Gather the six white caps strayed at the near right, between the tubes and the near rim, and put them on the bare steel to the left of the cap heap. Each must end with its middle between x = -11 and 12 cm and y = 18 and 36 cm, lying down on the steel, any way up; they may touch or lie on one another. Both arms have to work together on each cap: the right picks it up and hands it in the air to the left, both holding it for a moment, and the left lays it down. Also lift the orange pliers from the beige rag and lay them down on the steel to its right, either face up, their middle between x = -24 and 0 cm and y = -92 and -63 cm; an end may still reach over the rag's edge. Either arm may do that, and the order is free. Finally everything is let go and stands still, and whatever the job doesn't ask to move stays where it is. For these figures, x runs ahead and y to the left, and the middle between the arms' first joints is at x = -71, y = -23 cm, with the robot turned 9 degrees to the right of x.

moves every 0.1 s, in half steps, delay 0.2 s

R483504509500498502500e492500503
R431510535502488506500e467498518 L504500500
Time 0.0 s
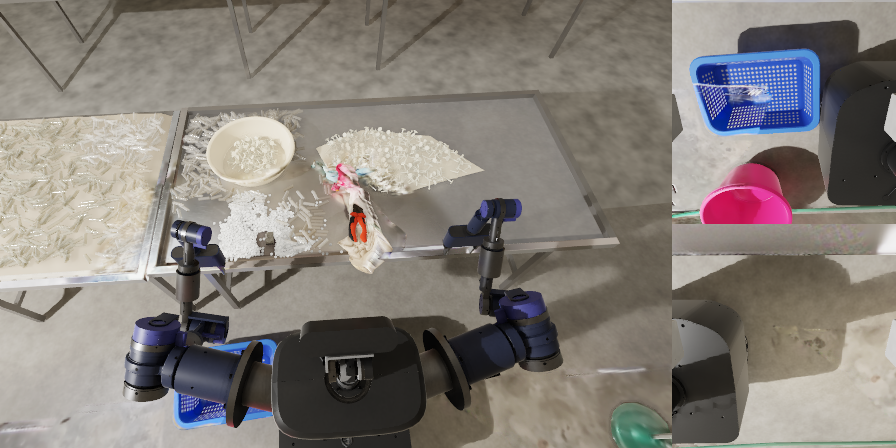C560 R617808394501600502600499507090e629794339 L381812375500600496600500507090e379797320

R368520559503478510500e438494534 L504500500
R307522575505468512500e413486546
R256522578507462515500e392476555
R225516568509460513500e380464558
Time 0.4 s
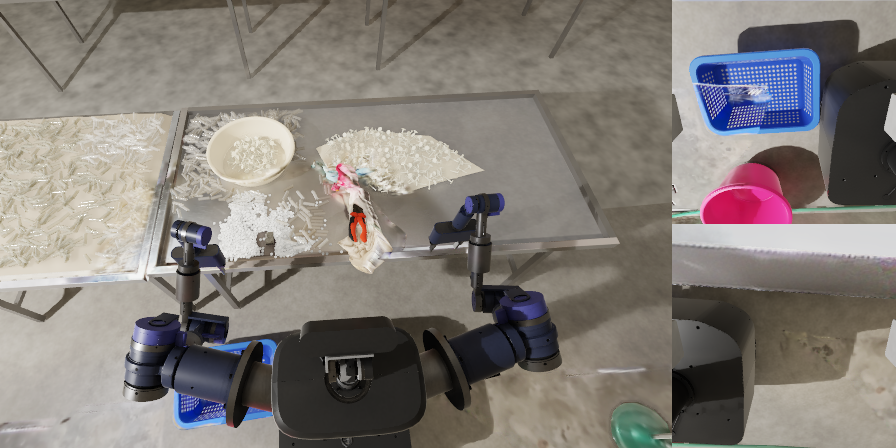C560 R594813404496600501598504519090e619792344 L381812374500600496600500507090e379797320

R210508549511458511500e374452558
R215502529512460507500e376442556
R241500513514466501500e382436548
R279498503518472499500e397436539
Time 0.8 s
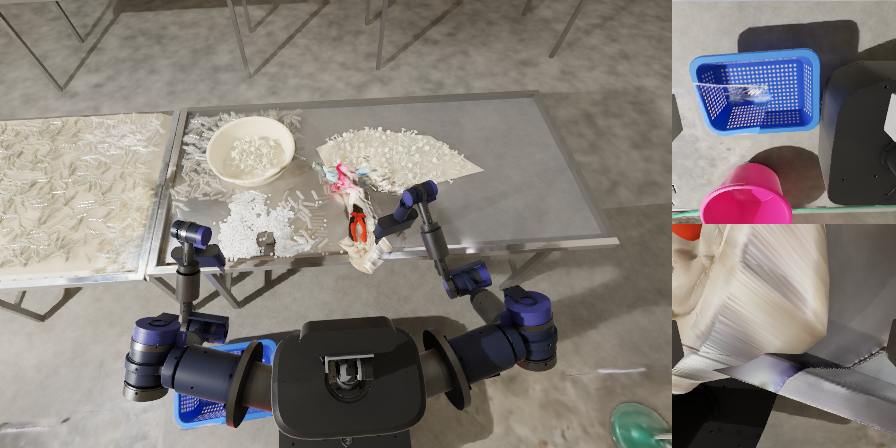C560 R537818415488599505589509546090e596785354 L381812374500600496600500507090e379797320

R326496500518478497500e416442528
R378494502514484497500e437450520
R426492501510490499500e461468511
R468492502504494500500e484486505
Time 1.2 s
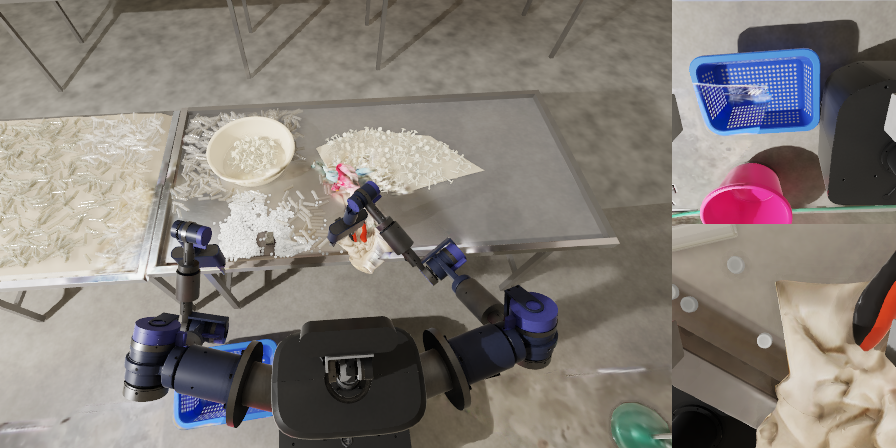C560 R501820415489598513580501559090e580775361 L381812374500600496600500507090e379797320

R488492501
R492492501
R492492501
R492492499
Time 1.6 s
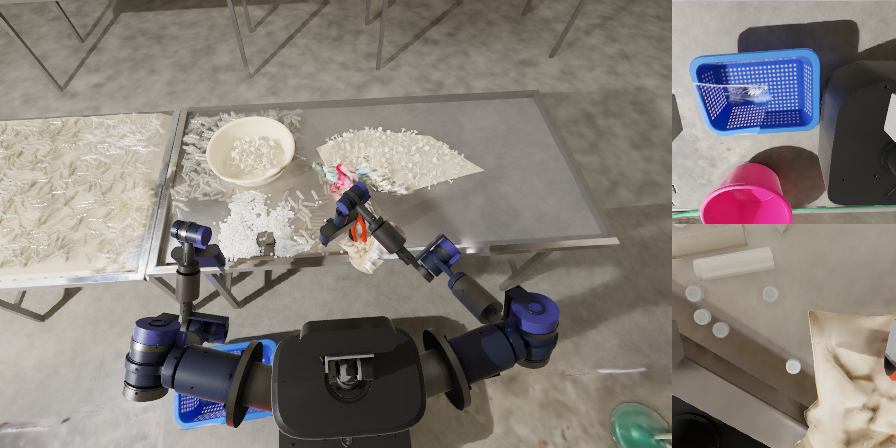C560 R498819416489598514580500560090e576772362 L381812374500600496600500507090e379797320

R492492499
R496496500
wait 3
R496508502500498500460 L500500500500500500460
R494514502500496500460 L500500500500500500460
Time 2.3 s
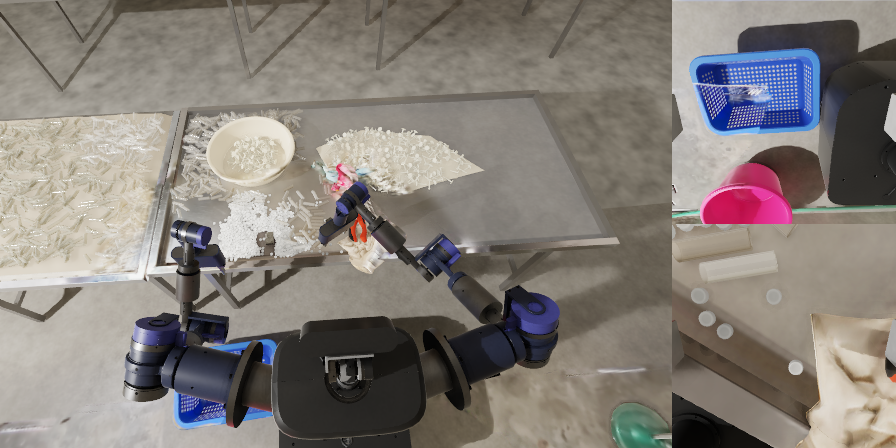C560 R498819416489598514580500560090e576772362 L381812374500600496600500507090e379797320

R496514502500498500460 L500500500500500500460
R496514502500498500466 L500500500500500500466
R496514502500496500479 L500500500500500500479
R498512502500496500492e491508487 L500500500500500500492
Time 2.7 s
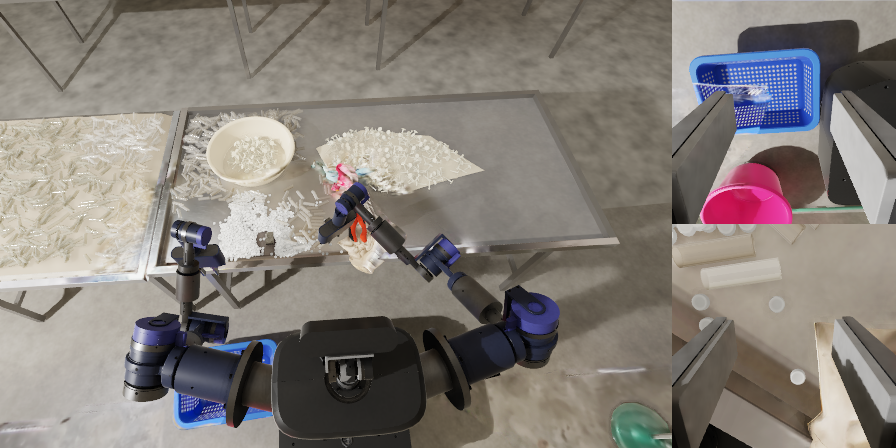C560 R496821417488598515578500562028e575772361 L381812374500600496600500507028e379797320

R498510502e491508487
R496510500
R498508502500498500500 Le486498499
R498508502 Le484498499
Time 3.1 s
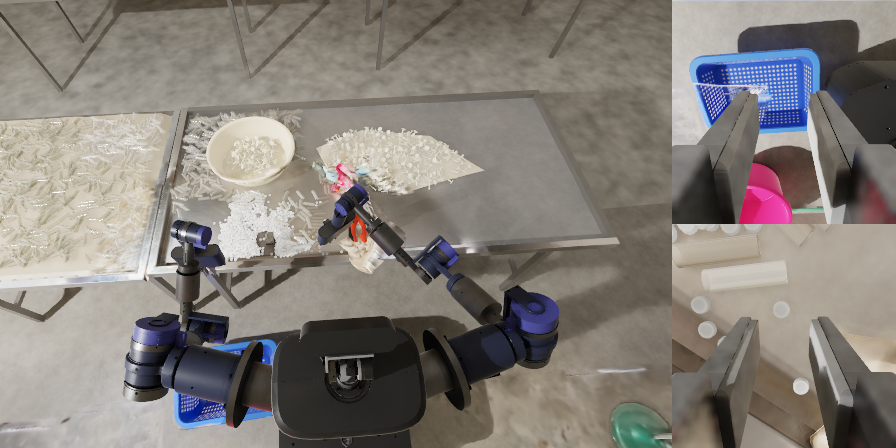C560 R495823416487598514577501564021e574772360 L381812374500600496600500507021e379797320

R498508502
R498506500500498500500
R498506500
R500506500
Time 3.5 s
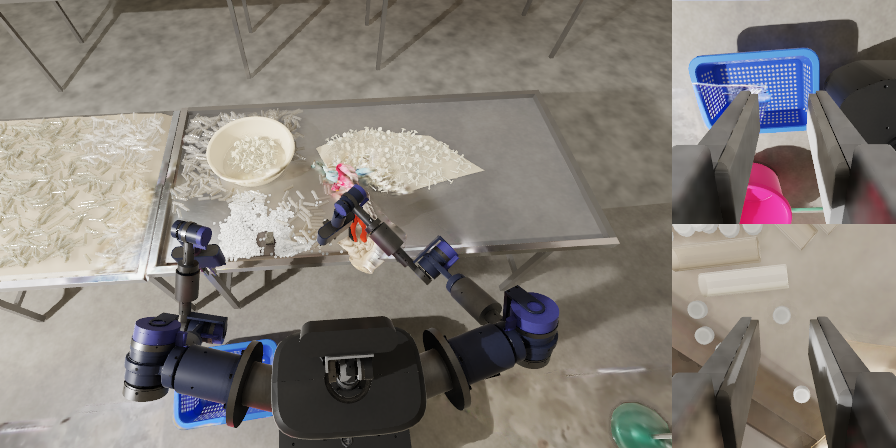C560 R495825417487598514576501565021e574773360 L382812374500600496600500507021e378796320

R500504500
R498504502500498500500e491504489
R498504502e491504489
R498506500 Le486496499
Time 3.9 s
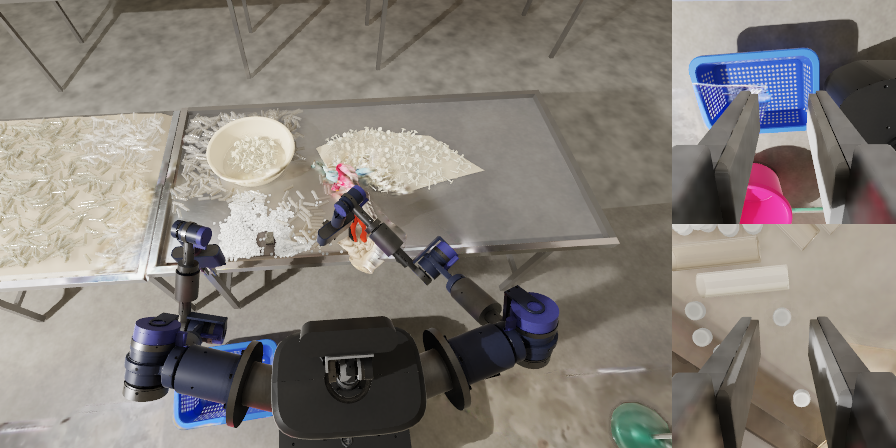C560 R495826417487598514576501566021e574773359 L382812374500600496600500507021e378796320

R500506500 Le484496499
R500504500500498500500
R498504500
R498504500
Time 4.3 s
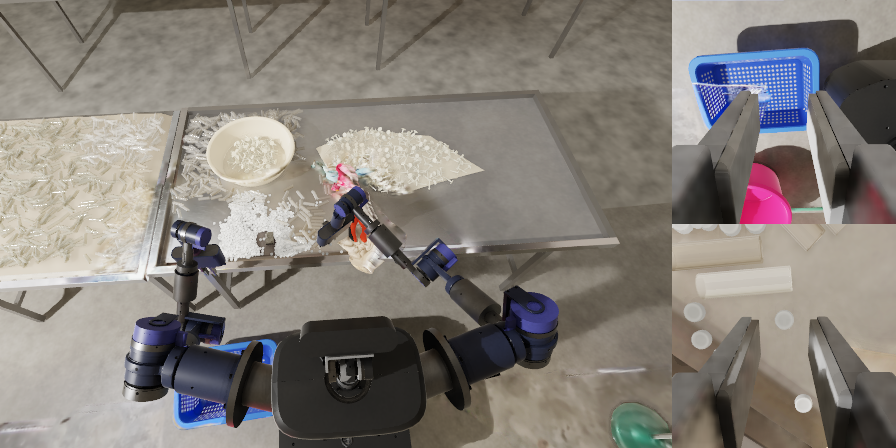C560 R494827417487598514575501566021e573773358 L382812374500600496600500507021e376796319

R498506500
R498504502500498500500
R500504502
Le486496499
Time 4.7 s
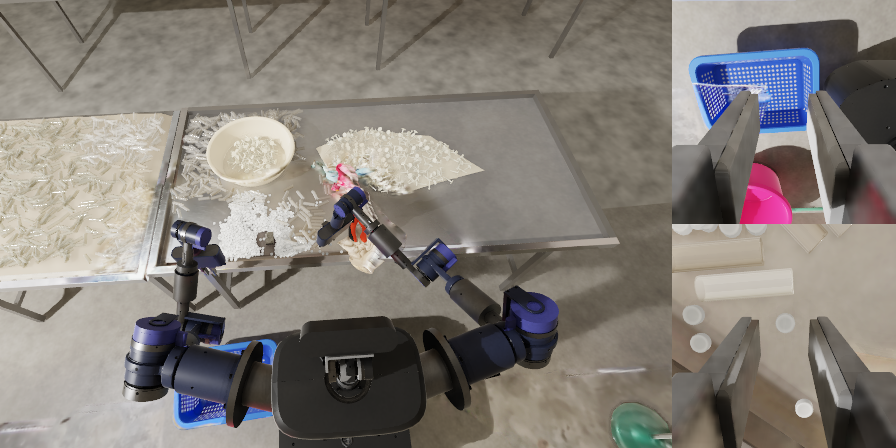C560 R494828417487598514574501567021e573773358 L382812374500600496600500507021e376796319

Le486496499
hold
hold
hold
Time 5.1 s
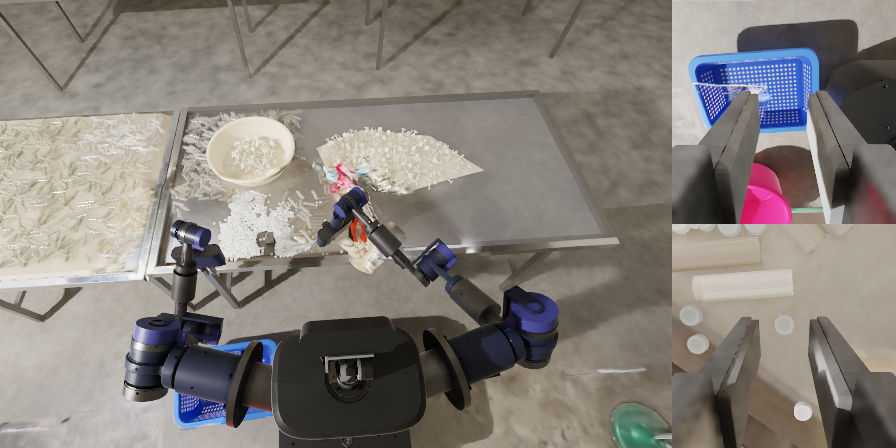C560 R494828417487598514574501567021e573774358 L382812374500600496600500507021e374796319

R502512498
R502524496
R502516496
R502516498
R502520500
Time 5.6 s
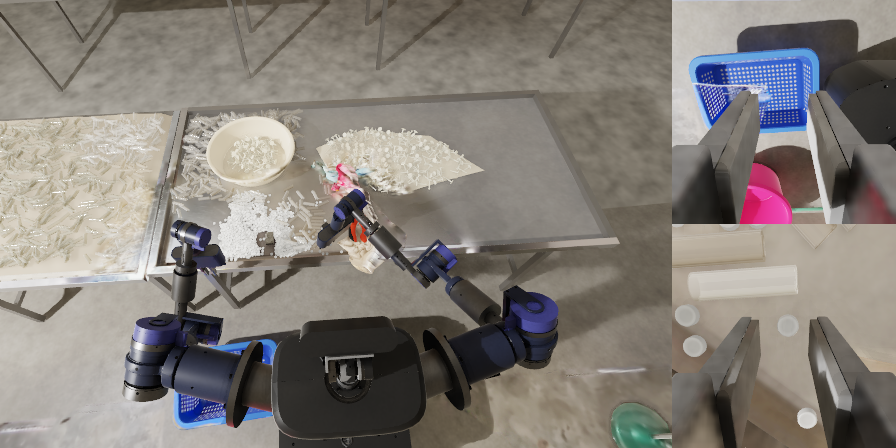C560 R494830417486598514574501567021e573774357 L382812374500600496600500507021e374796319

R502518500
R500514500
R500514500
R502512500
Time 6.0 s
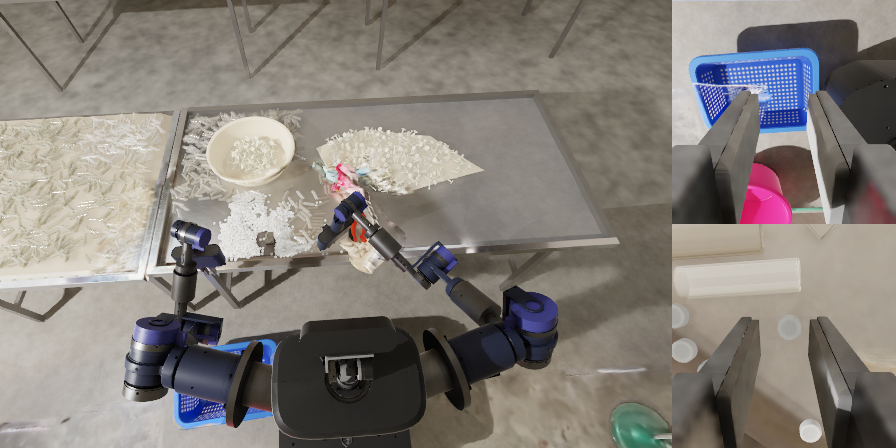C560 R494834417486598514574501567021e574775356 L382812374500600496600500507021e374796319

R504510500
R502504500500500500479
R500502500500500500479
R500500500500500500489
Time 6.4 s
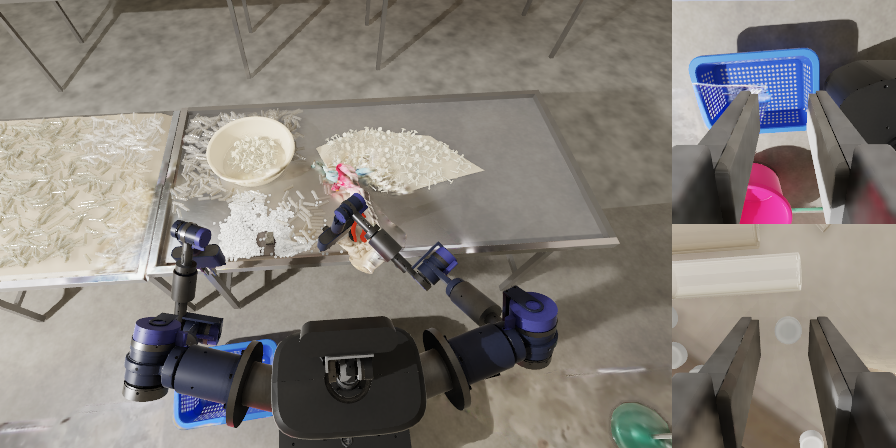C560 R494836417487598514574501567012e574776356 L382812374500600496600500507021e374796319

R500500500500500500489
R500502500500500500489
R500490500
R500480500
R500476500
R500474500
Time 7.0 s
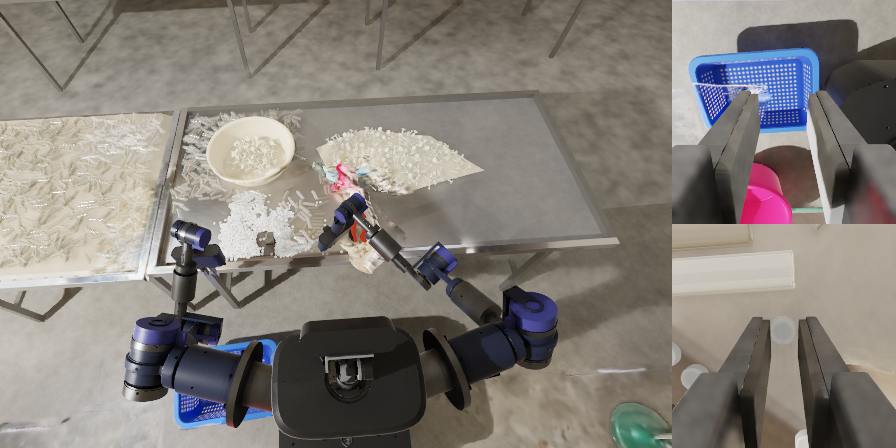C560 R495835416487598514574500567012e574776356 L382812374500600496600500507021e374796319

R500472500
R500474502
R500484502
R500496500
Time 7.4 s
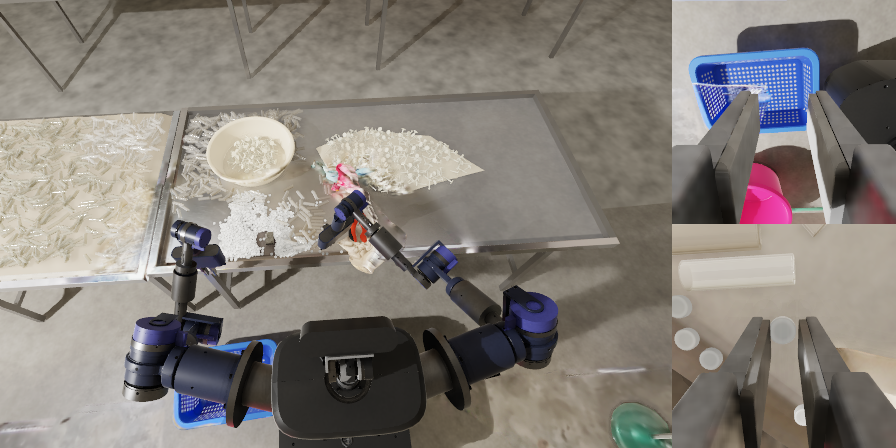C560 R495830416487598514573500568012e574775357 L382812374500600496600500507021e374796319

hold
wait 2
R492492503502502502490e498498502
R467474510507508509490e492494501
R435450514515514517490e486490503
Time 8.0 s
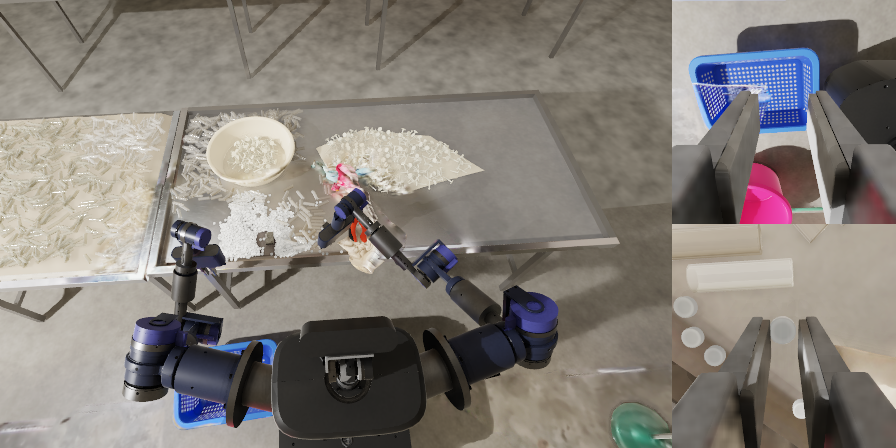C560 R494829417487598514574500567012e573774357 L382812374500600496600500507021e374796319

R407426514520518525490e482486503
R387406508520520533490e478482505
R376390500519520539490e476478504
R371380487517518543490e476478504
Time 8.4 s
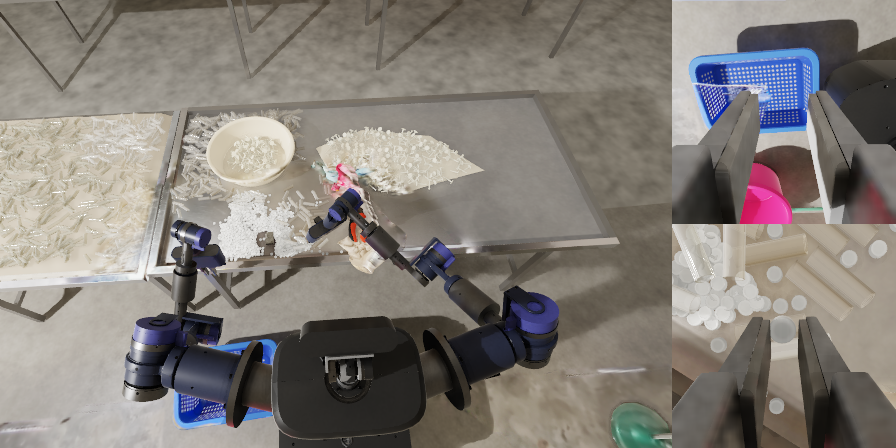C560 R480817420475593527581505558012e571772358 L382812374500600496600500507021e374796319

R375378474515514543490e476478504
R388384464509512543490e478480503
R407398460505508538490e482484503
R432422463504504528490e486488501
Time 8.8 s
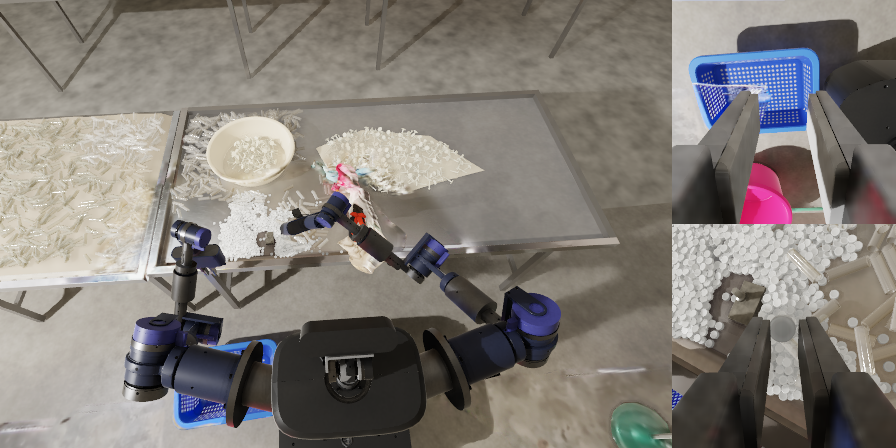C560 R451789416450575543584529547012e566768359 L382812374500600496600500507021e374796319

R460452475503502516490e490492501
R485482491502500506490e496496500
R496498500
R500500500
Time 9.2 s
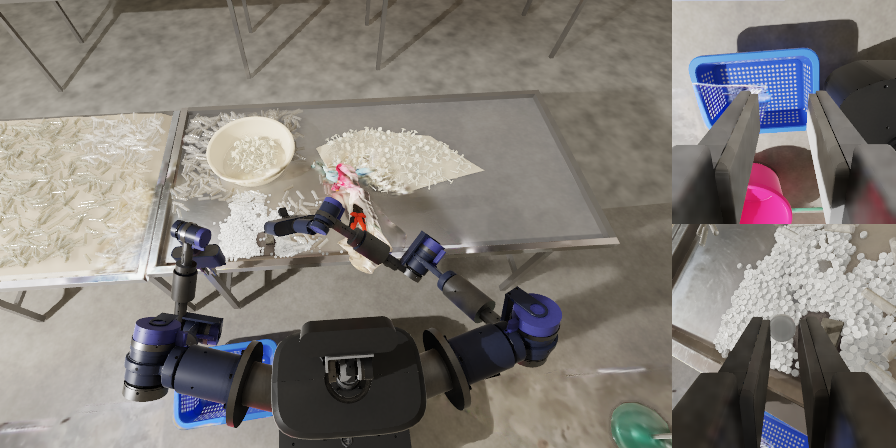C560 R441778411441567545580539545012e563766359 L382812374500600496600500507021e374796319

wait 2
L506502504500496496500e504500500
L525508516501488484500e512502503
L554514530502478470500e524506502
L581516544501468454500e538508503
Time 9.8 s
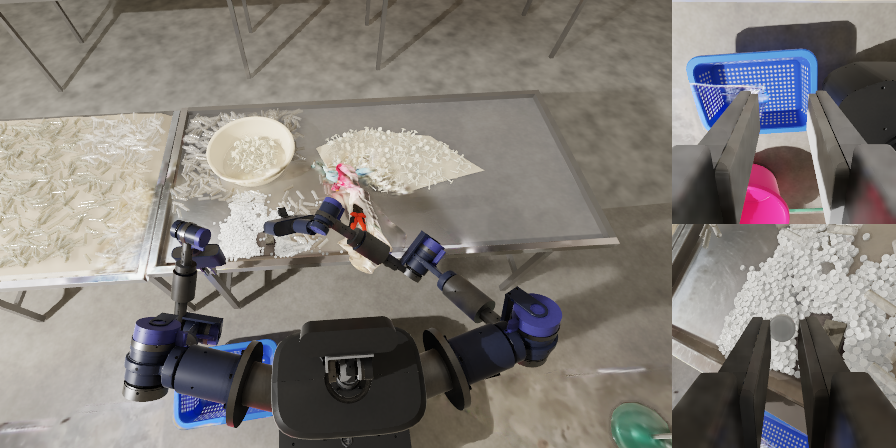C560 R441778411441567546580539545012e563766359 L383812376505600496599496511021e376796319

L603510555498458442500e548510503
L618498562493452429500e556510504
L630480569485448421500e564510504
L629458573480446414500e568508505
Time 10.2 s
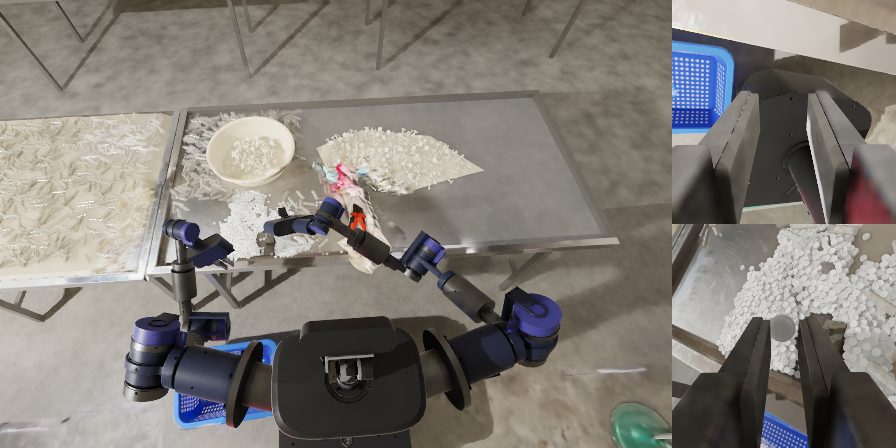C560 R441778411441567546580539545012e563766359 L403815387545589502581458540021e384798319

L617436574474448410500e570506501
L599422575470452410500e568504501
L575416571468458414500e566502498
L550420563467466420500e558500498
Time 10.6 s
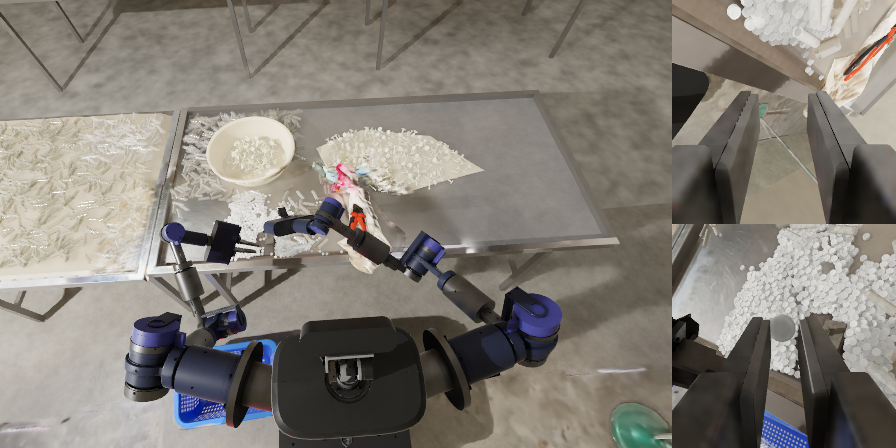C560 R441778411441567546580539545012e563766359 L428803403587546517521435573021e397799320

L529430552471474432500e550498497
L513448539477482448500e538498497
L507470522488490469500e524498498
L501488508495496488500e510500499
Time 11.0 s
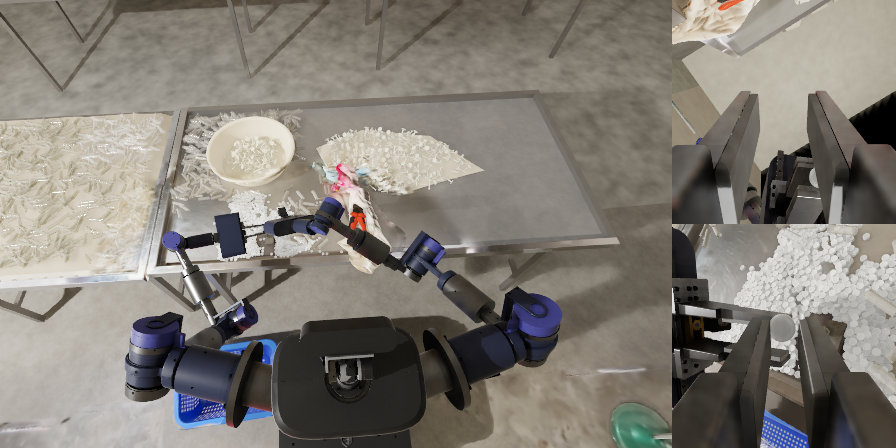C560 R441778411441567546580539545012e563766359 L435788414595505530475454585021e407799319

hold
hold
hold
hold
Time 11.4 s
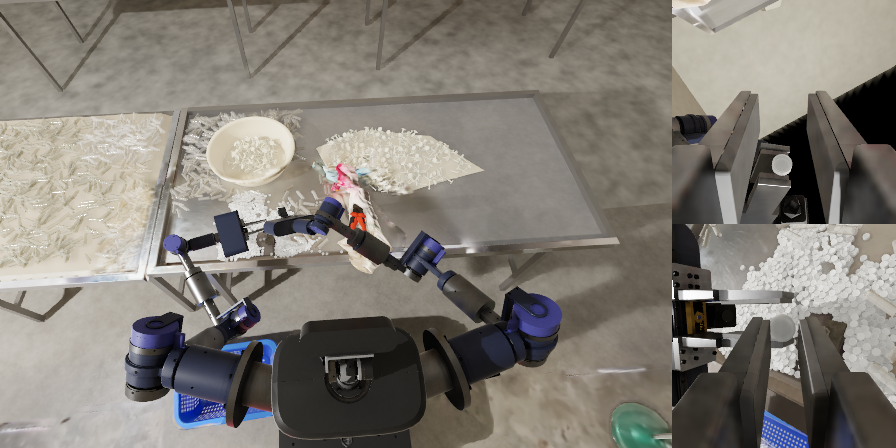C560 R441778411441567546580539545012e563766359 L435787415595500532471457586021e410799319

L510494499
L520488499
L516492499
L516490499
L520486499e497506486
L514492499e487508485
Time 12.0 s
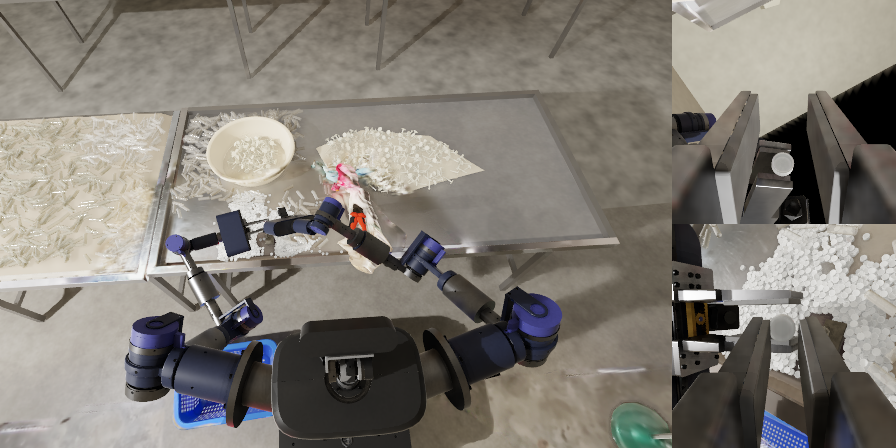C560 R441778411441567546580539545012e563766359 L438785415595500532471458586021e411799318

L510494495
L511486493
L508490495500500500479
L502498498500500500479e492504495
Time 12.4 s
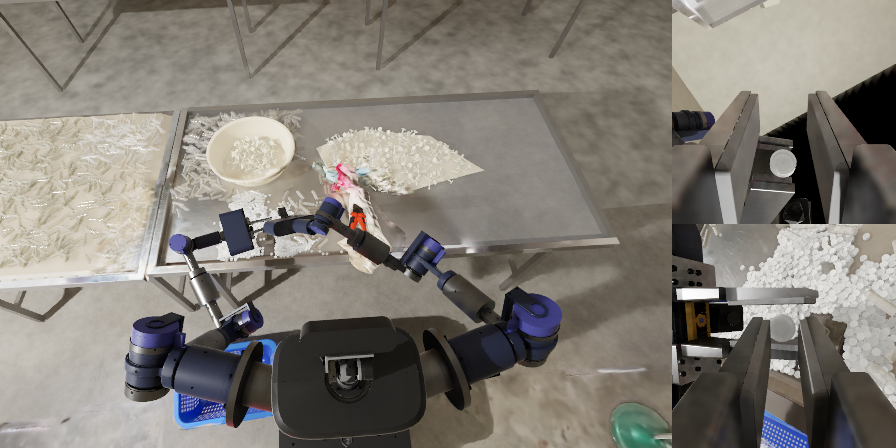C560 R441778411441567546580539545012e563766359 L441782414595500532471457585021e411800317

L500500500500500500488e490502495
L500500500500500500488
L500498500500500500488
hold
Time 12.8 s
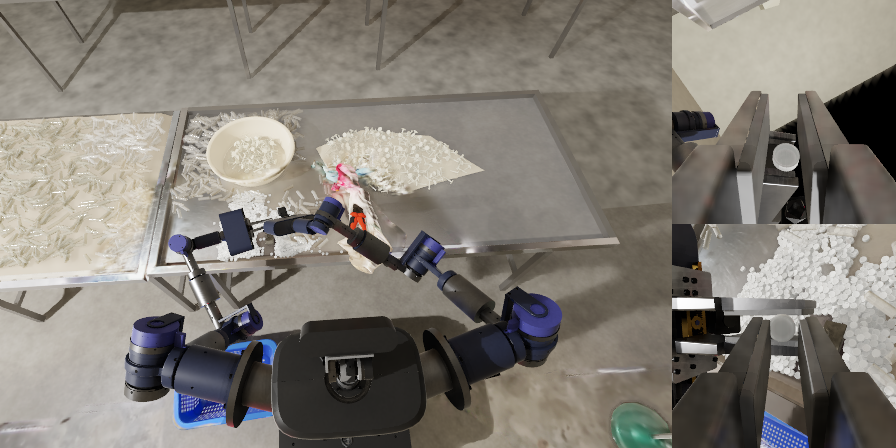C560 R441778411441567546580539546012e563766359 L441782414595500533471457585012e411800316

hold
hold
hold
R500500500498500500514
R500500500498500500509
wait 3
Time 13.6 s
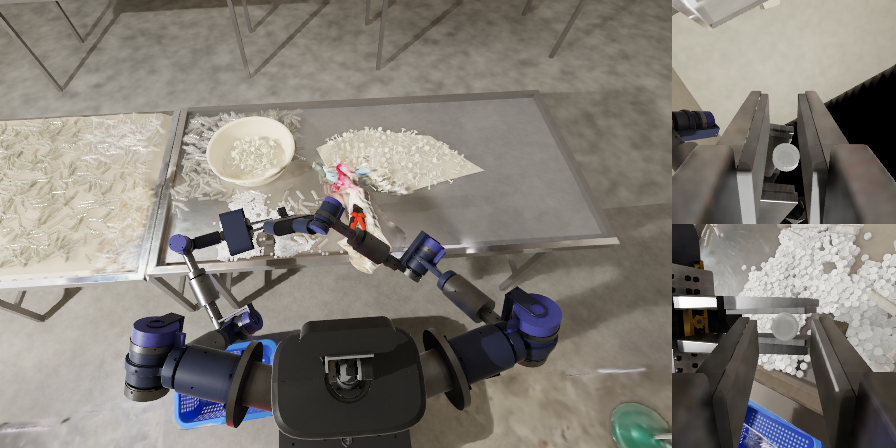C560 R441778411441567545580540545021e563766359 L441782414595500532471457586012e410800316

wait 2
R506492496
R513484493
R508488497
R502496500e497506492
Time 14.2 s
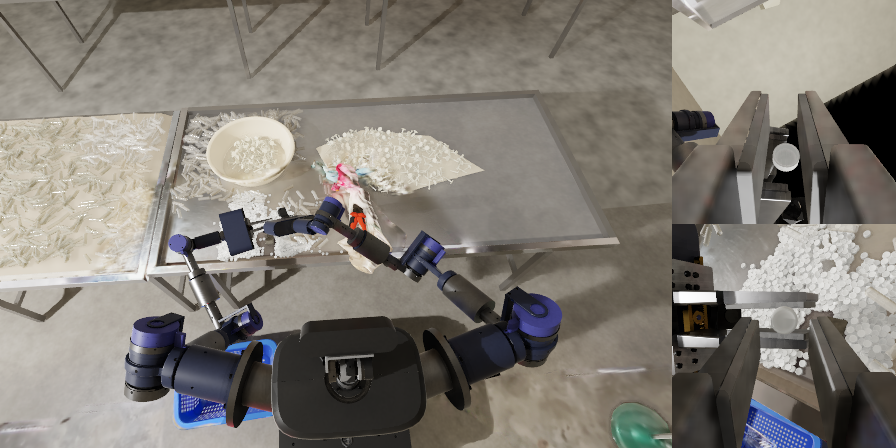C560 R442777410441567545580540546021e563766359 L441782414595500532471457586012e410800316

Re495506492
hold
hold
hold
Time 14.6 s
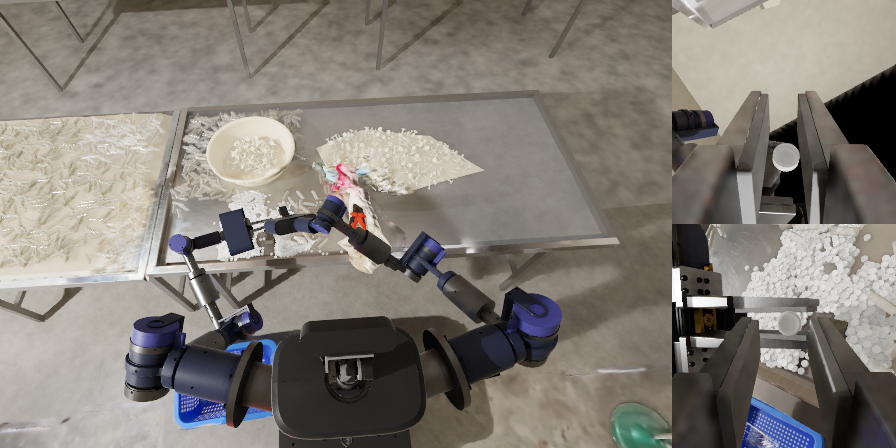C560 R442775410440567545579540545021e563766359 L441782414595500532471457586012e410800316

L494508506504498506490e490502499
L471528520509492519490e466506498
L437556536516486537490e432508493
L401580547522484558490e399508487
L368596553531484574490e371504481
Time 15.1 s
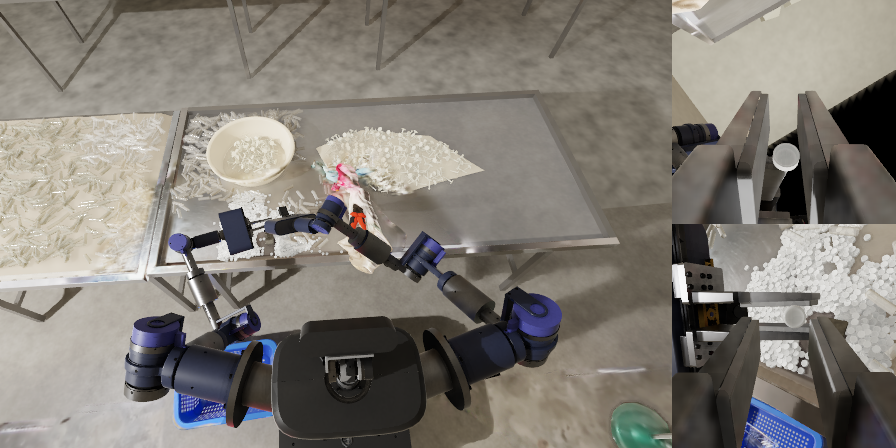C560 R442775410440567545579540546021e563766359 L436787418592510537473448581012e402800315

L340604553536488589490e352494472
L317602546537494599490e340482463
L301592539541504609490e334466459
L298578526540516613490e337450455
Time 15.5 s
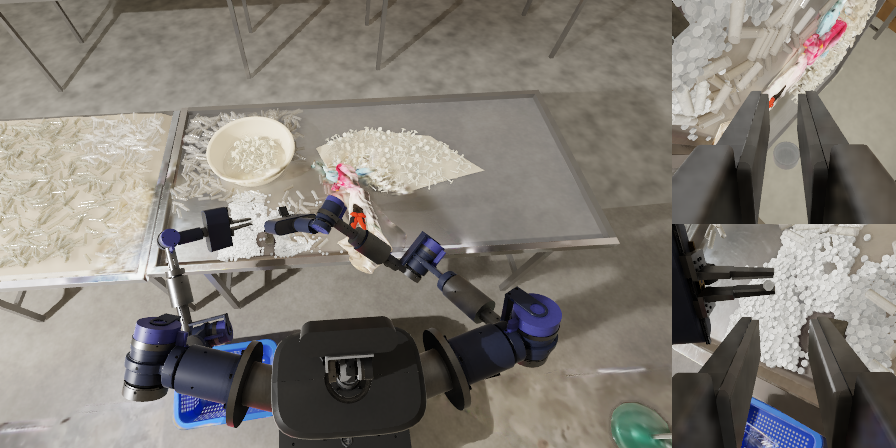C560 R442775410440567545579540546021e563766359 L409805428573545551502424565012e379800311

L305560515535528613490e345436453
L321544504529536610490e358424458
L346528498523542602490e376420462
L376520492514542589490e398420467
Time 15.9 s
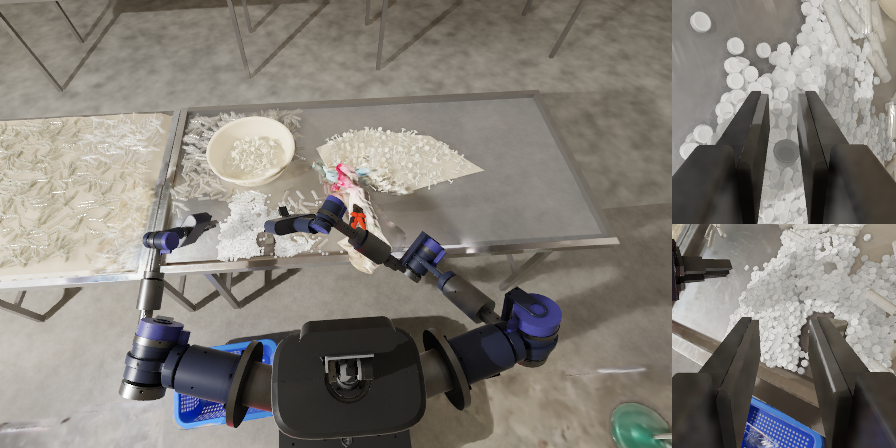C560 R442775410440567545579540546021e563766359 L364821434526574563578446531012e344787301

L406514490509538573490e419428477
L437510490506530553490e443444482
L462506491502518530490e469466490
L484502497499508512490e488488497
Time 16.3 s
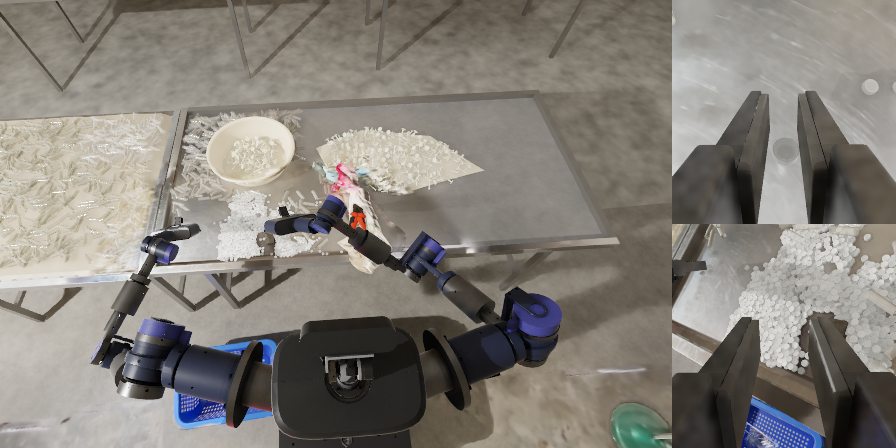C560 R442775410440567545579540546021e563766359 L344824432503575566600494503012e326774296

hold
hold
hold
hold
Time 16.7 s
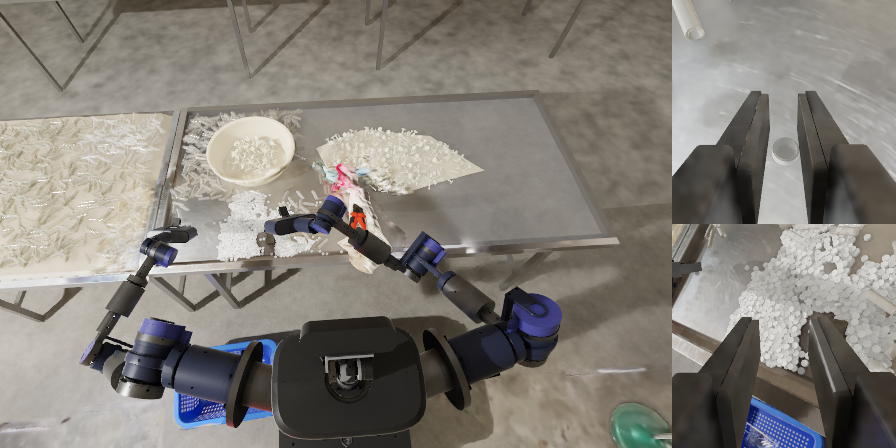C560 R442775410440567545579540546021e563766359 L342824432501576565600499499012e324771295

R508516505496506498500e500500500
R533558518483520491500e498500500
R568606531467538482500e496498500
R600640533456552475500e496496500
R625652522452564471500e494496500
R644648508454570467500e494496500
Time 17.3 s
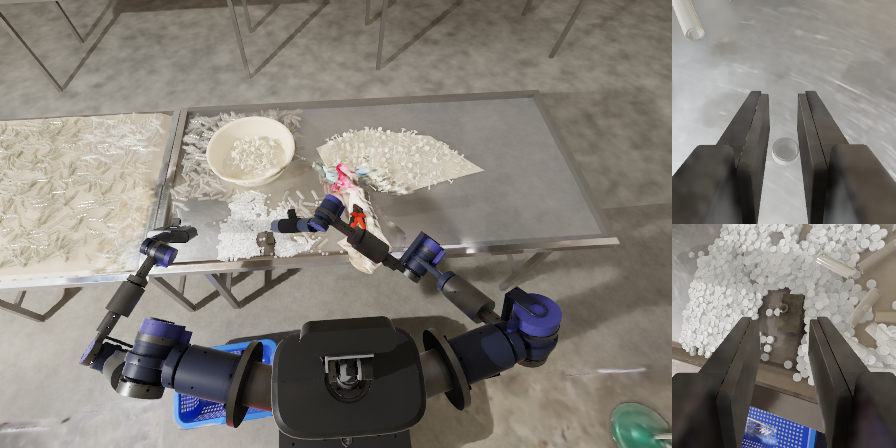C560 R453792414457580542590538521021e563766359 L342824432501576565600499499012e324771295

R647630492458570465500e494496500
R636604481466564466500e494494500
R606572475476550472500e494496500
R565538482487530483500e498500500
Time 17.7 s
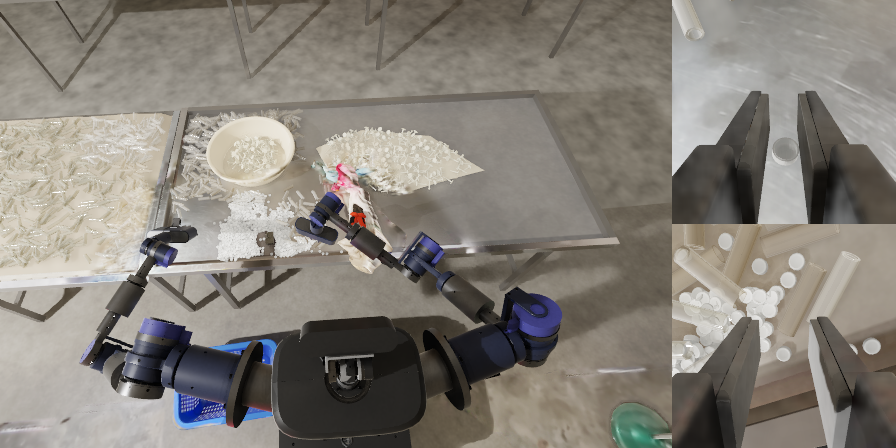C560 R486824413501598522590509458021e562765358 L342824432501576565600499499012e324771295

R524514494496510494500e500500500
R504502498
hold
hold
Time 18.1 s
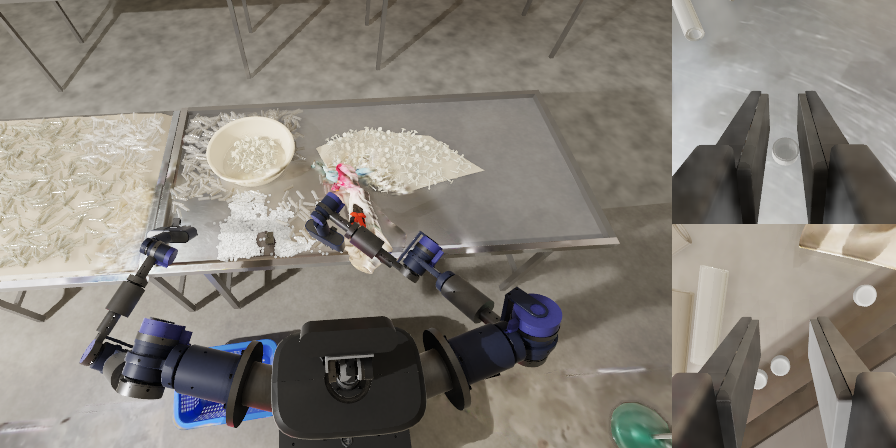C560 R494828411510598516584500447021e561765358 L342824432501576565600499499012e324771295

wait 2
R500512500 L500512500
R500522500 L500522500
R500526500 L502526498
R498528498 L502526498
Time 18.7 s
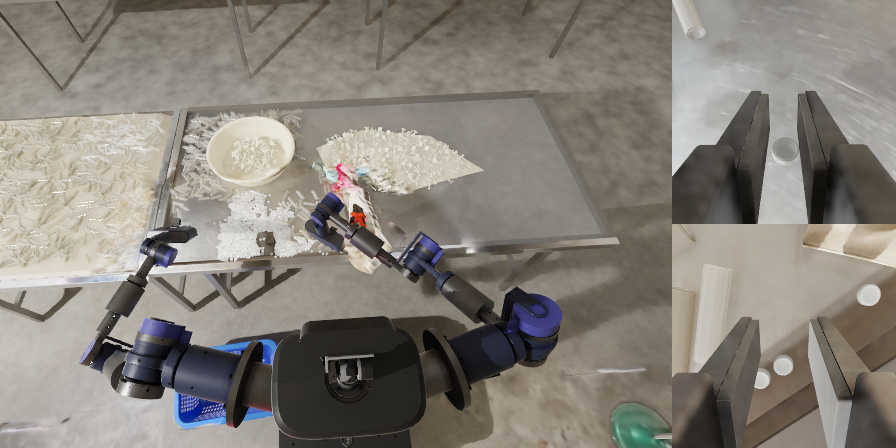C560 R494830411510598516584500446021e561765358 L341825432500575566600500499012e324772295

R498524498 L500522500
R500518500 L500518500
R500510500 L500512500
R500506500 L500510500
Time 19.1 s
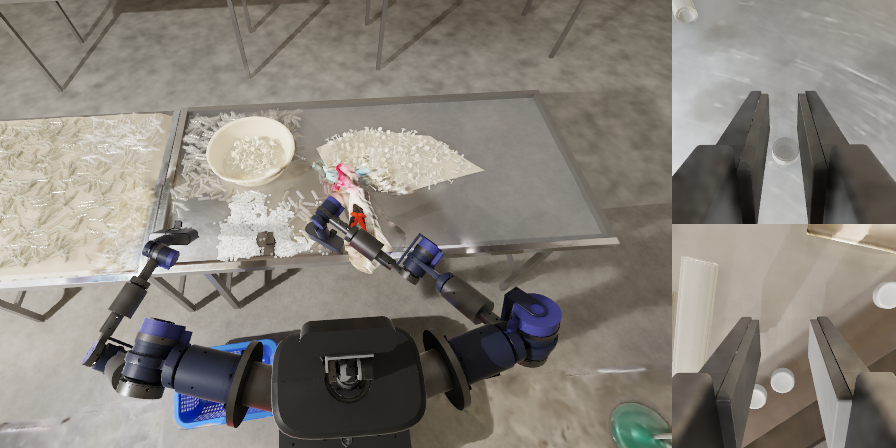C560 R493835411510598516584500446021e561766357 L342830432501575566600500499012e325773294

R497502492 L500506500
R493500485
R493502485e489506485
R496502496e489502487
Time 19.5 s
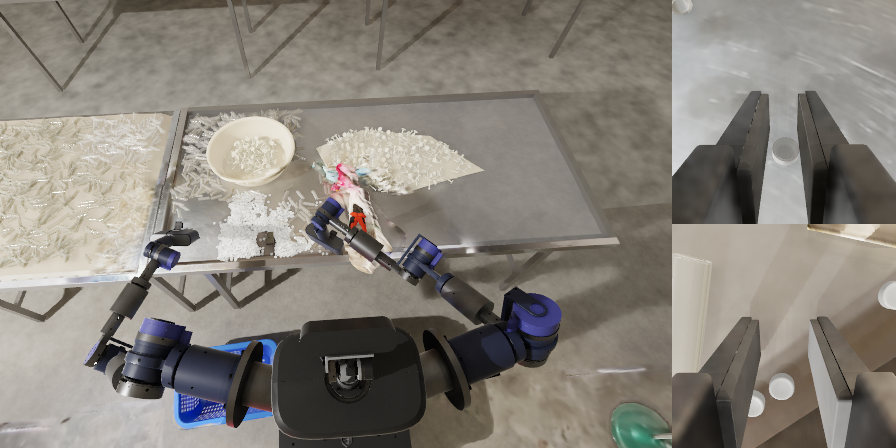C560 R493836411511598516584500446021e561767356 L342831432501576566600500499012e325773294

R496500502
R498498502500500500479 L500500500500500500514
R500500500500500500479 L500500500500500500509
R500500500500500500489
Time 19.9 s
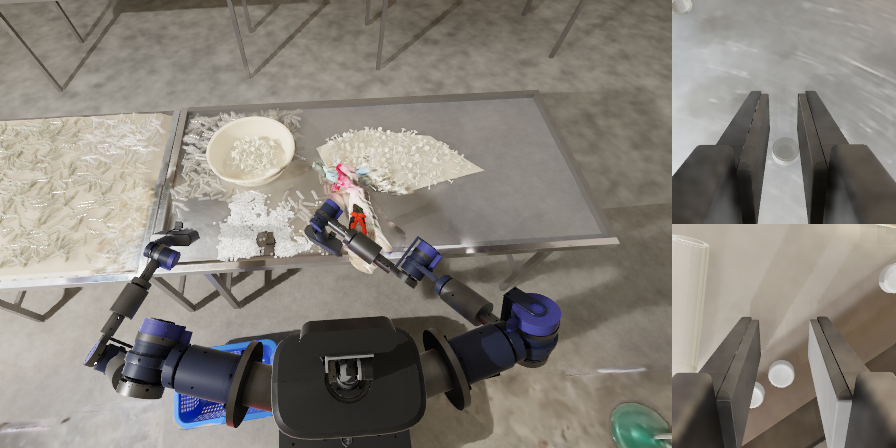C560 R493836410511598516584500446011e560767355 L342831432501576566600500499017e325773294

R500500500500500500489
R500500500500500500489
hold
hold
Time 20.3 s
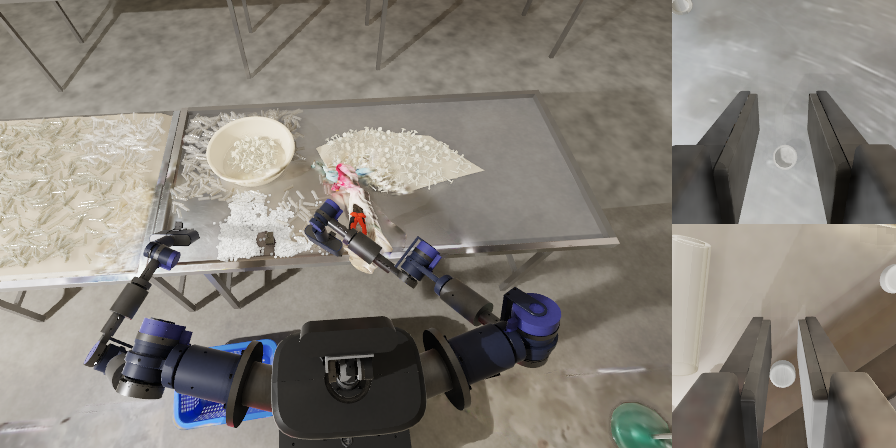C560 R493836410511598516584500446011e560767355 L342831432501576566600500499021e325773294

R500490502 L500490500
R500480502 L500480500
R500476504 L500474500
R500474504 L500474500
R500472502 L500474500
R500472502 L500474502
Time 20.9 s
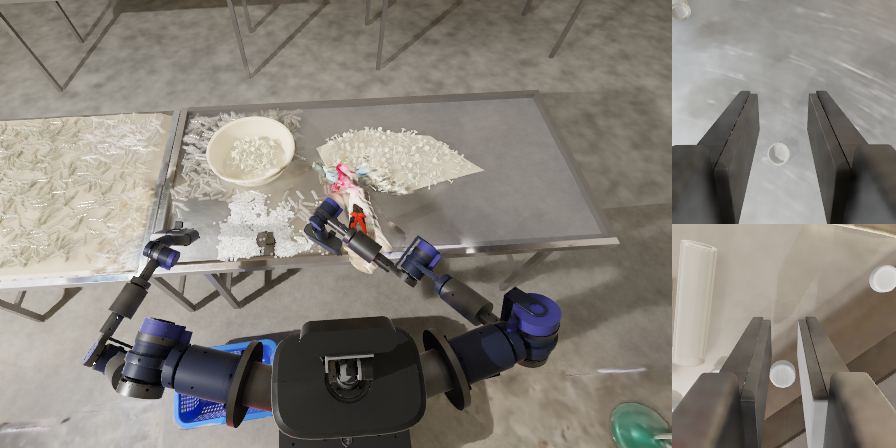C560 R493833410511598516584499446011e559766355 L342829432501576565600500499021e325773294

R500484502 L500484502
R500496502 L500494500
hold
hold
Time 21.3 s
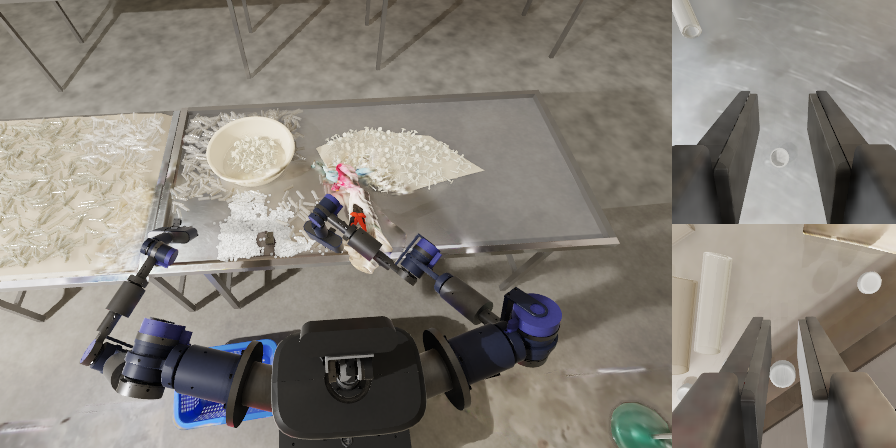C560 R492829410511598516584500446011e559765356 L343825432501576565600500499021e324771295

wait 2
R488492505502494504490e500498502
R453472517509476513490e502500502
R410442530520458523490e506500504
R376412532532442530490e508502507
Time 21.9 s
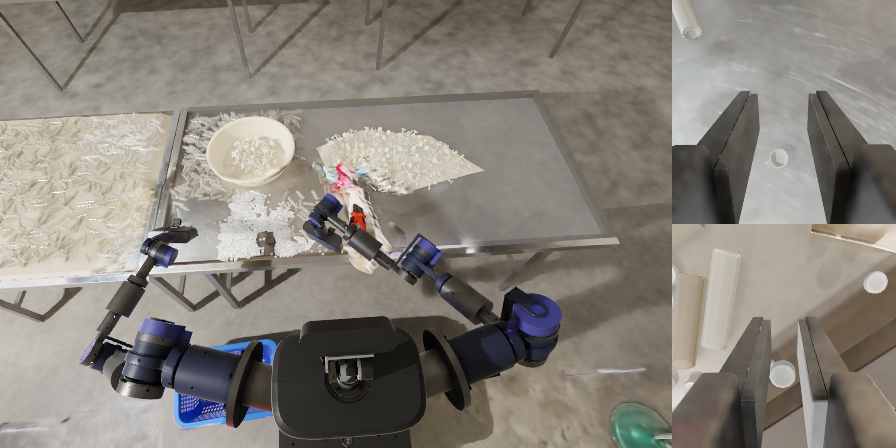C560 R488826412506598519588504453011e560765357 L343824432501576565600500499021e324771295

R358382523540432533490e512502507
R355360504546430533490e511502509
R365350485548432531490e514504507
R388360470546442527490e512504507
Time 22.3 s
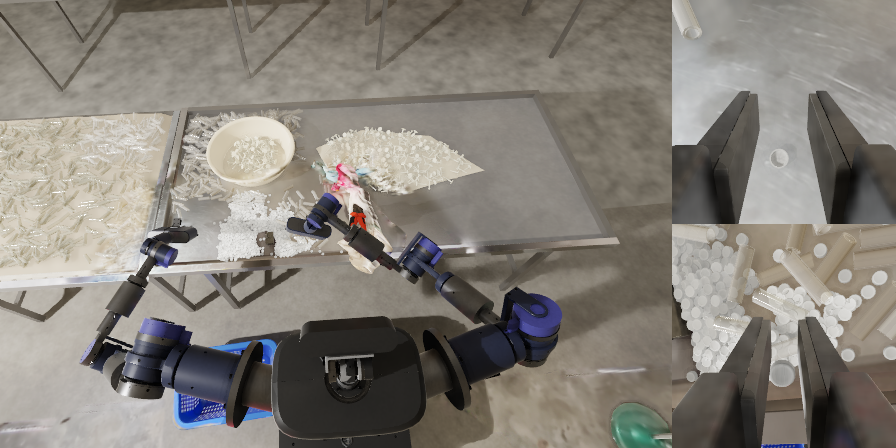C560 R459802416468586539594533504011e561765358 L343824432501576565600500499021e324771295

R418386466537456521490e510504505
R454430475523474512490e506502502
R483474489508490505490e504502502
R498496498
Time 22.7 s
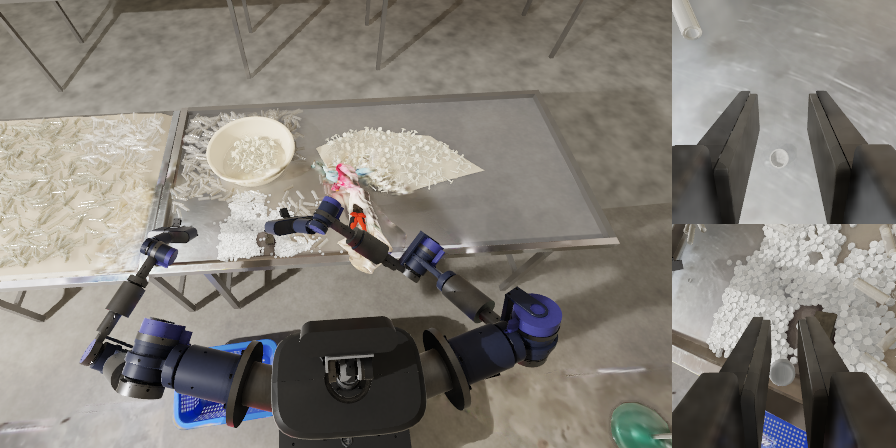C560 R441778411442567545580539545011e563765359 L343824432501576565600500499021e324771295

hold
hold
hold
hold
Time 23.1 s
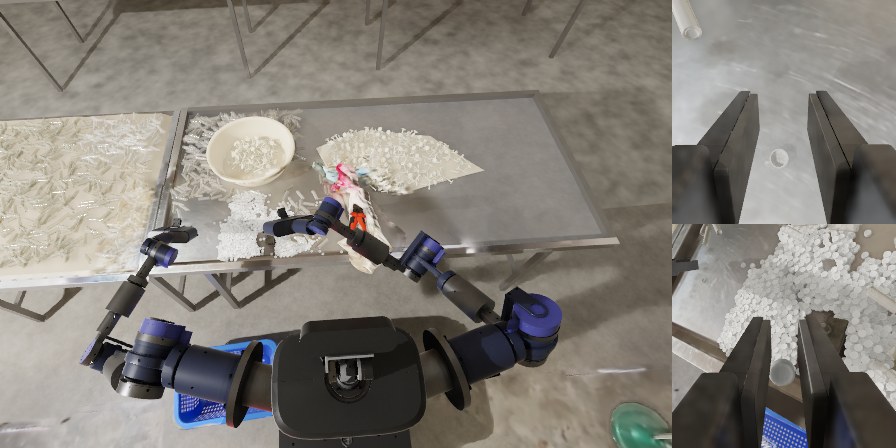C560 R441778410441567545580539545011e563765359 L343824432501576565600500499021e325773295

L506500502500496494500e508508501
L520498505497484478500e526528508
L544494507493470455500e549550517
L576490507489460431500e576568527
L608486505484456413500e602580535
L646482498477458400500e627584543
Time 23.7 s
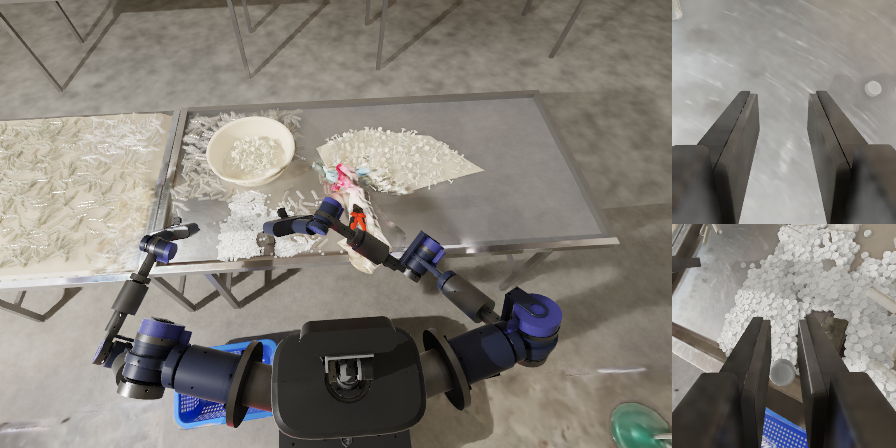C560 R441778410441567545580539545011e563765359 L348823433508577563596477515021e332778297

L679470488469464390500e649578550
L706452478464476385500e665566553
L721430467460488385500e677550554
L718410455459500389500e677532550
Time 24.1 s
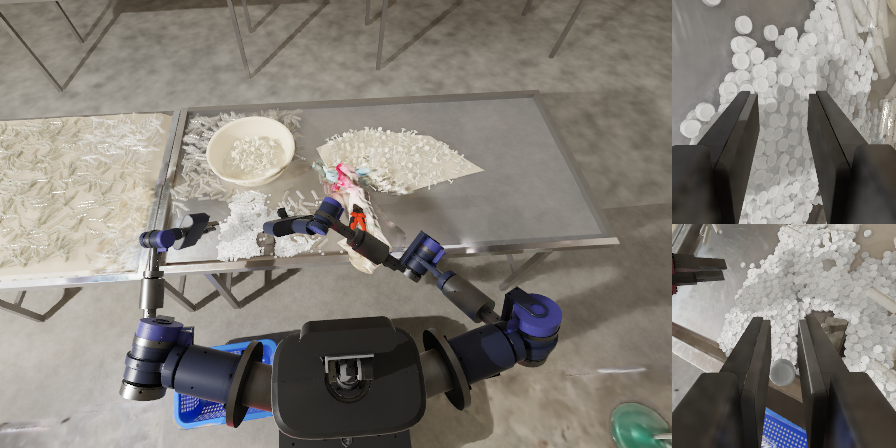C560 R441778410441567545580539545011e563765359 L379818431547568556547427550021e358794306

L702400445463510397500e670514541
L672398441468518414500e652500532
L638408441475522430500e629490525
L599426453483518449500e597488515
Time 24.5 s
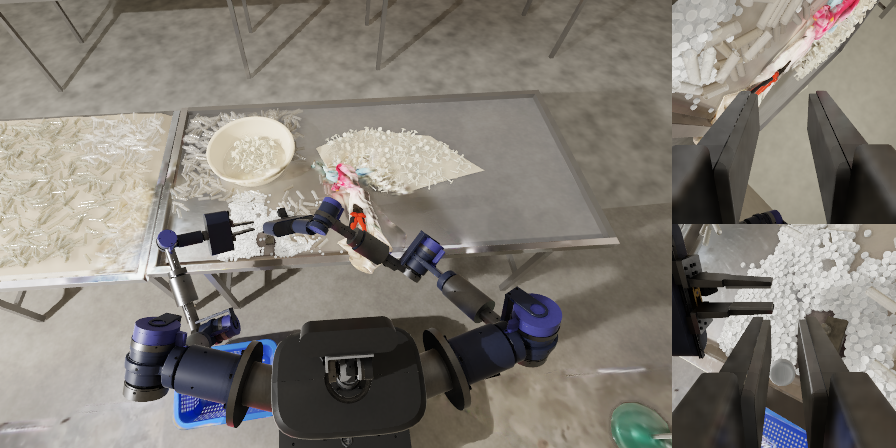C560 R441778410441567545580539545011e563765359 L426798419590524537486436575021e395801315

L556456470490512471500e558492508
L521482489497506490500e522496503
L504496498
hold
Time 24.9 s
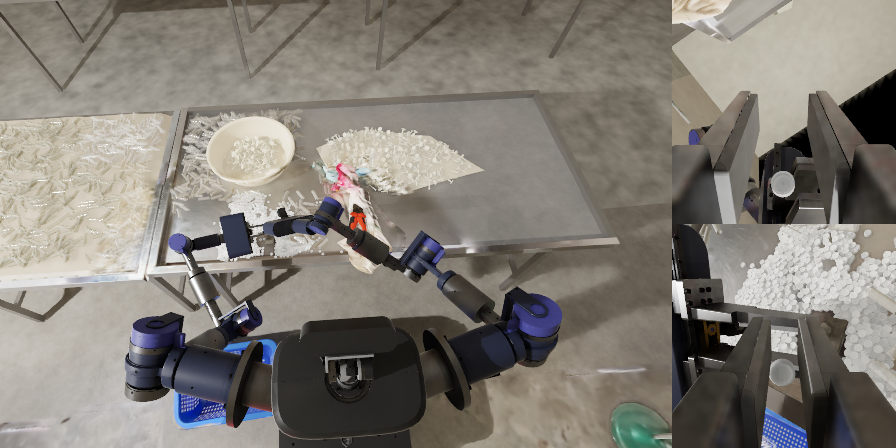C560 R441778410441567545580539545011e563765359 L441788412596503527478447582021e411799318

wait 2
L507492492
L511484487
L511482489
L511484493e495506484
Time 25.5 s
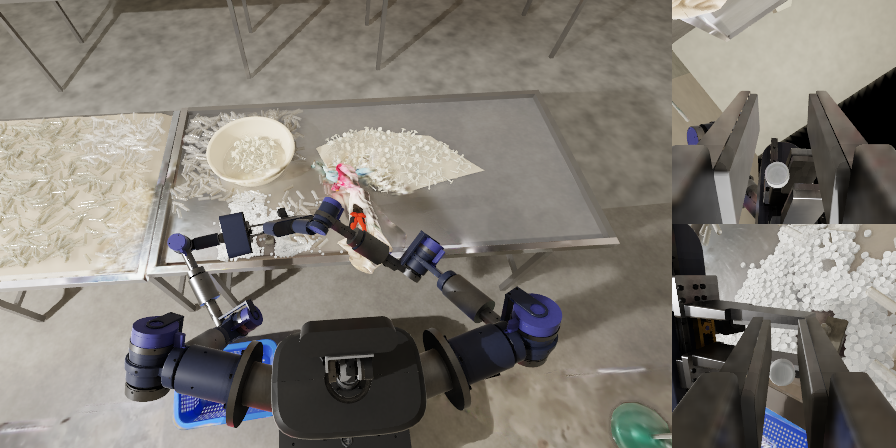C560 R441778410441567545580539545011e563765359 L441786411596503528478447582021e411799318

L508492497500500500479e491506485
L504500496500500500479
L500500500500500500489
L500500500500500500489
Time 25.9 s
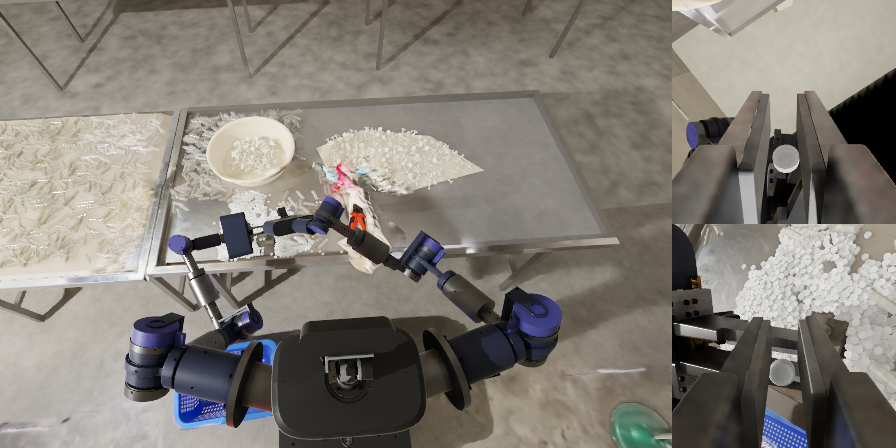C560 R441778410441567545580540545011e563765359 L442784410596503528478447582012e411800316

L500498500500500500489
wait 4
R500500500500500500514
R500500500500500500510
hold
hold
hold
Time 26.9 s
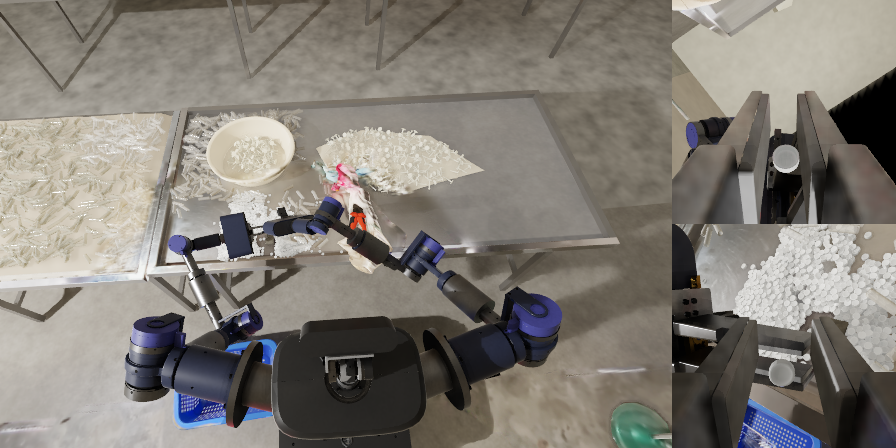C560 R441778410441567545580539546022e563765359 L442784410596503527478447582012e411800316

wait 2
R504490496
R513482493
R508488497
Re499508492
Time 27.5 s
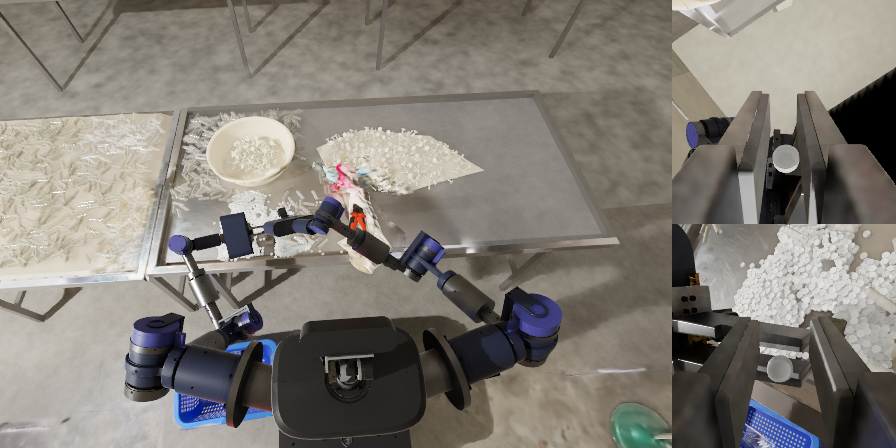C560 R442777410441567545580539546022e563765359 L442784410596503527478447582012e411800316

Re497508490
hold
L492508505504498504490e492502497
L468530522509492521490e464506496
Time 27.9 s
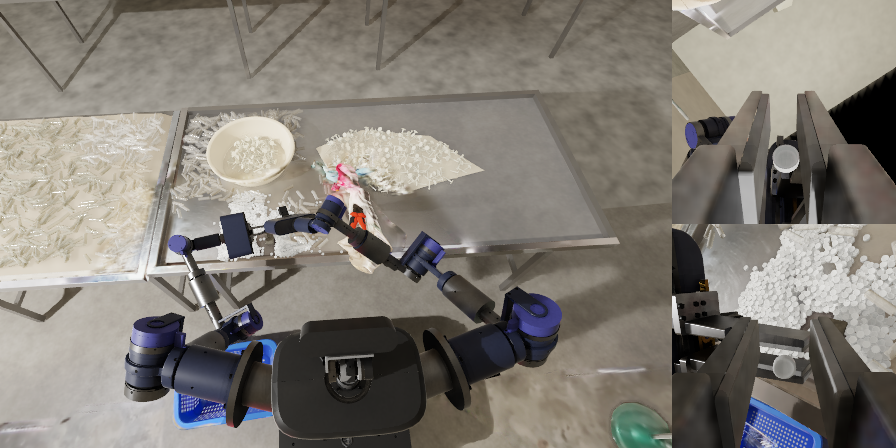C560 R442775410441567545580540546022e563766359 L442784410596503527478447582012e409800316

L433560544515486541490e426508493
L396584559524482560490e391508487
L361600565531482578490e365502479
L329606565538486595490e346492472
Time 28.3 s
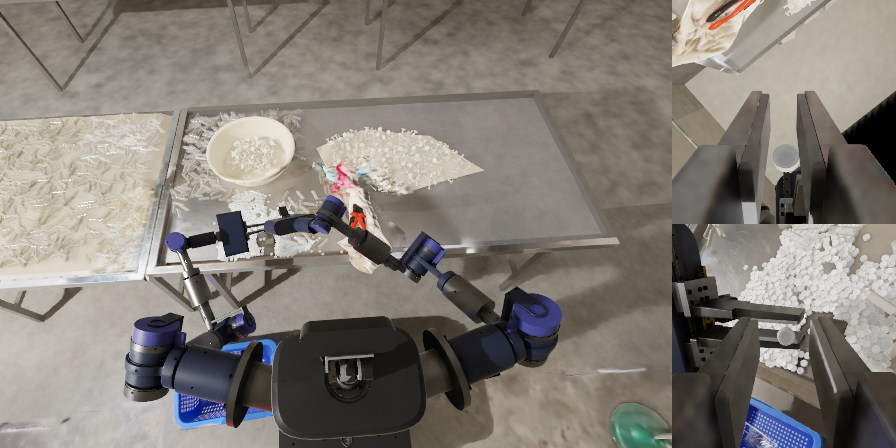C560 R442775410441567545580540546022e563766359 L433792416592520535485436575012e400801315

L306602559541496605490e334476467
L294586548542508613490e330460462
L295566534540520615490e334444459
L310548521535530613490e345430457
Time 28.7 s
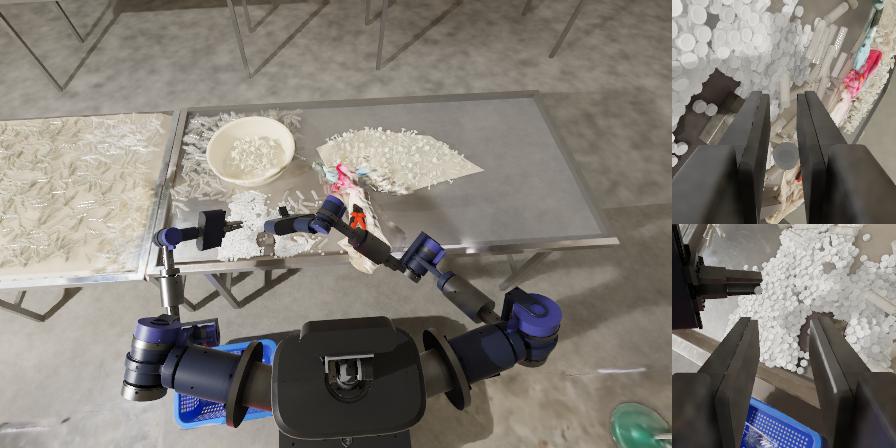C560 R442775410441567545580540546022e563766359 L392815431553565555543424549012e365796308

L337532513529538606490e362422461
L371522505522542594490e388422466
L402516497513540577490e412430474
L432510493508532557490e437444480
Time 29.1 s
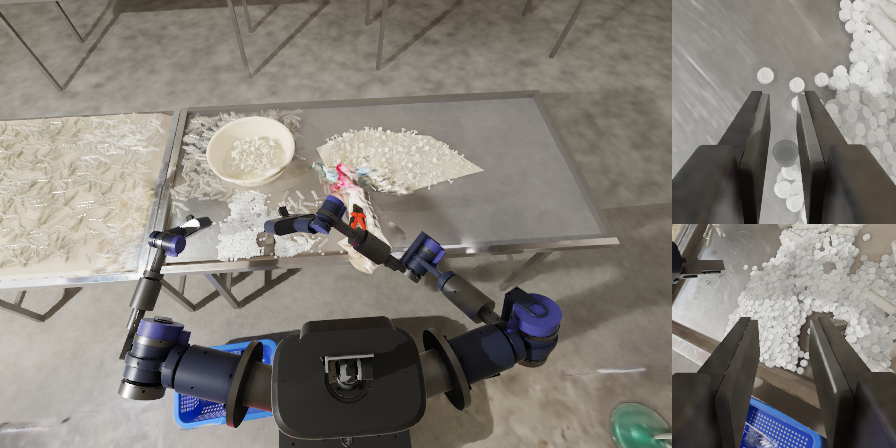C560 R442775410441567545580540546022e563766359 L361822434515576563591465520012e339784301

L462506493504520532490e463466487
L486504497501508512490e486486495
hold
hold
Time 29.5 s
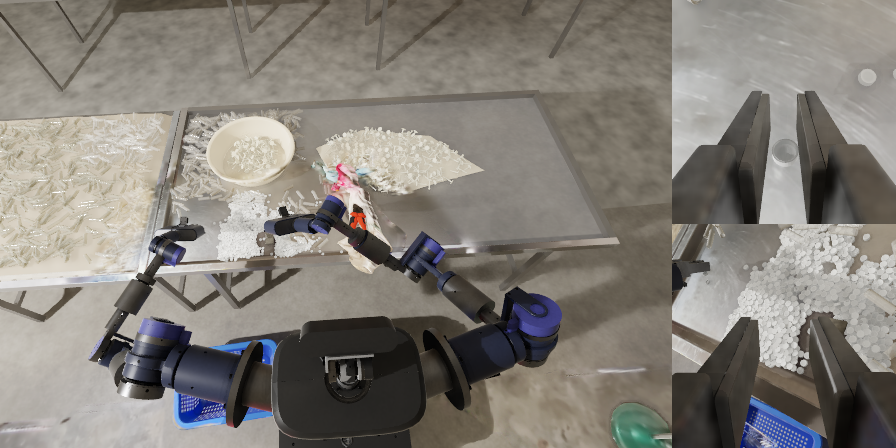C560 R442775410441567545580540546022e563766359 L349824434501576565600499500012e327774298

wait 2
R506518502498502496500e500502498
R522564507489506483500e496498498
R545618513480510469500e490494497
R569654511473512458500e486490497
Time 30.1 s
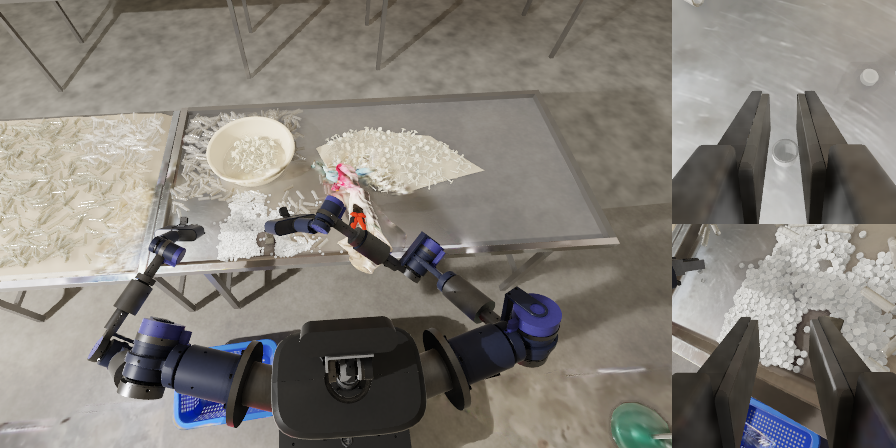C560 R444782411446572544583537542022e562765358 L349824434501576565600499500012e327774298

R590666500469514452500e484488497
R605656489467516452500e482488497
R606630481471514456500e484488497
R590596480476512464500e486490497
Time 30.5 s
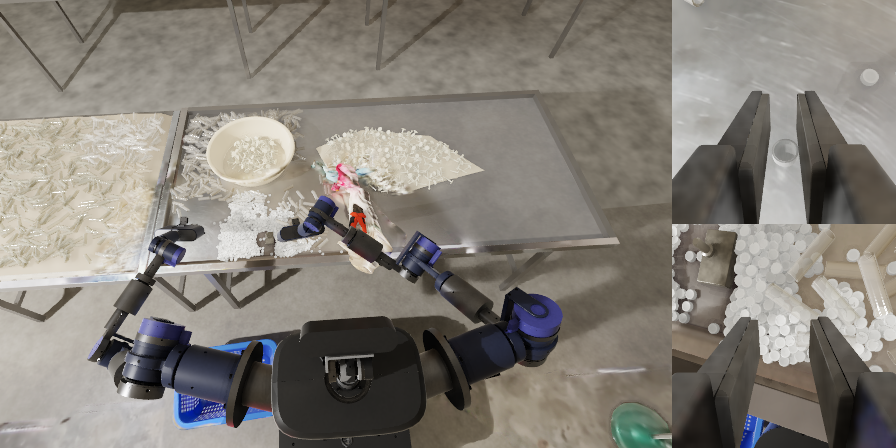C560 R463815411478593529595514527022e559764358 L349824434501576565600499500012e327774298

R557554486486508477500e490492497
R522520493495502492500e496496500
hold
hold
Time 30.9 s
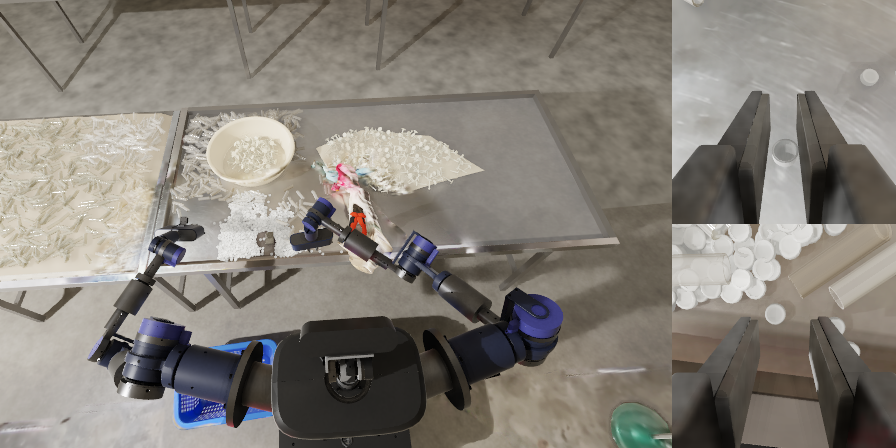C560 R476829408496598519598500521022e557762357 L349824434501576565600499500012e327774298

hold
hold
R498510498 L500510498
R498522494 L500520500
R498526496 L500526500
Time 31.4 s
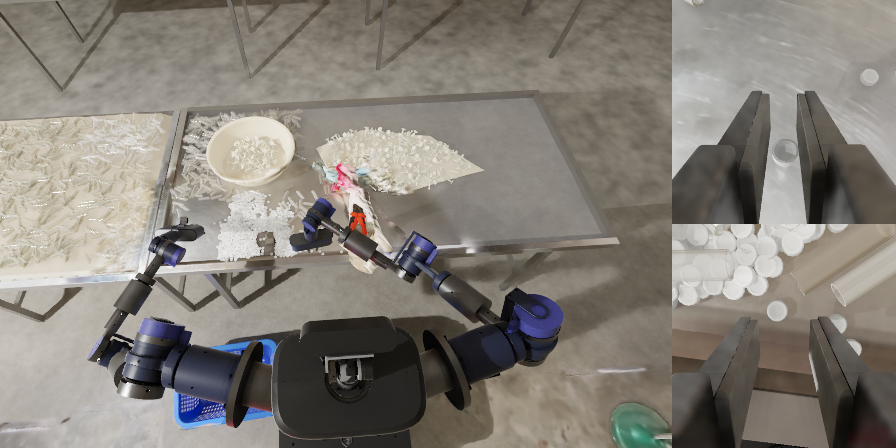C560 R475829408496598519598500521022e557762357 L349824434501575566600499499012e327774297

R500528496 L500526500
R500522498 L500522498
R500518500 L502518500
R500512500 L500512500
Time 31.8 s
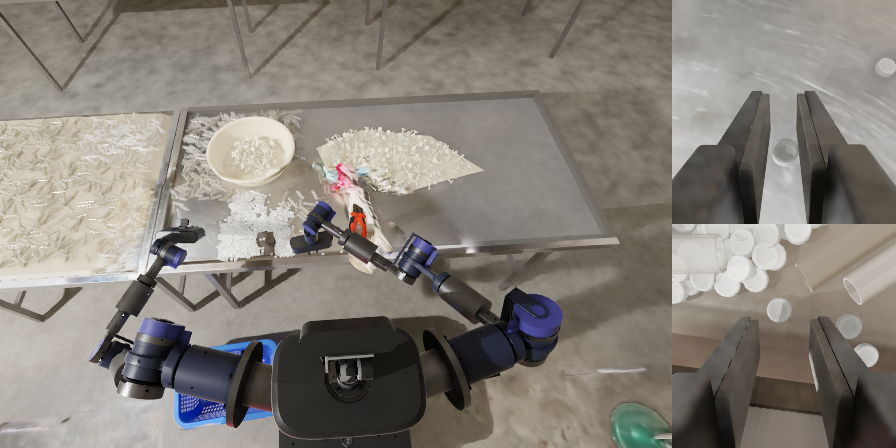C560 R475834407496598518598500521022e557764356 L348829434501575566600500500012e327775297

R500506500e493506487 L500508500
R497502508e489498489
R493502514
R495500510
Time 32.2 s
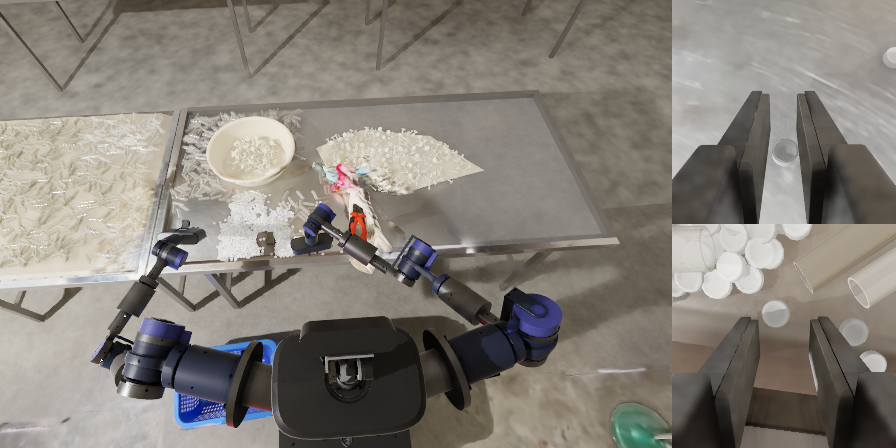C560 R475836407496598518598500521022e557764355 L348831434501575566600500500012e328776296

R502500502
R504500498
R504502498500500500478 L500500500500500500514
R502502498500500500478 L500500500500500500510
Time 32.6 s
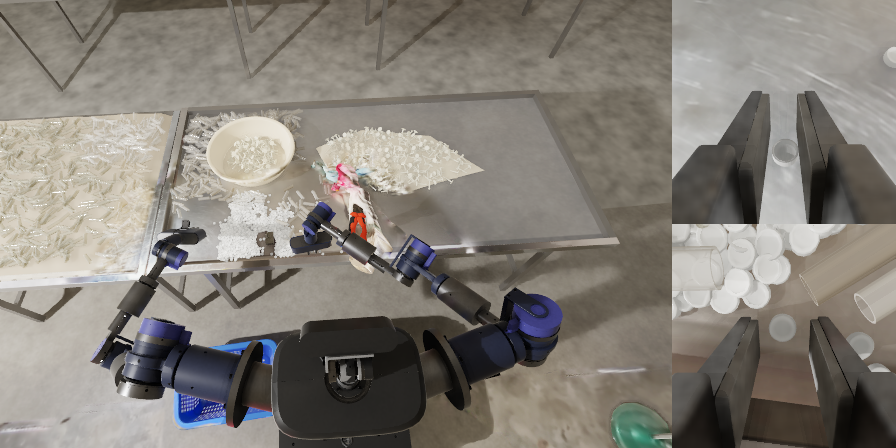C560 R474836408495598519598501522022e556764354 L348831434501575566600500500012e328776296

R500500500500500500489 L500500500
R500500500500500500489 L500500500
R500500500500500500489
hold
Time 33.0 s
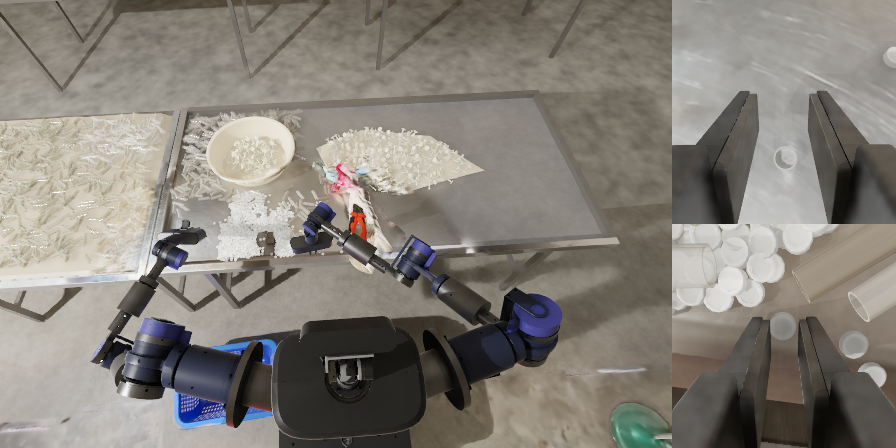C560 R475836408496598519598500522012e556764354 L348831434500575566600500500022e328776296

hold
R500490500 L500490500
R500480500 L500480500
R500476500 L500476500
R500474500 L500476500
R500474500 L500474500
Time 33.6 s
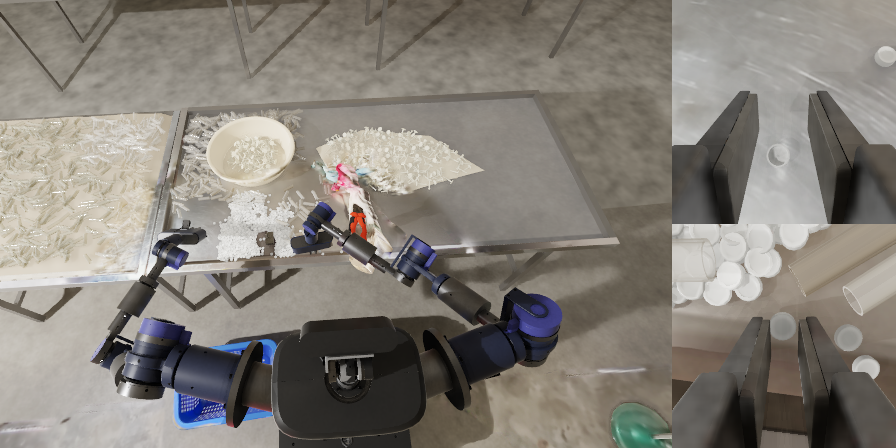C560 R475834408496598519597499522012e556764355 L349829433501576565600500499022e328775297

R500474502 L500474500
R500484502 L500486500
R500494500e494502494 L500496500
Re495502492
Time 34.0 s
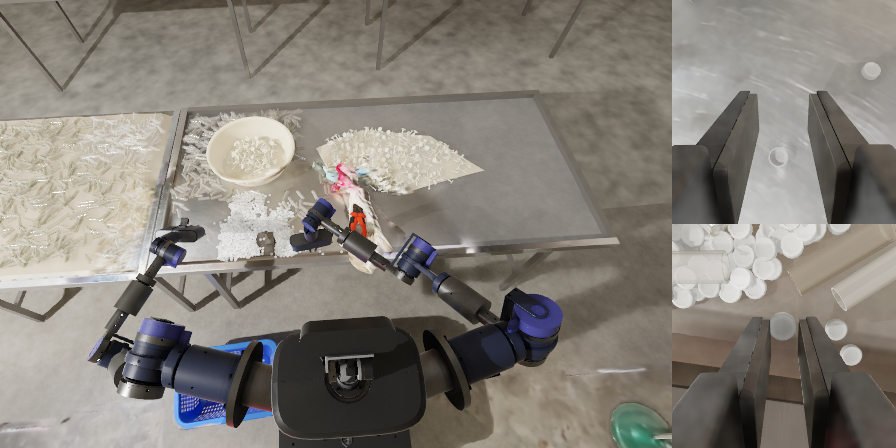C560 R475829408496598519597499523012e556763355 L349825433501576565600500499022e327774297

hold
hold
hold
R488490505504500504490e500500500
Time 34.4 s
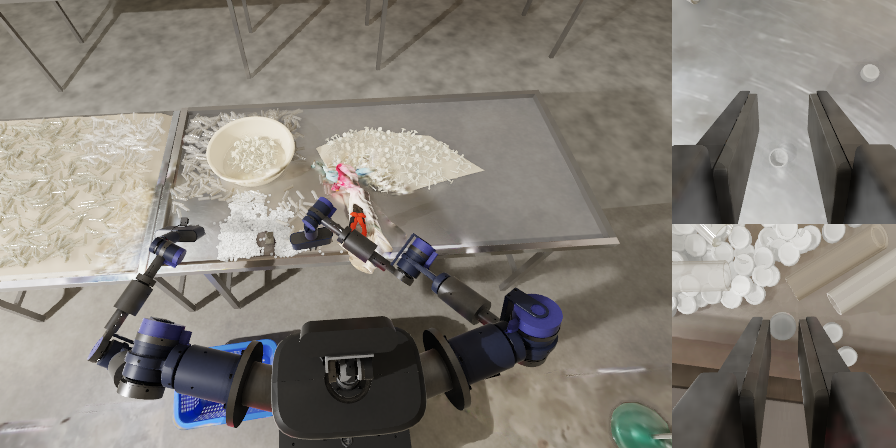C560 R476828409496598519598500521012e556763355 L349825433501576565600500499022e327774297

R459460519511496517490e506502504
R424420529522492532490e513504509
R400382529529490542490e519506511
R392354519533486546490e521506513
R398342501533484548490e523508514
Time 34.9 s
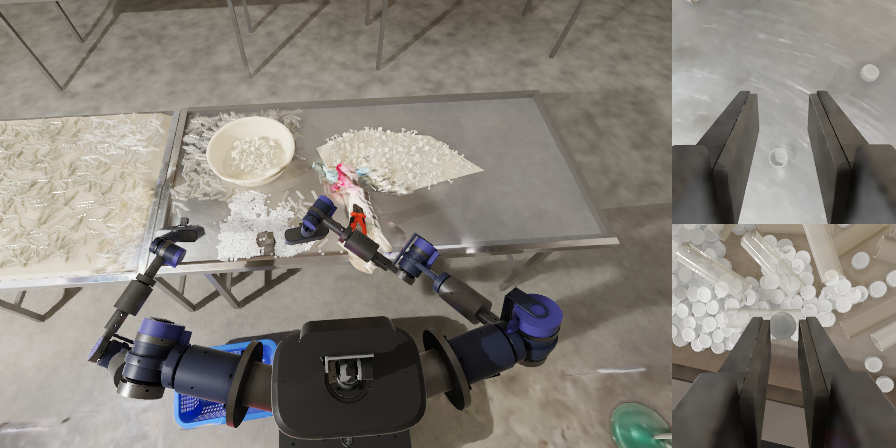C560 R461812413475591532595516528012e558764357 L349825433501576565600500499022e327774297

R415346484529484546490e523508512
R439374478522486536490e517508509
R465422482513490521490e510504505
R488470493505496508490e504502502
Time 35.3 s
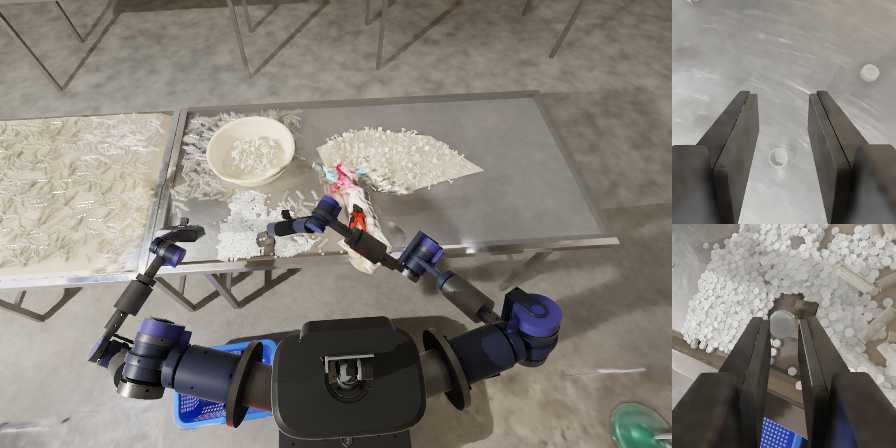C560 R442781411444570545582537544012e562765359 L349825433501576565600500499022e327774297

R500494500
hold
hold
hold
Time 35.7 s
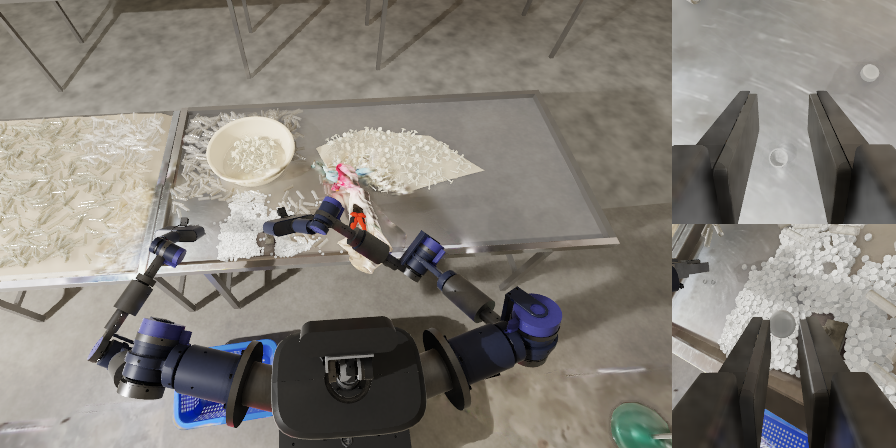C560 R441778411441567545580539546012e563765359 L349825433501576565600500499022e328775298

L504498502500496494500e506506502
L516492505497486480500e522520507
L534488508495472460500e543540517
L557484512492462437500e568558525
L586480510485456419500e592568532
L614476502478454404500e612572540
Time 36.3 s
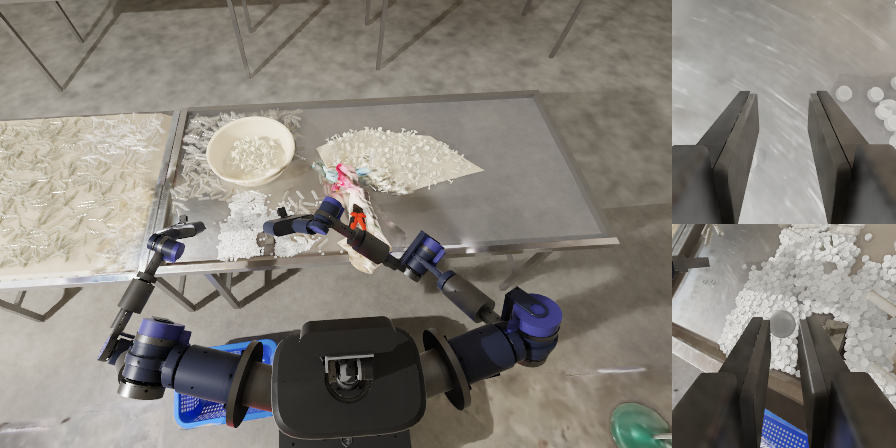C560 R441778411441567545580539546012e563765359 L355822435510576564594473518022e336781301

L643466496473460396500e631568543
L667456487467468390500e647560546
L686440476464478385500e657550545
L693424467461488387500e664536541
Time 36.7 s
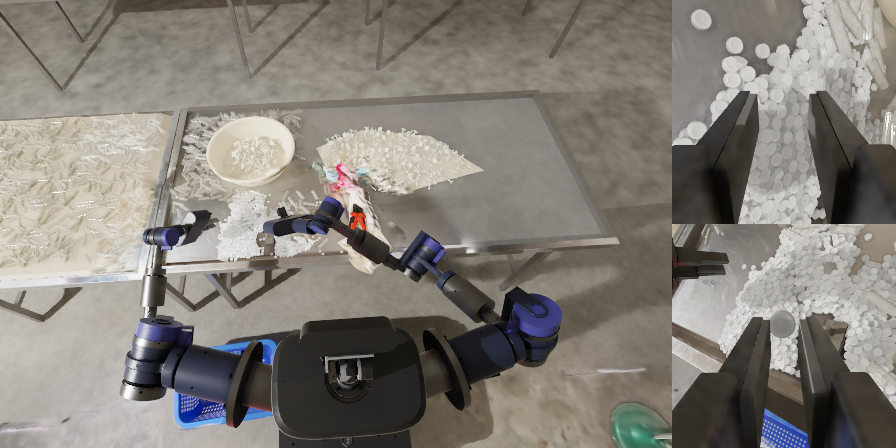C560 R441778411441567545580539546012e563765359 L382815433547567557542426553022e361794309

L685412456461500395500e662520539
L668406449464510405500e652506532
L644406448471516418500e635496525
L614418450476516434500e613490516
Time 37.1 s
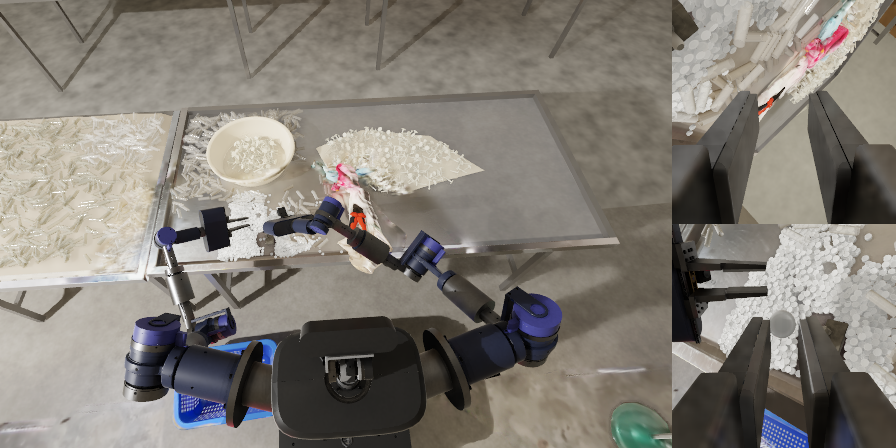C560 R441778411441567545580539546012e563765359 L420799424585530544483437576022e392800316

L581436459483514453500e584488510
L548462475492510471500e550492505
L519484491497504488500e518496503
L504496498
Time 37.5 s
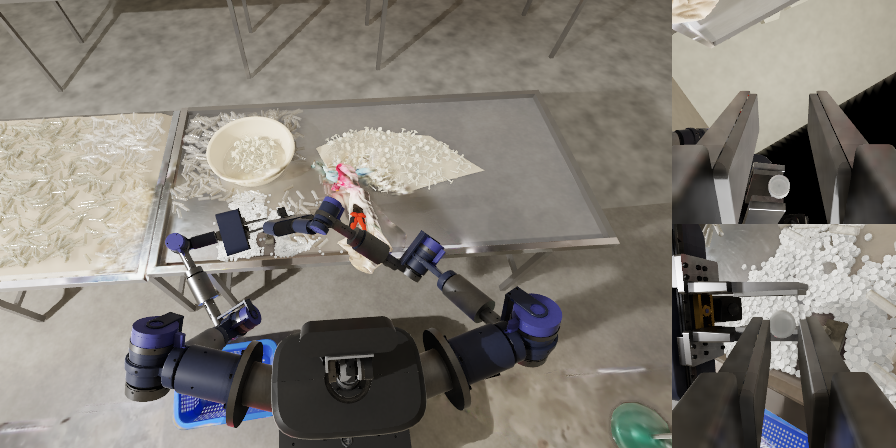C560 R441778411441567545580539546012e563765359 L439786416594501533471456585022e410799319

hold
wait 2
L500492496
L503484492
L509480493
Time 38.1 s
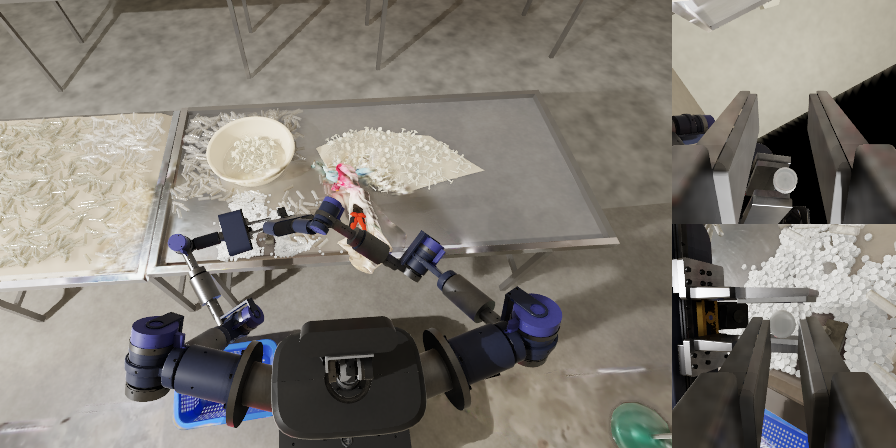C560 R441778411441567545580539546012e563765359 L439785415595500533470458586022e413799319

L513482493
L508490497500500500478e489506489
L502498500500500502478e485506491
L500500498500500500489
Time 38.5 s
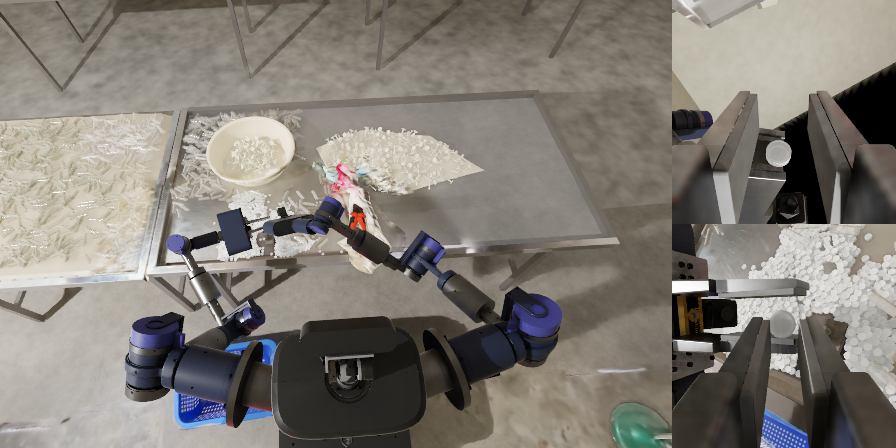C560 R441777411441567545580539546012e563765359 L441781414595500533470457585012e413799318

L502500500500500500489
L500500500500500500489
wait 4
R498500500500500500514
R500500500500500500509
hold
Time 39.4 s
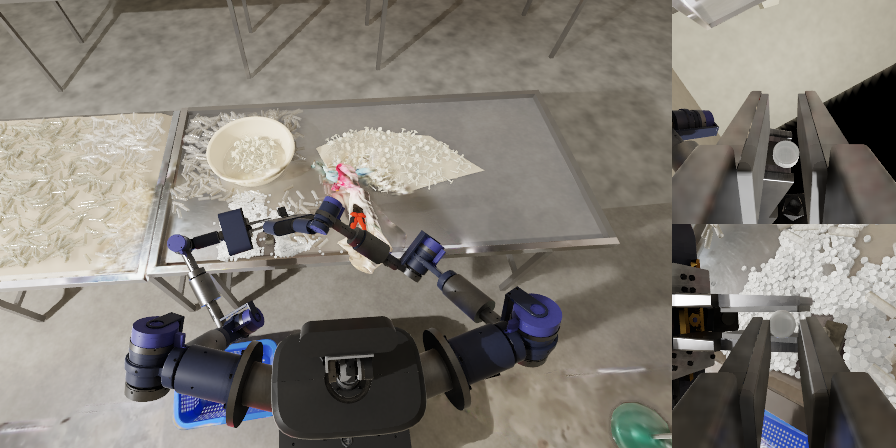C560 R441777411441567545580539546015e563765359 L441781414595500533470457585012e412799317

hold
hold
hold
hold
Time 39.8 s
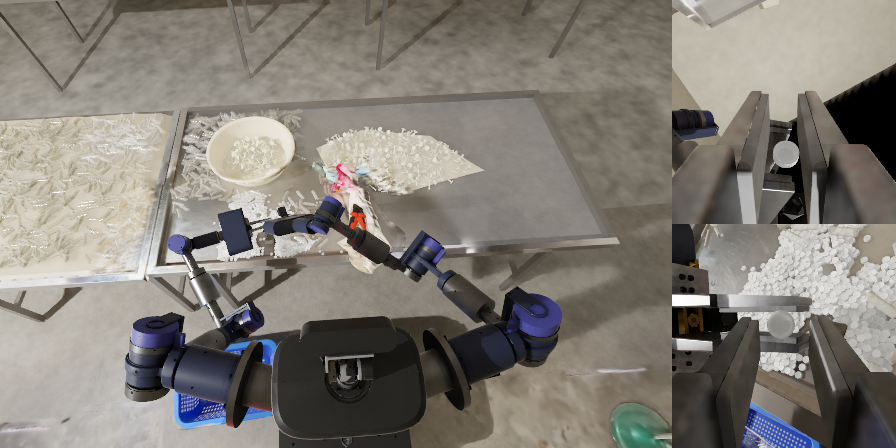C560 R441777411441567545580539546021e563765359 L441781414595500533470457585012e412799317

R506492496
R513484493
R508488495
R502496500e495504492
Re495504492
hold
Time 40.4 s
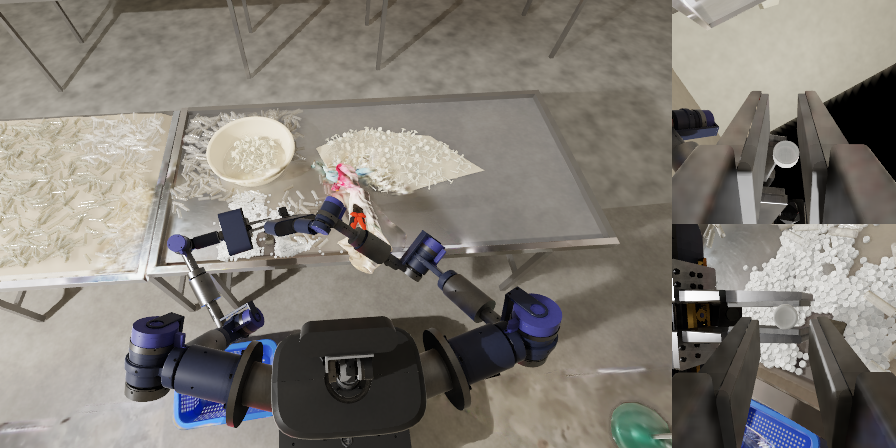C560 R442775410441567545579540546021e564766359 L441781414595500533470457585012e412799317

hold
hold
L492508505502498506490e490502501
L469530518507492518490e464506498
L432558533516486537490e429512489
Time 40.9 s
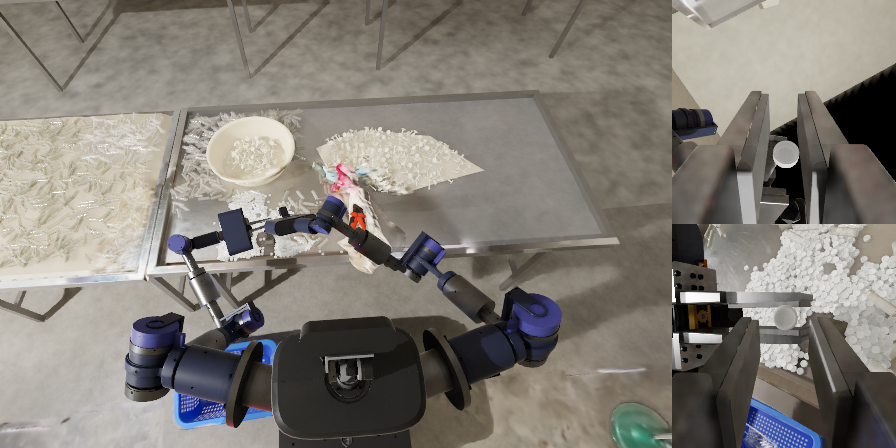C560 R442775410441567545579540546021e563766359 L441781414595500532471457585012e409800317

L395582545522482558490e395512481
L358600551527480576490e368508471
L330608547534484590490e348500460
L309604537537494603490e337486451
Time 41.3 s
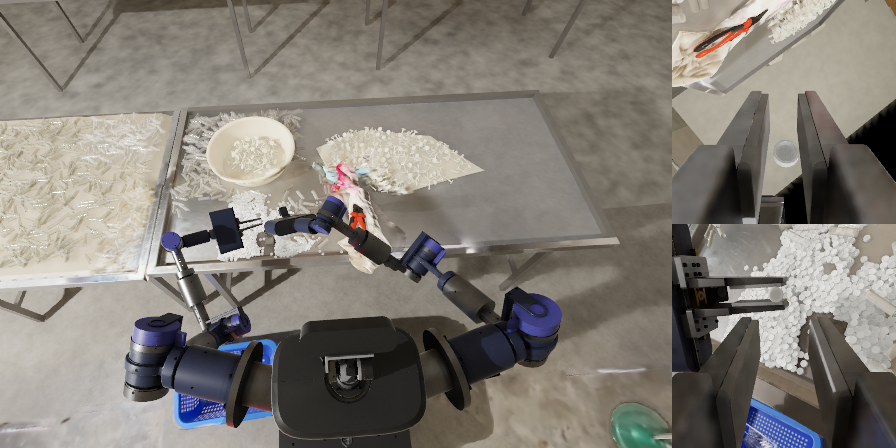C560 R442775410441567545579540546021e563766359 L420797423583530546483434573012e391800313

L298592526537506611490e329468446
L296574516536518615490e331450443
L309556505532528614490e342436441
L334540497527538610490e355424444
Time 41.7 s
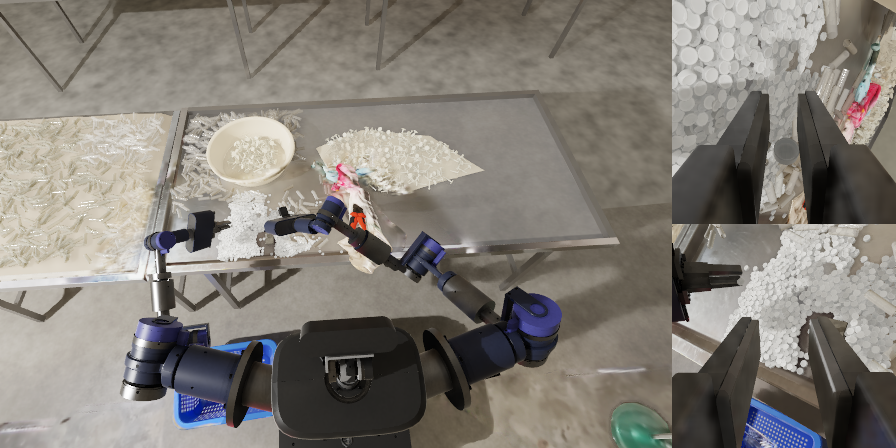C560 R442775410441567545579540546021e563766359 L380816430545567560545426549012e358794303

L364528489521546602490e373416451
L393520485514546587490e395418459
L423518483509542571490e418426468
L449514487504534552490e443442478
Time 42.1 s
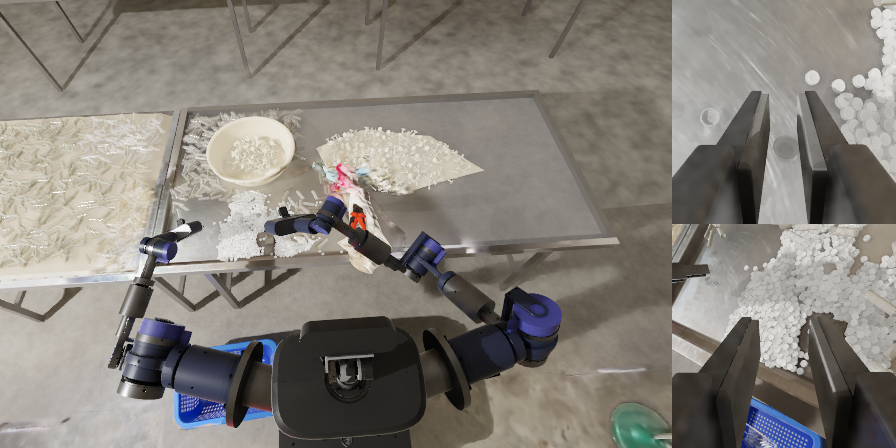C560 R442775410441567545579540546021e563766359 L350822429510576564595474516012e332780294

L471510488502520530490e469466488
L488502495501506512490e488486495
hold
hold
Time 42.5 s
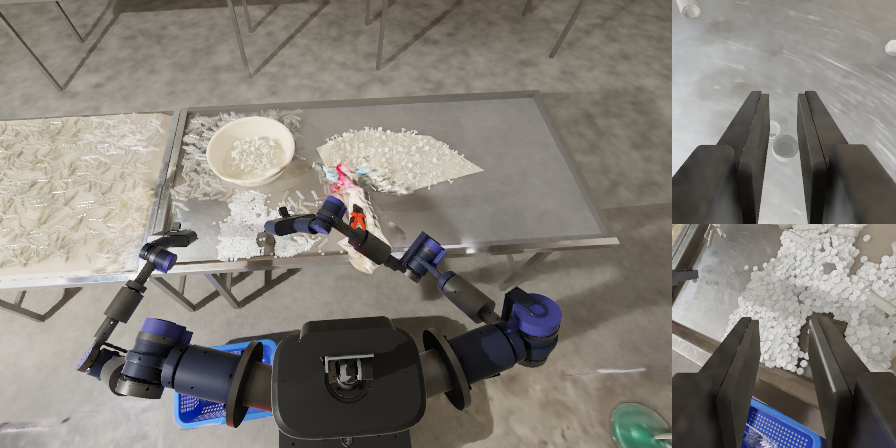C560 R442775410441567545579540546021e563766359 L343824427501576565600499500012e323771290

hold
hold
R506510504496504498500e498500500
R521540517484516495500e494496500
R542576531473532490500e492494499
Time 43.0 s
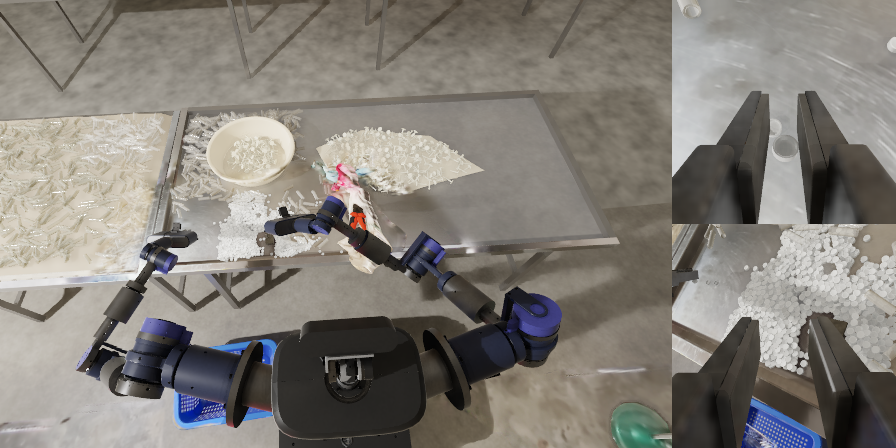C560 R443776410441568545580539545021e563766359 L343824427501576565600500500012e323771290

R566606536463546483500e488490499
R588624534457558479500e484488499
R605630523455566477500e484486499
R616626508458570475500e484488497
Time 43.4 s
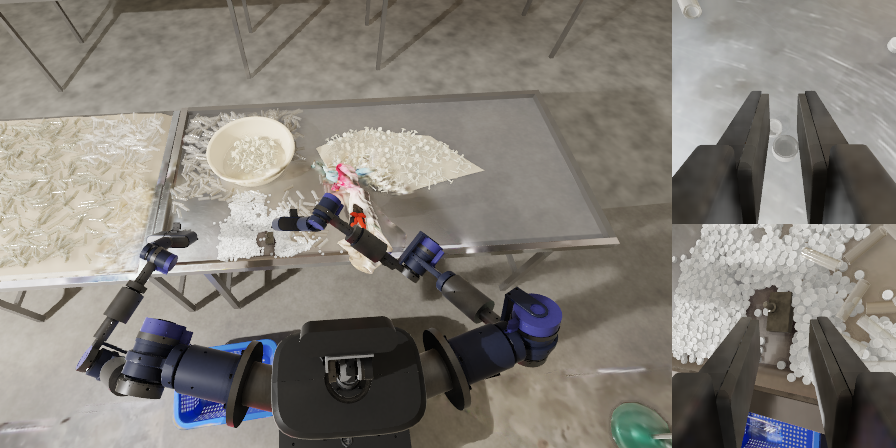C560 R456798417464584540593537505021e561764358 L343824427501576565600500500012e323771290

R621612492462570473500e484486497
R616596480468564472500e484486497
R600572475476554474500e486488497
R578548475483542479500e488490499
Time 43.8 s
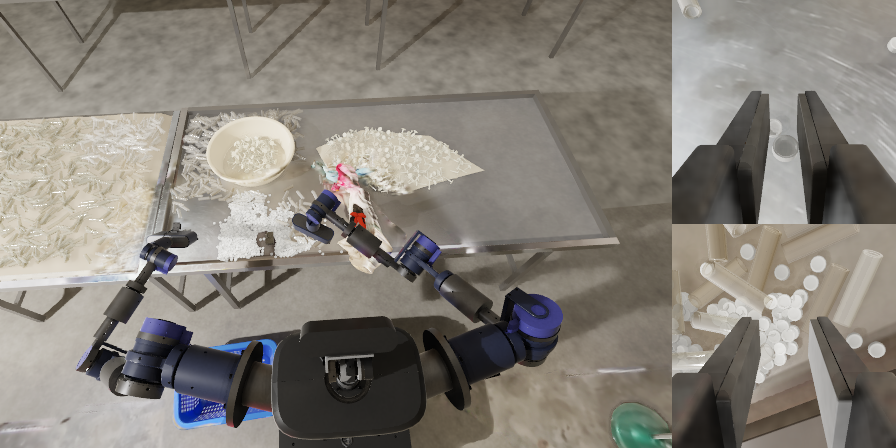C560 R481822415499597523586513450021e558762358 L343824427500576565600500500012e323771290

R547528483489524487500e492492499
R516510495496508496500e496496500
hold
hold
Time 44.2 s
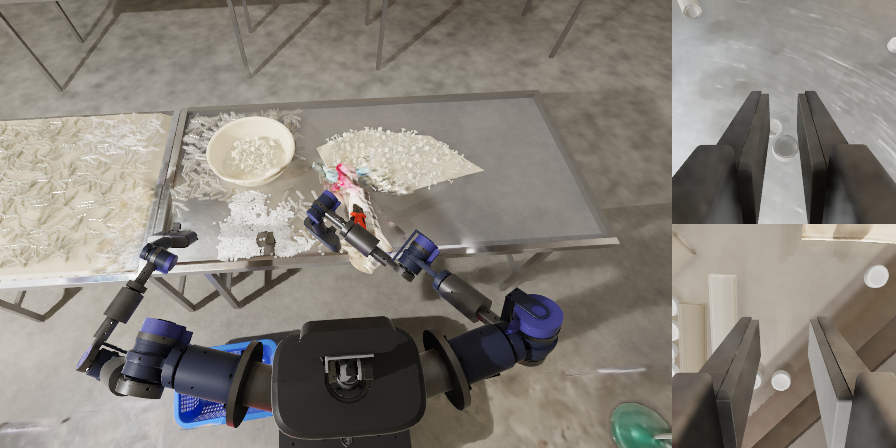C560 R492829412513598513574499433021e557761358 L343824427500576565600500500012e323771290

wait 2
R500510498 L500510500
R498522498 L500520500
R498526500 L502526500
R500528500 L502526500
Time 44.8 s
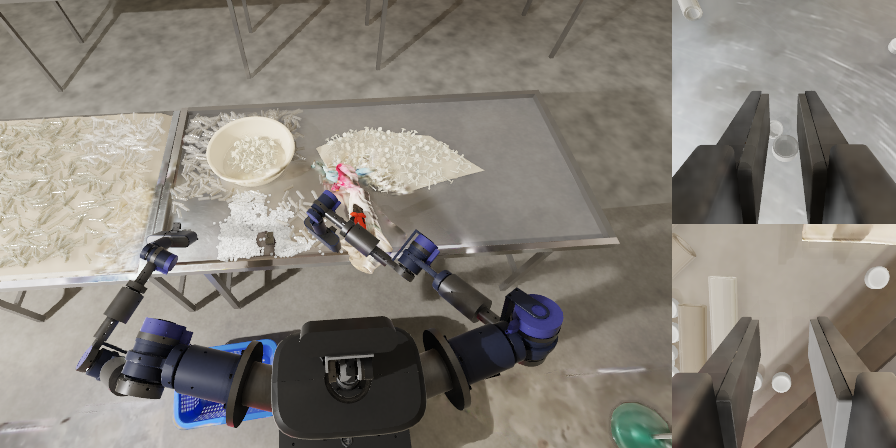C560 R492830412513598514574500433021e556761357 L343825427500575566600500500012e323771290

R500522500 L500522500
R500516500 L500518500
R500510500 L500514500
R500508500 L500510500
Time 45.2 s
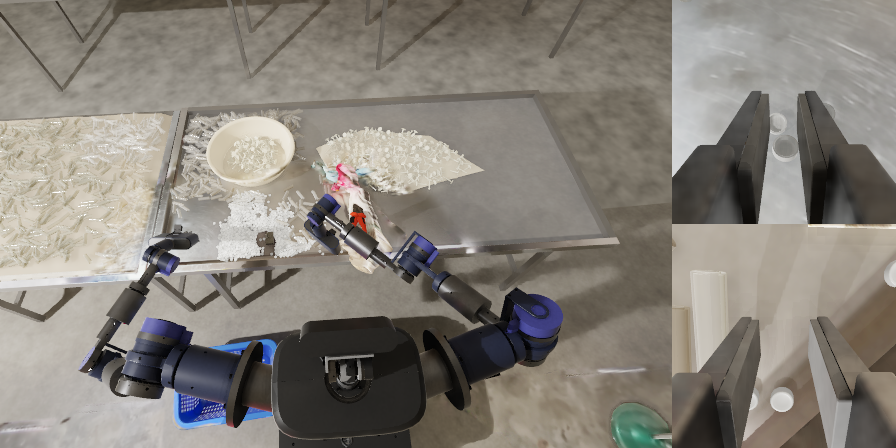C560 R492835412513598514574500433021e556762356 L343830427500575566600500500012e324773290

R493504491 L500504500
R487500483
R491500487
R491500489e485496487
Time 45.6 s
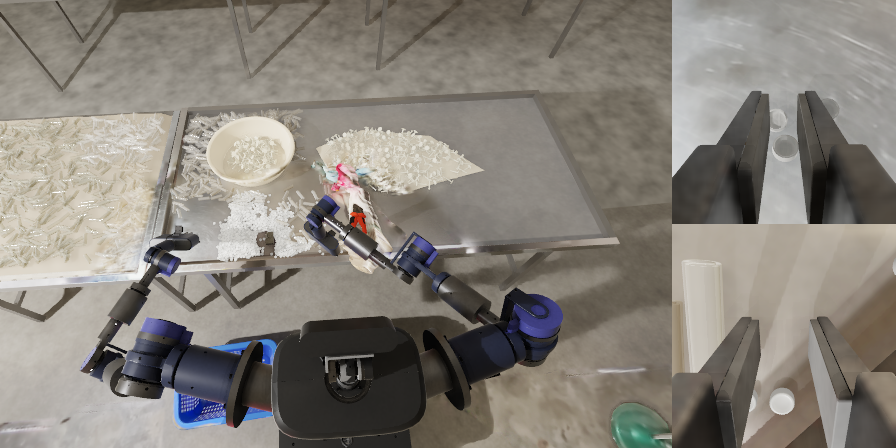C560 R490836411513598514574500433021e555762355 L343831427500575566600500500012e324773290

R487500489e481494487
R489500491
R498500498
R506502500
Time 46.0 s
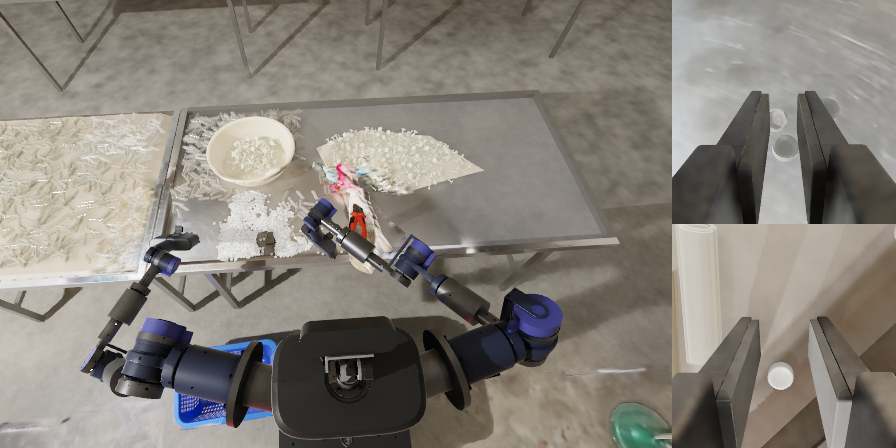C560 R489836409514598514574500433021e553762353 L343831427500575566600500500012e324773290

R504502500500500500479 L500500500500502500514
R502502500500502500479 L500500500500502500509
R500500500500500500489
R500500500500500500489
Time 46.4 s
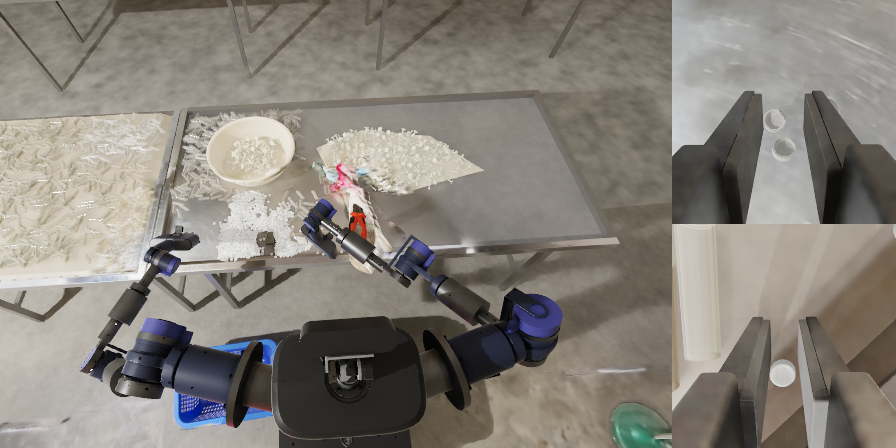C560 R489836409513598514574500433012e553762353 L343831427500575566600500499023e324773290

R500500500500500500489
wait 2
R500490502 L500490500
R500480502 L500480500
R500476502 L500474500
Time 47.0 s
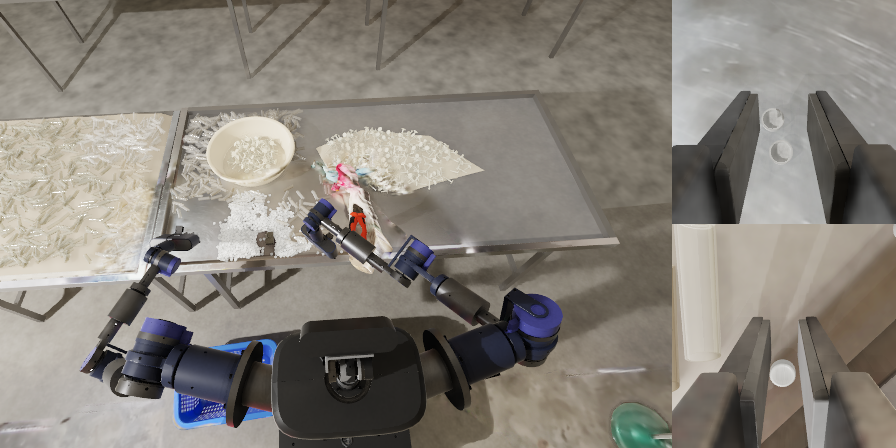C560 R489836409513598514574500433012e553762353 L343831427501575566600500499021e324773290

R500474504 L500474500
R500474504 L500476500
R500474502 L500476500
R500484502 L500484500
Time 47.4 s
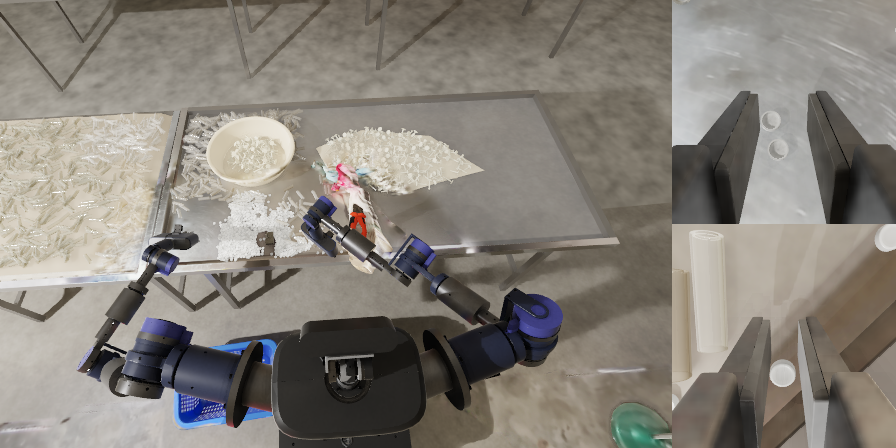C560 R489831409514598514574499432012e554761354 L344826427501576565600500498021e323771290

R500494502 L500494500
hold
hold
hold
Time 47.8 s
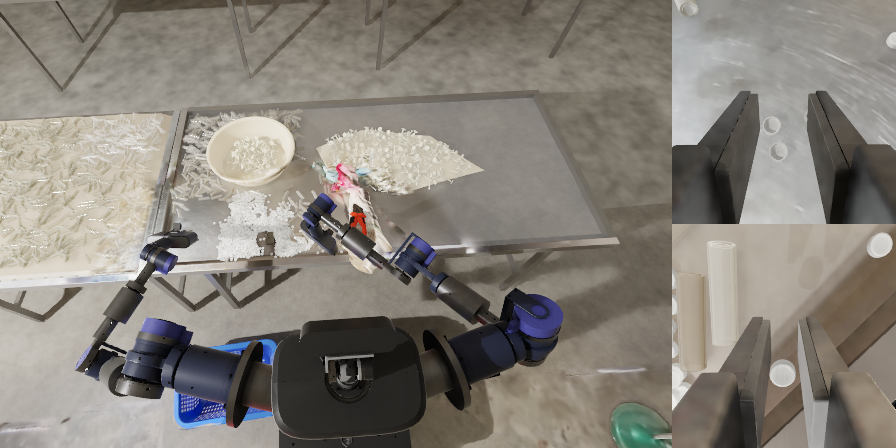C560 R489829409513598514574500432012e554760355 L344825427501576565600500498021e322771290

R492496503502496502490e498498500
R467480516507482509490e504500502
R438458530515464517490e510504507
R413436536522450524490e515508509
R395416535530440528490e519512509
R386396524536432528490e521512509
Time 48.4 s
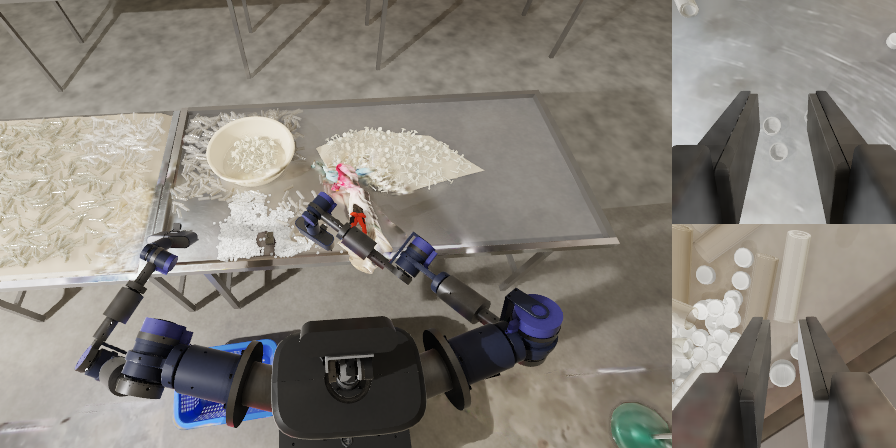C560 R477820415497597526587515453012e555761356 L344824427501576565600500498021e322771290

R385382506542430525490e523512510
R393374489545432523490e523512510
R408378474545438521490e521512509
R426394465541450517490e520512507
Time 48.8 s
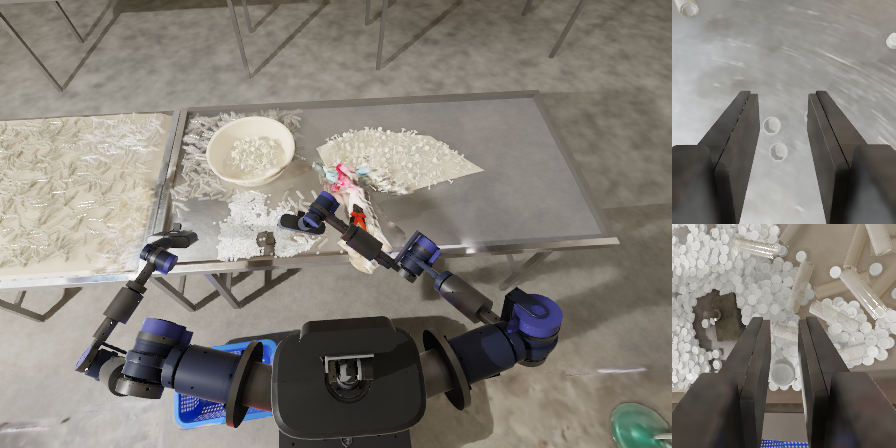C560 R453795417461582542592538510012e560763358 L344824427501576565600500498021e322771290

R448418464531462512490e514508505
R472450476518478507490e510504503
R491482491508492503490e504502502
hold
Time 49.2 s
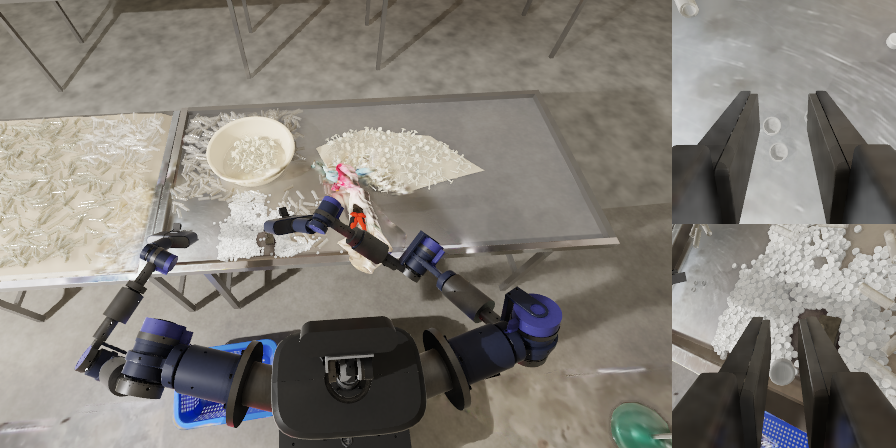C560 R441778411441567545580540545012e563765359 L344824427501576565600500498021e322771290

hold
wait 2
L504500502500494494500e508508503
L514496507497482478500e525528510
L531492510493468455500e549552519
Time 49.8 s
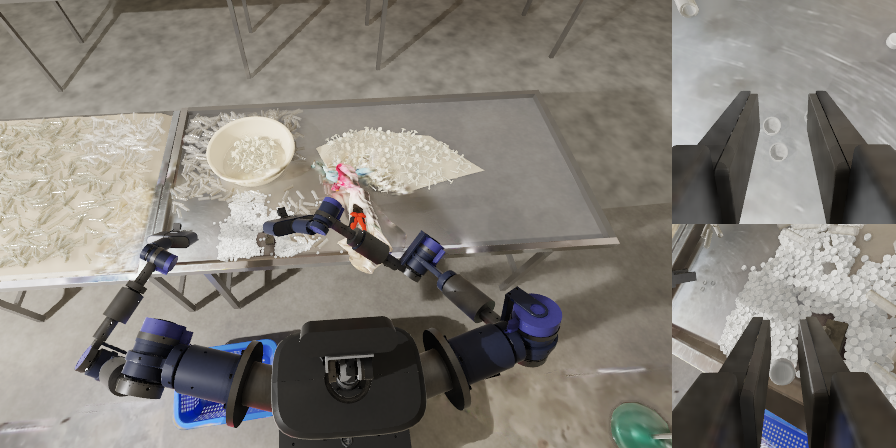C560 R441778411441567545580539546012e563765359 L343824427501576565600500499021e323772290

L561490512490458433500e578572529
L596490510484454415500e604584539
L632486505477456400500e629586551
L669474497471462390500e651582556
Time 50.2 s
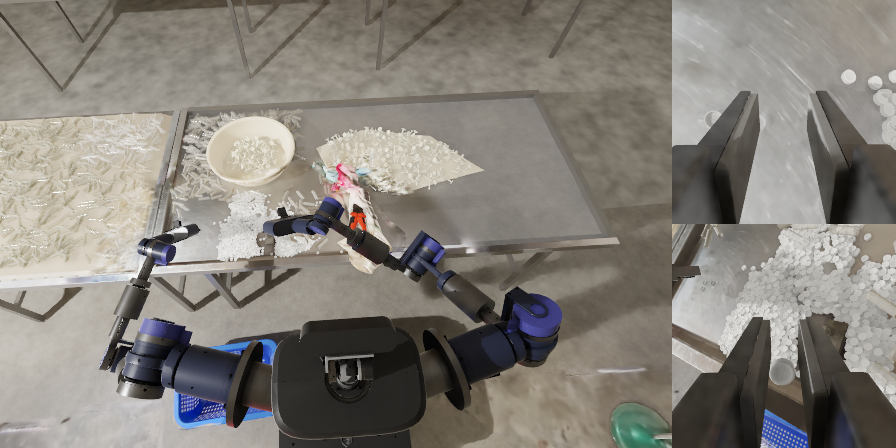C560 R441778411441567545580539546012e563765359 L355822429517577562585457530021e339784296

L701456488466472383500e668570561
L720432477462486383500e676550564
L723412465461502387500e678530560
L710396454465512397500e671512554
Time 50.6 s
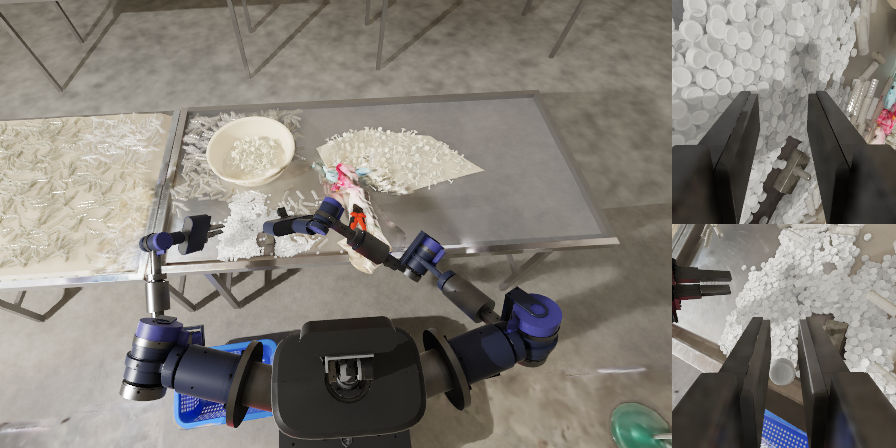C560 R441778411441567545580539546012e563765359 L394814425563557552519423561021e370798307

L682392448470520412500e655498543
L646400448477522428500e630488533
L603422457483520449500e597486521
L560452472492514469500e557490512
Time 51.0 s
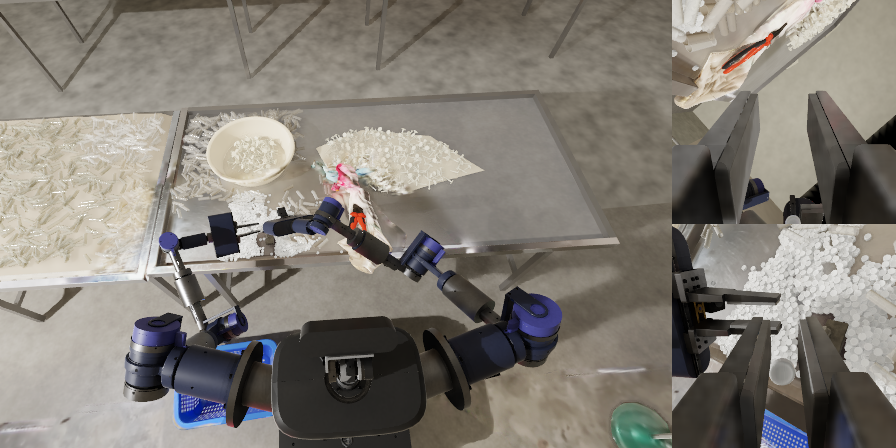C560 R441778411441567545580539546012e563765359 L431793415593514534481441579021e400801316

L523480490499504488500e522496503
L504496498
hold
hold
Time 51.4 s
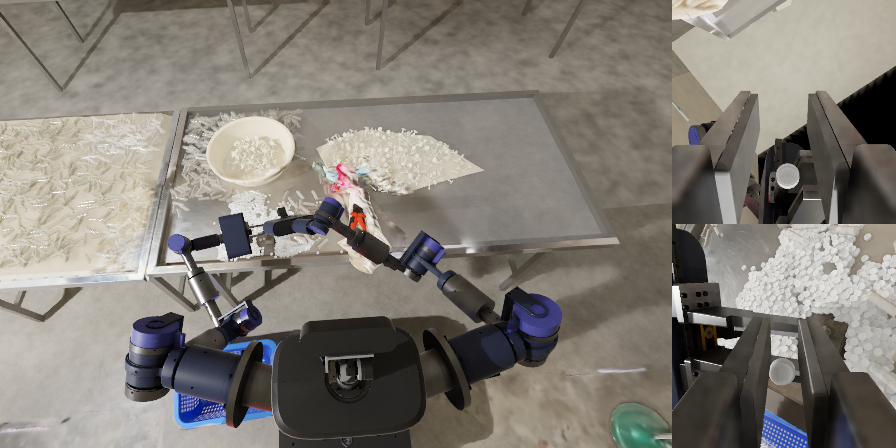C560 R441778411441567545580539546012e563765359 L440787411596503528478447582021e410799318

hold
L504494498
L508490497
L510490497
L510490497e491504491
L510486495e487506487
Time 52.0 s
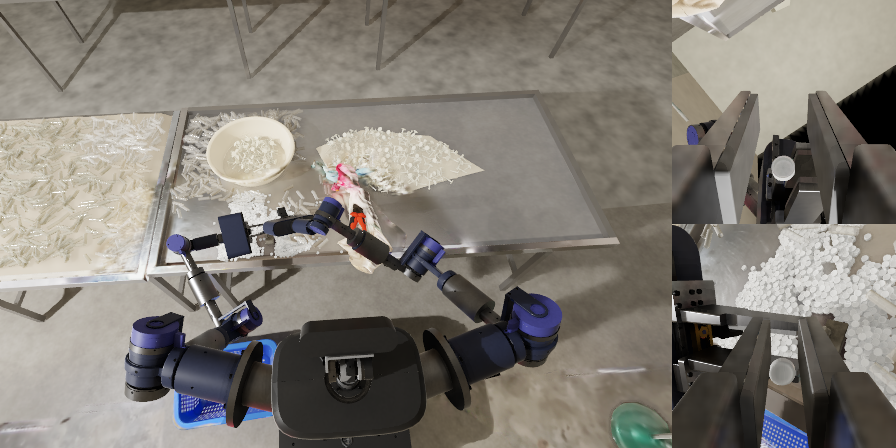C560 R441778411441567545580539546012e563765359 L440786411596502528478446581021e411799317

L511486493
L506492496500500500479
L502498498500502500479
L500500500500500500489
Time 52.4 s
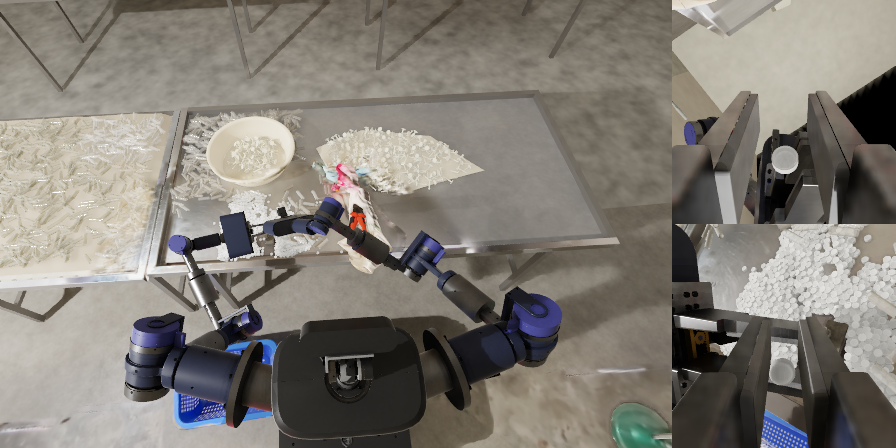C560 R441777411441566546580539546012e563765359 L442784410596503528478447582012e410800316

L500500500500500500489
L500500500500500500489
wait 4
R500500500498500500515
R500500500500500500515
R500500500500500500508
hold
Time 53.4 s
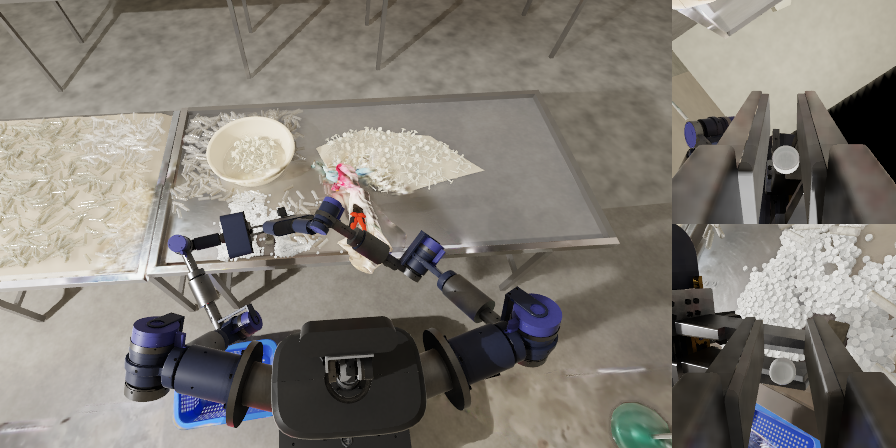C560 R441778411441567545580540546026e563765359 L442784410596503528478447582012e410800316

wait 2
R506490496
R513482493
R508488497
Re497506492
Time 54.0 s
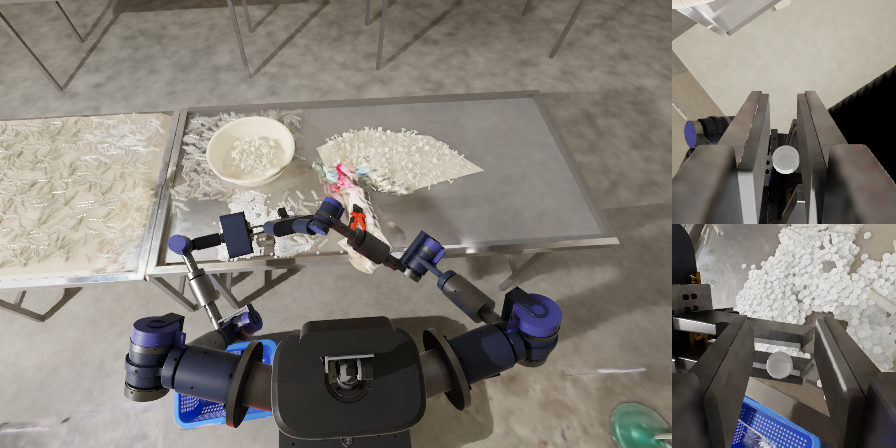C560 R442776410441567545580539546026e563765359 L442784410596503528478447582012e410800316

Re495506492
hold
hold
L492508505502498506490e490502499
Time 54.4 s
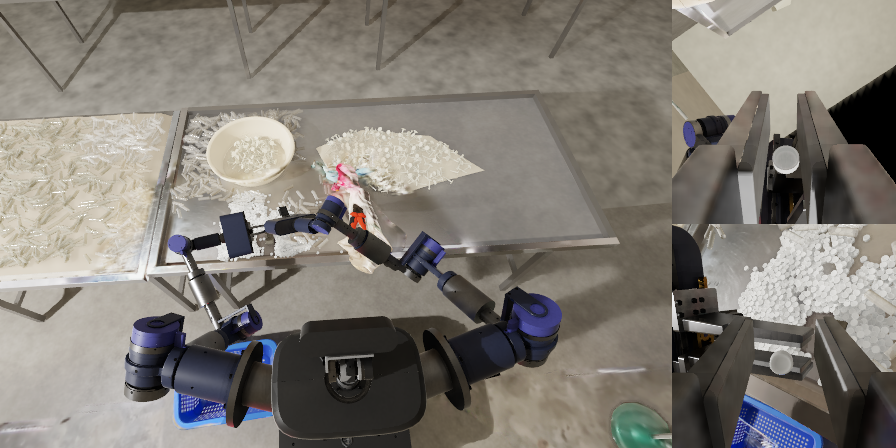C560 R442775410441567545579540545026e563766359 L442784410596503528478447582012e409800316

L466532522507492520490e462506495
L431564539515486541490e427510489
L390592551522480562490e391510481
L354608556529480580490e364504471
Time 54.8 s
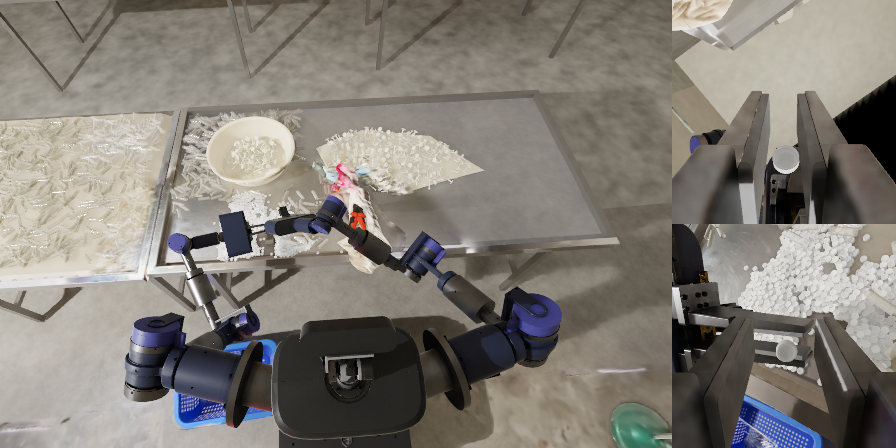C560 R442775410441567545580540546026e563766359 L436790414593515533482439577012e401801314

L322612554536486597490e344492463
L300602547539498607490e333476457
L293586534540510613490e329460450
L296566524538520615490e335444447
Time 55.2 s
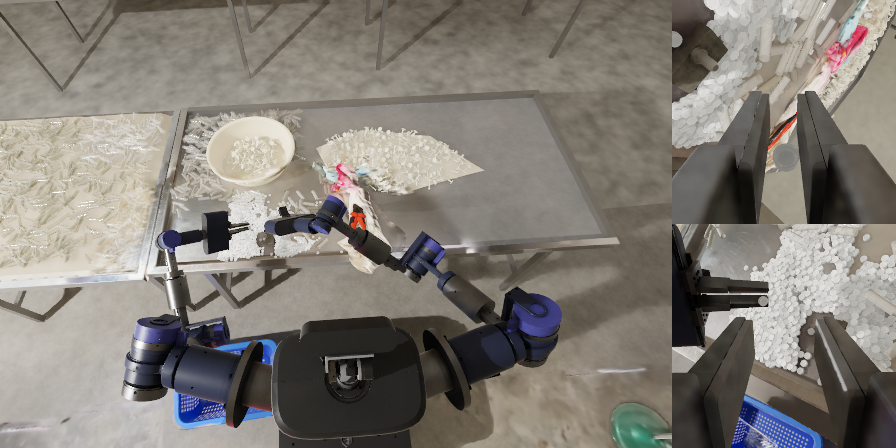C560 R442775410441567545580540546026e563766359 L406809425569553549517422561012e376800309

L317546512535532613490e347430448
L347528504529542606490e365422453
L382518496522544594490e386420462
L414512492513542575490e412428470
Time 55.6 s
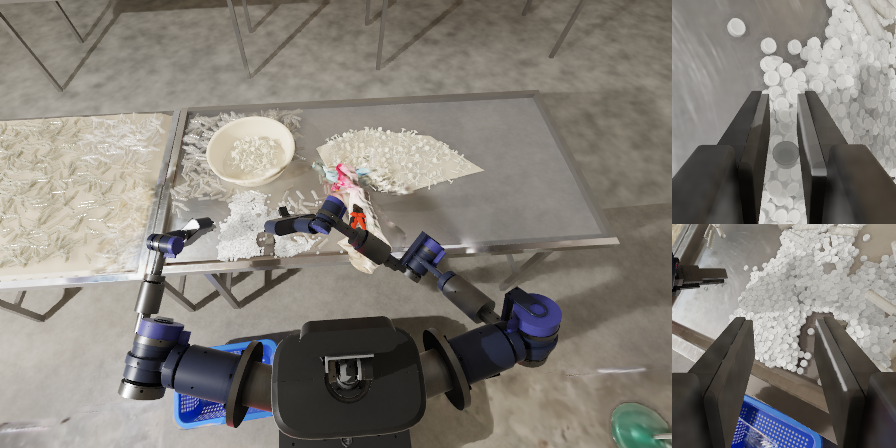C560 R442775410441567545580540546026e563766359 L363822430518576562588459525012e342786299

L445510490506534555490e437442480
L470506492504520532490e465464488
L490504495501508512490e486486493
hold
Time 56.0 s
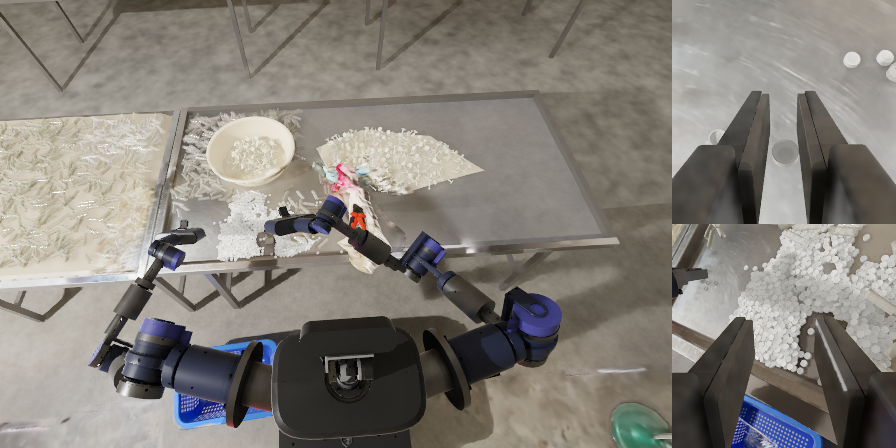C560 R442775410441567545580540546026e563766359 L351824429502576565600496502012e327775294

hold
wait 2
R512530505494504494500e498500500
R543602513480514477500e494498498
R589676514463526455500e490494497
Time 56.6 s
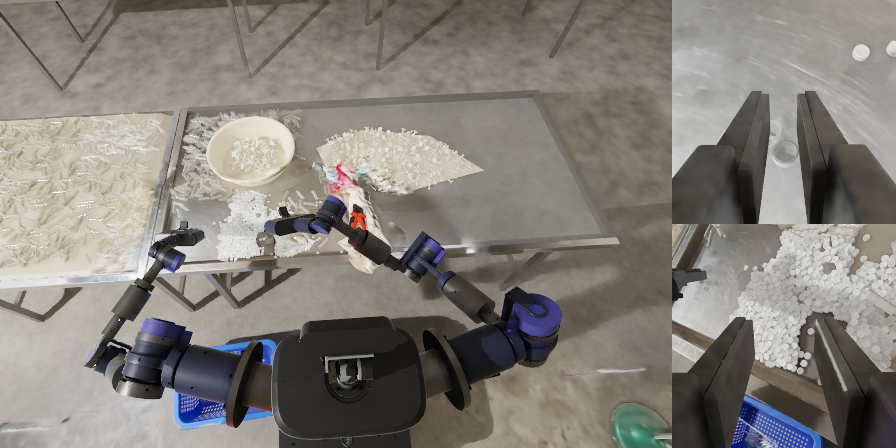C560 R443777410442568544581539544026e563766359 L350824429501576565600499500012e326774293

R632710503456536443500e488492497
R655694486456538441500e488494497
R644648474461532449500e490494497
R596586478476522466500e494494500
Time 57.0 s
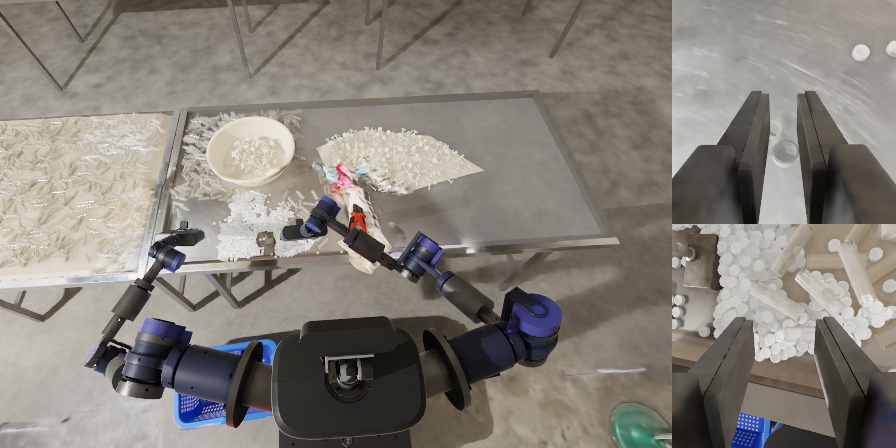C560 R469818410483594528598513514026e561765358 L350824429501576565600499500012e326774293

R539532491491508487500e496498500
R506504498
hold
hold
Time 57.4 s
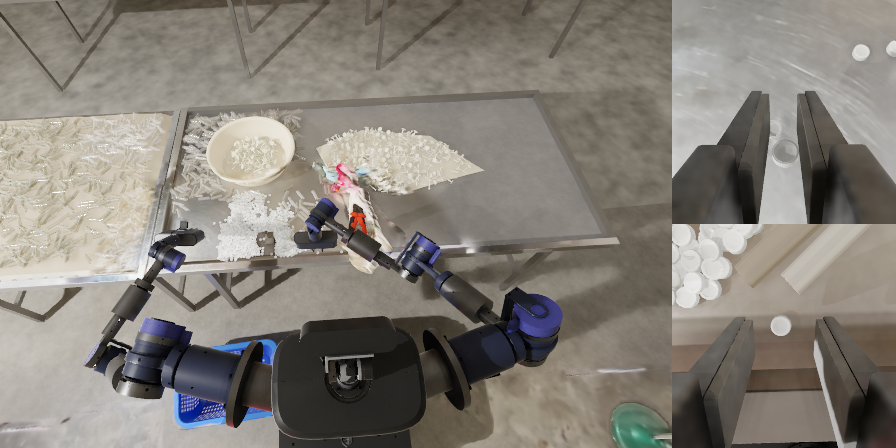C560 R480828407499598519600500504026e560764358 L350824429501576565600499500012e326774293

hold
R500510498 L500510500
R500522496 L500520500
R498526498 L500524500
R500526500 L500524500
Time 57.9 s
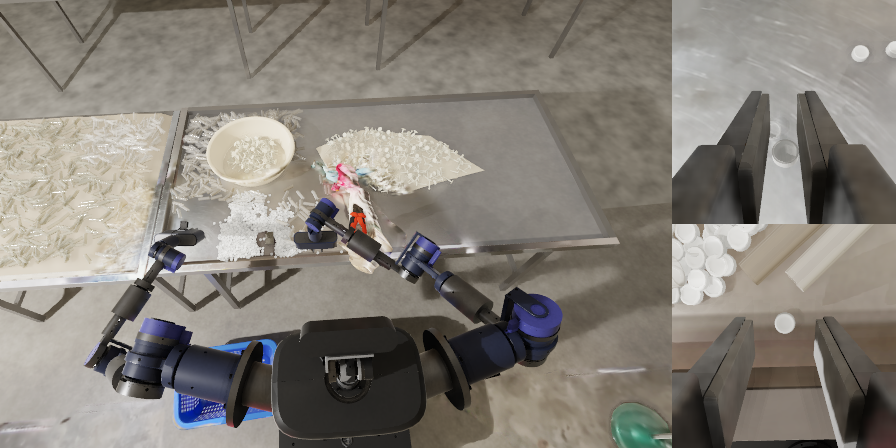C560 R480830407498598518600501504026e560765357 L350825429501576565600500500012e326774293

R500516500 L500516500
R500512500 L500512500
R500514500e493506487 L500514500
R502512500e493508485 L500512500
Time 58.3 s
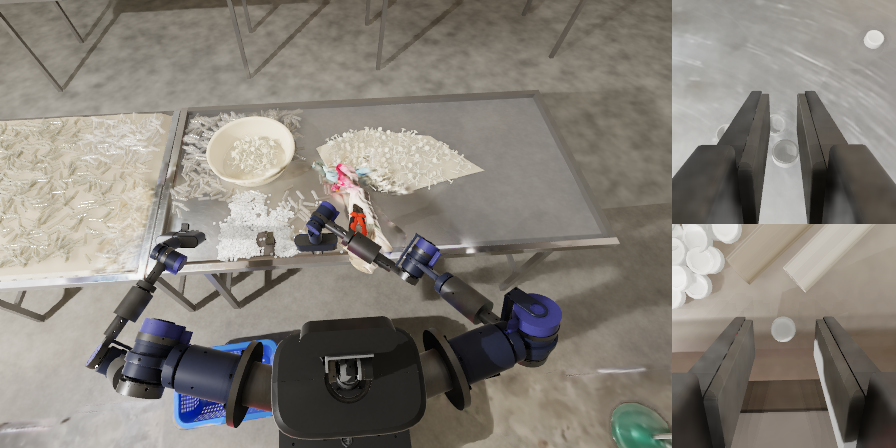C560 R481834407499598518600501504026e560766356 L350828429501576565600500500012e327775293

R502510500 L500510500
R502506502500500500474 L500504500500500500514
R500502502500500498474 L500502500500500500509
R502500500502500498489
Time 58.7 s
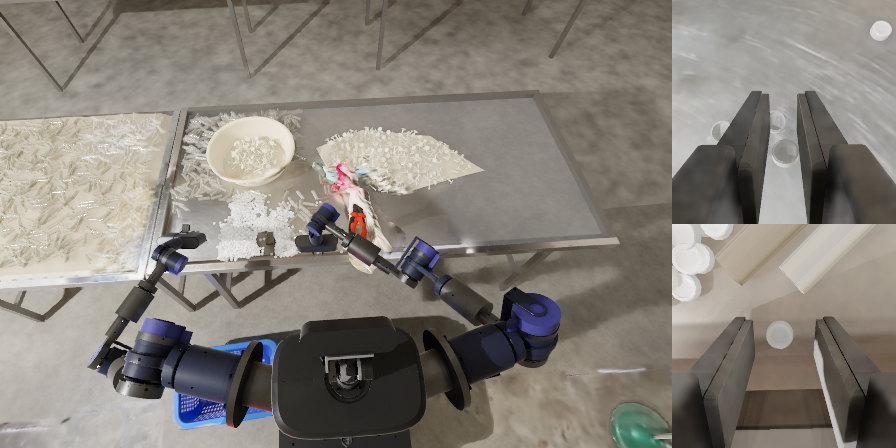C560 R481836407499598519600500504011e560767355 L350831429501576565600500500018e327776292

R500494498502500500489
R500500498500500500489
hold
hold
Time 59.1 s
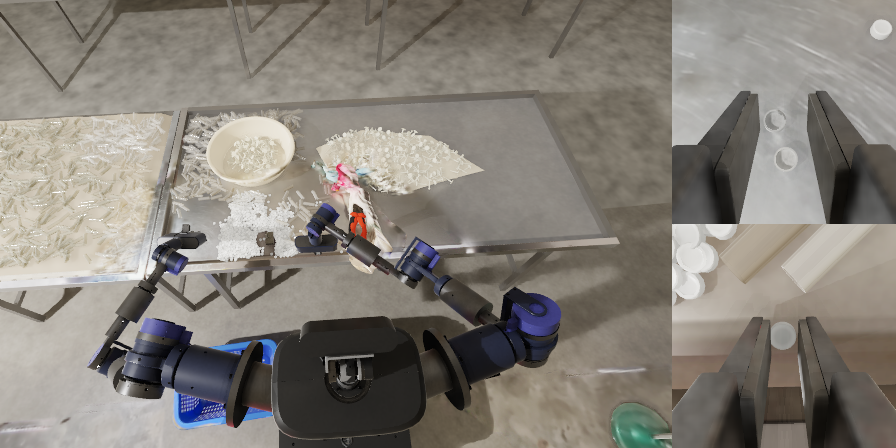C560 R481835407499598519600500505012e560767354 L350831429501576565600500500021e327776292

R500490500 L500490500
R500480500 L500478500
R500474500 L500474500
R500472500 L498476500
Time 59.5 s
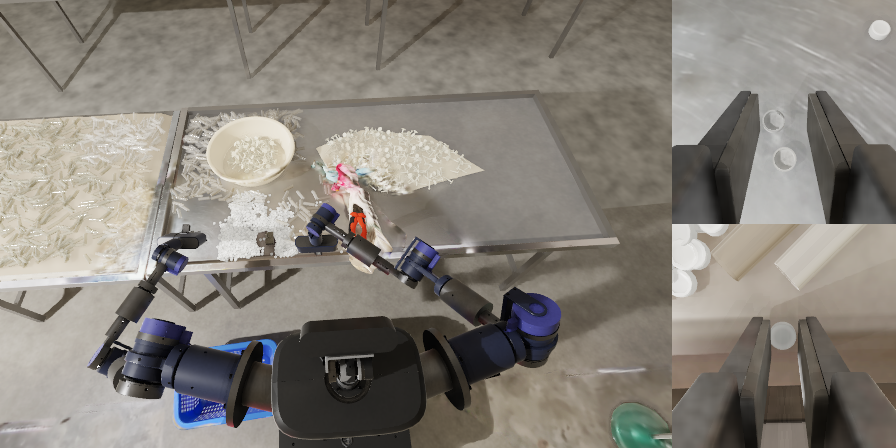C560 R482835407500598519600499505012e560767355 L351830429501576565600499499021e327775293

R500474502 L498476500
R500474502 L500474500
R498484500 L500484500
R498496500 L500496500
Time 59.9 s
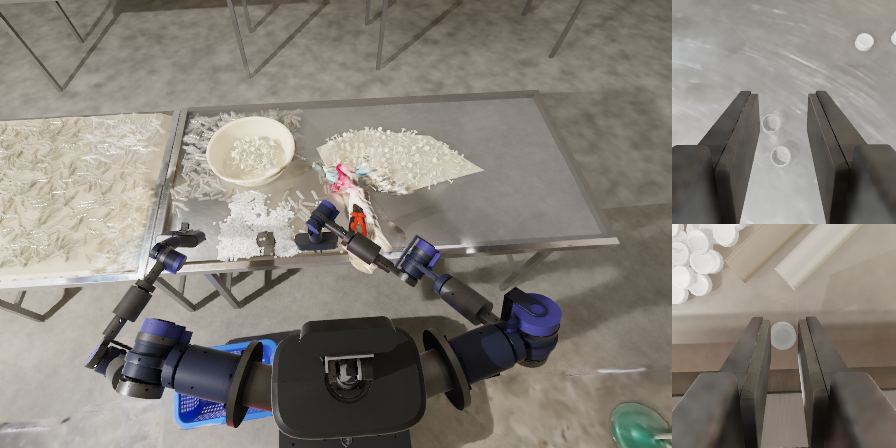C560 R482830407500598519600499505012e560766356 L350826428501576565600500499021e326774293

hold
hold
R479484509505496508490e504500502
R426438525518484525490e508500507
R369378535533472544490e509500509
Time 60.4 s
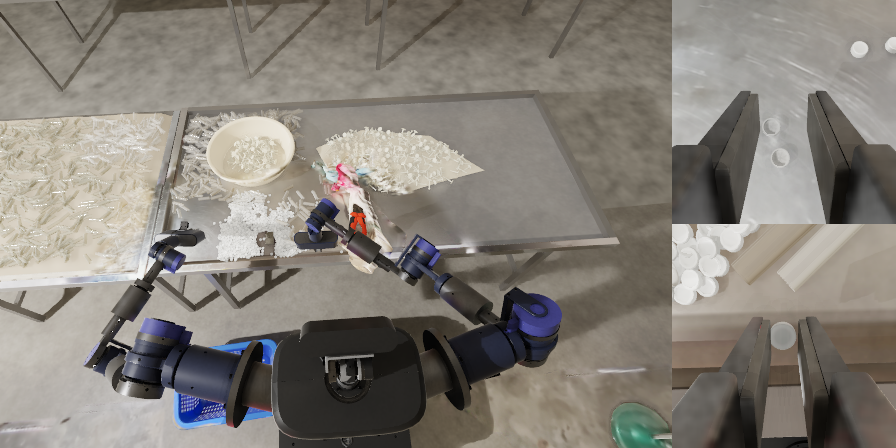C560 R480827408498598521600501506012e560766356 L351824428501576565600500499021e325774293

R342328525544464557490e513500511
R349300504546462559490e515502511
R383314484541468549490e511500511
R431376481526480532490e508498507
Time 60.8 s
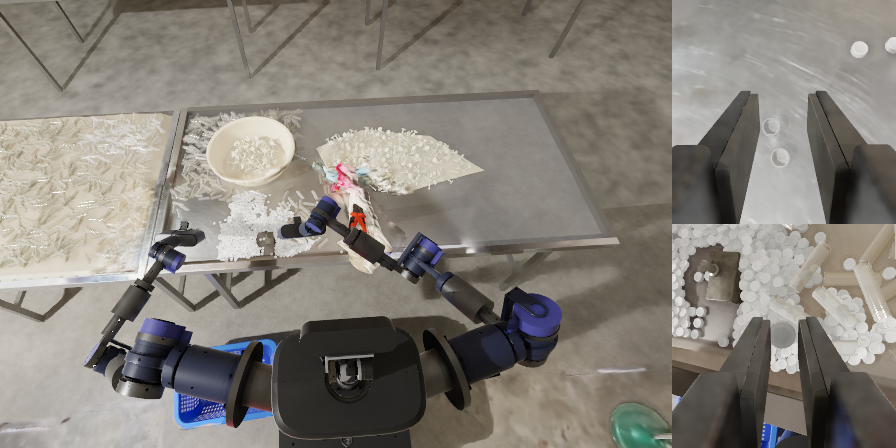C560 R449794413455579541588533534012e562766358 L351824428501576565600500499021e325774293

R475450490509492513490e504500502
R496492500
hold
hold
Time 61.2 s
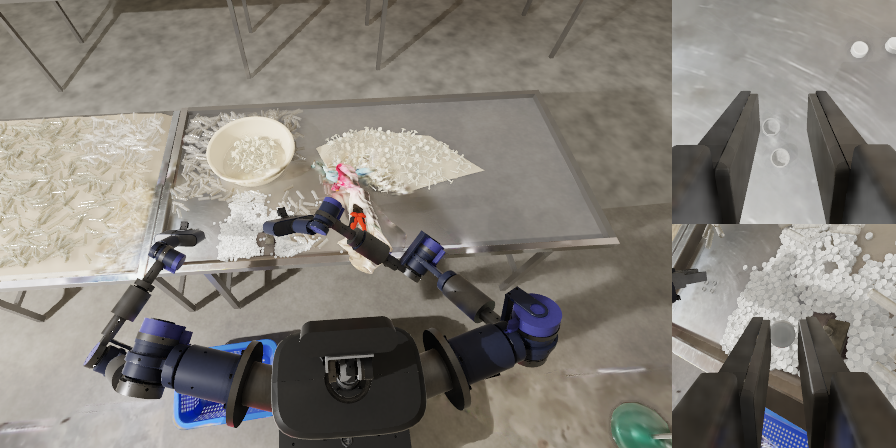C560 R441778410441567545580540545012e563766359 L351824428501576565600500499021e325774293

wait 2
L502498502500496496500e506506500
L512494507499484480500e522522507
L527488512495470458500e545542515
L547484513492460439500e568560525
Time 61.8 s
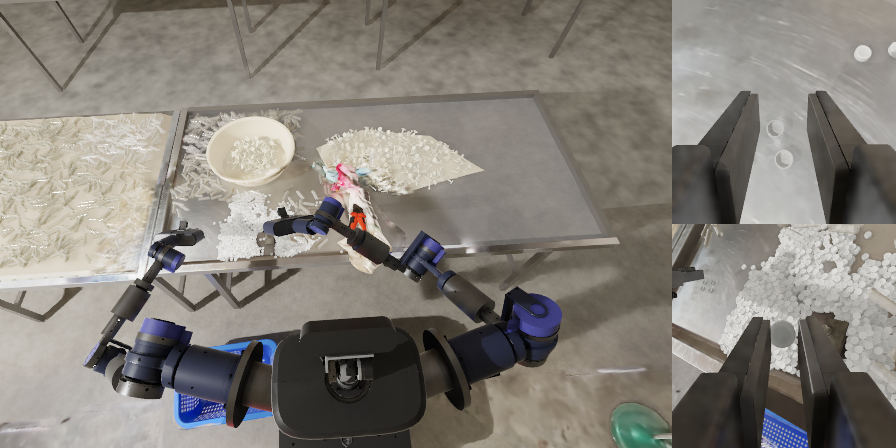C560 R441778411441567545580540545012e563766359 L351823429502576565600494504021e329777294

L573482513487454421500e592570532
L604480507480454406500e613574542
L636472501473458396500e633572549
L665462493467466388500e649564552
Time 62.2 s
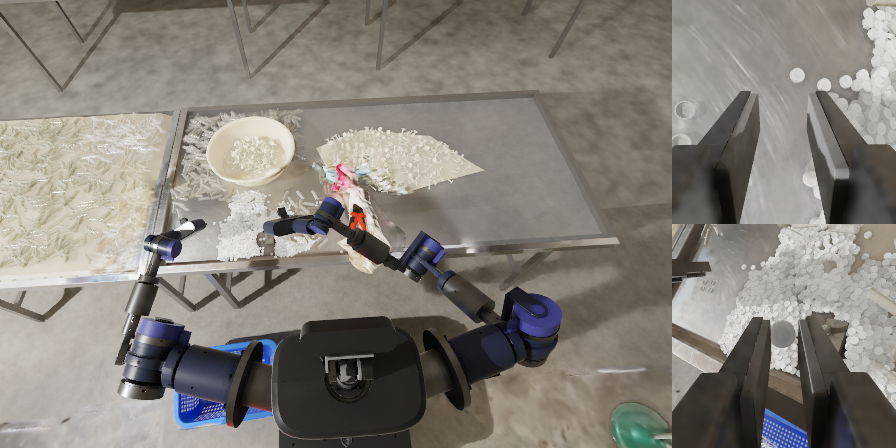C560 R441778411441567545580540545012e563766359 L362820431519576562581452534021e342787299

L685444484466476385500e661550553
L694426473463488387500e667536549
L691410465463502393500e663518547
L675402458467510402500e653504542
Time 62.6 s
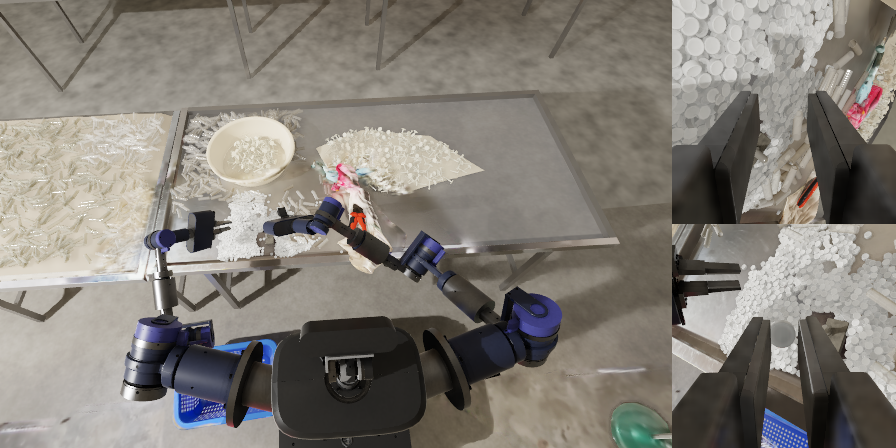C560 R441778411441567545580540545012e563766359 L401809427568552552506425566021e376799310

L651402454472516416500e638494529
L619412454478518432500e615488522
L585430462485516451500e585486516
L548460477492510473500e550490507
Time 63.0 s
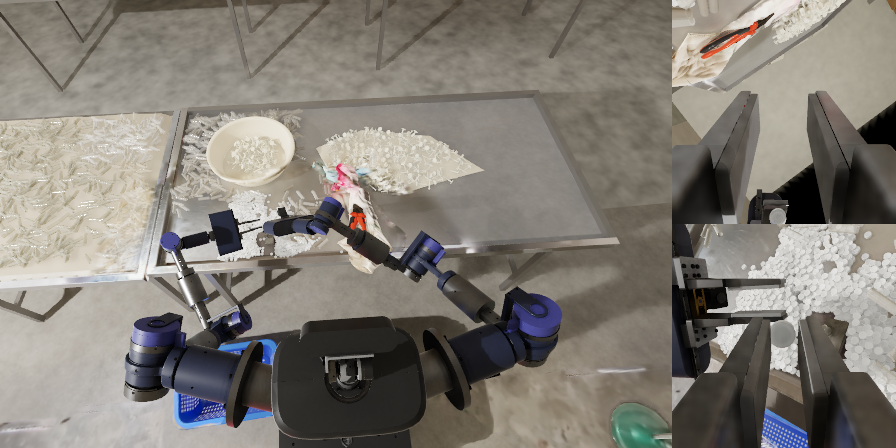C560 R441778411441567545580540545012e563766359 L432790418592510537473450582021e403800317

L519484491497504490500e518496503
L504496498
hold
hold
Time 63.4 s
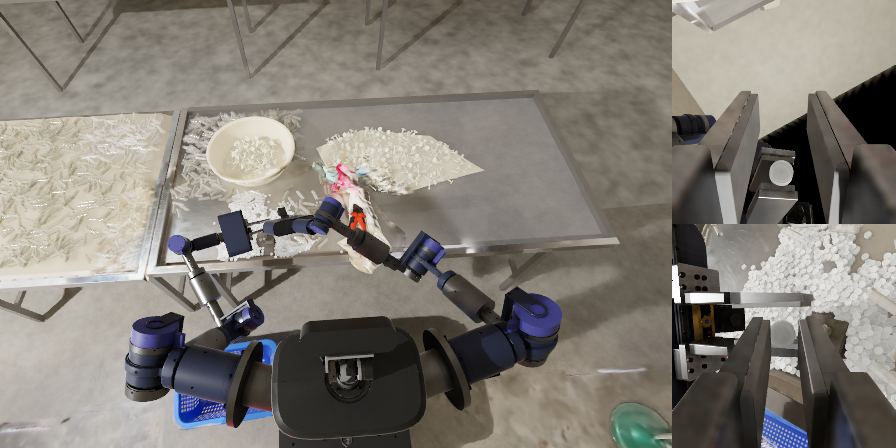C560 R441778411441567545580540545012e563766359 L439785415595500532471457585021e412799318

hold
L502496496
L507492492
L511486493
L513482493e493506487
L508490497500500500479e489506487
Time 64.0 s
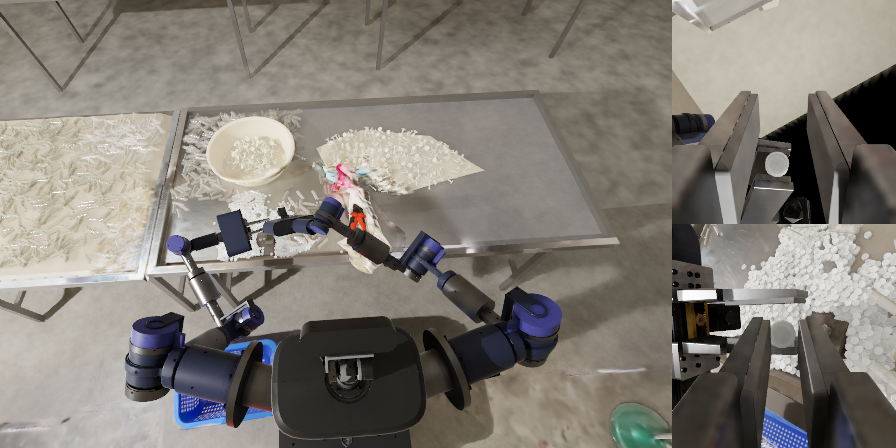C560 R441778411441567545580540545012e563766359 L439783414594500533470457585021e413799318

L502500498500500500479
L500500500500500500488
L500500500500500500488
L500500500500500500488
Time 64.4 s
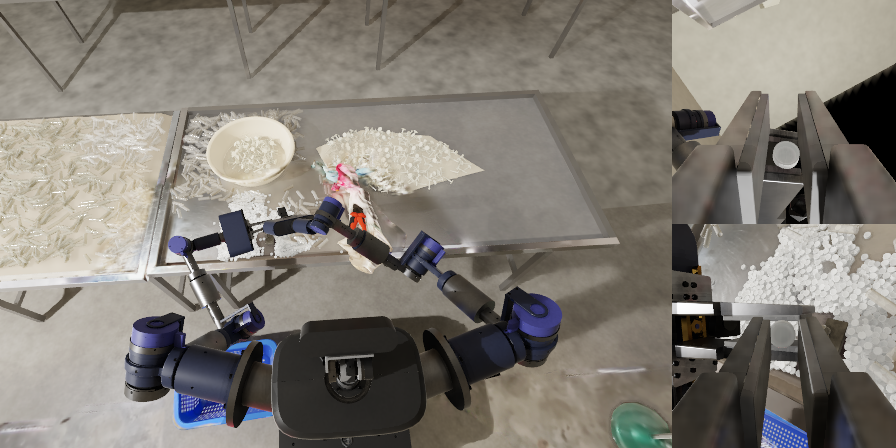C560 R441778411441567545580540545012e563766359 L441782413595500532471457586012e412800316

hold
hold
hold
hold
R500500500500500500514
R500500500500500500509
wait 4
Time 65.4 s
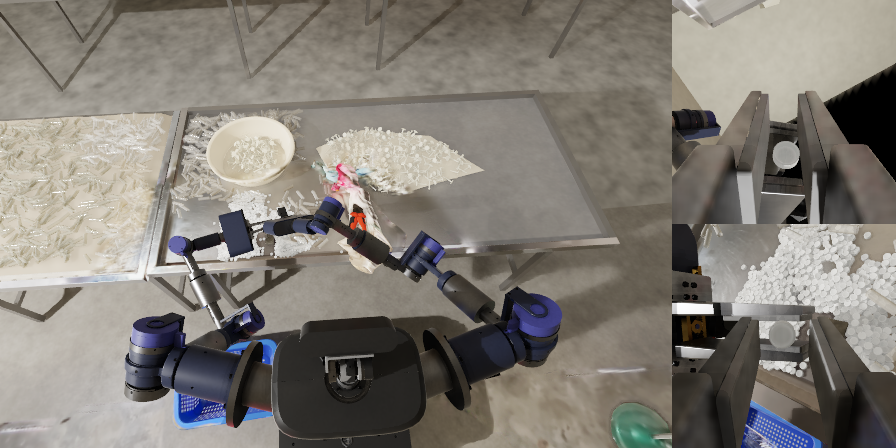C560 R441778411441567545580540545021e563766359 L441782413595500532471457586012e412800316

hold
R506492496
R513482493
R508488495
Re497506492
Re495506492
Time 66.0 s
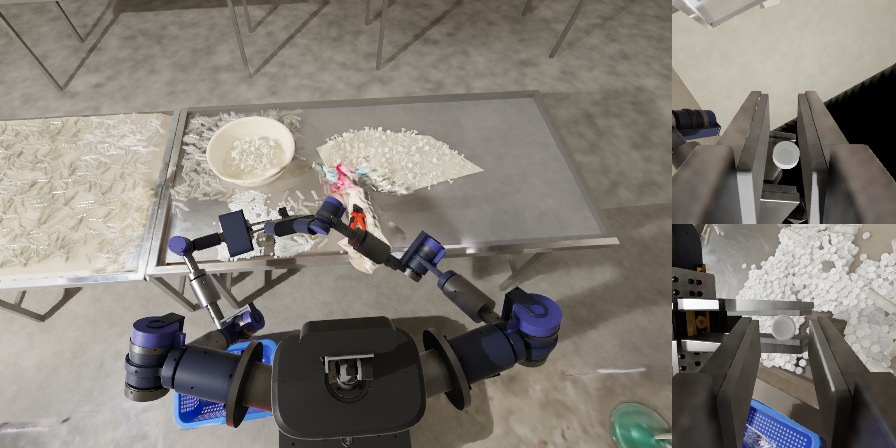C560 R442776410441567545580539546021e563766359 L441782413595500532471457586012e412800316

hold
L490508503504498506490e488502499
L461534517508492523490e460508493
L417570535515484543490e421514483
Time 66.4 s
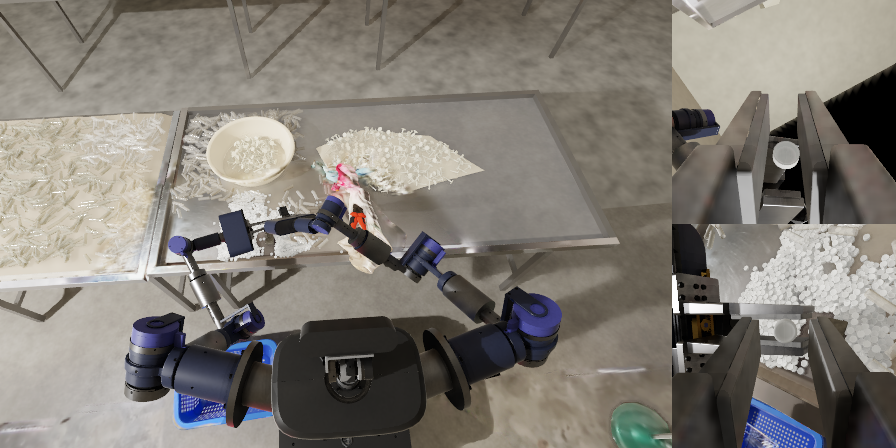C560 R442775410441567545580540545021e563766359 L441783413595501533471456585012e409800315

L375598546524478566490e384516470
L335614545530478586490e355510456
L305616537535486601490e333496445
L284606526538498615490e318478438
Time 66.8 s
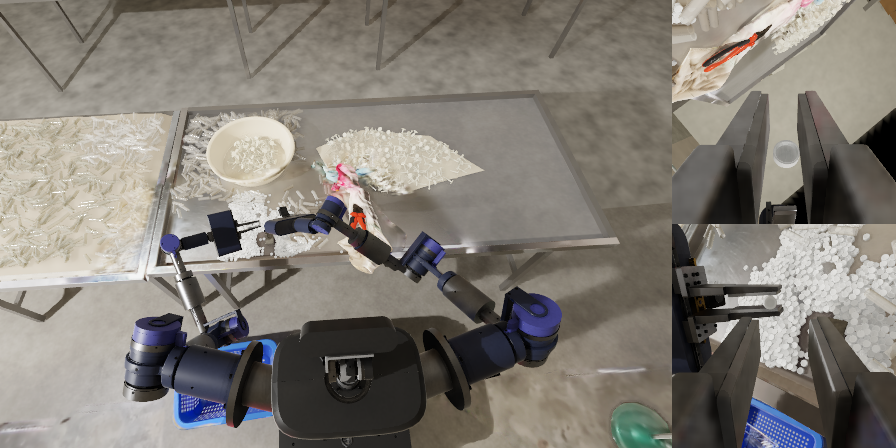C560 R442775410441567545580540545021e563766359 L417801422581534548486432572012e388801310

L277586513538512623490e316456433
L291562504536526623490e322436434
L316542496530538618490e336420435
L353526486525548612490e357410444
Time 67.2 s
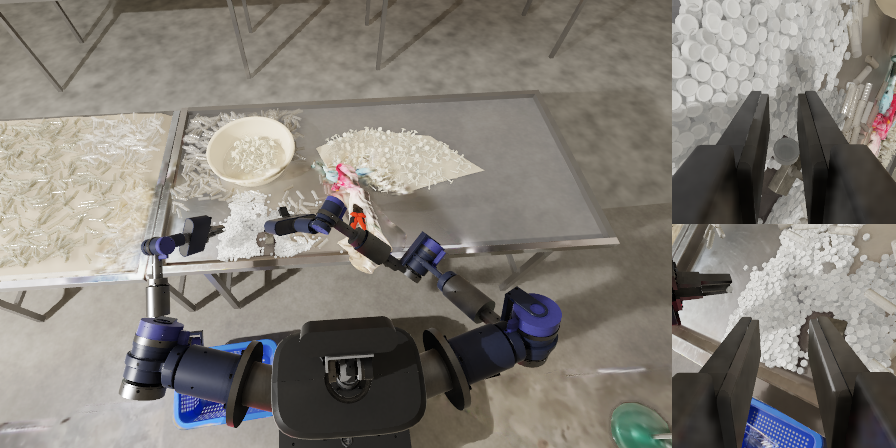C560 R442775410441567545580540545021e563766359 L372819427536570561555431547012e353793298

L389516482517552597490e381408454
L425516479509548579490e408416466
L451512483506538559490e435434478
L475508488502524532490e463460487
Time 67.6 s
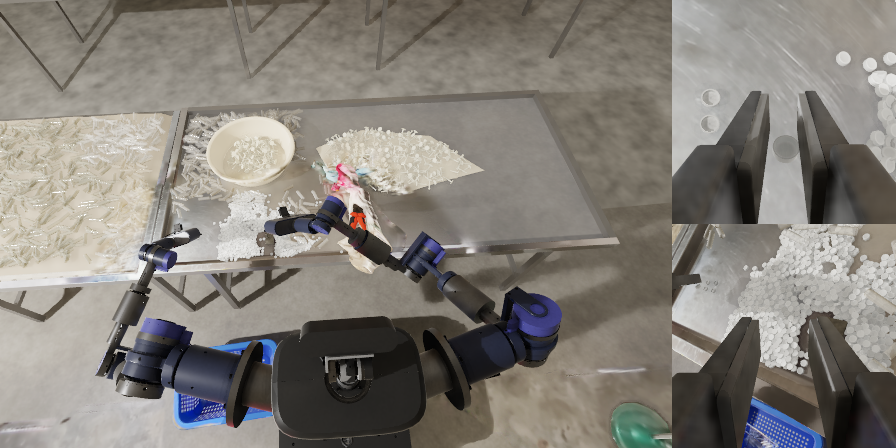C560 R442775410441567545580540545021e563766359 L347823424505576565598485510012e329778288

L490502493499510512490e486484495
hold
hold
hold
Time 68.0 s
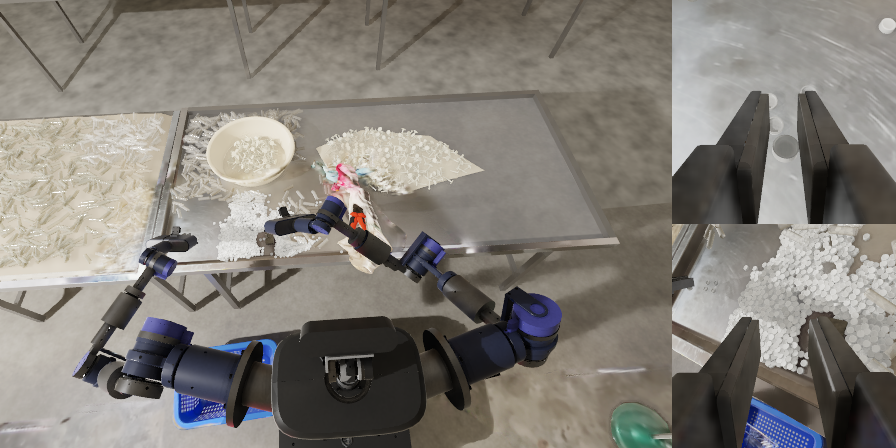C560 R442775410441567545580540545021e563766359 L344824422501576565600499500012e322771286

hold
R502502502500498498500e502500500
R508512503502496494500e504500502
R516522503503492490500e510502505
R524534506505486484500e512502507
R532544508505484478500e515502509
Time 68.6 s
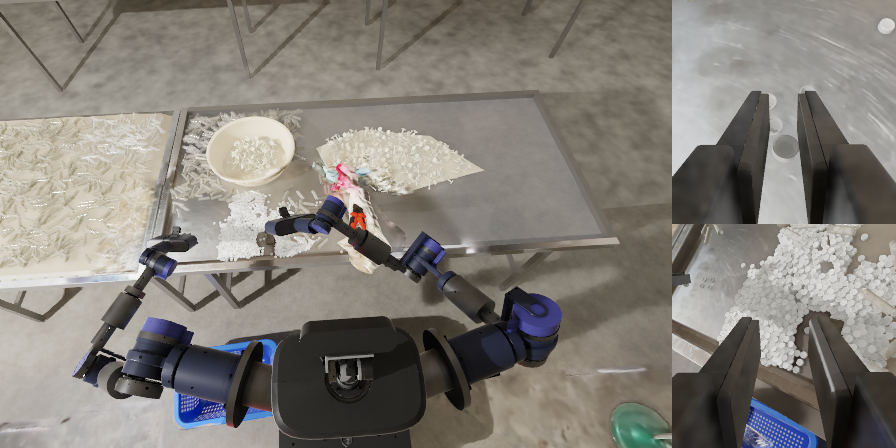C560 R444777410442568544579536549021e564766359 L344824422501576565600499500012e322771286

R541552511506480474500e519502511
R547556511506476472500e523504514
R553560510504472472500e527504514
R560564508504468470500e529504516
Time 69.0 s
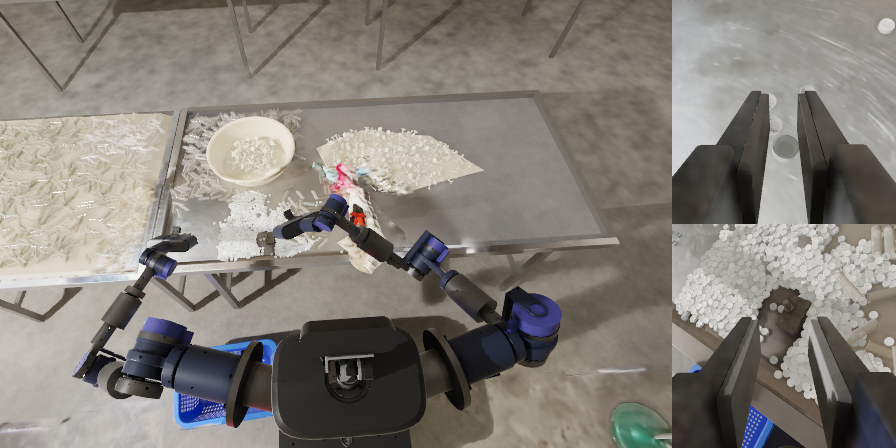C560 R450786411448575540577522560021e567767361 L344824422501576565600500500012e322771286

R566566508504466470500e531504516
R568564505502464470500e531504516
R572564503500462470500e531502516
R574560503498460472500e531502514
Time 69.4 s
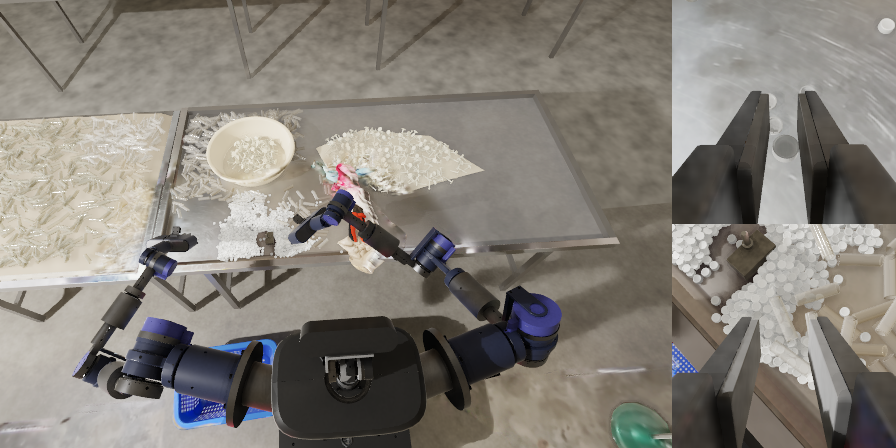C560 R465801413458586529559502580021e574768364 L344824422501576565600500500012e322771286

R574556501498460474500e533502514
R572552497495460478500e533502514
R571548495495462480500e533504512
R569542495495464482500e531502510
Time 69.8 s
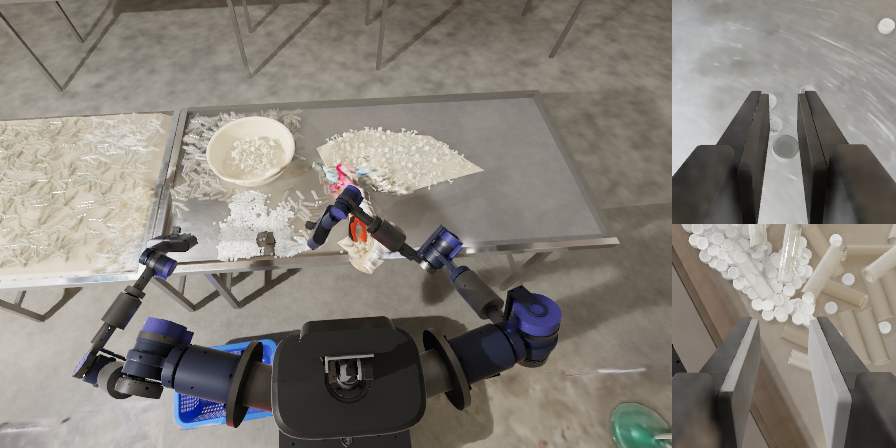C560 R480813412468593516531494595021e580768367 L344824422501576565600500500012e322771286

R565536494493464485500e529502510
R561530494493466487500e527502510
R553526494493470489500e524502508
R545522493494476494500e520502505
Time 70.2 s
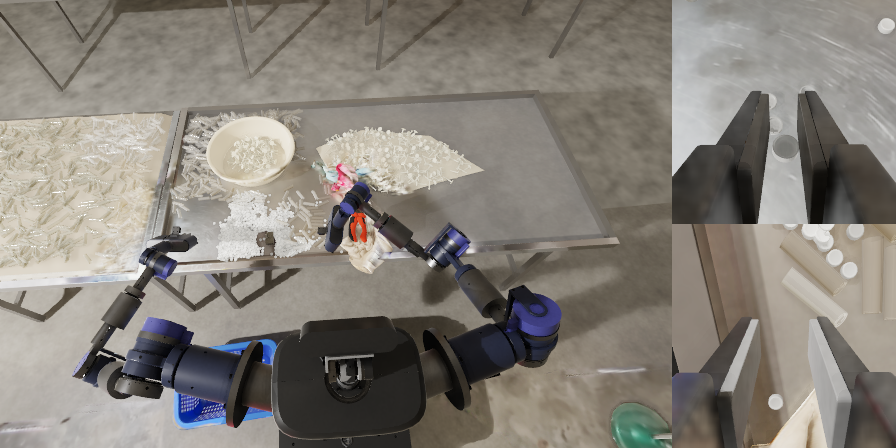C560 R493821411476597505504496600021e586769369 L344824422501576565600500500012e322771286

R536516494494482496500e518502505
R526512498496486496500e512498505
R514506499498490498500e506498502
R506502498e502500500
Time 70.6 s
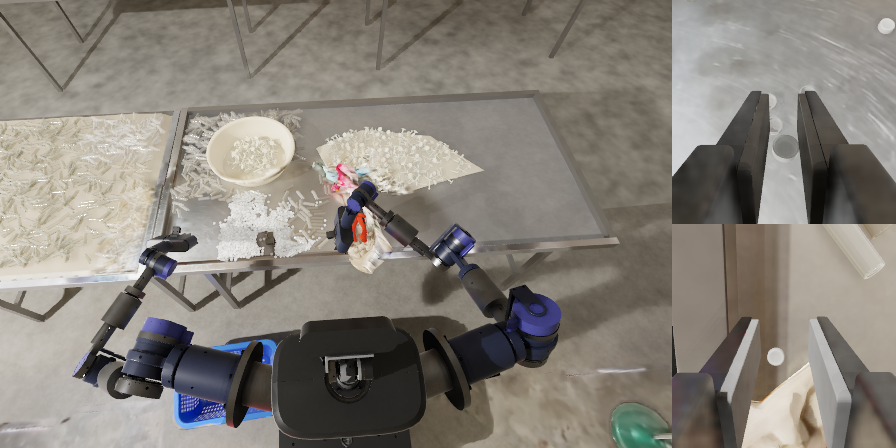C560 R501825409480598498489500599021e590769370 L344824422501576565600500500012e322771286

hold
hold
hold
hold
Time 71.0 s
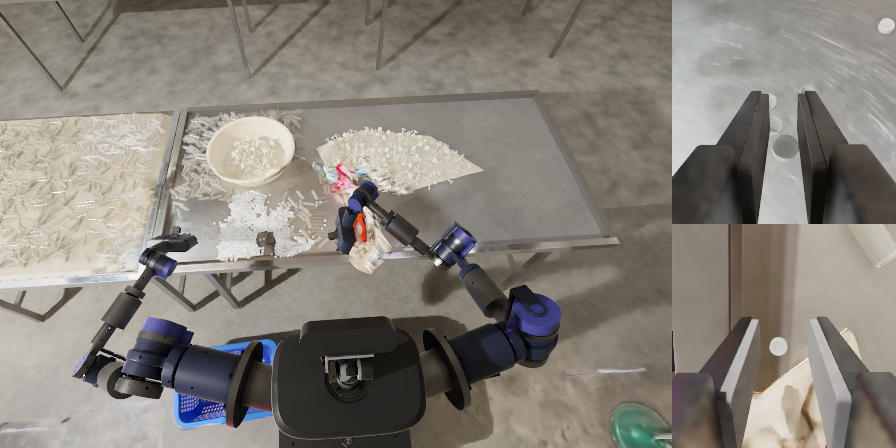C560 R502826409481598497487500599021e591769370 L344824422501576565600500500012e322771286

R500510498 L500512500
R498522496 L500522500
R498526496 L500526500
R500526496e491520479 L502526500
R500526498e490520477 L500522500
R498526498 L500516500
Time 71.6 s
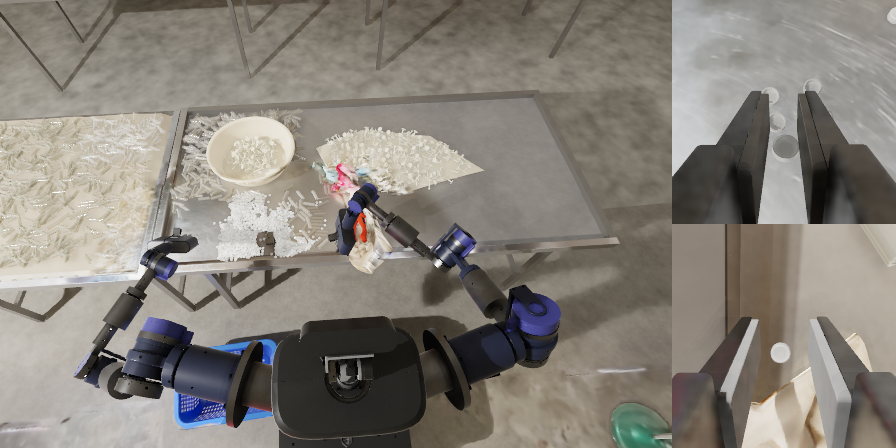C560 R502830409480598497487500599021e591771369 L344828422500576566600500500012e323772286

R500518500 L500510500
R500512500 L500508500
R500514500 L500506500
R502512500e491512485 L500504500
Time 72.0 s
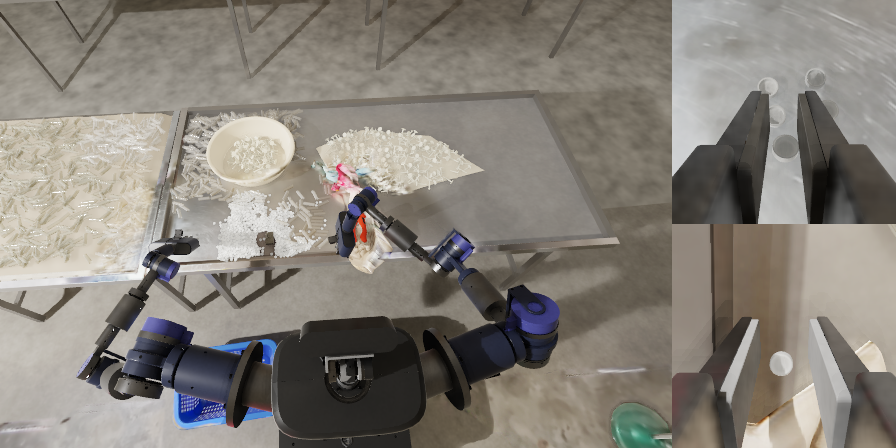C560 R502834409480598497487501599021e589774366 L344830423500576566600500500012e324773285

R502508500e491512485
R500506498498502500479 L500500500500500500514
R500502500500500500479 L500500500500500500509
R500500500500500500489
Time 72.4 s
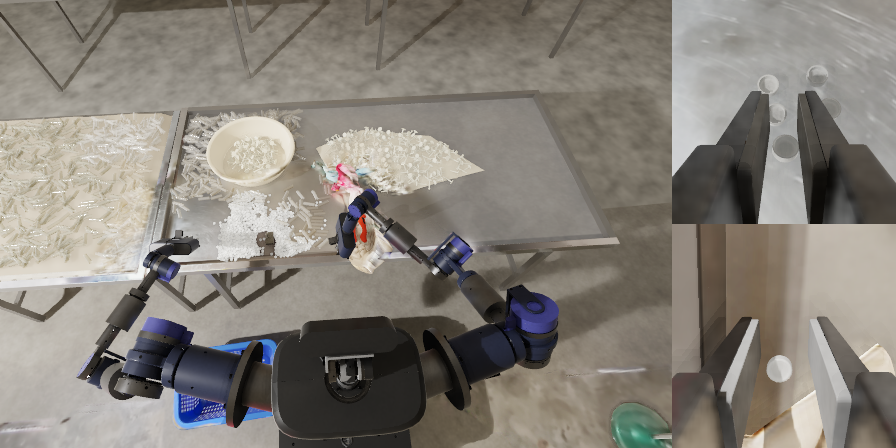C560 R502836409480598497487501599011e589775364 L344831422500576565600500500018e324773285

R500500500500500500489
R500500500500500500489
hold
hold
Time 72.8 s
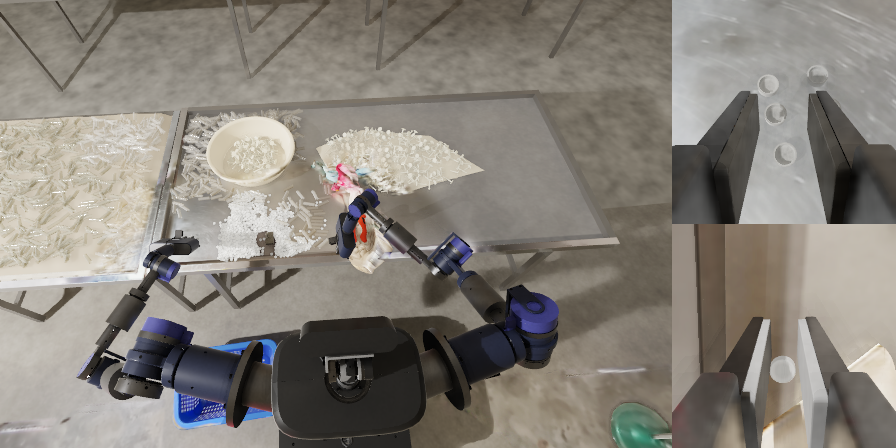C560 R502836409480598497487501599011e588775364 L344831422500576565600500500021e324773285

R500490500 L500490500
R500480502 L500480500
R500476502 L500476500
R500474504 L500476500
R500474502 L500474500
R500472502e486500495 L500474500
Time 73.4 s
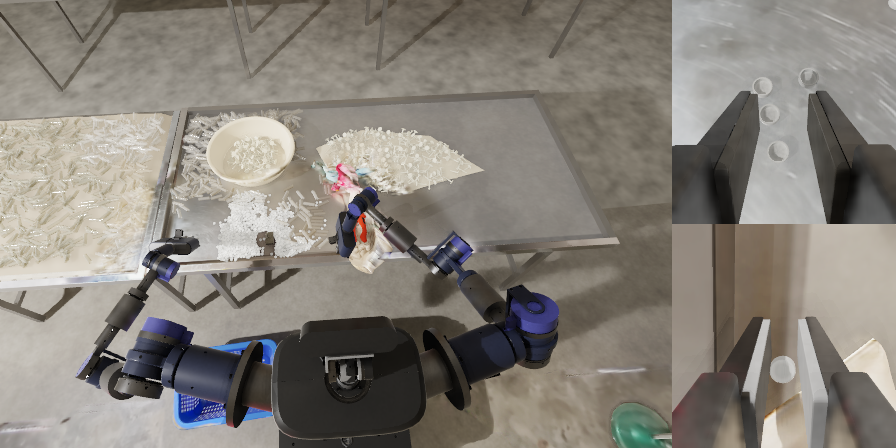C560 R502832409481598497486501599011e588774365 L345828422501576565600500499021e323772285

R500484502e489504491 L500484500
R498494500 L500496500
hold
hold
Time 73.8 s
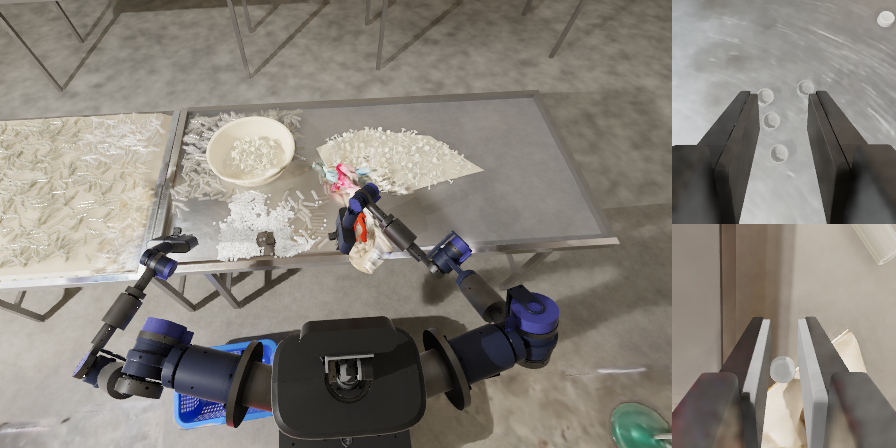C560 R502828409480598497487501599011e587774365 L345825422501576565600500499021e322771286

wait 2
R496500502e498500500
R490496503502506502490e496498500
R482490505504512502490e494498500
R474486506504518504490e488496499
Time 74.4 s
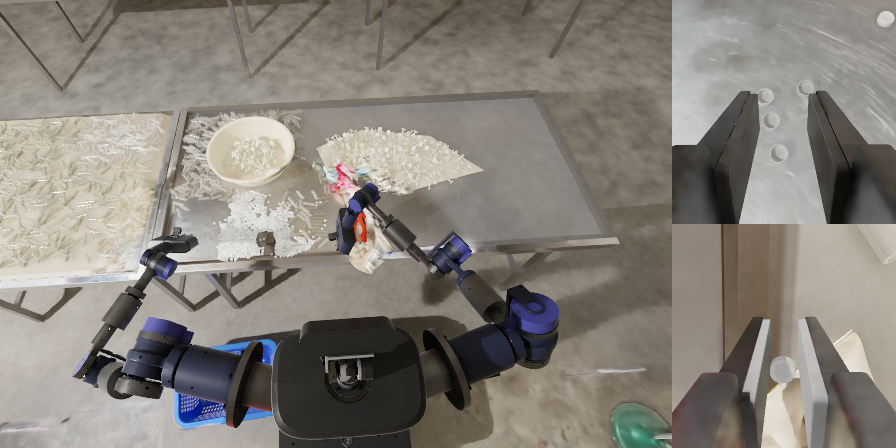C560 R501828409480598497489501599011e586774365 L345825422501576565600500499021e322771286

R463482510506522506490e484496497
R455476511505526508490e482494497
R449470511507530511490e478492499
R443466512507534513490e478492497
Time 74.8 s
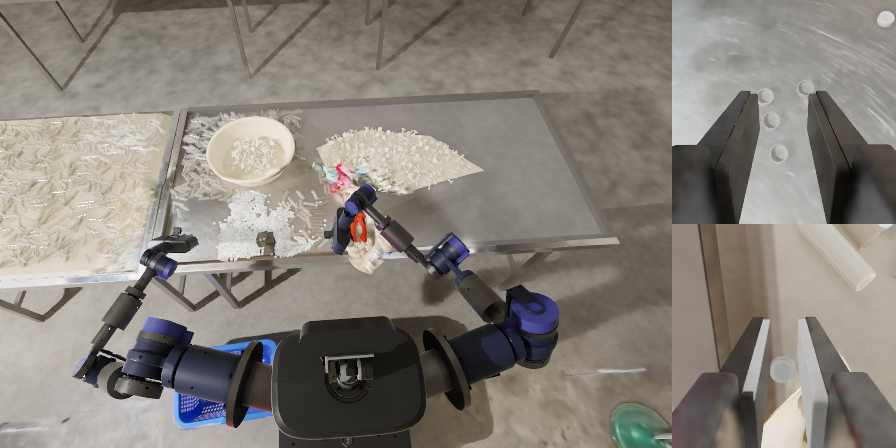C560 R494825411476597504506497600011e584773364 L345825422501576565600500499021e322771286

R439462510507536515490e474490496
R433454510505538516490e472490496
R431450507505538520490e470490496
R429446505505538522490e472490494
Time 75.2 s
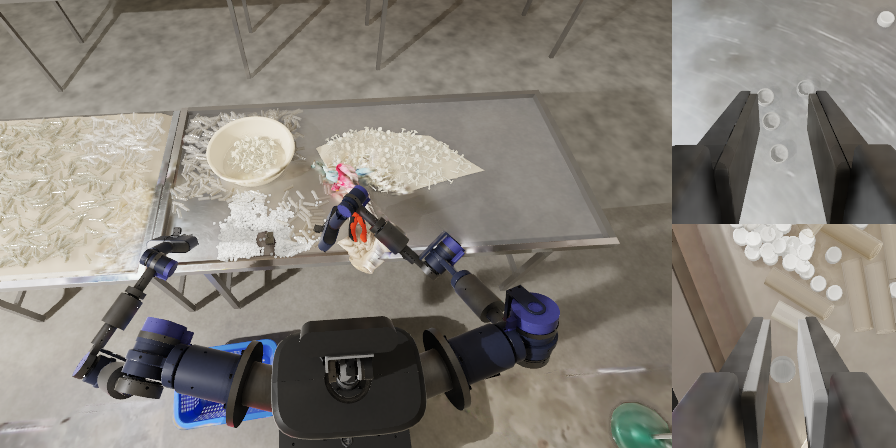C560 R482817414470594516534495594011e579772363 L345825422501576565600500499021e322771286

R428444503502538524490e472490494
R428440501502538526490e472490494
R430438497500536528490e474490492
R432438495500532530490e474490492
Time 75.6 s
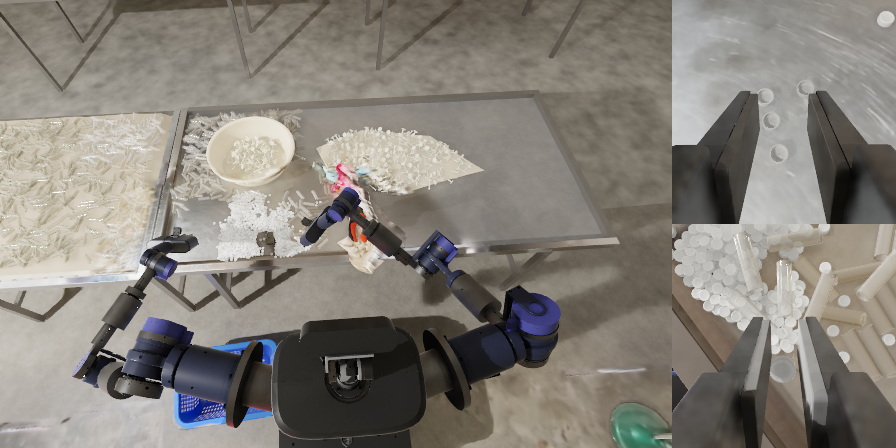C560 R469807415461588527558501581011e574770362 L345825422501576565600500499021e322771286

R434438494498530530490e476492492
R439438490496528528490e476490492
R443440488496526528490e478490495
R449444487496522528490e482492495
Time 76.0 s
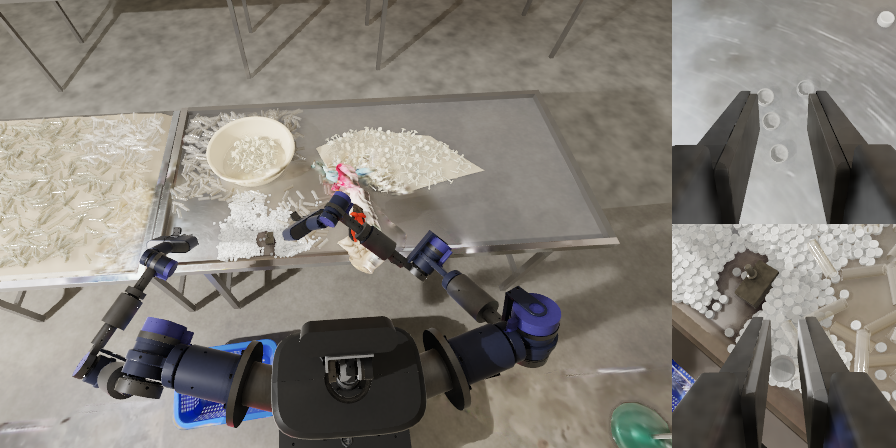C560 R453792414451578538576518562011e568768361 L345825422501576565600500499021e322771286

R457450487496518524490e484494493
R463458487497514520490e484494493
R471466490495512516490e488494495
R480474493497508512490e492496497
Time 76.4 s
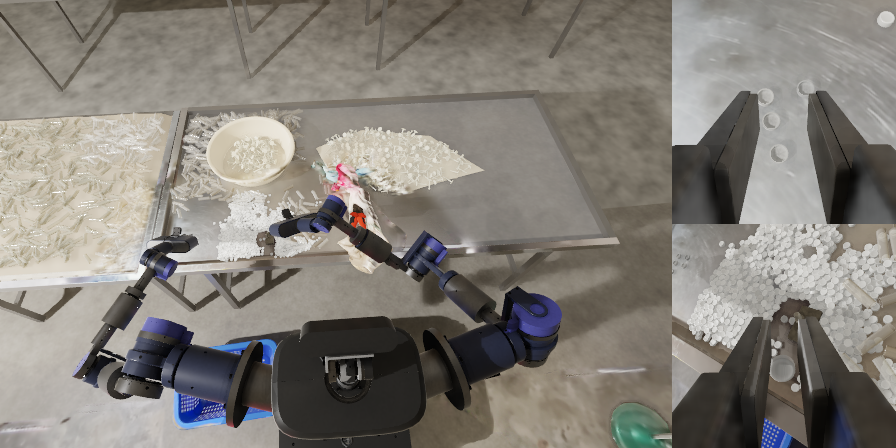C560 R444782412443570544580534549011e565766360 L345825422501576565600500499021e322771286

R488484495499504508490e496498498
R494496498e498500500
hold
hold
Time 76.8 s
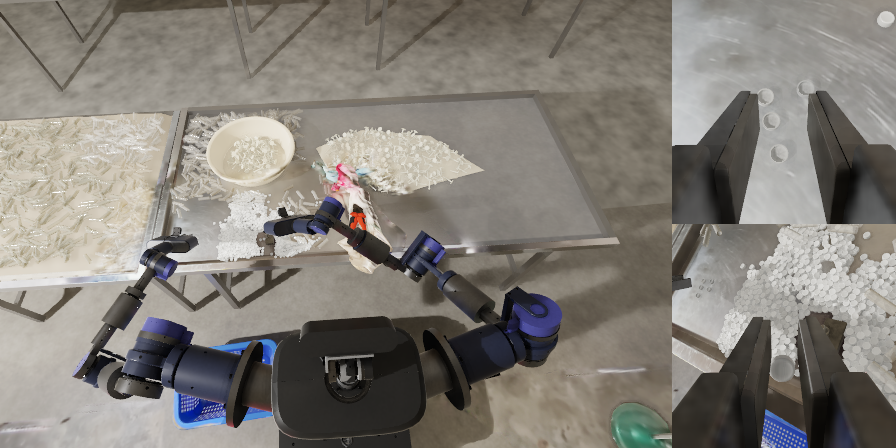C560 R441778411441567545580540546011e563766359 L345825422501576565600500499021e322771286

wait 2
L502498502500496494500e506508500
L509496509497482478500e524528508
L521494513495466458500e549552519
L547494515490456435500e578574529
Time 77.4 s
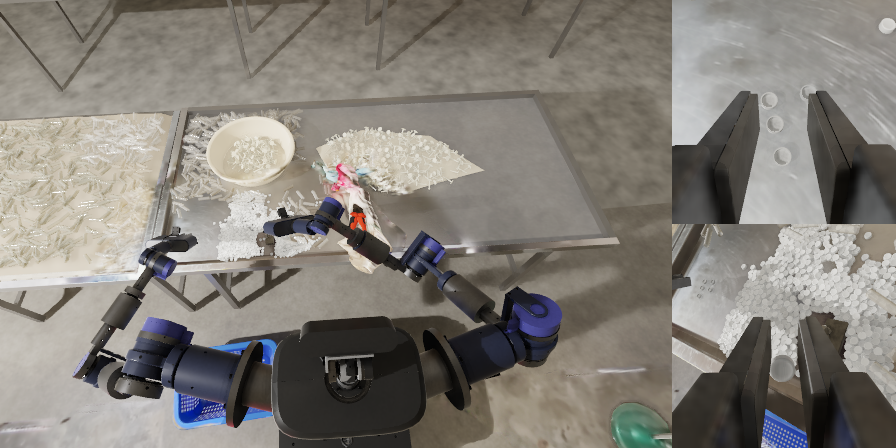C560 R441778411441567545580540546011e563766359 L345823423502576565600493505021e326775287

L581494513484452417500e603586541
L622490510477452400500e629588555
L664478505471458388500e650582564
L699460497468472384500e668570569
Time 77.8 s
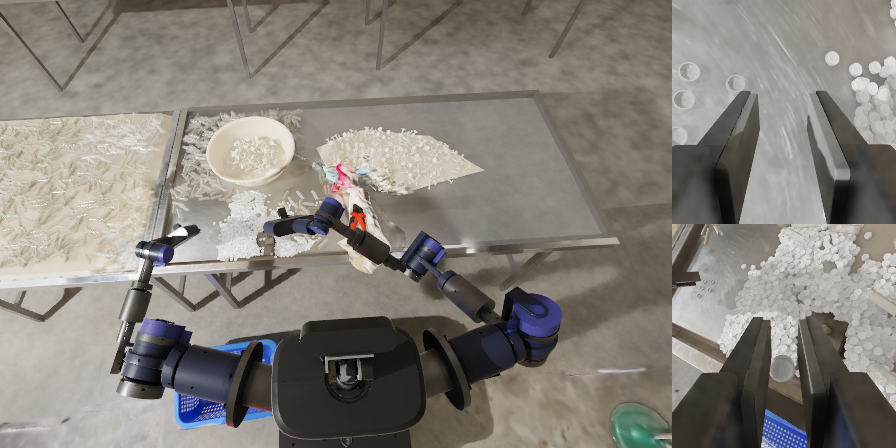C560 R441778411441567545580540546011e563766359 L360822425525576560572444541021e345789295

L721436487464486383500e678550572
L730410477464500385500e680530572
L719392467467514396500e672510564
L689386459472522410500e655496553
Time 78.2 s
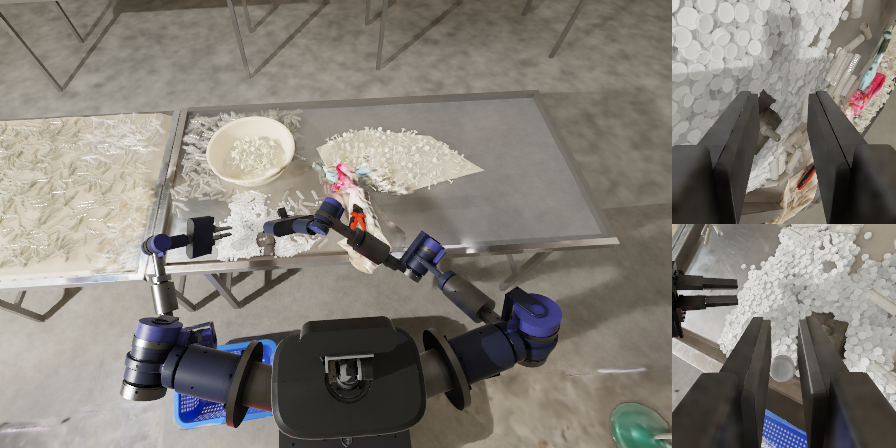C560 R441778411441567545580540546011e563766359 L403811422573548548504426567021e378800308

L651392456479524428500e630486539
L609414461486520447500e598484527
L562448474492514469500e559490514
L525480490497506488500e522496505
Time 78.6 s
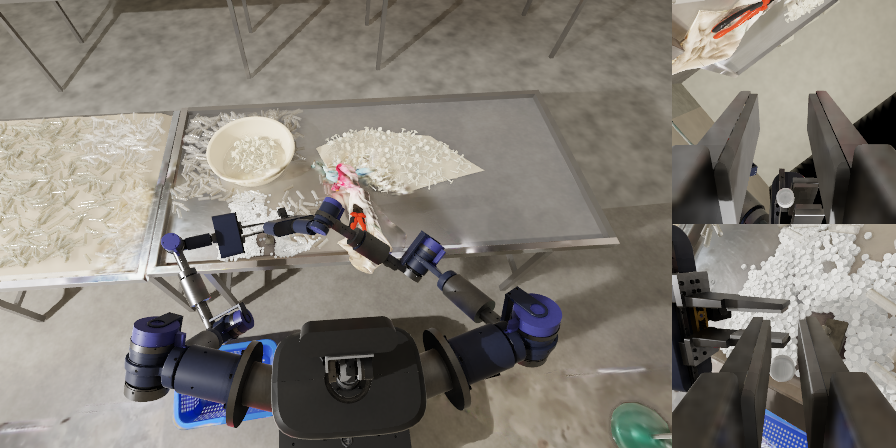C560 R441778411441567545580540546011e563766359 L436790413595508530479445581021e404800317

L504496498
hold
hold
hold
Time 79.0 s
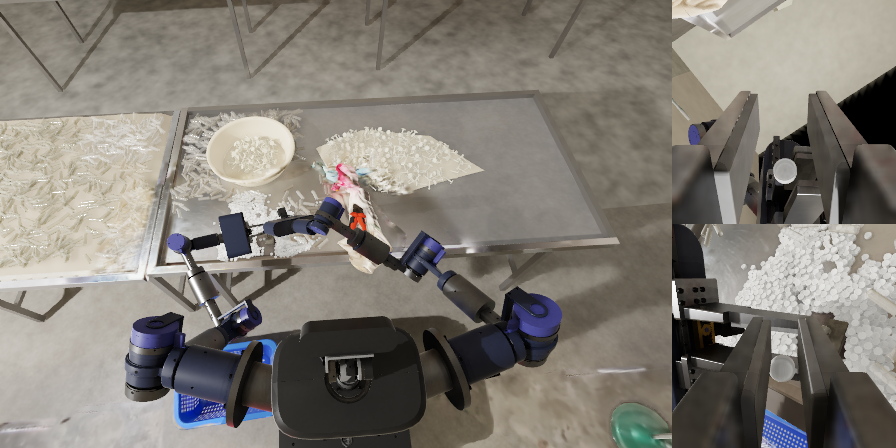C560 R441778411441567545580540546011e563766359 L440787411596503527478447582021e410799318

L506494498
L512488495
L513486493
L513484493
L506490496500500500479e491506487
L502498498500500500479e487506489
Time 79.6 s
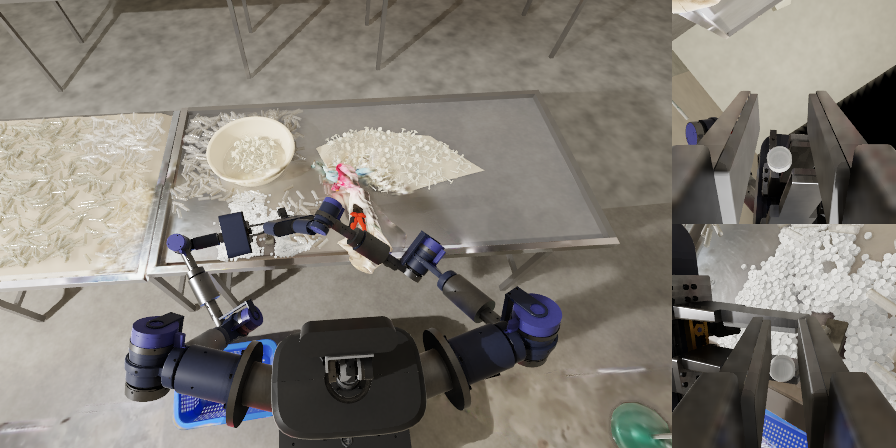C560 R441778411441567545580540546011e563766359 L441784411596502527478447582021e411799318

L500502498500500500489
L500500500500500500489
L500500500500500500489
hold
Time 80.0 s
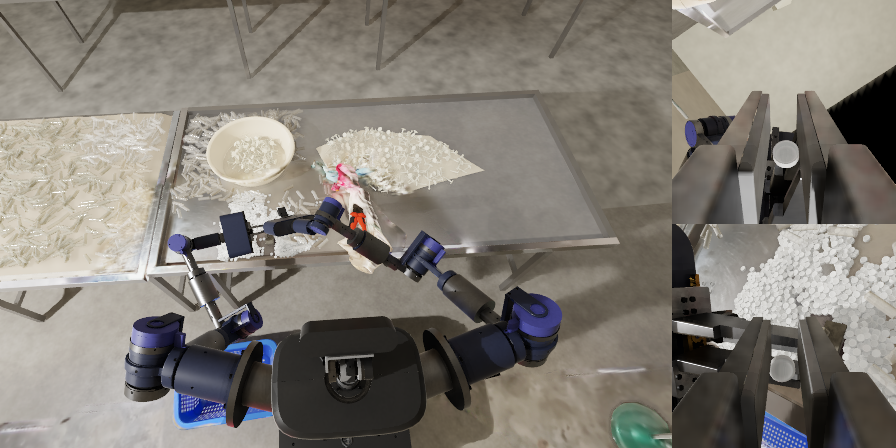C560 R441778411441567546580539546011e563766359 L442784410596502527478447582012e410800317

hold
hold
hold
R502498500500500500515
R502500500500500500515
R500500500500500500508
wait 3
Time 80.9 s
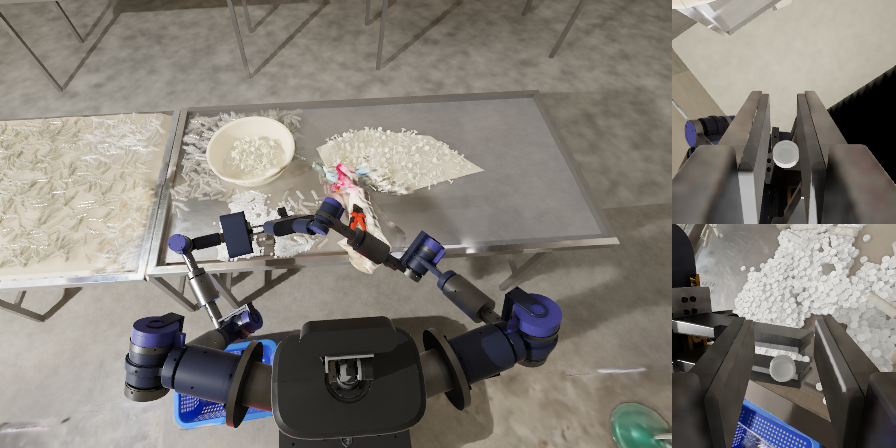C560 R441778411441567546580539546026e564766359 L442784410596502527478447582012e410800317

R506492498500500500540
R512484495500500500540
R508488495500500500540
R502496498500500500525e494504494
R500500500500500500511e495504492
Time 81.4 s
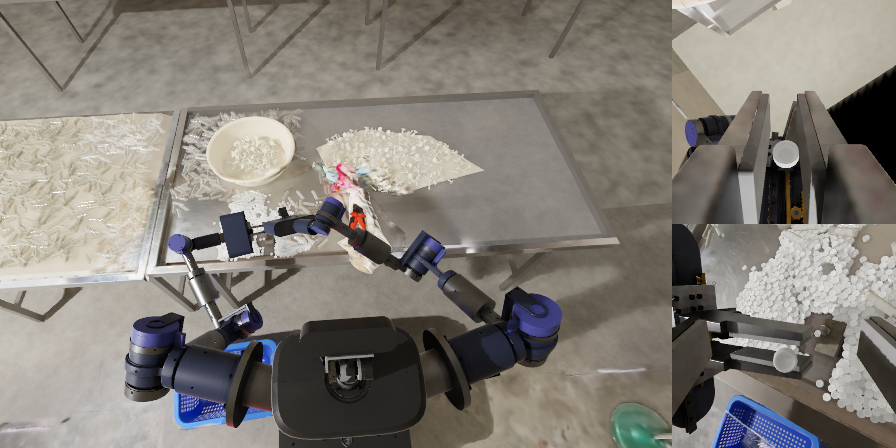C560 R442776410441567546580539546071e564766359 L442784410596502527478447582012e410800317

hold
hold
hold
L492510505502498506490e490502497
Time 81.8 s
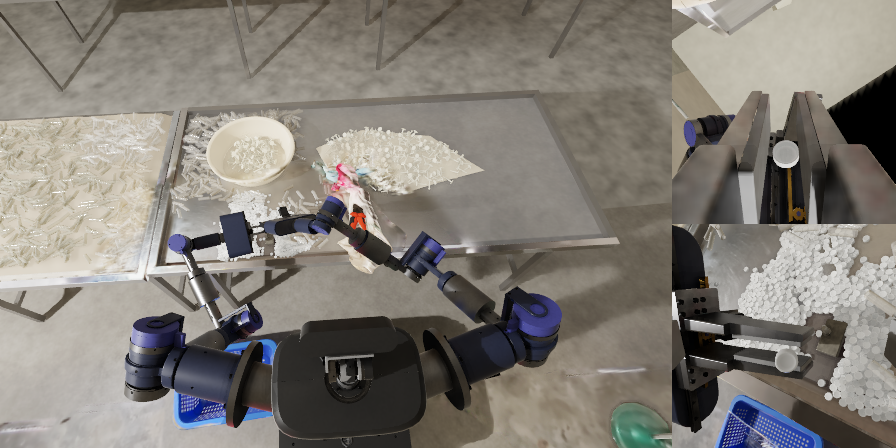C560 R442775410441566545580540545089e564766359 L442784410596502527478447582012e409800316

L465534520507490522490e462508491
L423568537515482543490e425512483
L383596546522480564490e389512475
L344612548527480582490e362506465
L313614544534486596490e343494453
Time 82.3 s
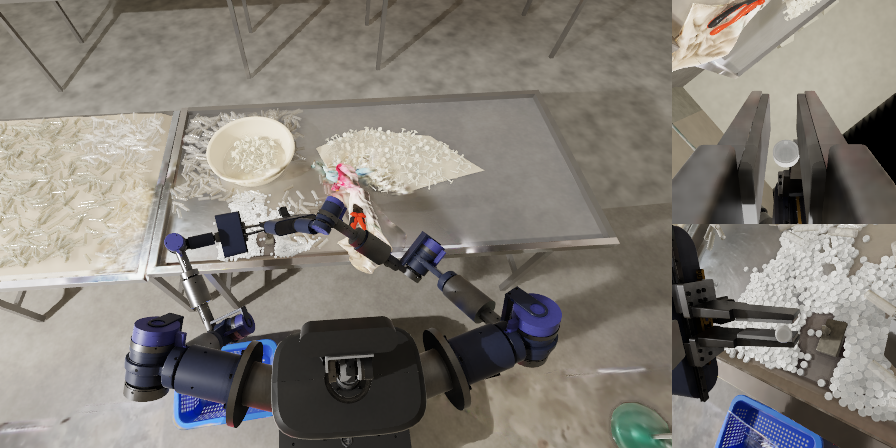C560 R442775410441566545580540545089e564766359 L428796417589526538487434574012e395801313

L293604536537496609490e329478444
L288582524538508615490e328460440
L299558512536524617490e334444439
L325538504533536612490e346428441
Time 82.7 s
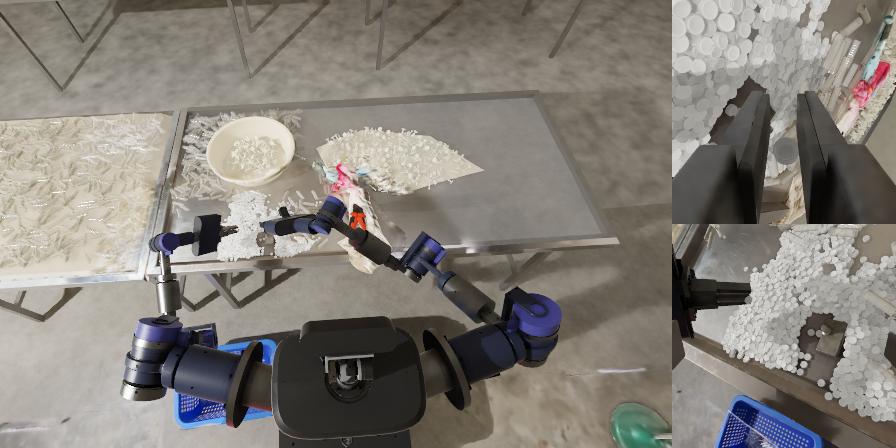C560 R442775410441566545580540545089e564766359 L387817425549568555543426552012e363797303

L360522497527544604490e363420447
L398514489520546592490e387420454
L433512485515544575490e410426466
L459510485508536555490e435440476
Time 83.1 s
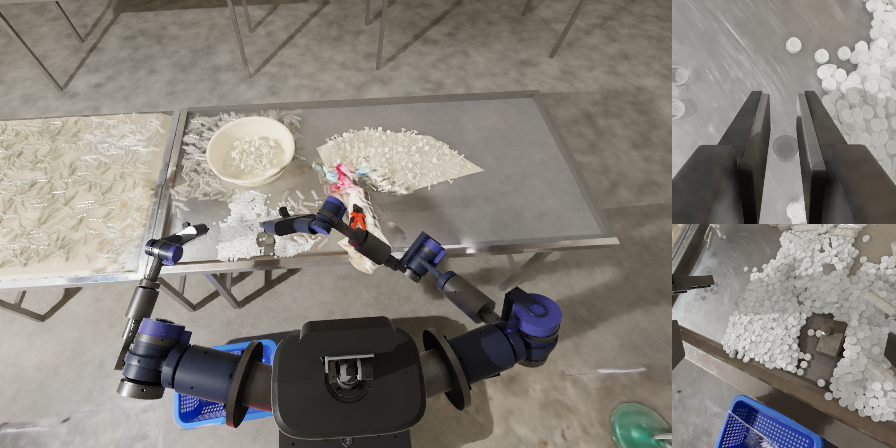C560 R442775410441566545580540545089e564766359 L357823426509577563595474518012e336783293

L479508489504522532490e465464488
L492502495501510512490e486486495
hold
hold
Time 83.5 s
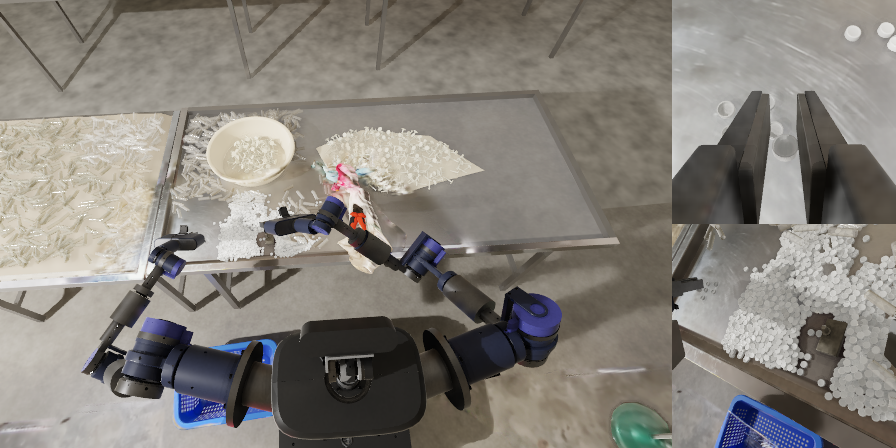C560 R442775410441566545580540545089e564766359 L351824424500576566600500499012e325774289

hold
hold
R532528526495506492500e509500509
R618594590482522473500e534500524
R725658643467542454500e567502543
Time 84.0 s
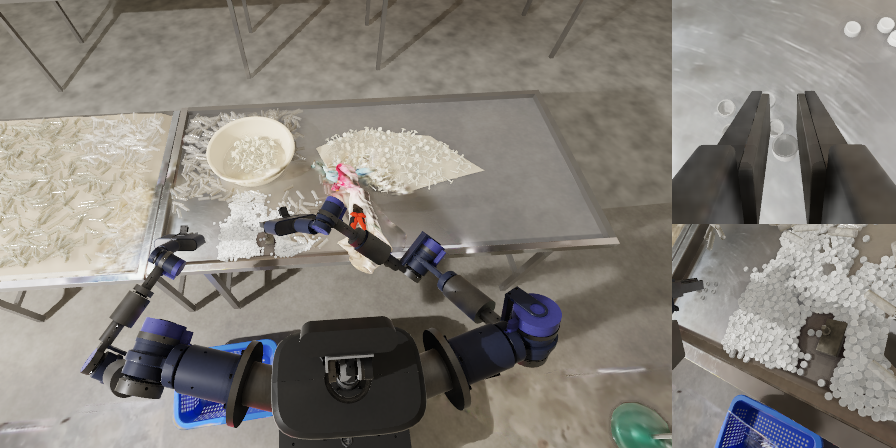C560 R444777411442568545581539544089e566766360 L351824424501576565600500499012e325774289

R660604595476530468500e548502529
R695606581470532468500e558502530
R781634581455544455500e582502540
R699588553470532470500e558500528
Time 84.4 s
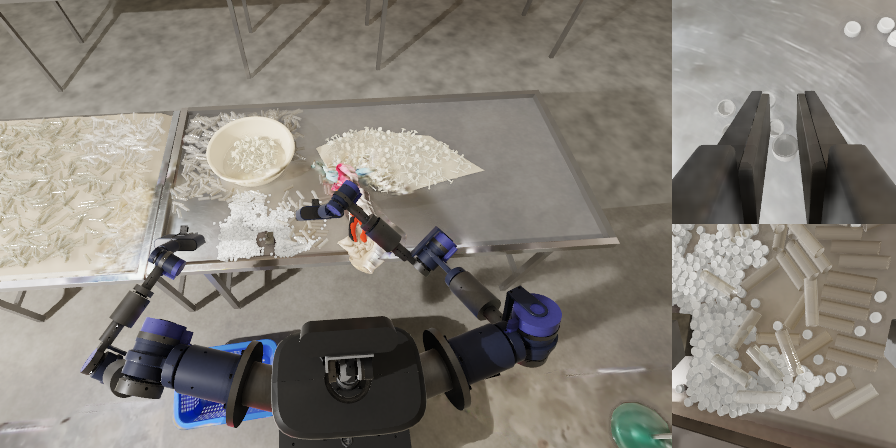C560 R482803432474589538596521517089e575766366 L351824424501576565600500499012e325774289

R651554522477526480500e547500519
R636546509477522480500e541498517
R580524509487512489500e523498510
R512502501
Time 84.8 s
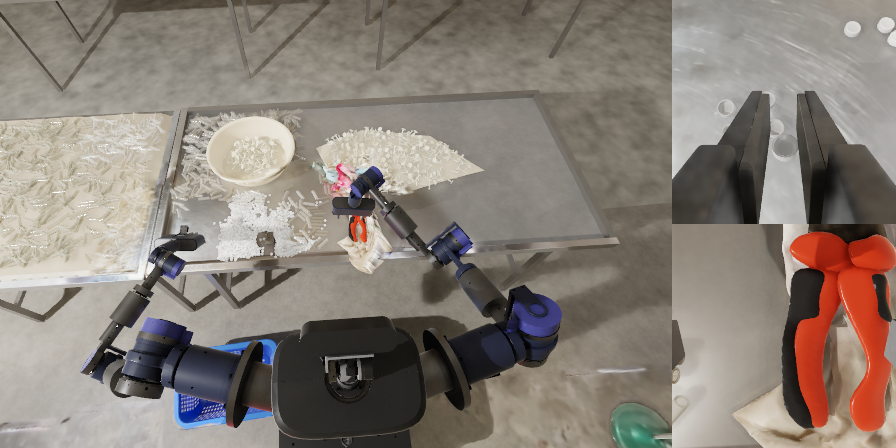C560 R524820441502598520600500491089e585766371 L351824424501576565600500499012e325774289

hold
hold
hold
hold
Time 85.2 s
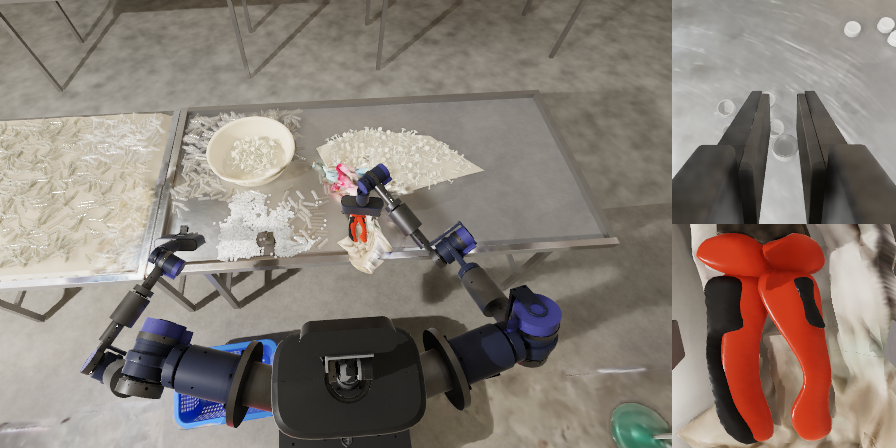C560 R526821440502598518600500490089e588767371 L351824424501576565600500499012e325774289

R496510500 L500510500
R494520500502496500500 L500520500
R492524499 L500526500
R494526500500496500500 L502526500
R496526500e485512485 L502520500
R500528498e485516481 L500514500
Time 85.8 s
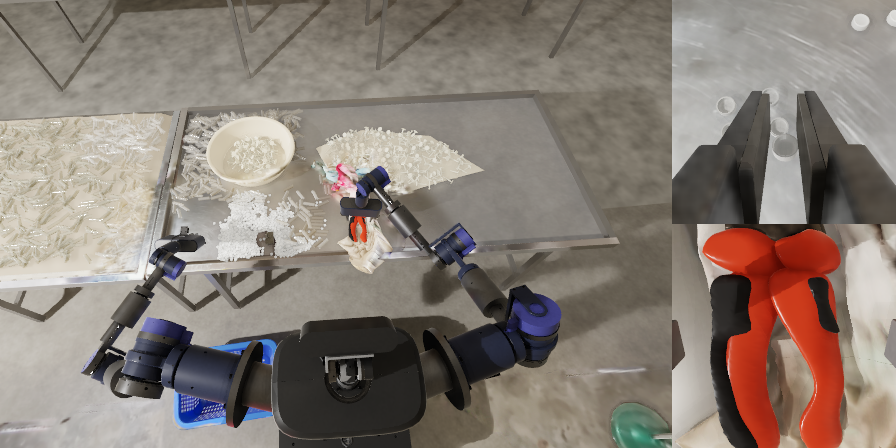C560 R524824441501598519600500493089e587768370 L351828424500575566600500499012e326775288

R498528496 L500510500
R500524498 L500508500
R500522500 L500508500
R500516500 L500504500
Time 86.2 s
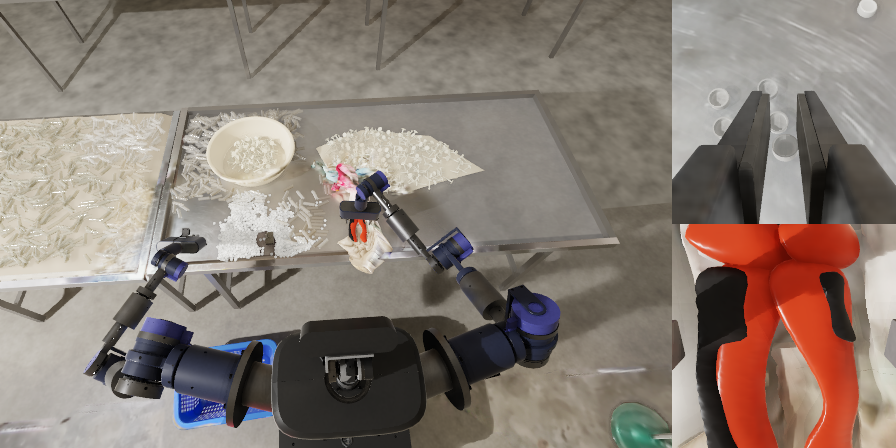C560 R524830440501598519600501493089e586770368 L351830424500575566600500499012e326775288

R500512500
R500506500500500500460e489504491 L500500500500500500514
R500502500500500500460e490502493 L500500500500500500510
R498500498500500500472
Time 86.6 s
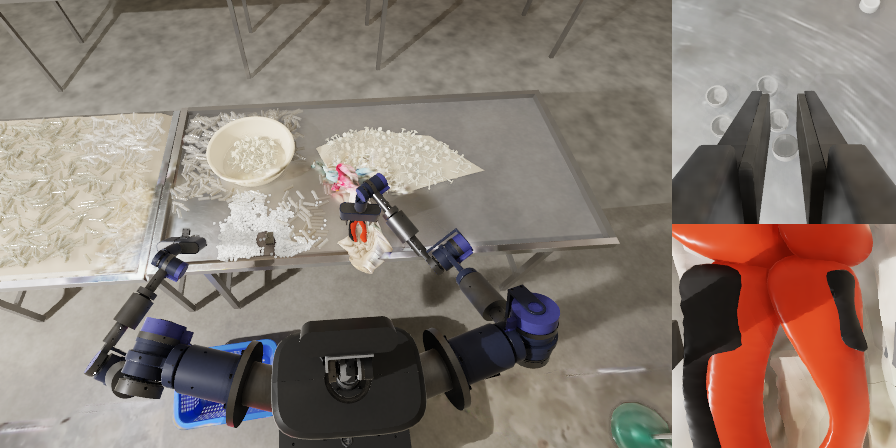C560 R524832441502598520600500493072e585771367 L351831424500575566600500499017e327776288

R498500498500500500474
R500500500500500500474
R500500500500500500474
hold
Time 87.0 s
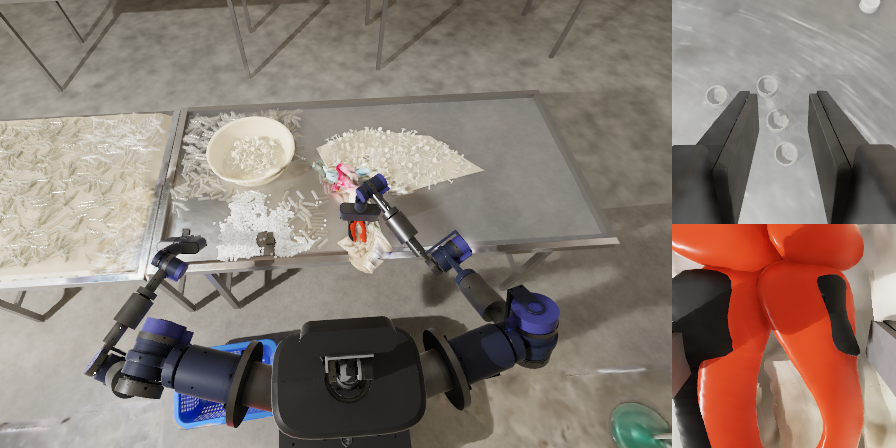C560 R524832441501598520600500493072e585771366 L351831424500575566600500499022e327776288

R500488500 L500490500
R500478500 L500480500
R500474500 L500474500
R500472502 L500474500
R500472502 L500476500
R500472500e486496497 L500476500
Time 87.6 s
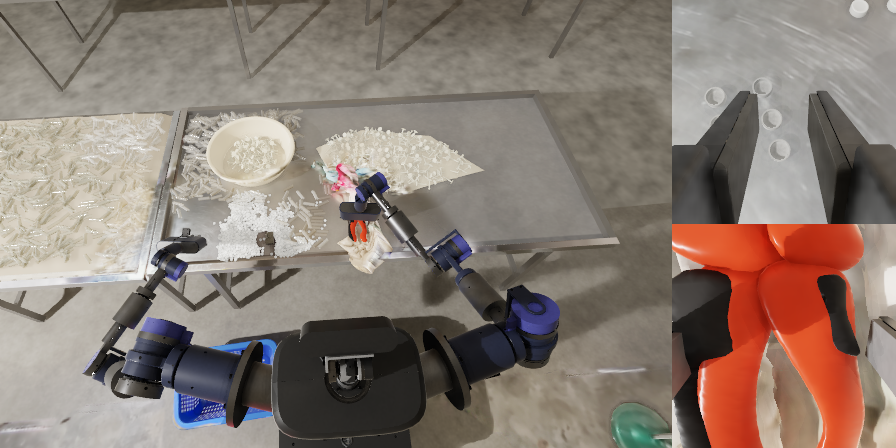C560 R524829440502598519600499494072e584771366 L352828423501576565600500499022e326775288

R500472500e484496495 L500474500
R498474500 L500472502
R498474500 L500472502
R500472500 L500474500
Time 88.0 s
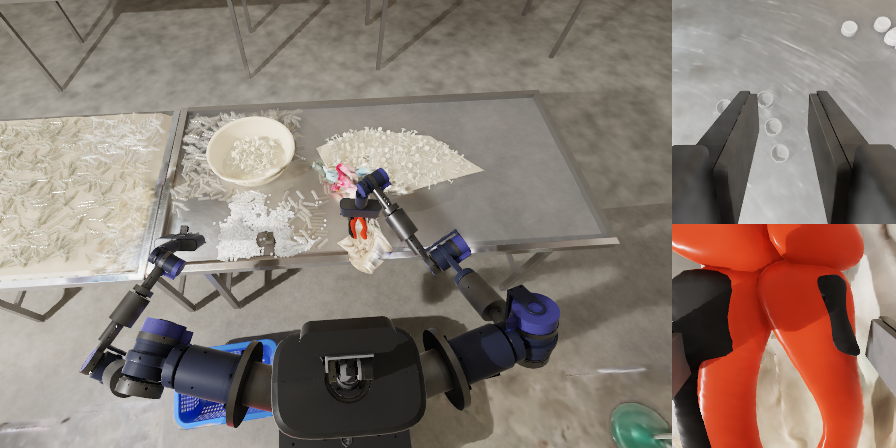C560 R524823440501598519600500493072e583769367 L352822423501576565600500498022e324773289

R500484500 L498484500
R500496502 L498496500
hold
hold
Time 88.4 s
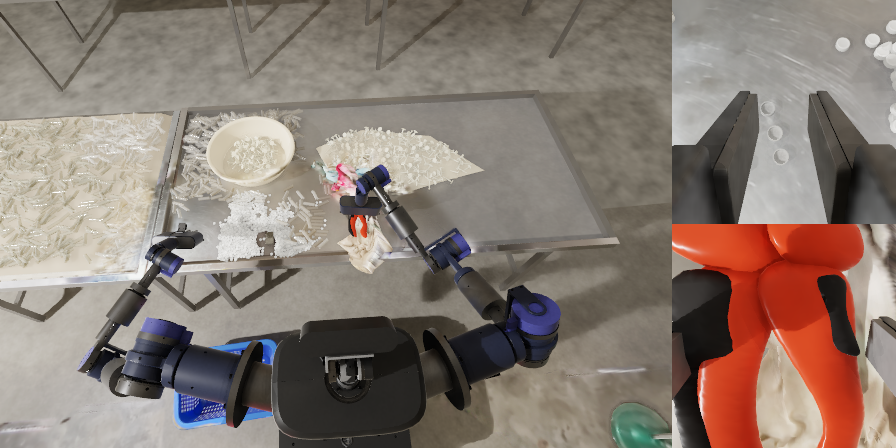C560 R524820440501598519600500493072e584769368 L352819423501576565600500498022e323772290

hold
R534506508498504500490e520506503
R618520530496516502490e574524505
R723532549496530504490e638542501
R799532550496536502490e685546490
R822514534500538498490e696534477
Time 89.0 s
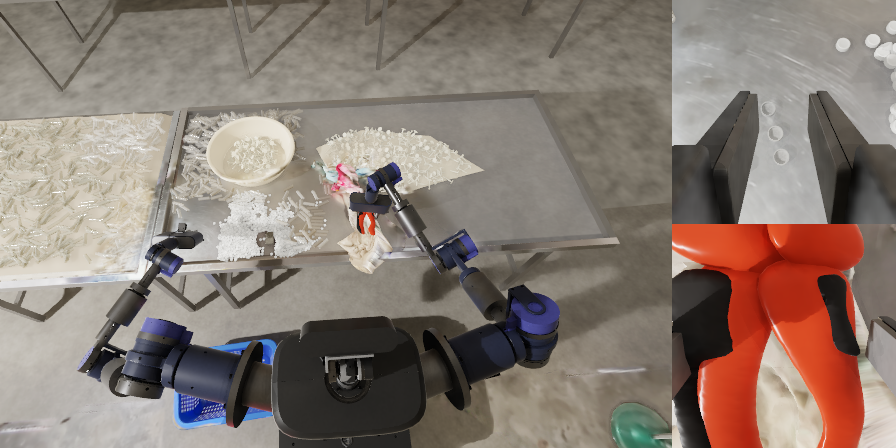C560 R540821444501598517599502486072e593771368 L352819423501576565600500498022e323772290

R784496513504532494490e671520467
R688490501504520494490e612508473
R576494499502508498490e545502489
R514498499
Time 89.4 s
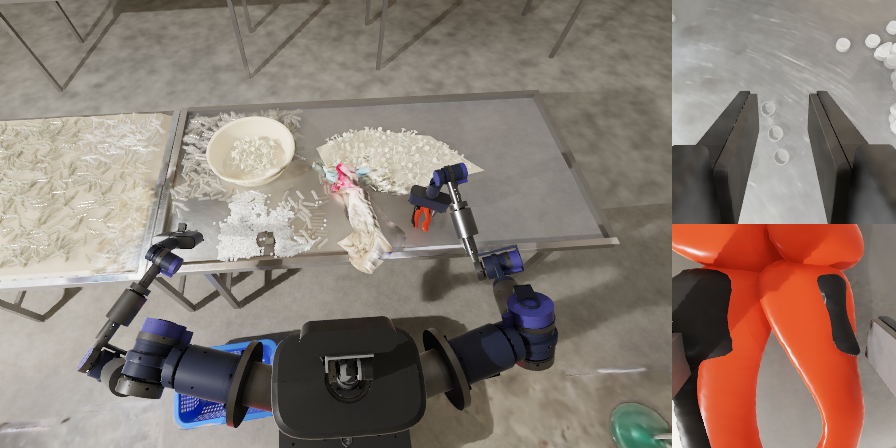C560 R603823450508598517592499461072e627778364 L352819424501576565600500498022e323772290

hold
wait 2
R500512500 L502488498
R500522500 L502478494
R500524502 L500474494
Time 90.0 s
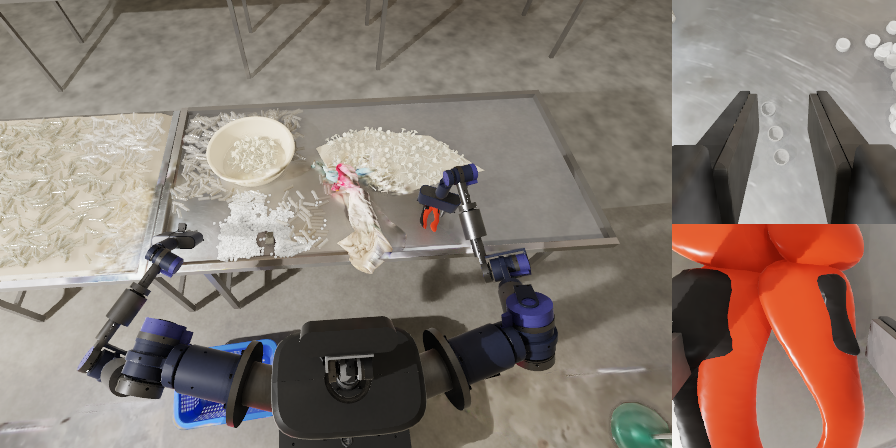C560 R604823450508598518592500461072e632778362 L352818423501576565600500498022e323771290

R500526500 L500476494
R500526500 L501476492
R500528498 L503474492
R500526500 L502474494
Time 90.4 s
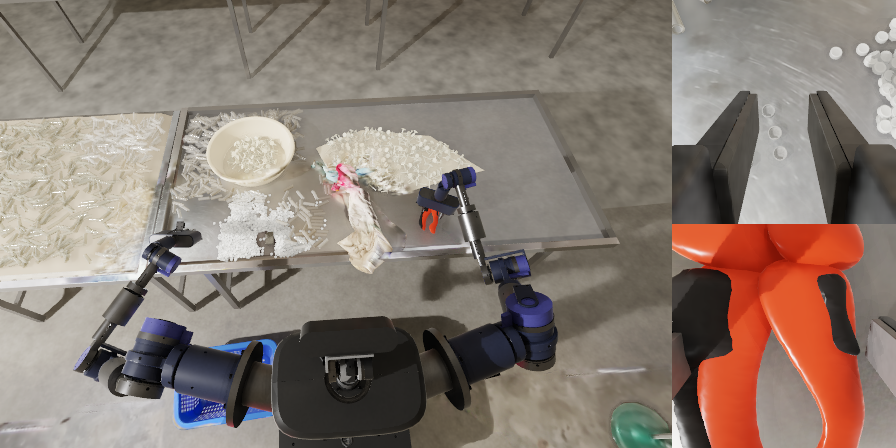C560 R604829450508598517592500461072e632780361 L352813422501575566600500498022e321770290

R500524500 L500474494
R500520500 L501476492
R500516500 L503476492
R500512500 L502476494
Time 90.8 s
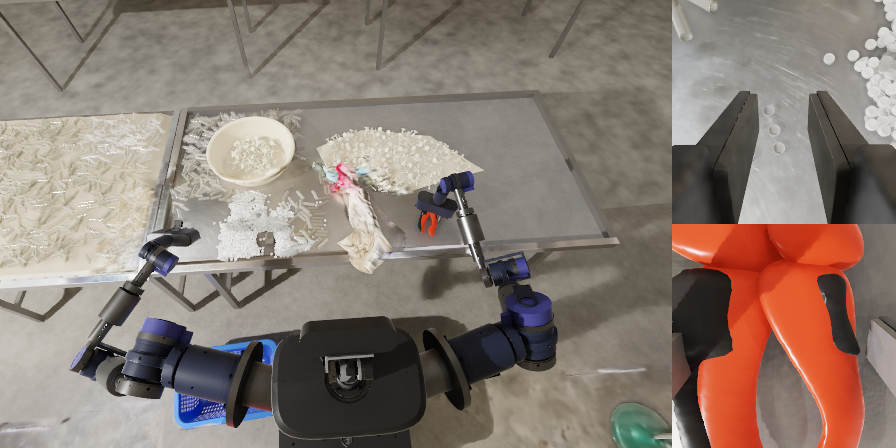C560 R604834449508598517592500461072e631781359 L352808421501576565600500498022e320768290

R500508500 L502474494
R500504500500500500519 L500484496
R500500500500500500519 L500496498
R500500500500500500511
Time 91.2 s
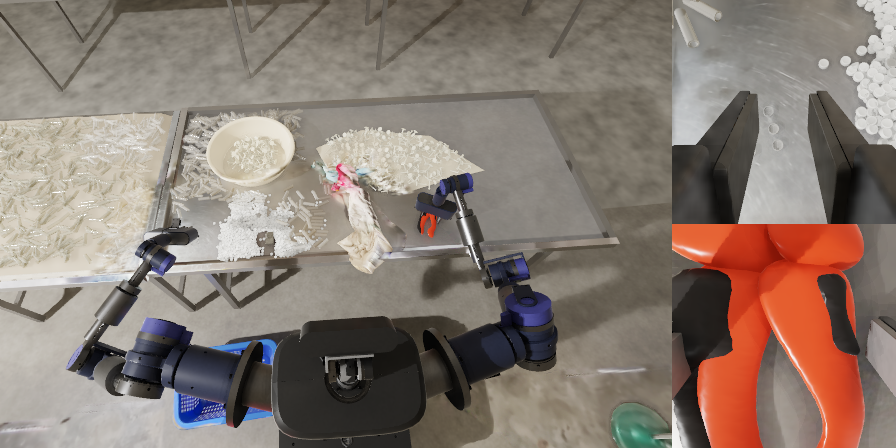C560 R604836449508598517592500461079e631781359 L353803419501576566600500498022e319766290

hold
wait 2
R500490500 L500490498
R500478500 L500478494
R500472500 L500474494
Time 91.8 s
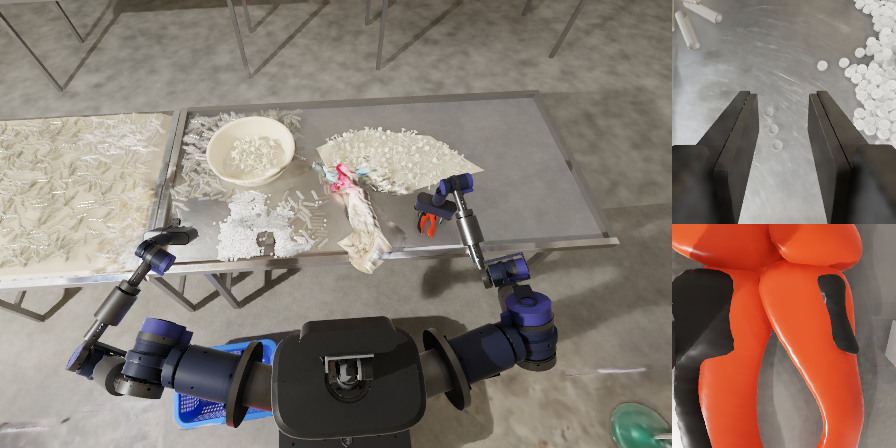C560 R604836449507598517592500461090e631781359 L353803419501576565600500498022e319766290

R500472500 L502474494
R500474500 L503474492
R500474500 L501474492
R500472500 L500476494
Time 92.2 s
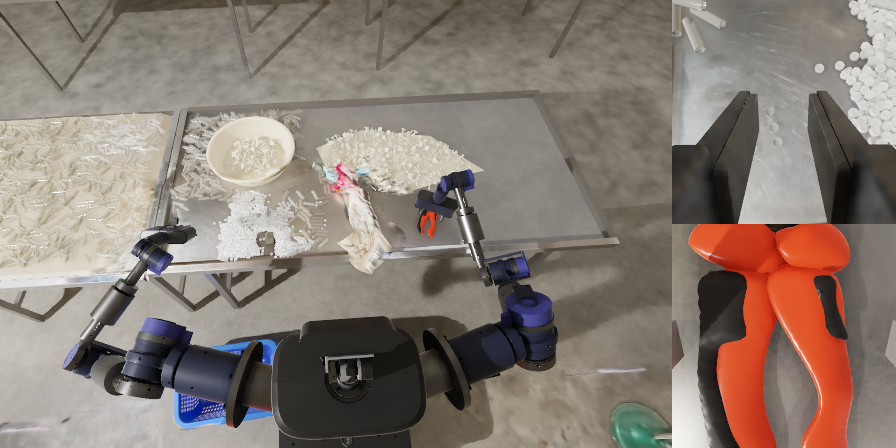C560 R604830449508598517592500462090e631780360 L353797418501576565600500498022e317764291

R500472502 L502476494
R502472502 L502474494
R502474500 L500474494
R500484500 L500484496
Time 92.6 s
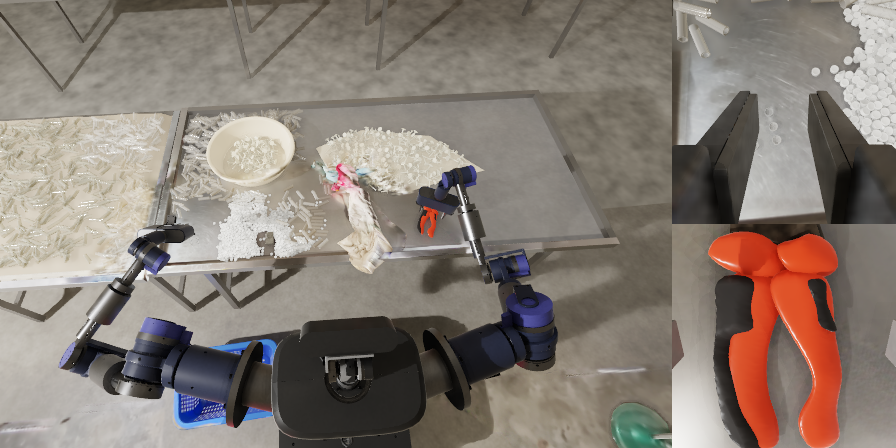C560 R604824450508598517592500461090e631778362 L353792416501576565600500498022e316762291

R500496500 L500496498
hold
hold
hold
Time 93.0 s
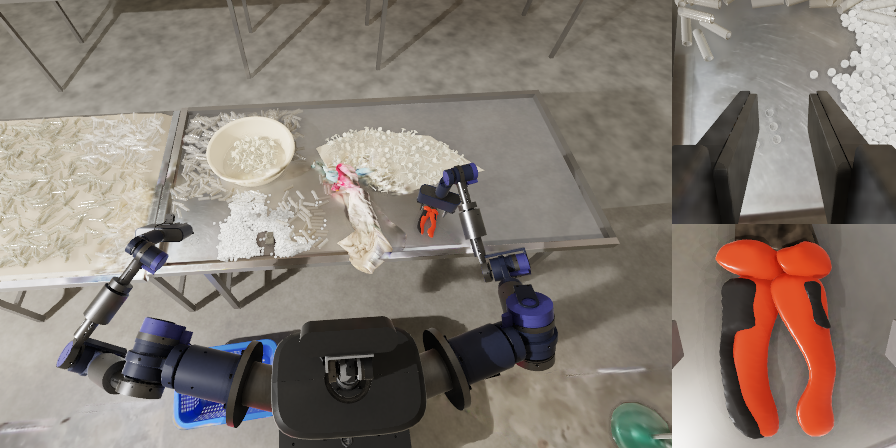C560 R604822450508598518592500461090e631778363 L353790416501576565600500499022e315761291

hold
hold
hold
hold
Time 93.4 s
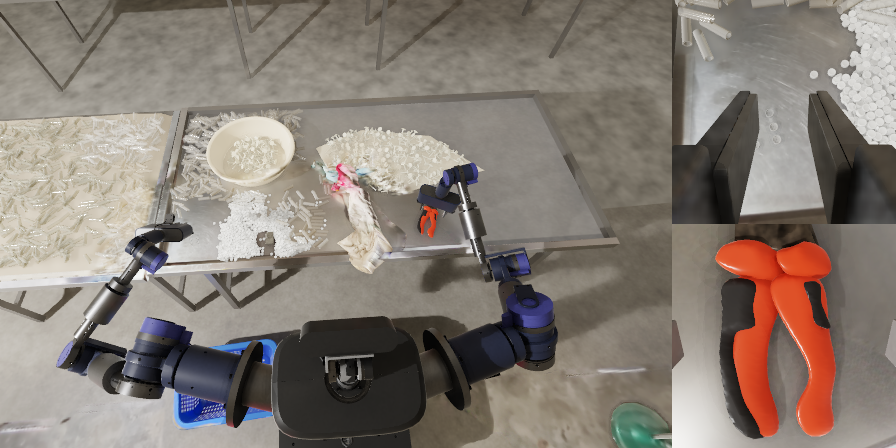C560 R604822450508598518592500461090e631778363 L353790416501576565600500499022e315761291

hold
hold
hold
hold
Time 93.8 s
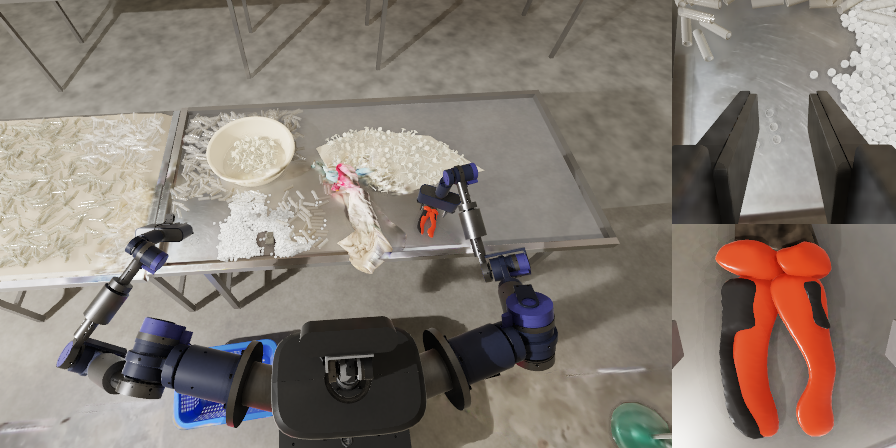C560 R604822450508598518592500461090e631778363 L353790416501576565600500499022e315761291

hold
hold
hold
hold
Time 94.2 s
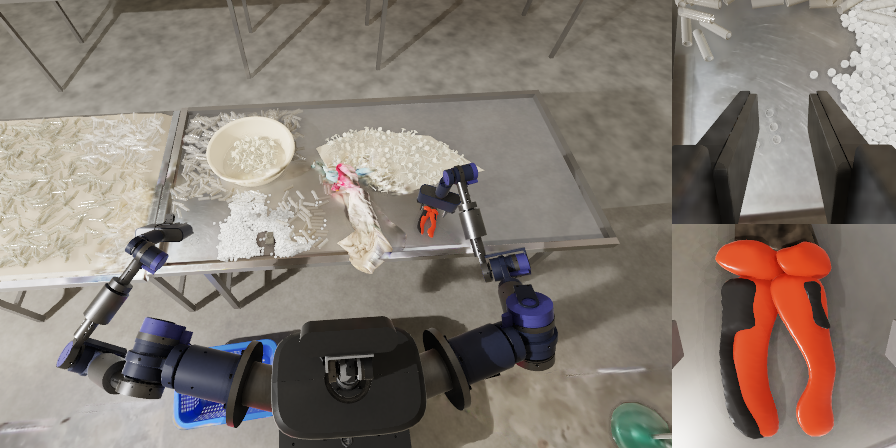C560 R604822450508598518592500461090e631778363 L353790416501576565600500499022e315761291

done
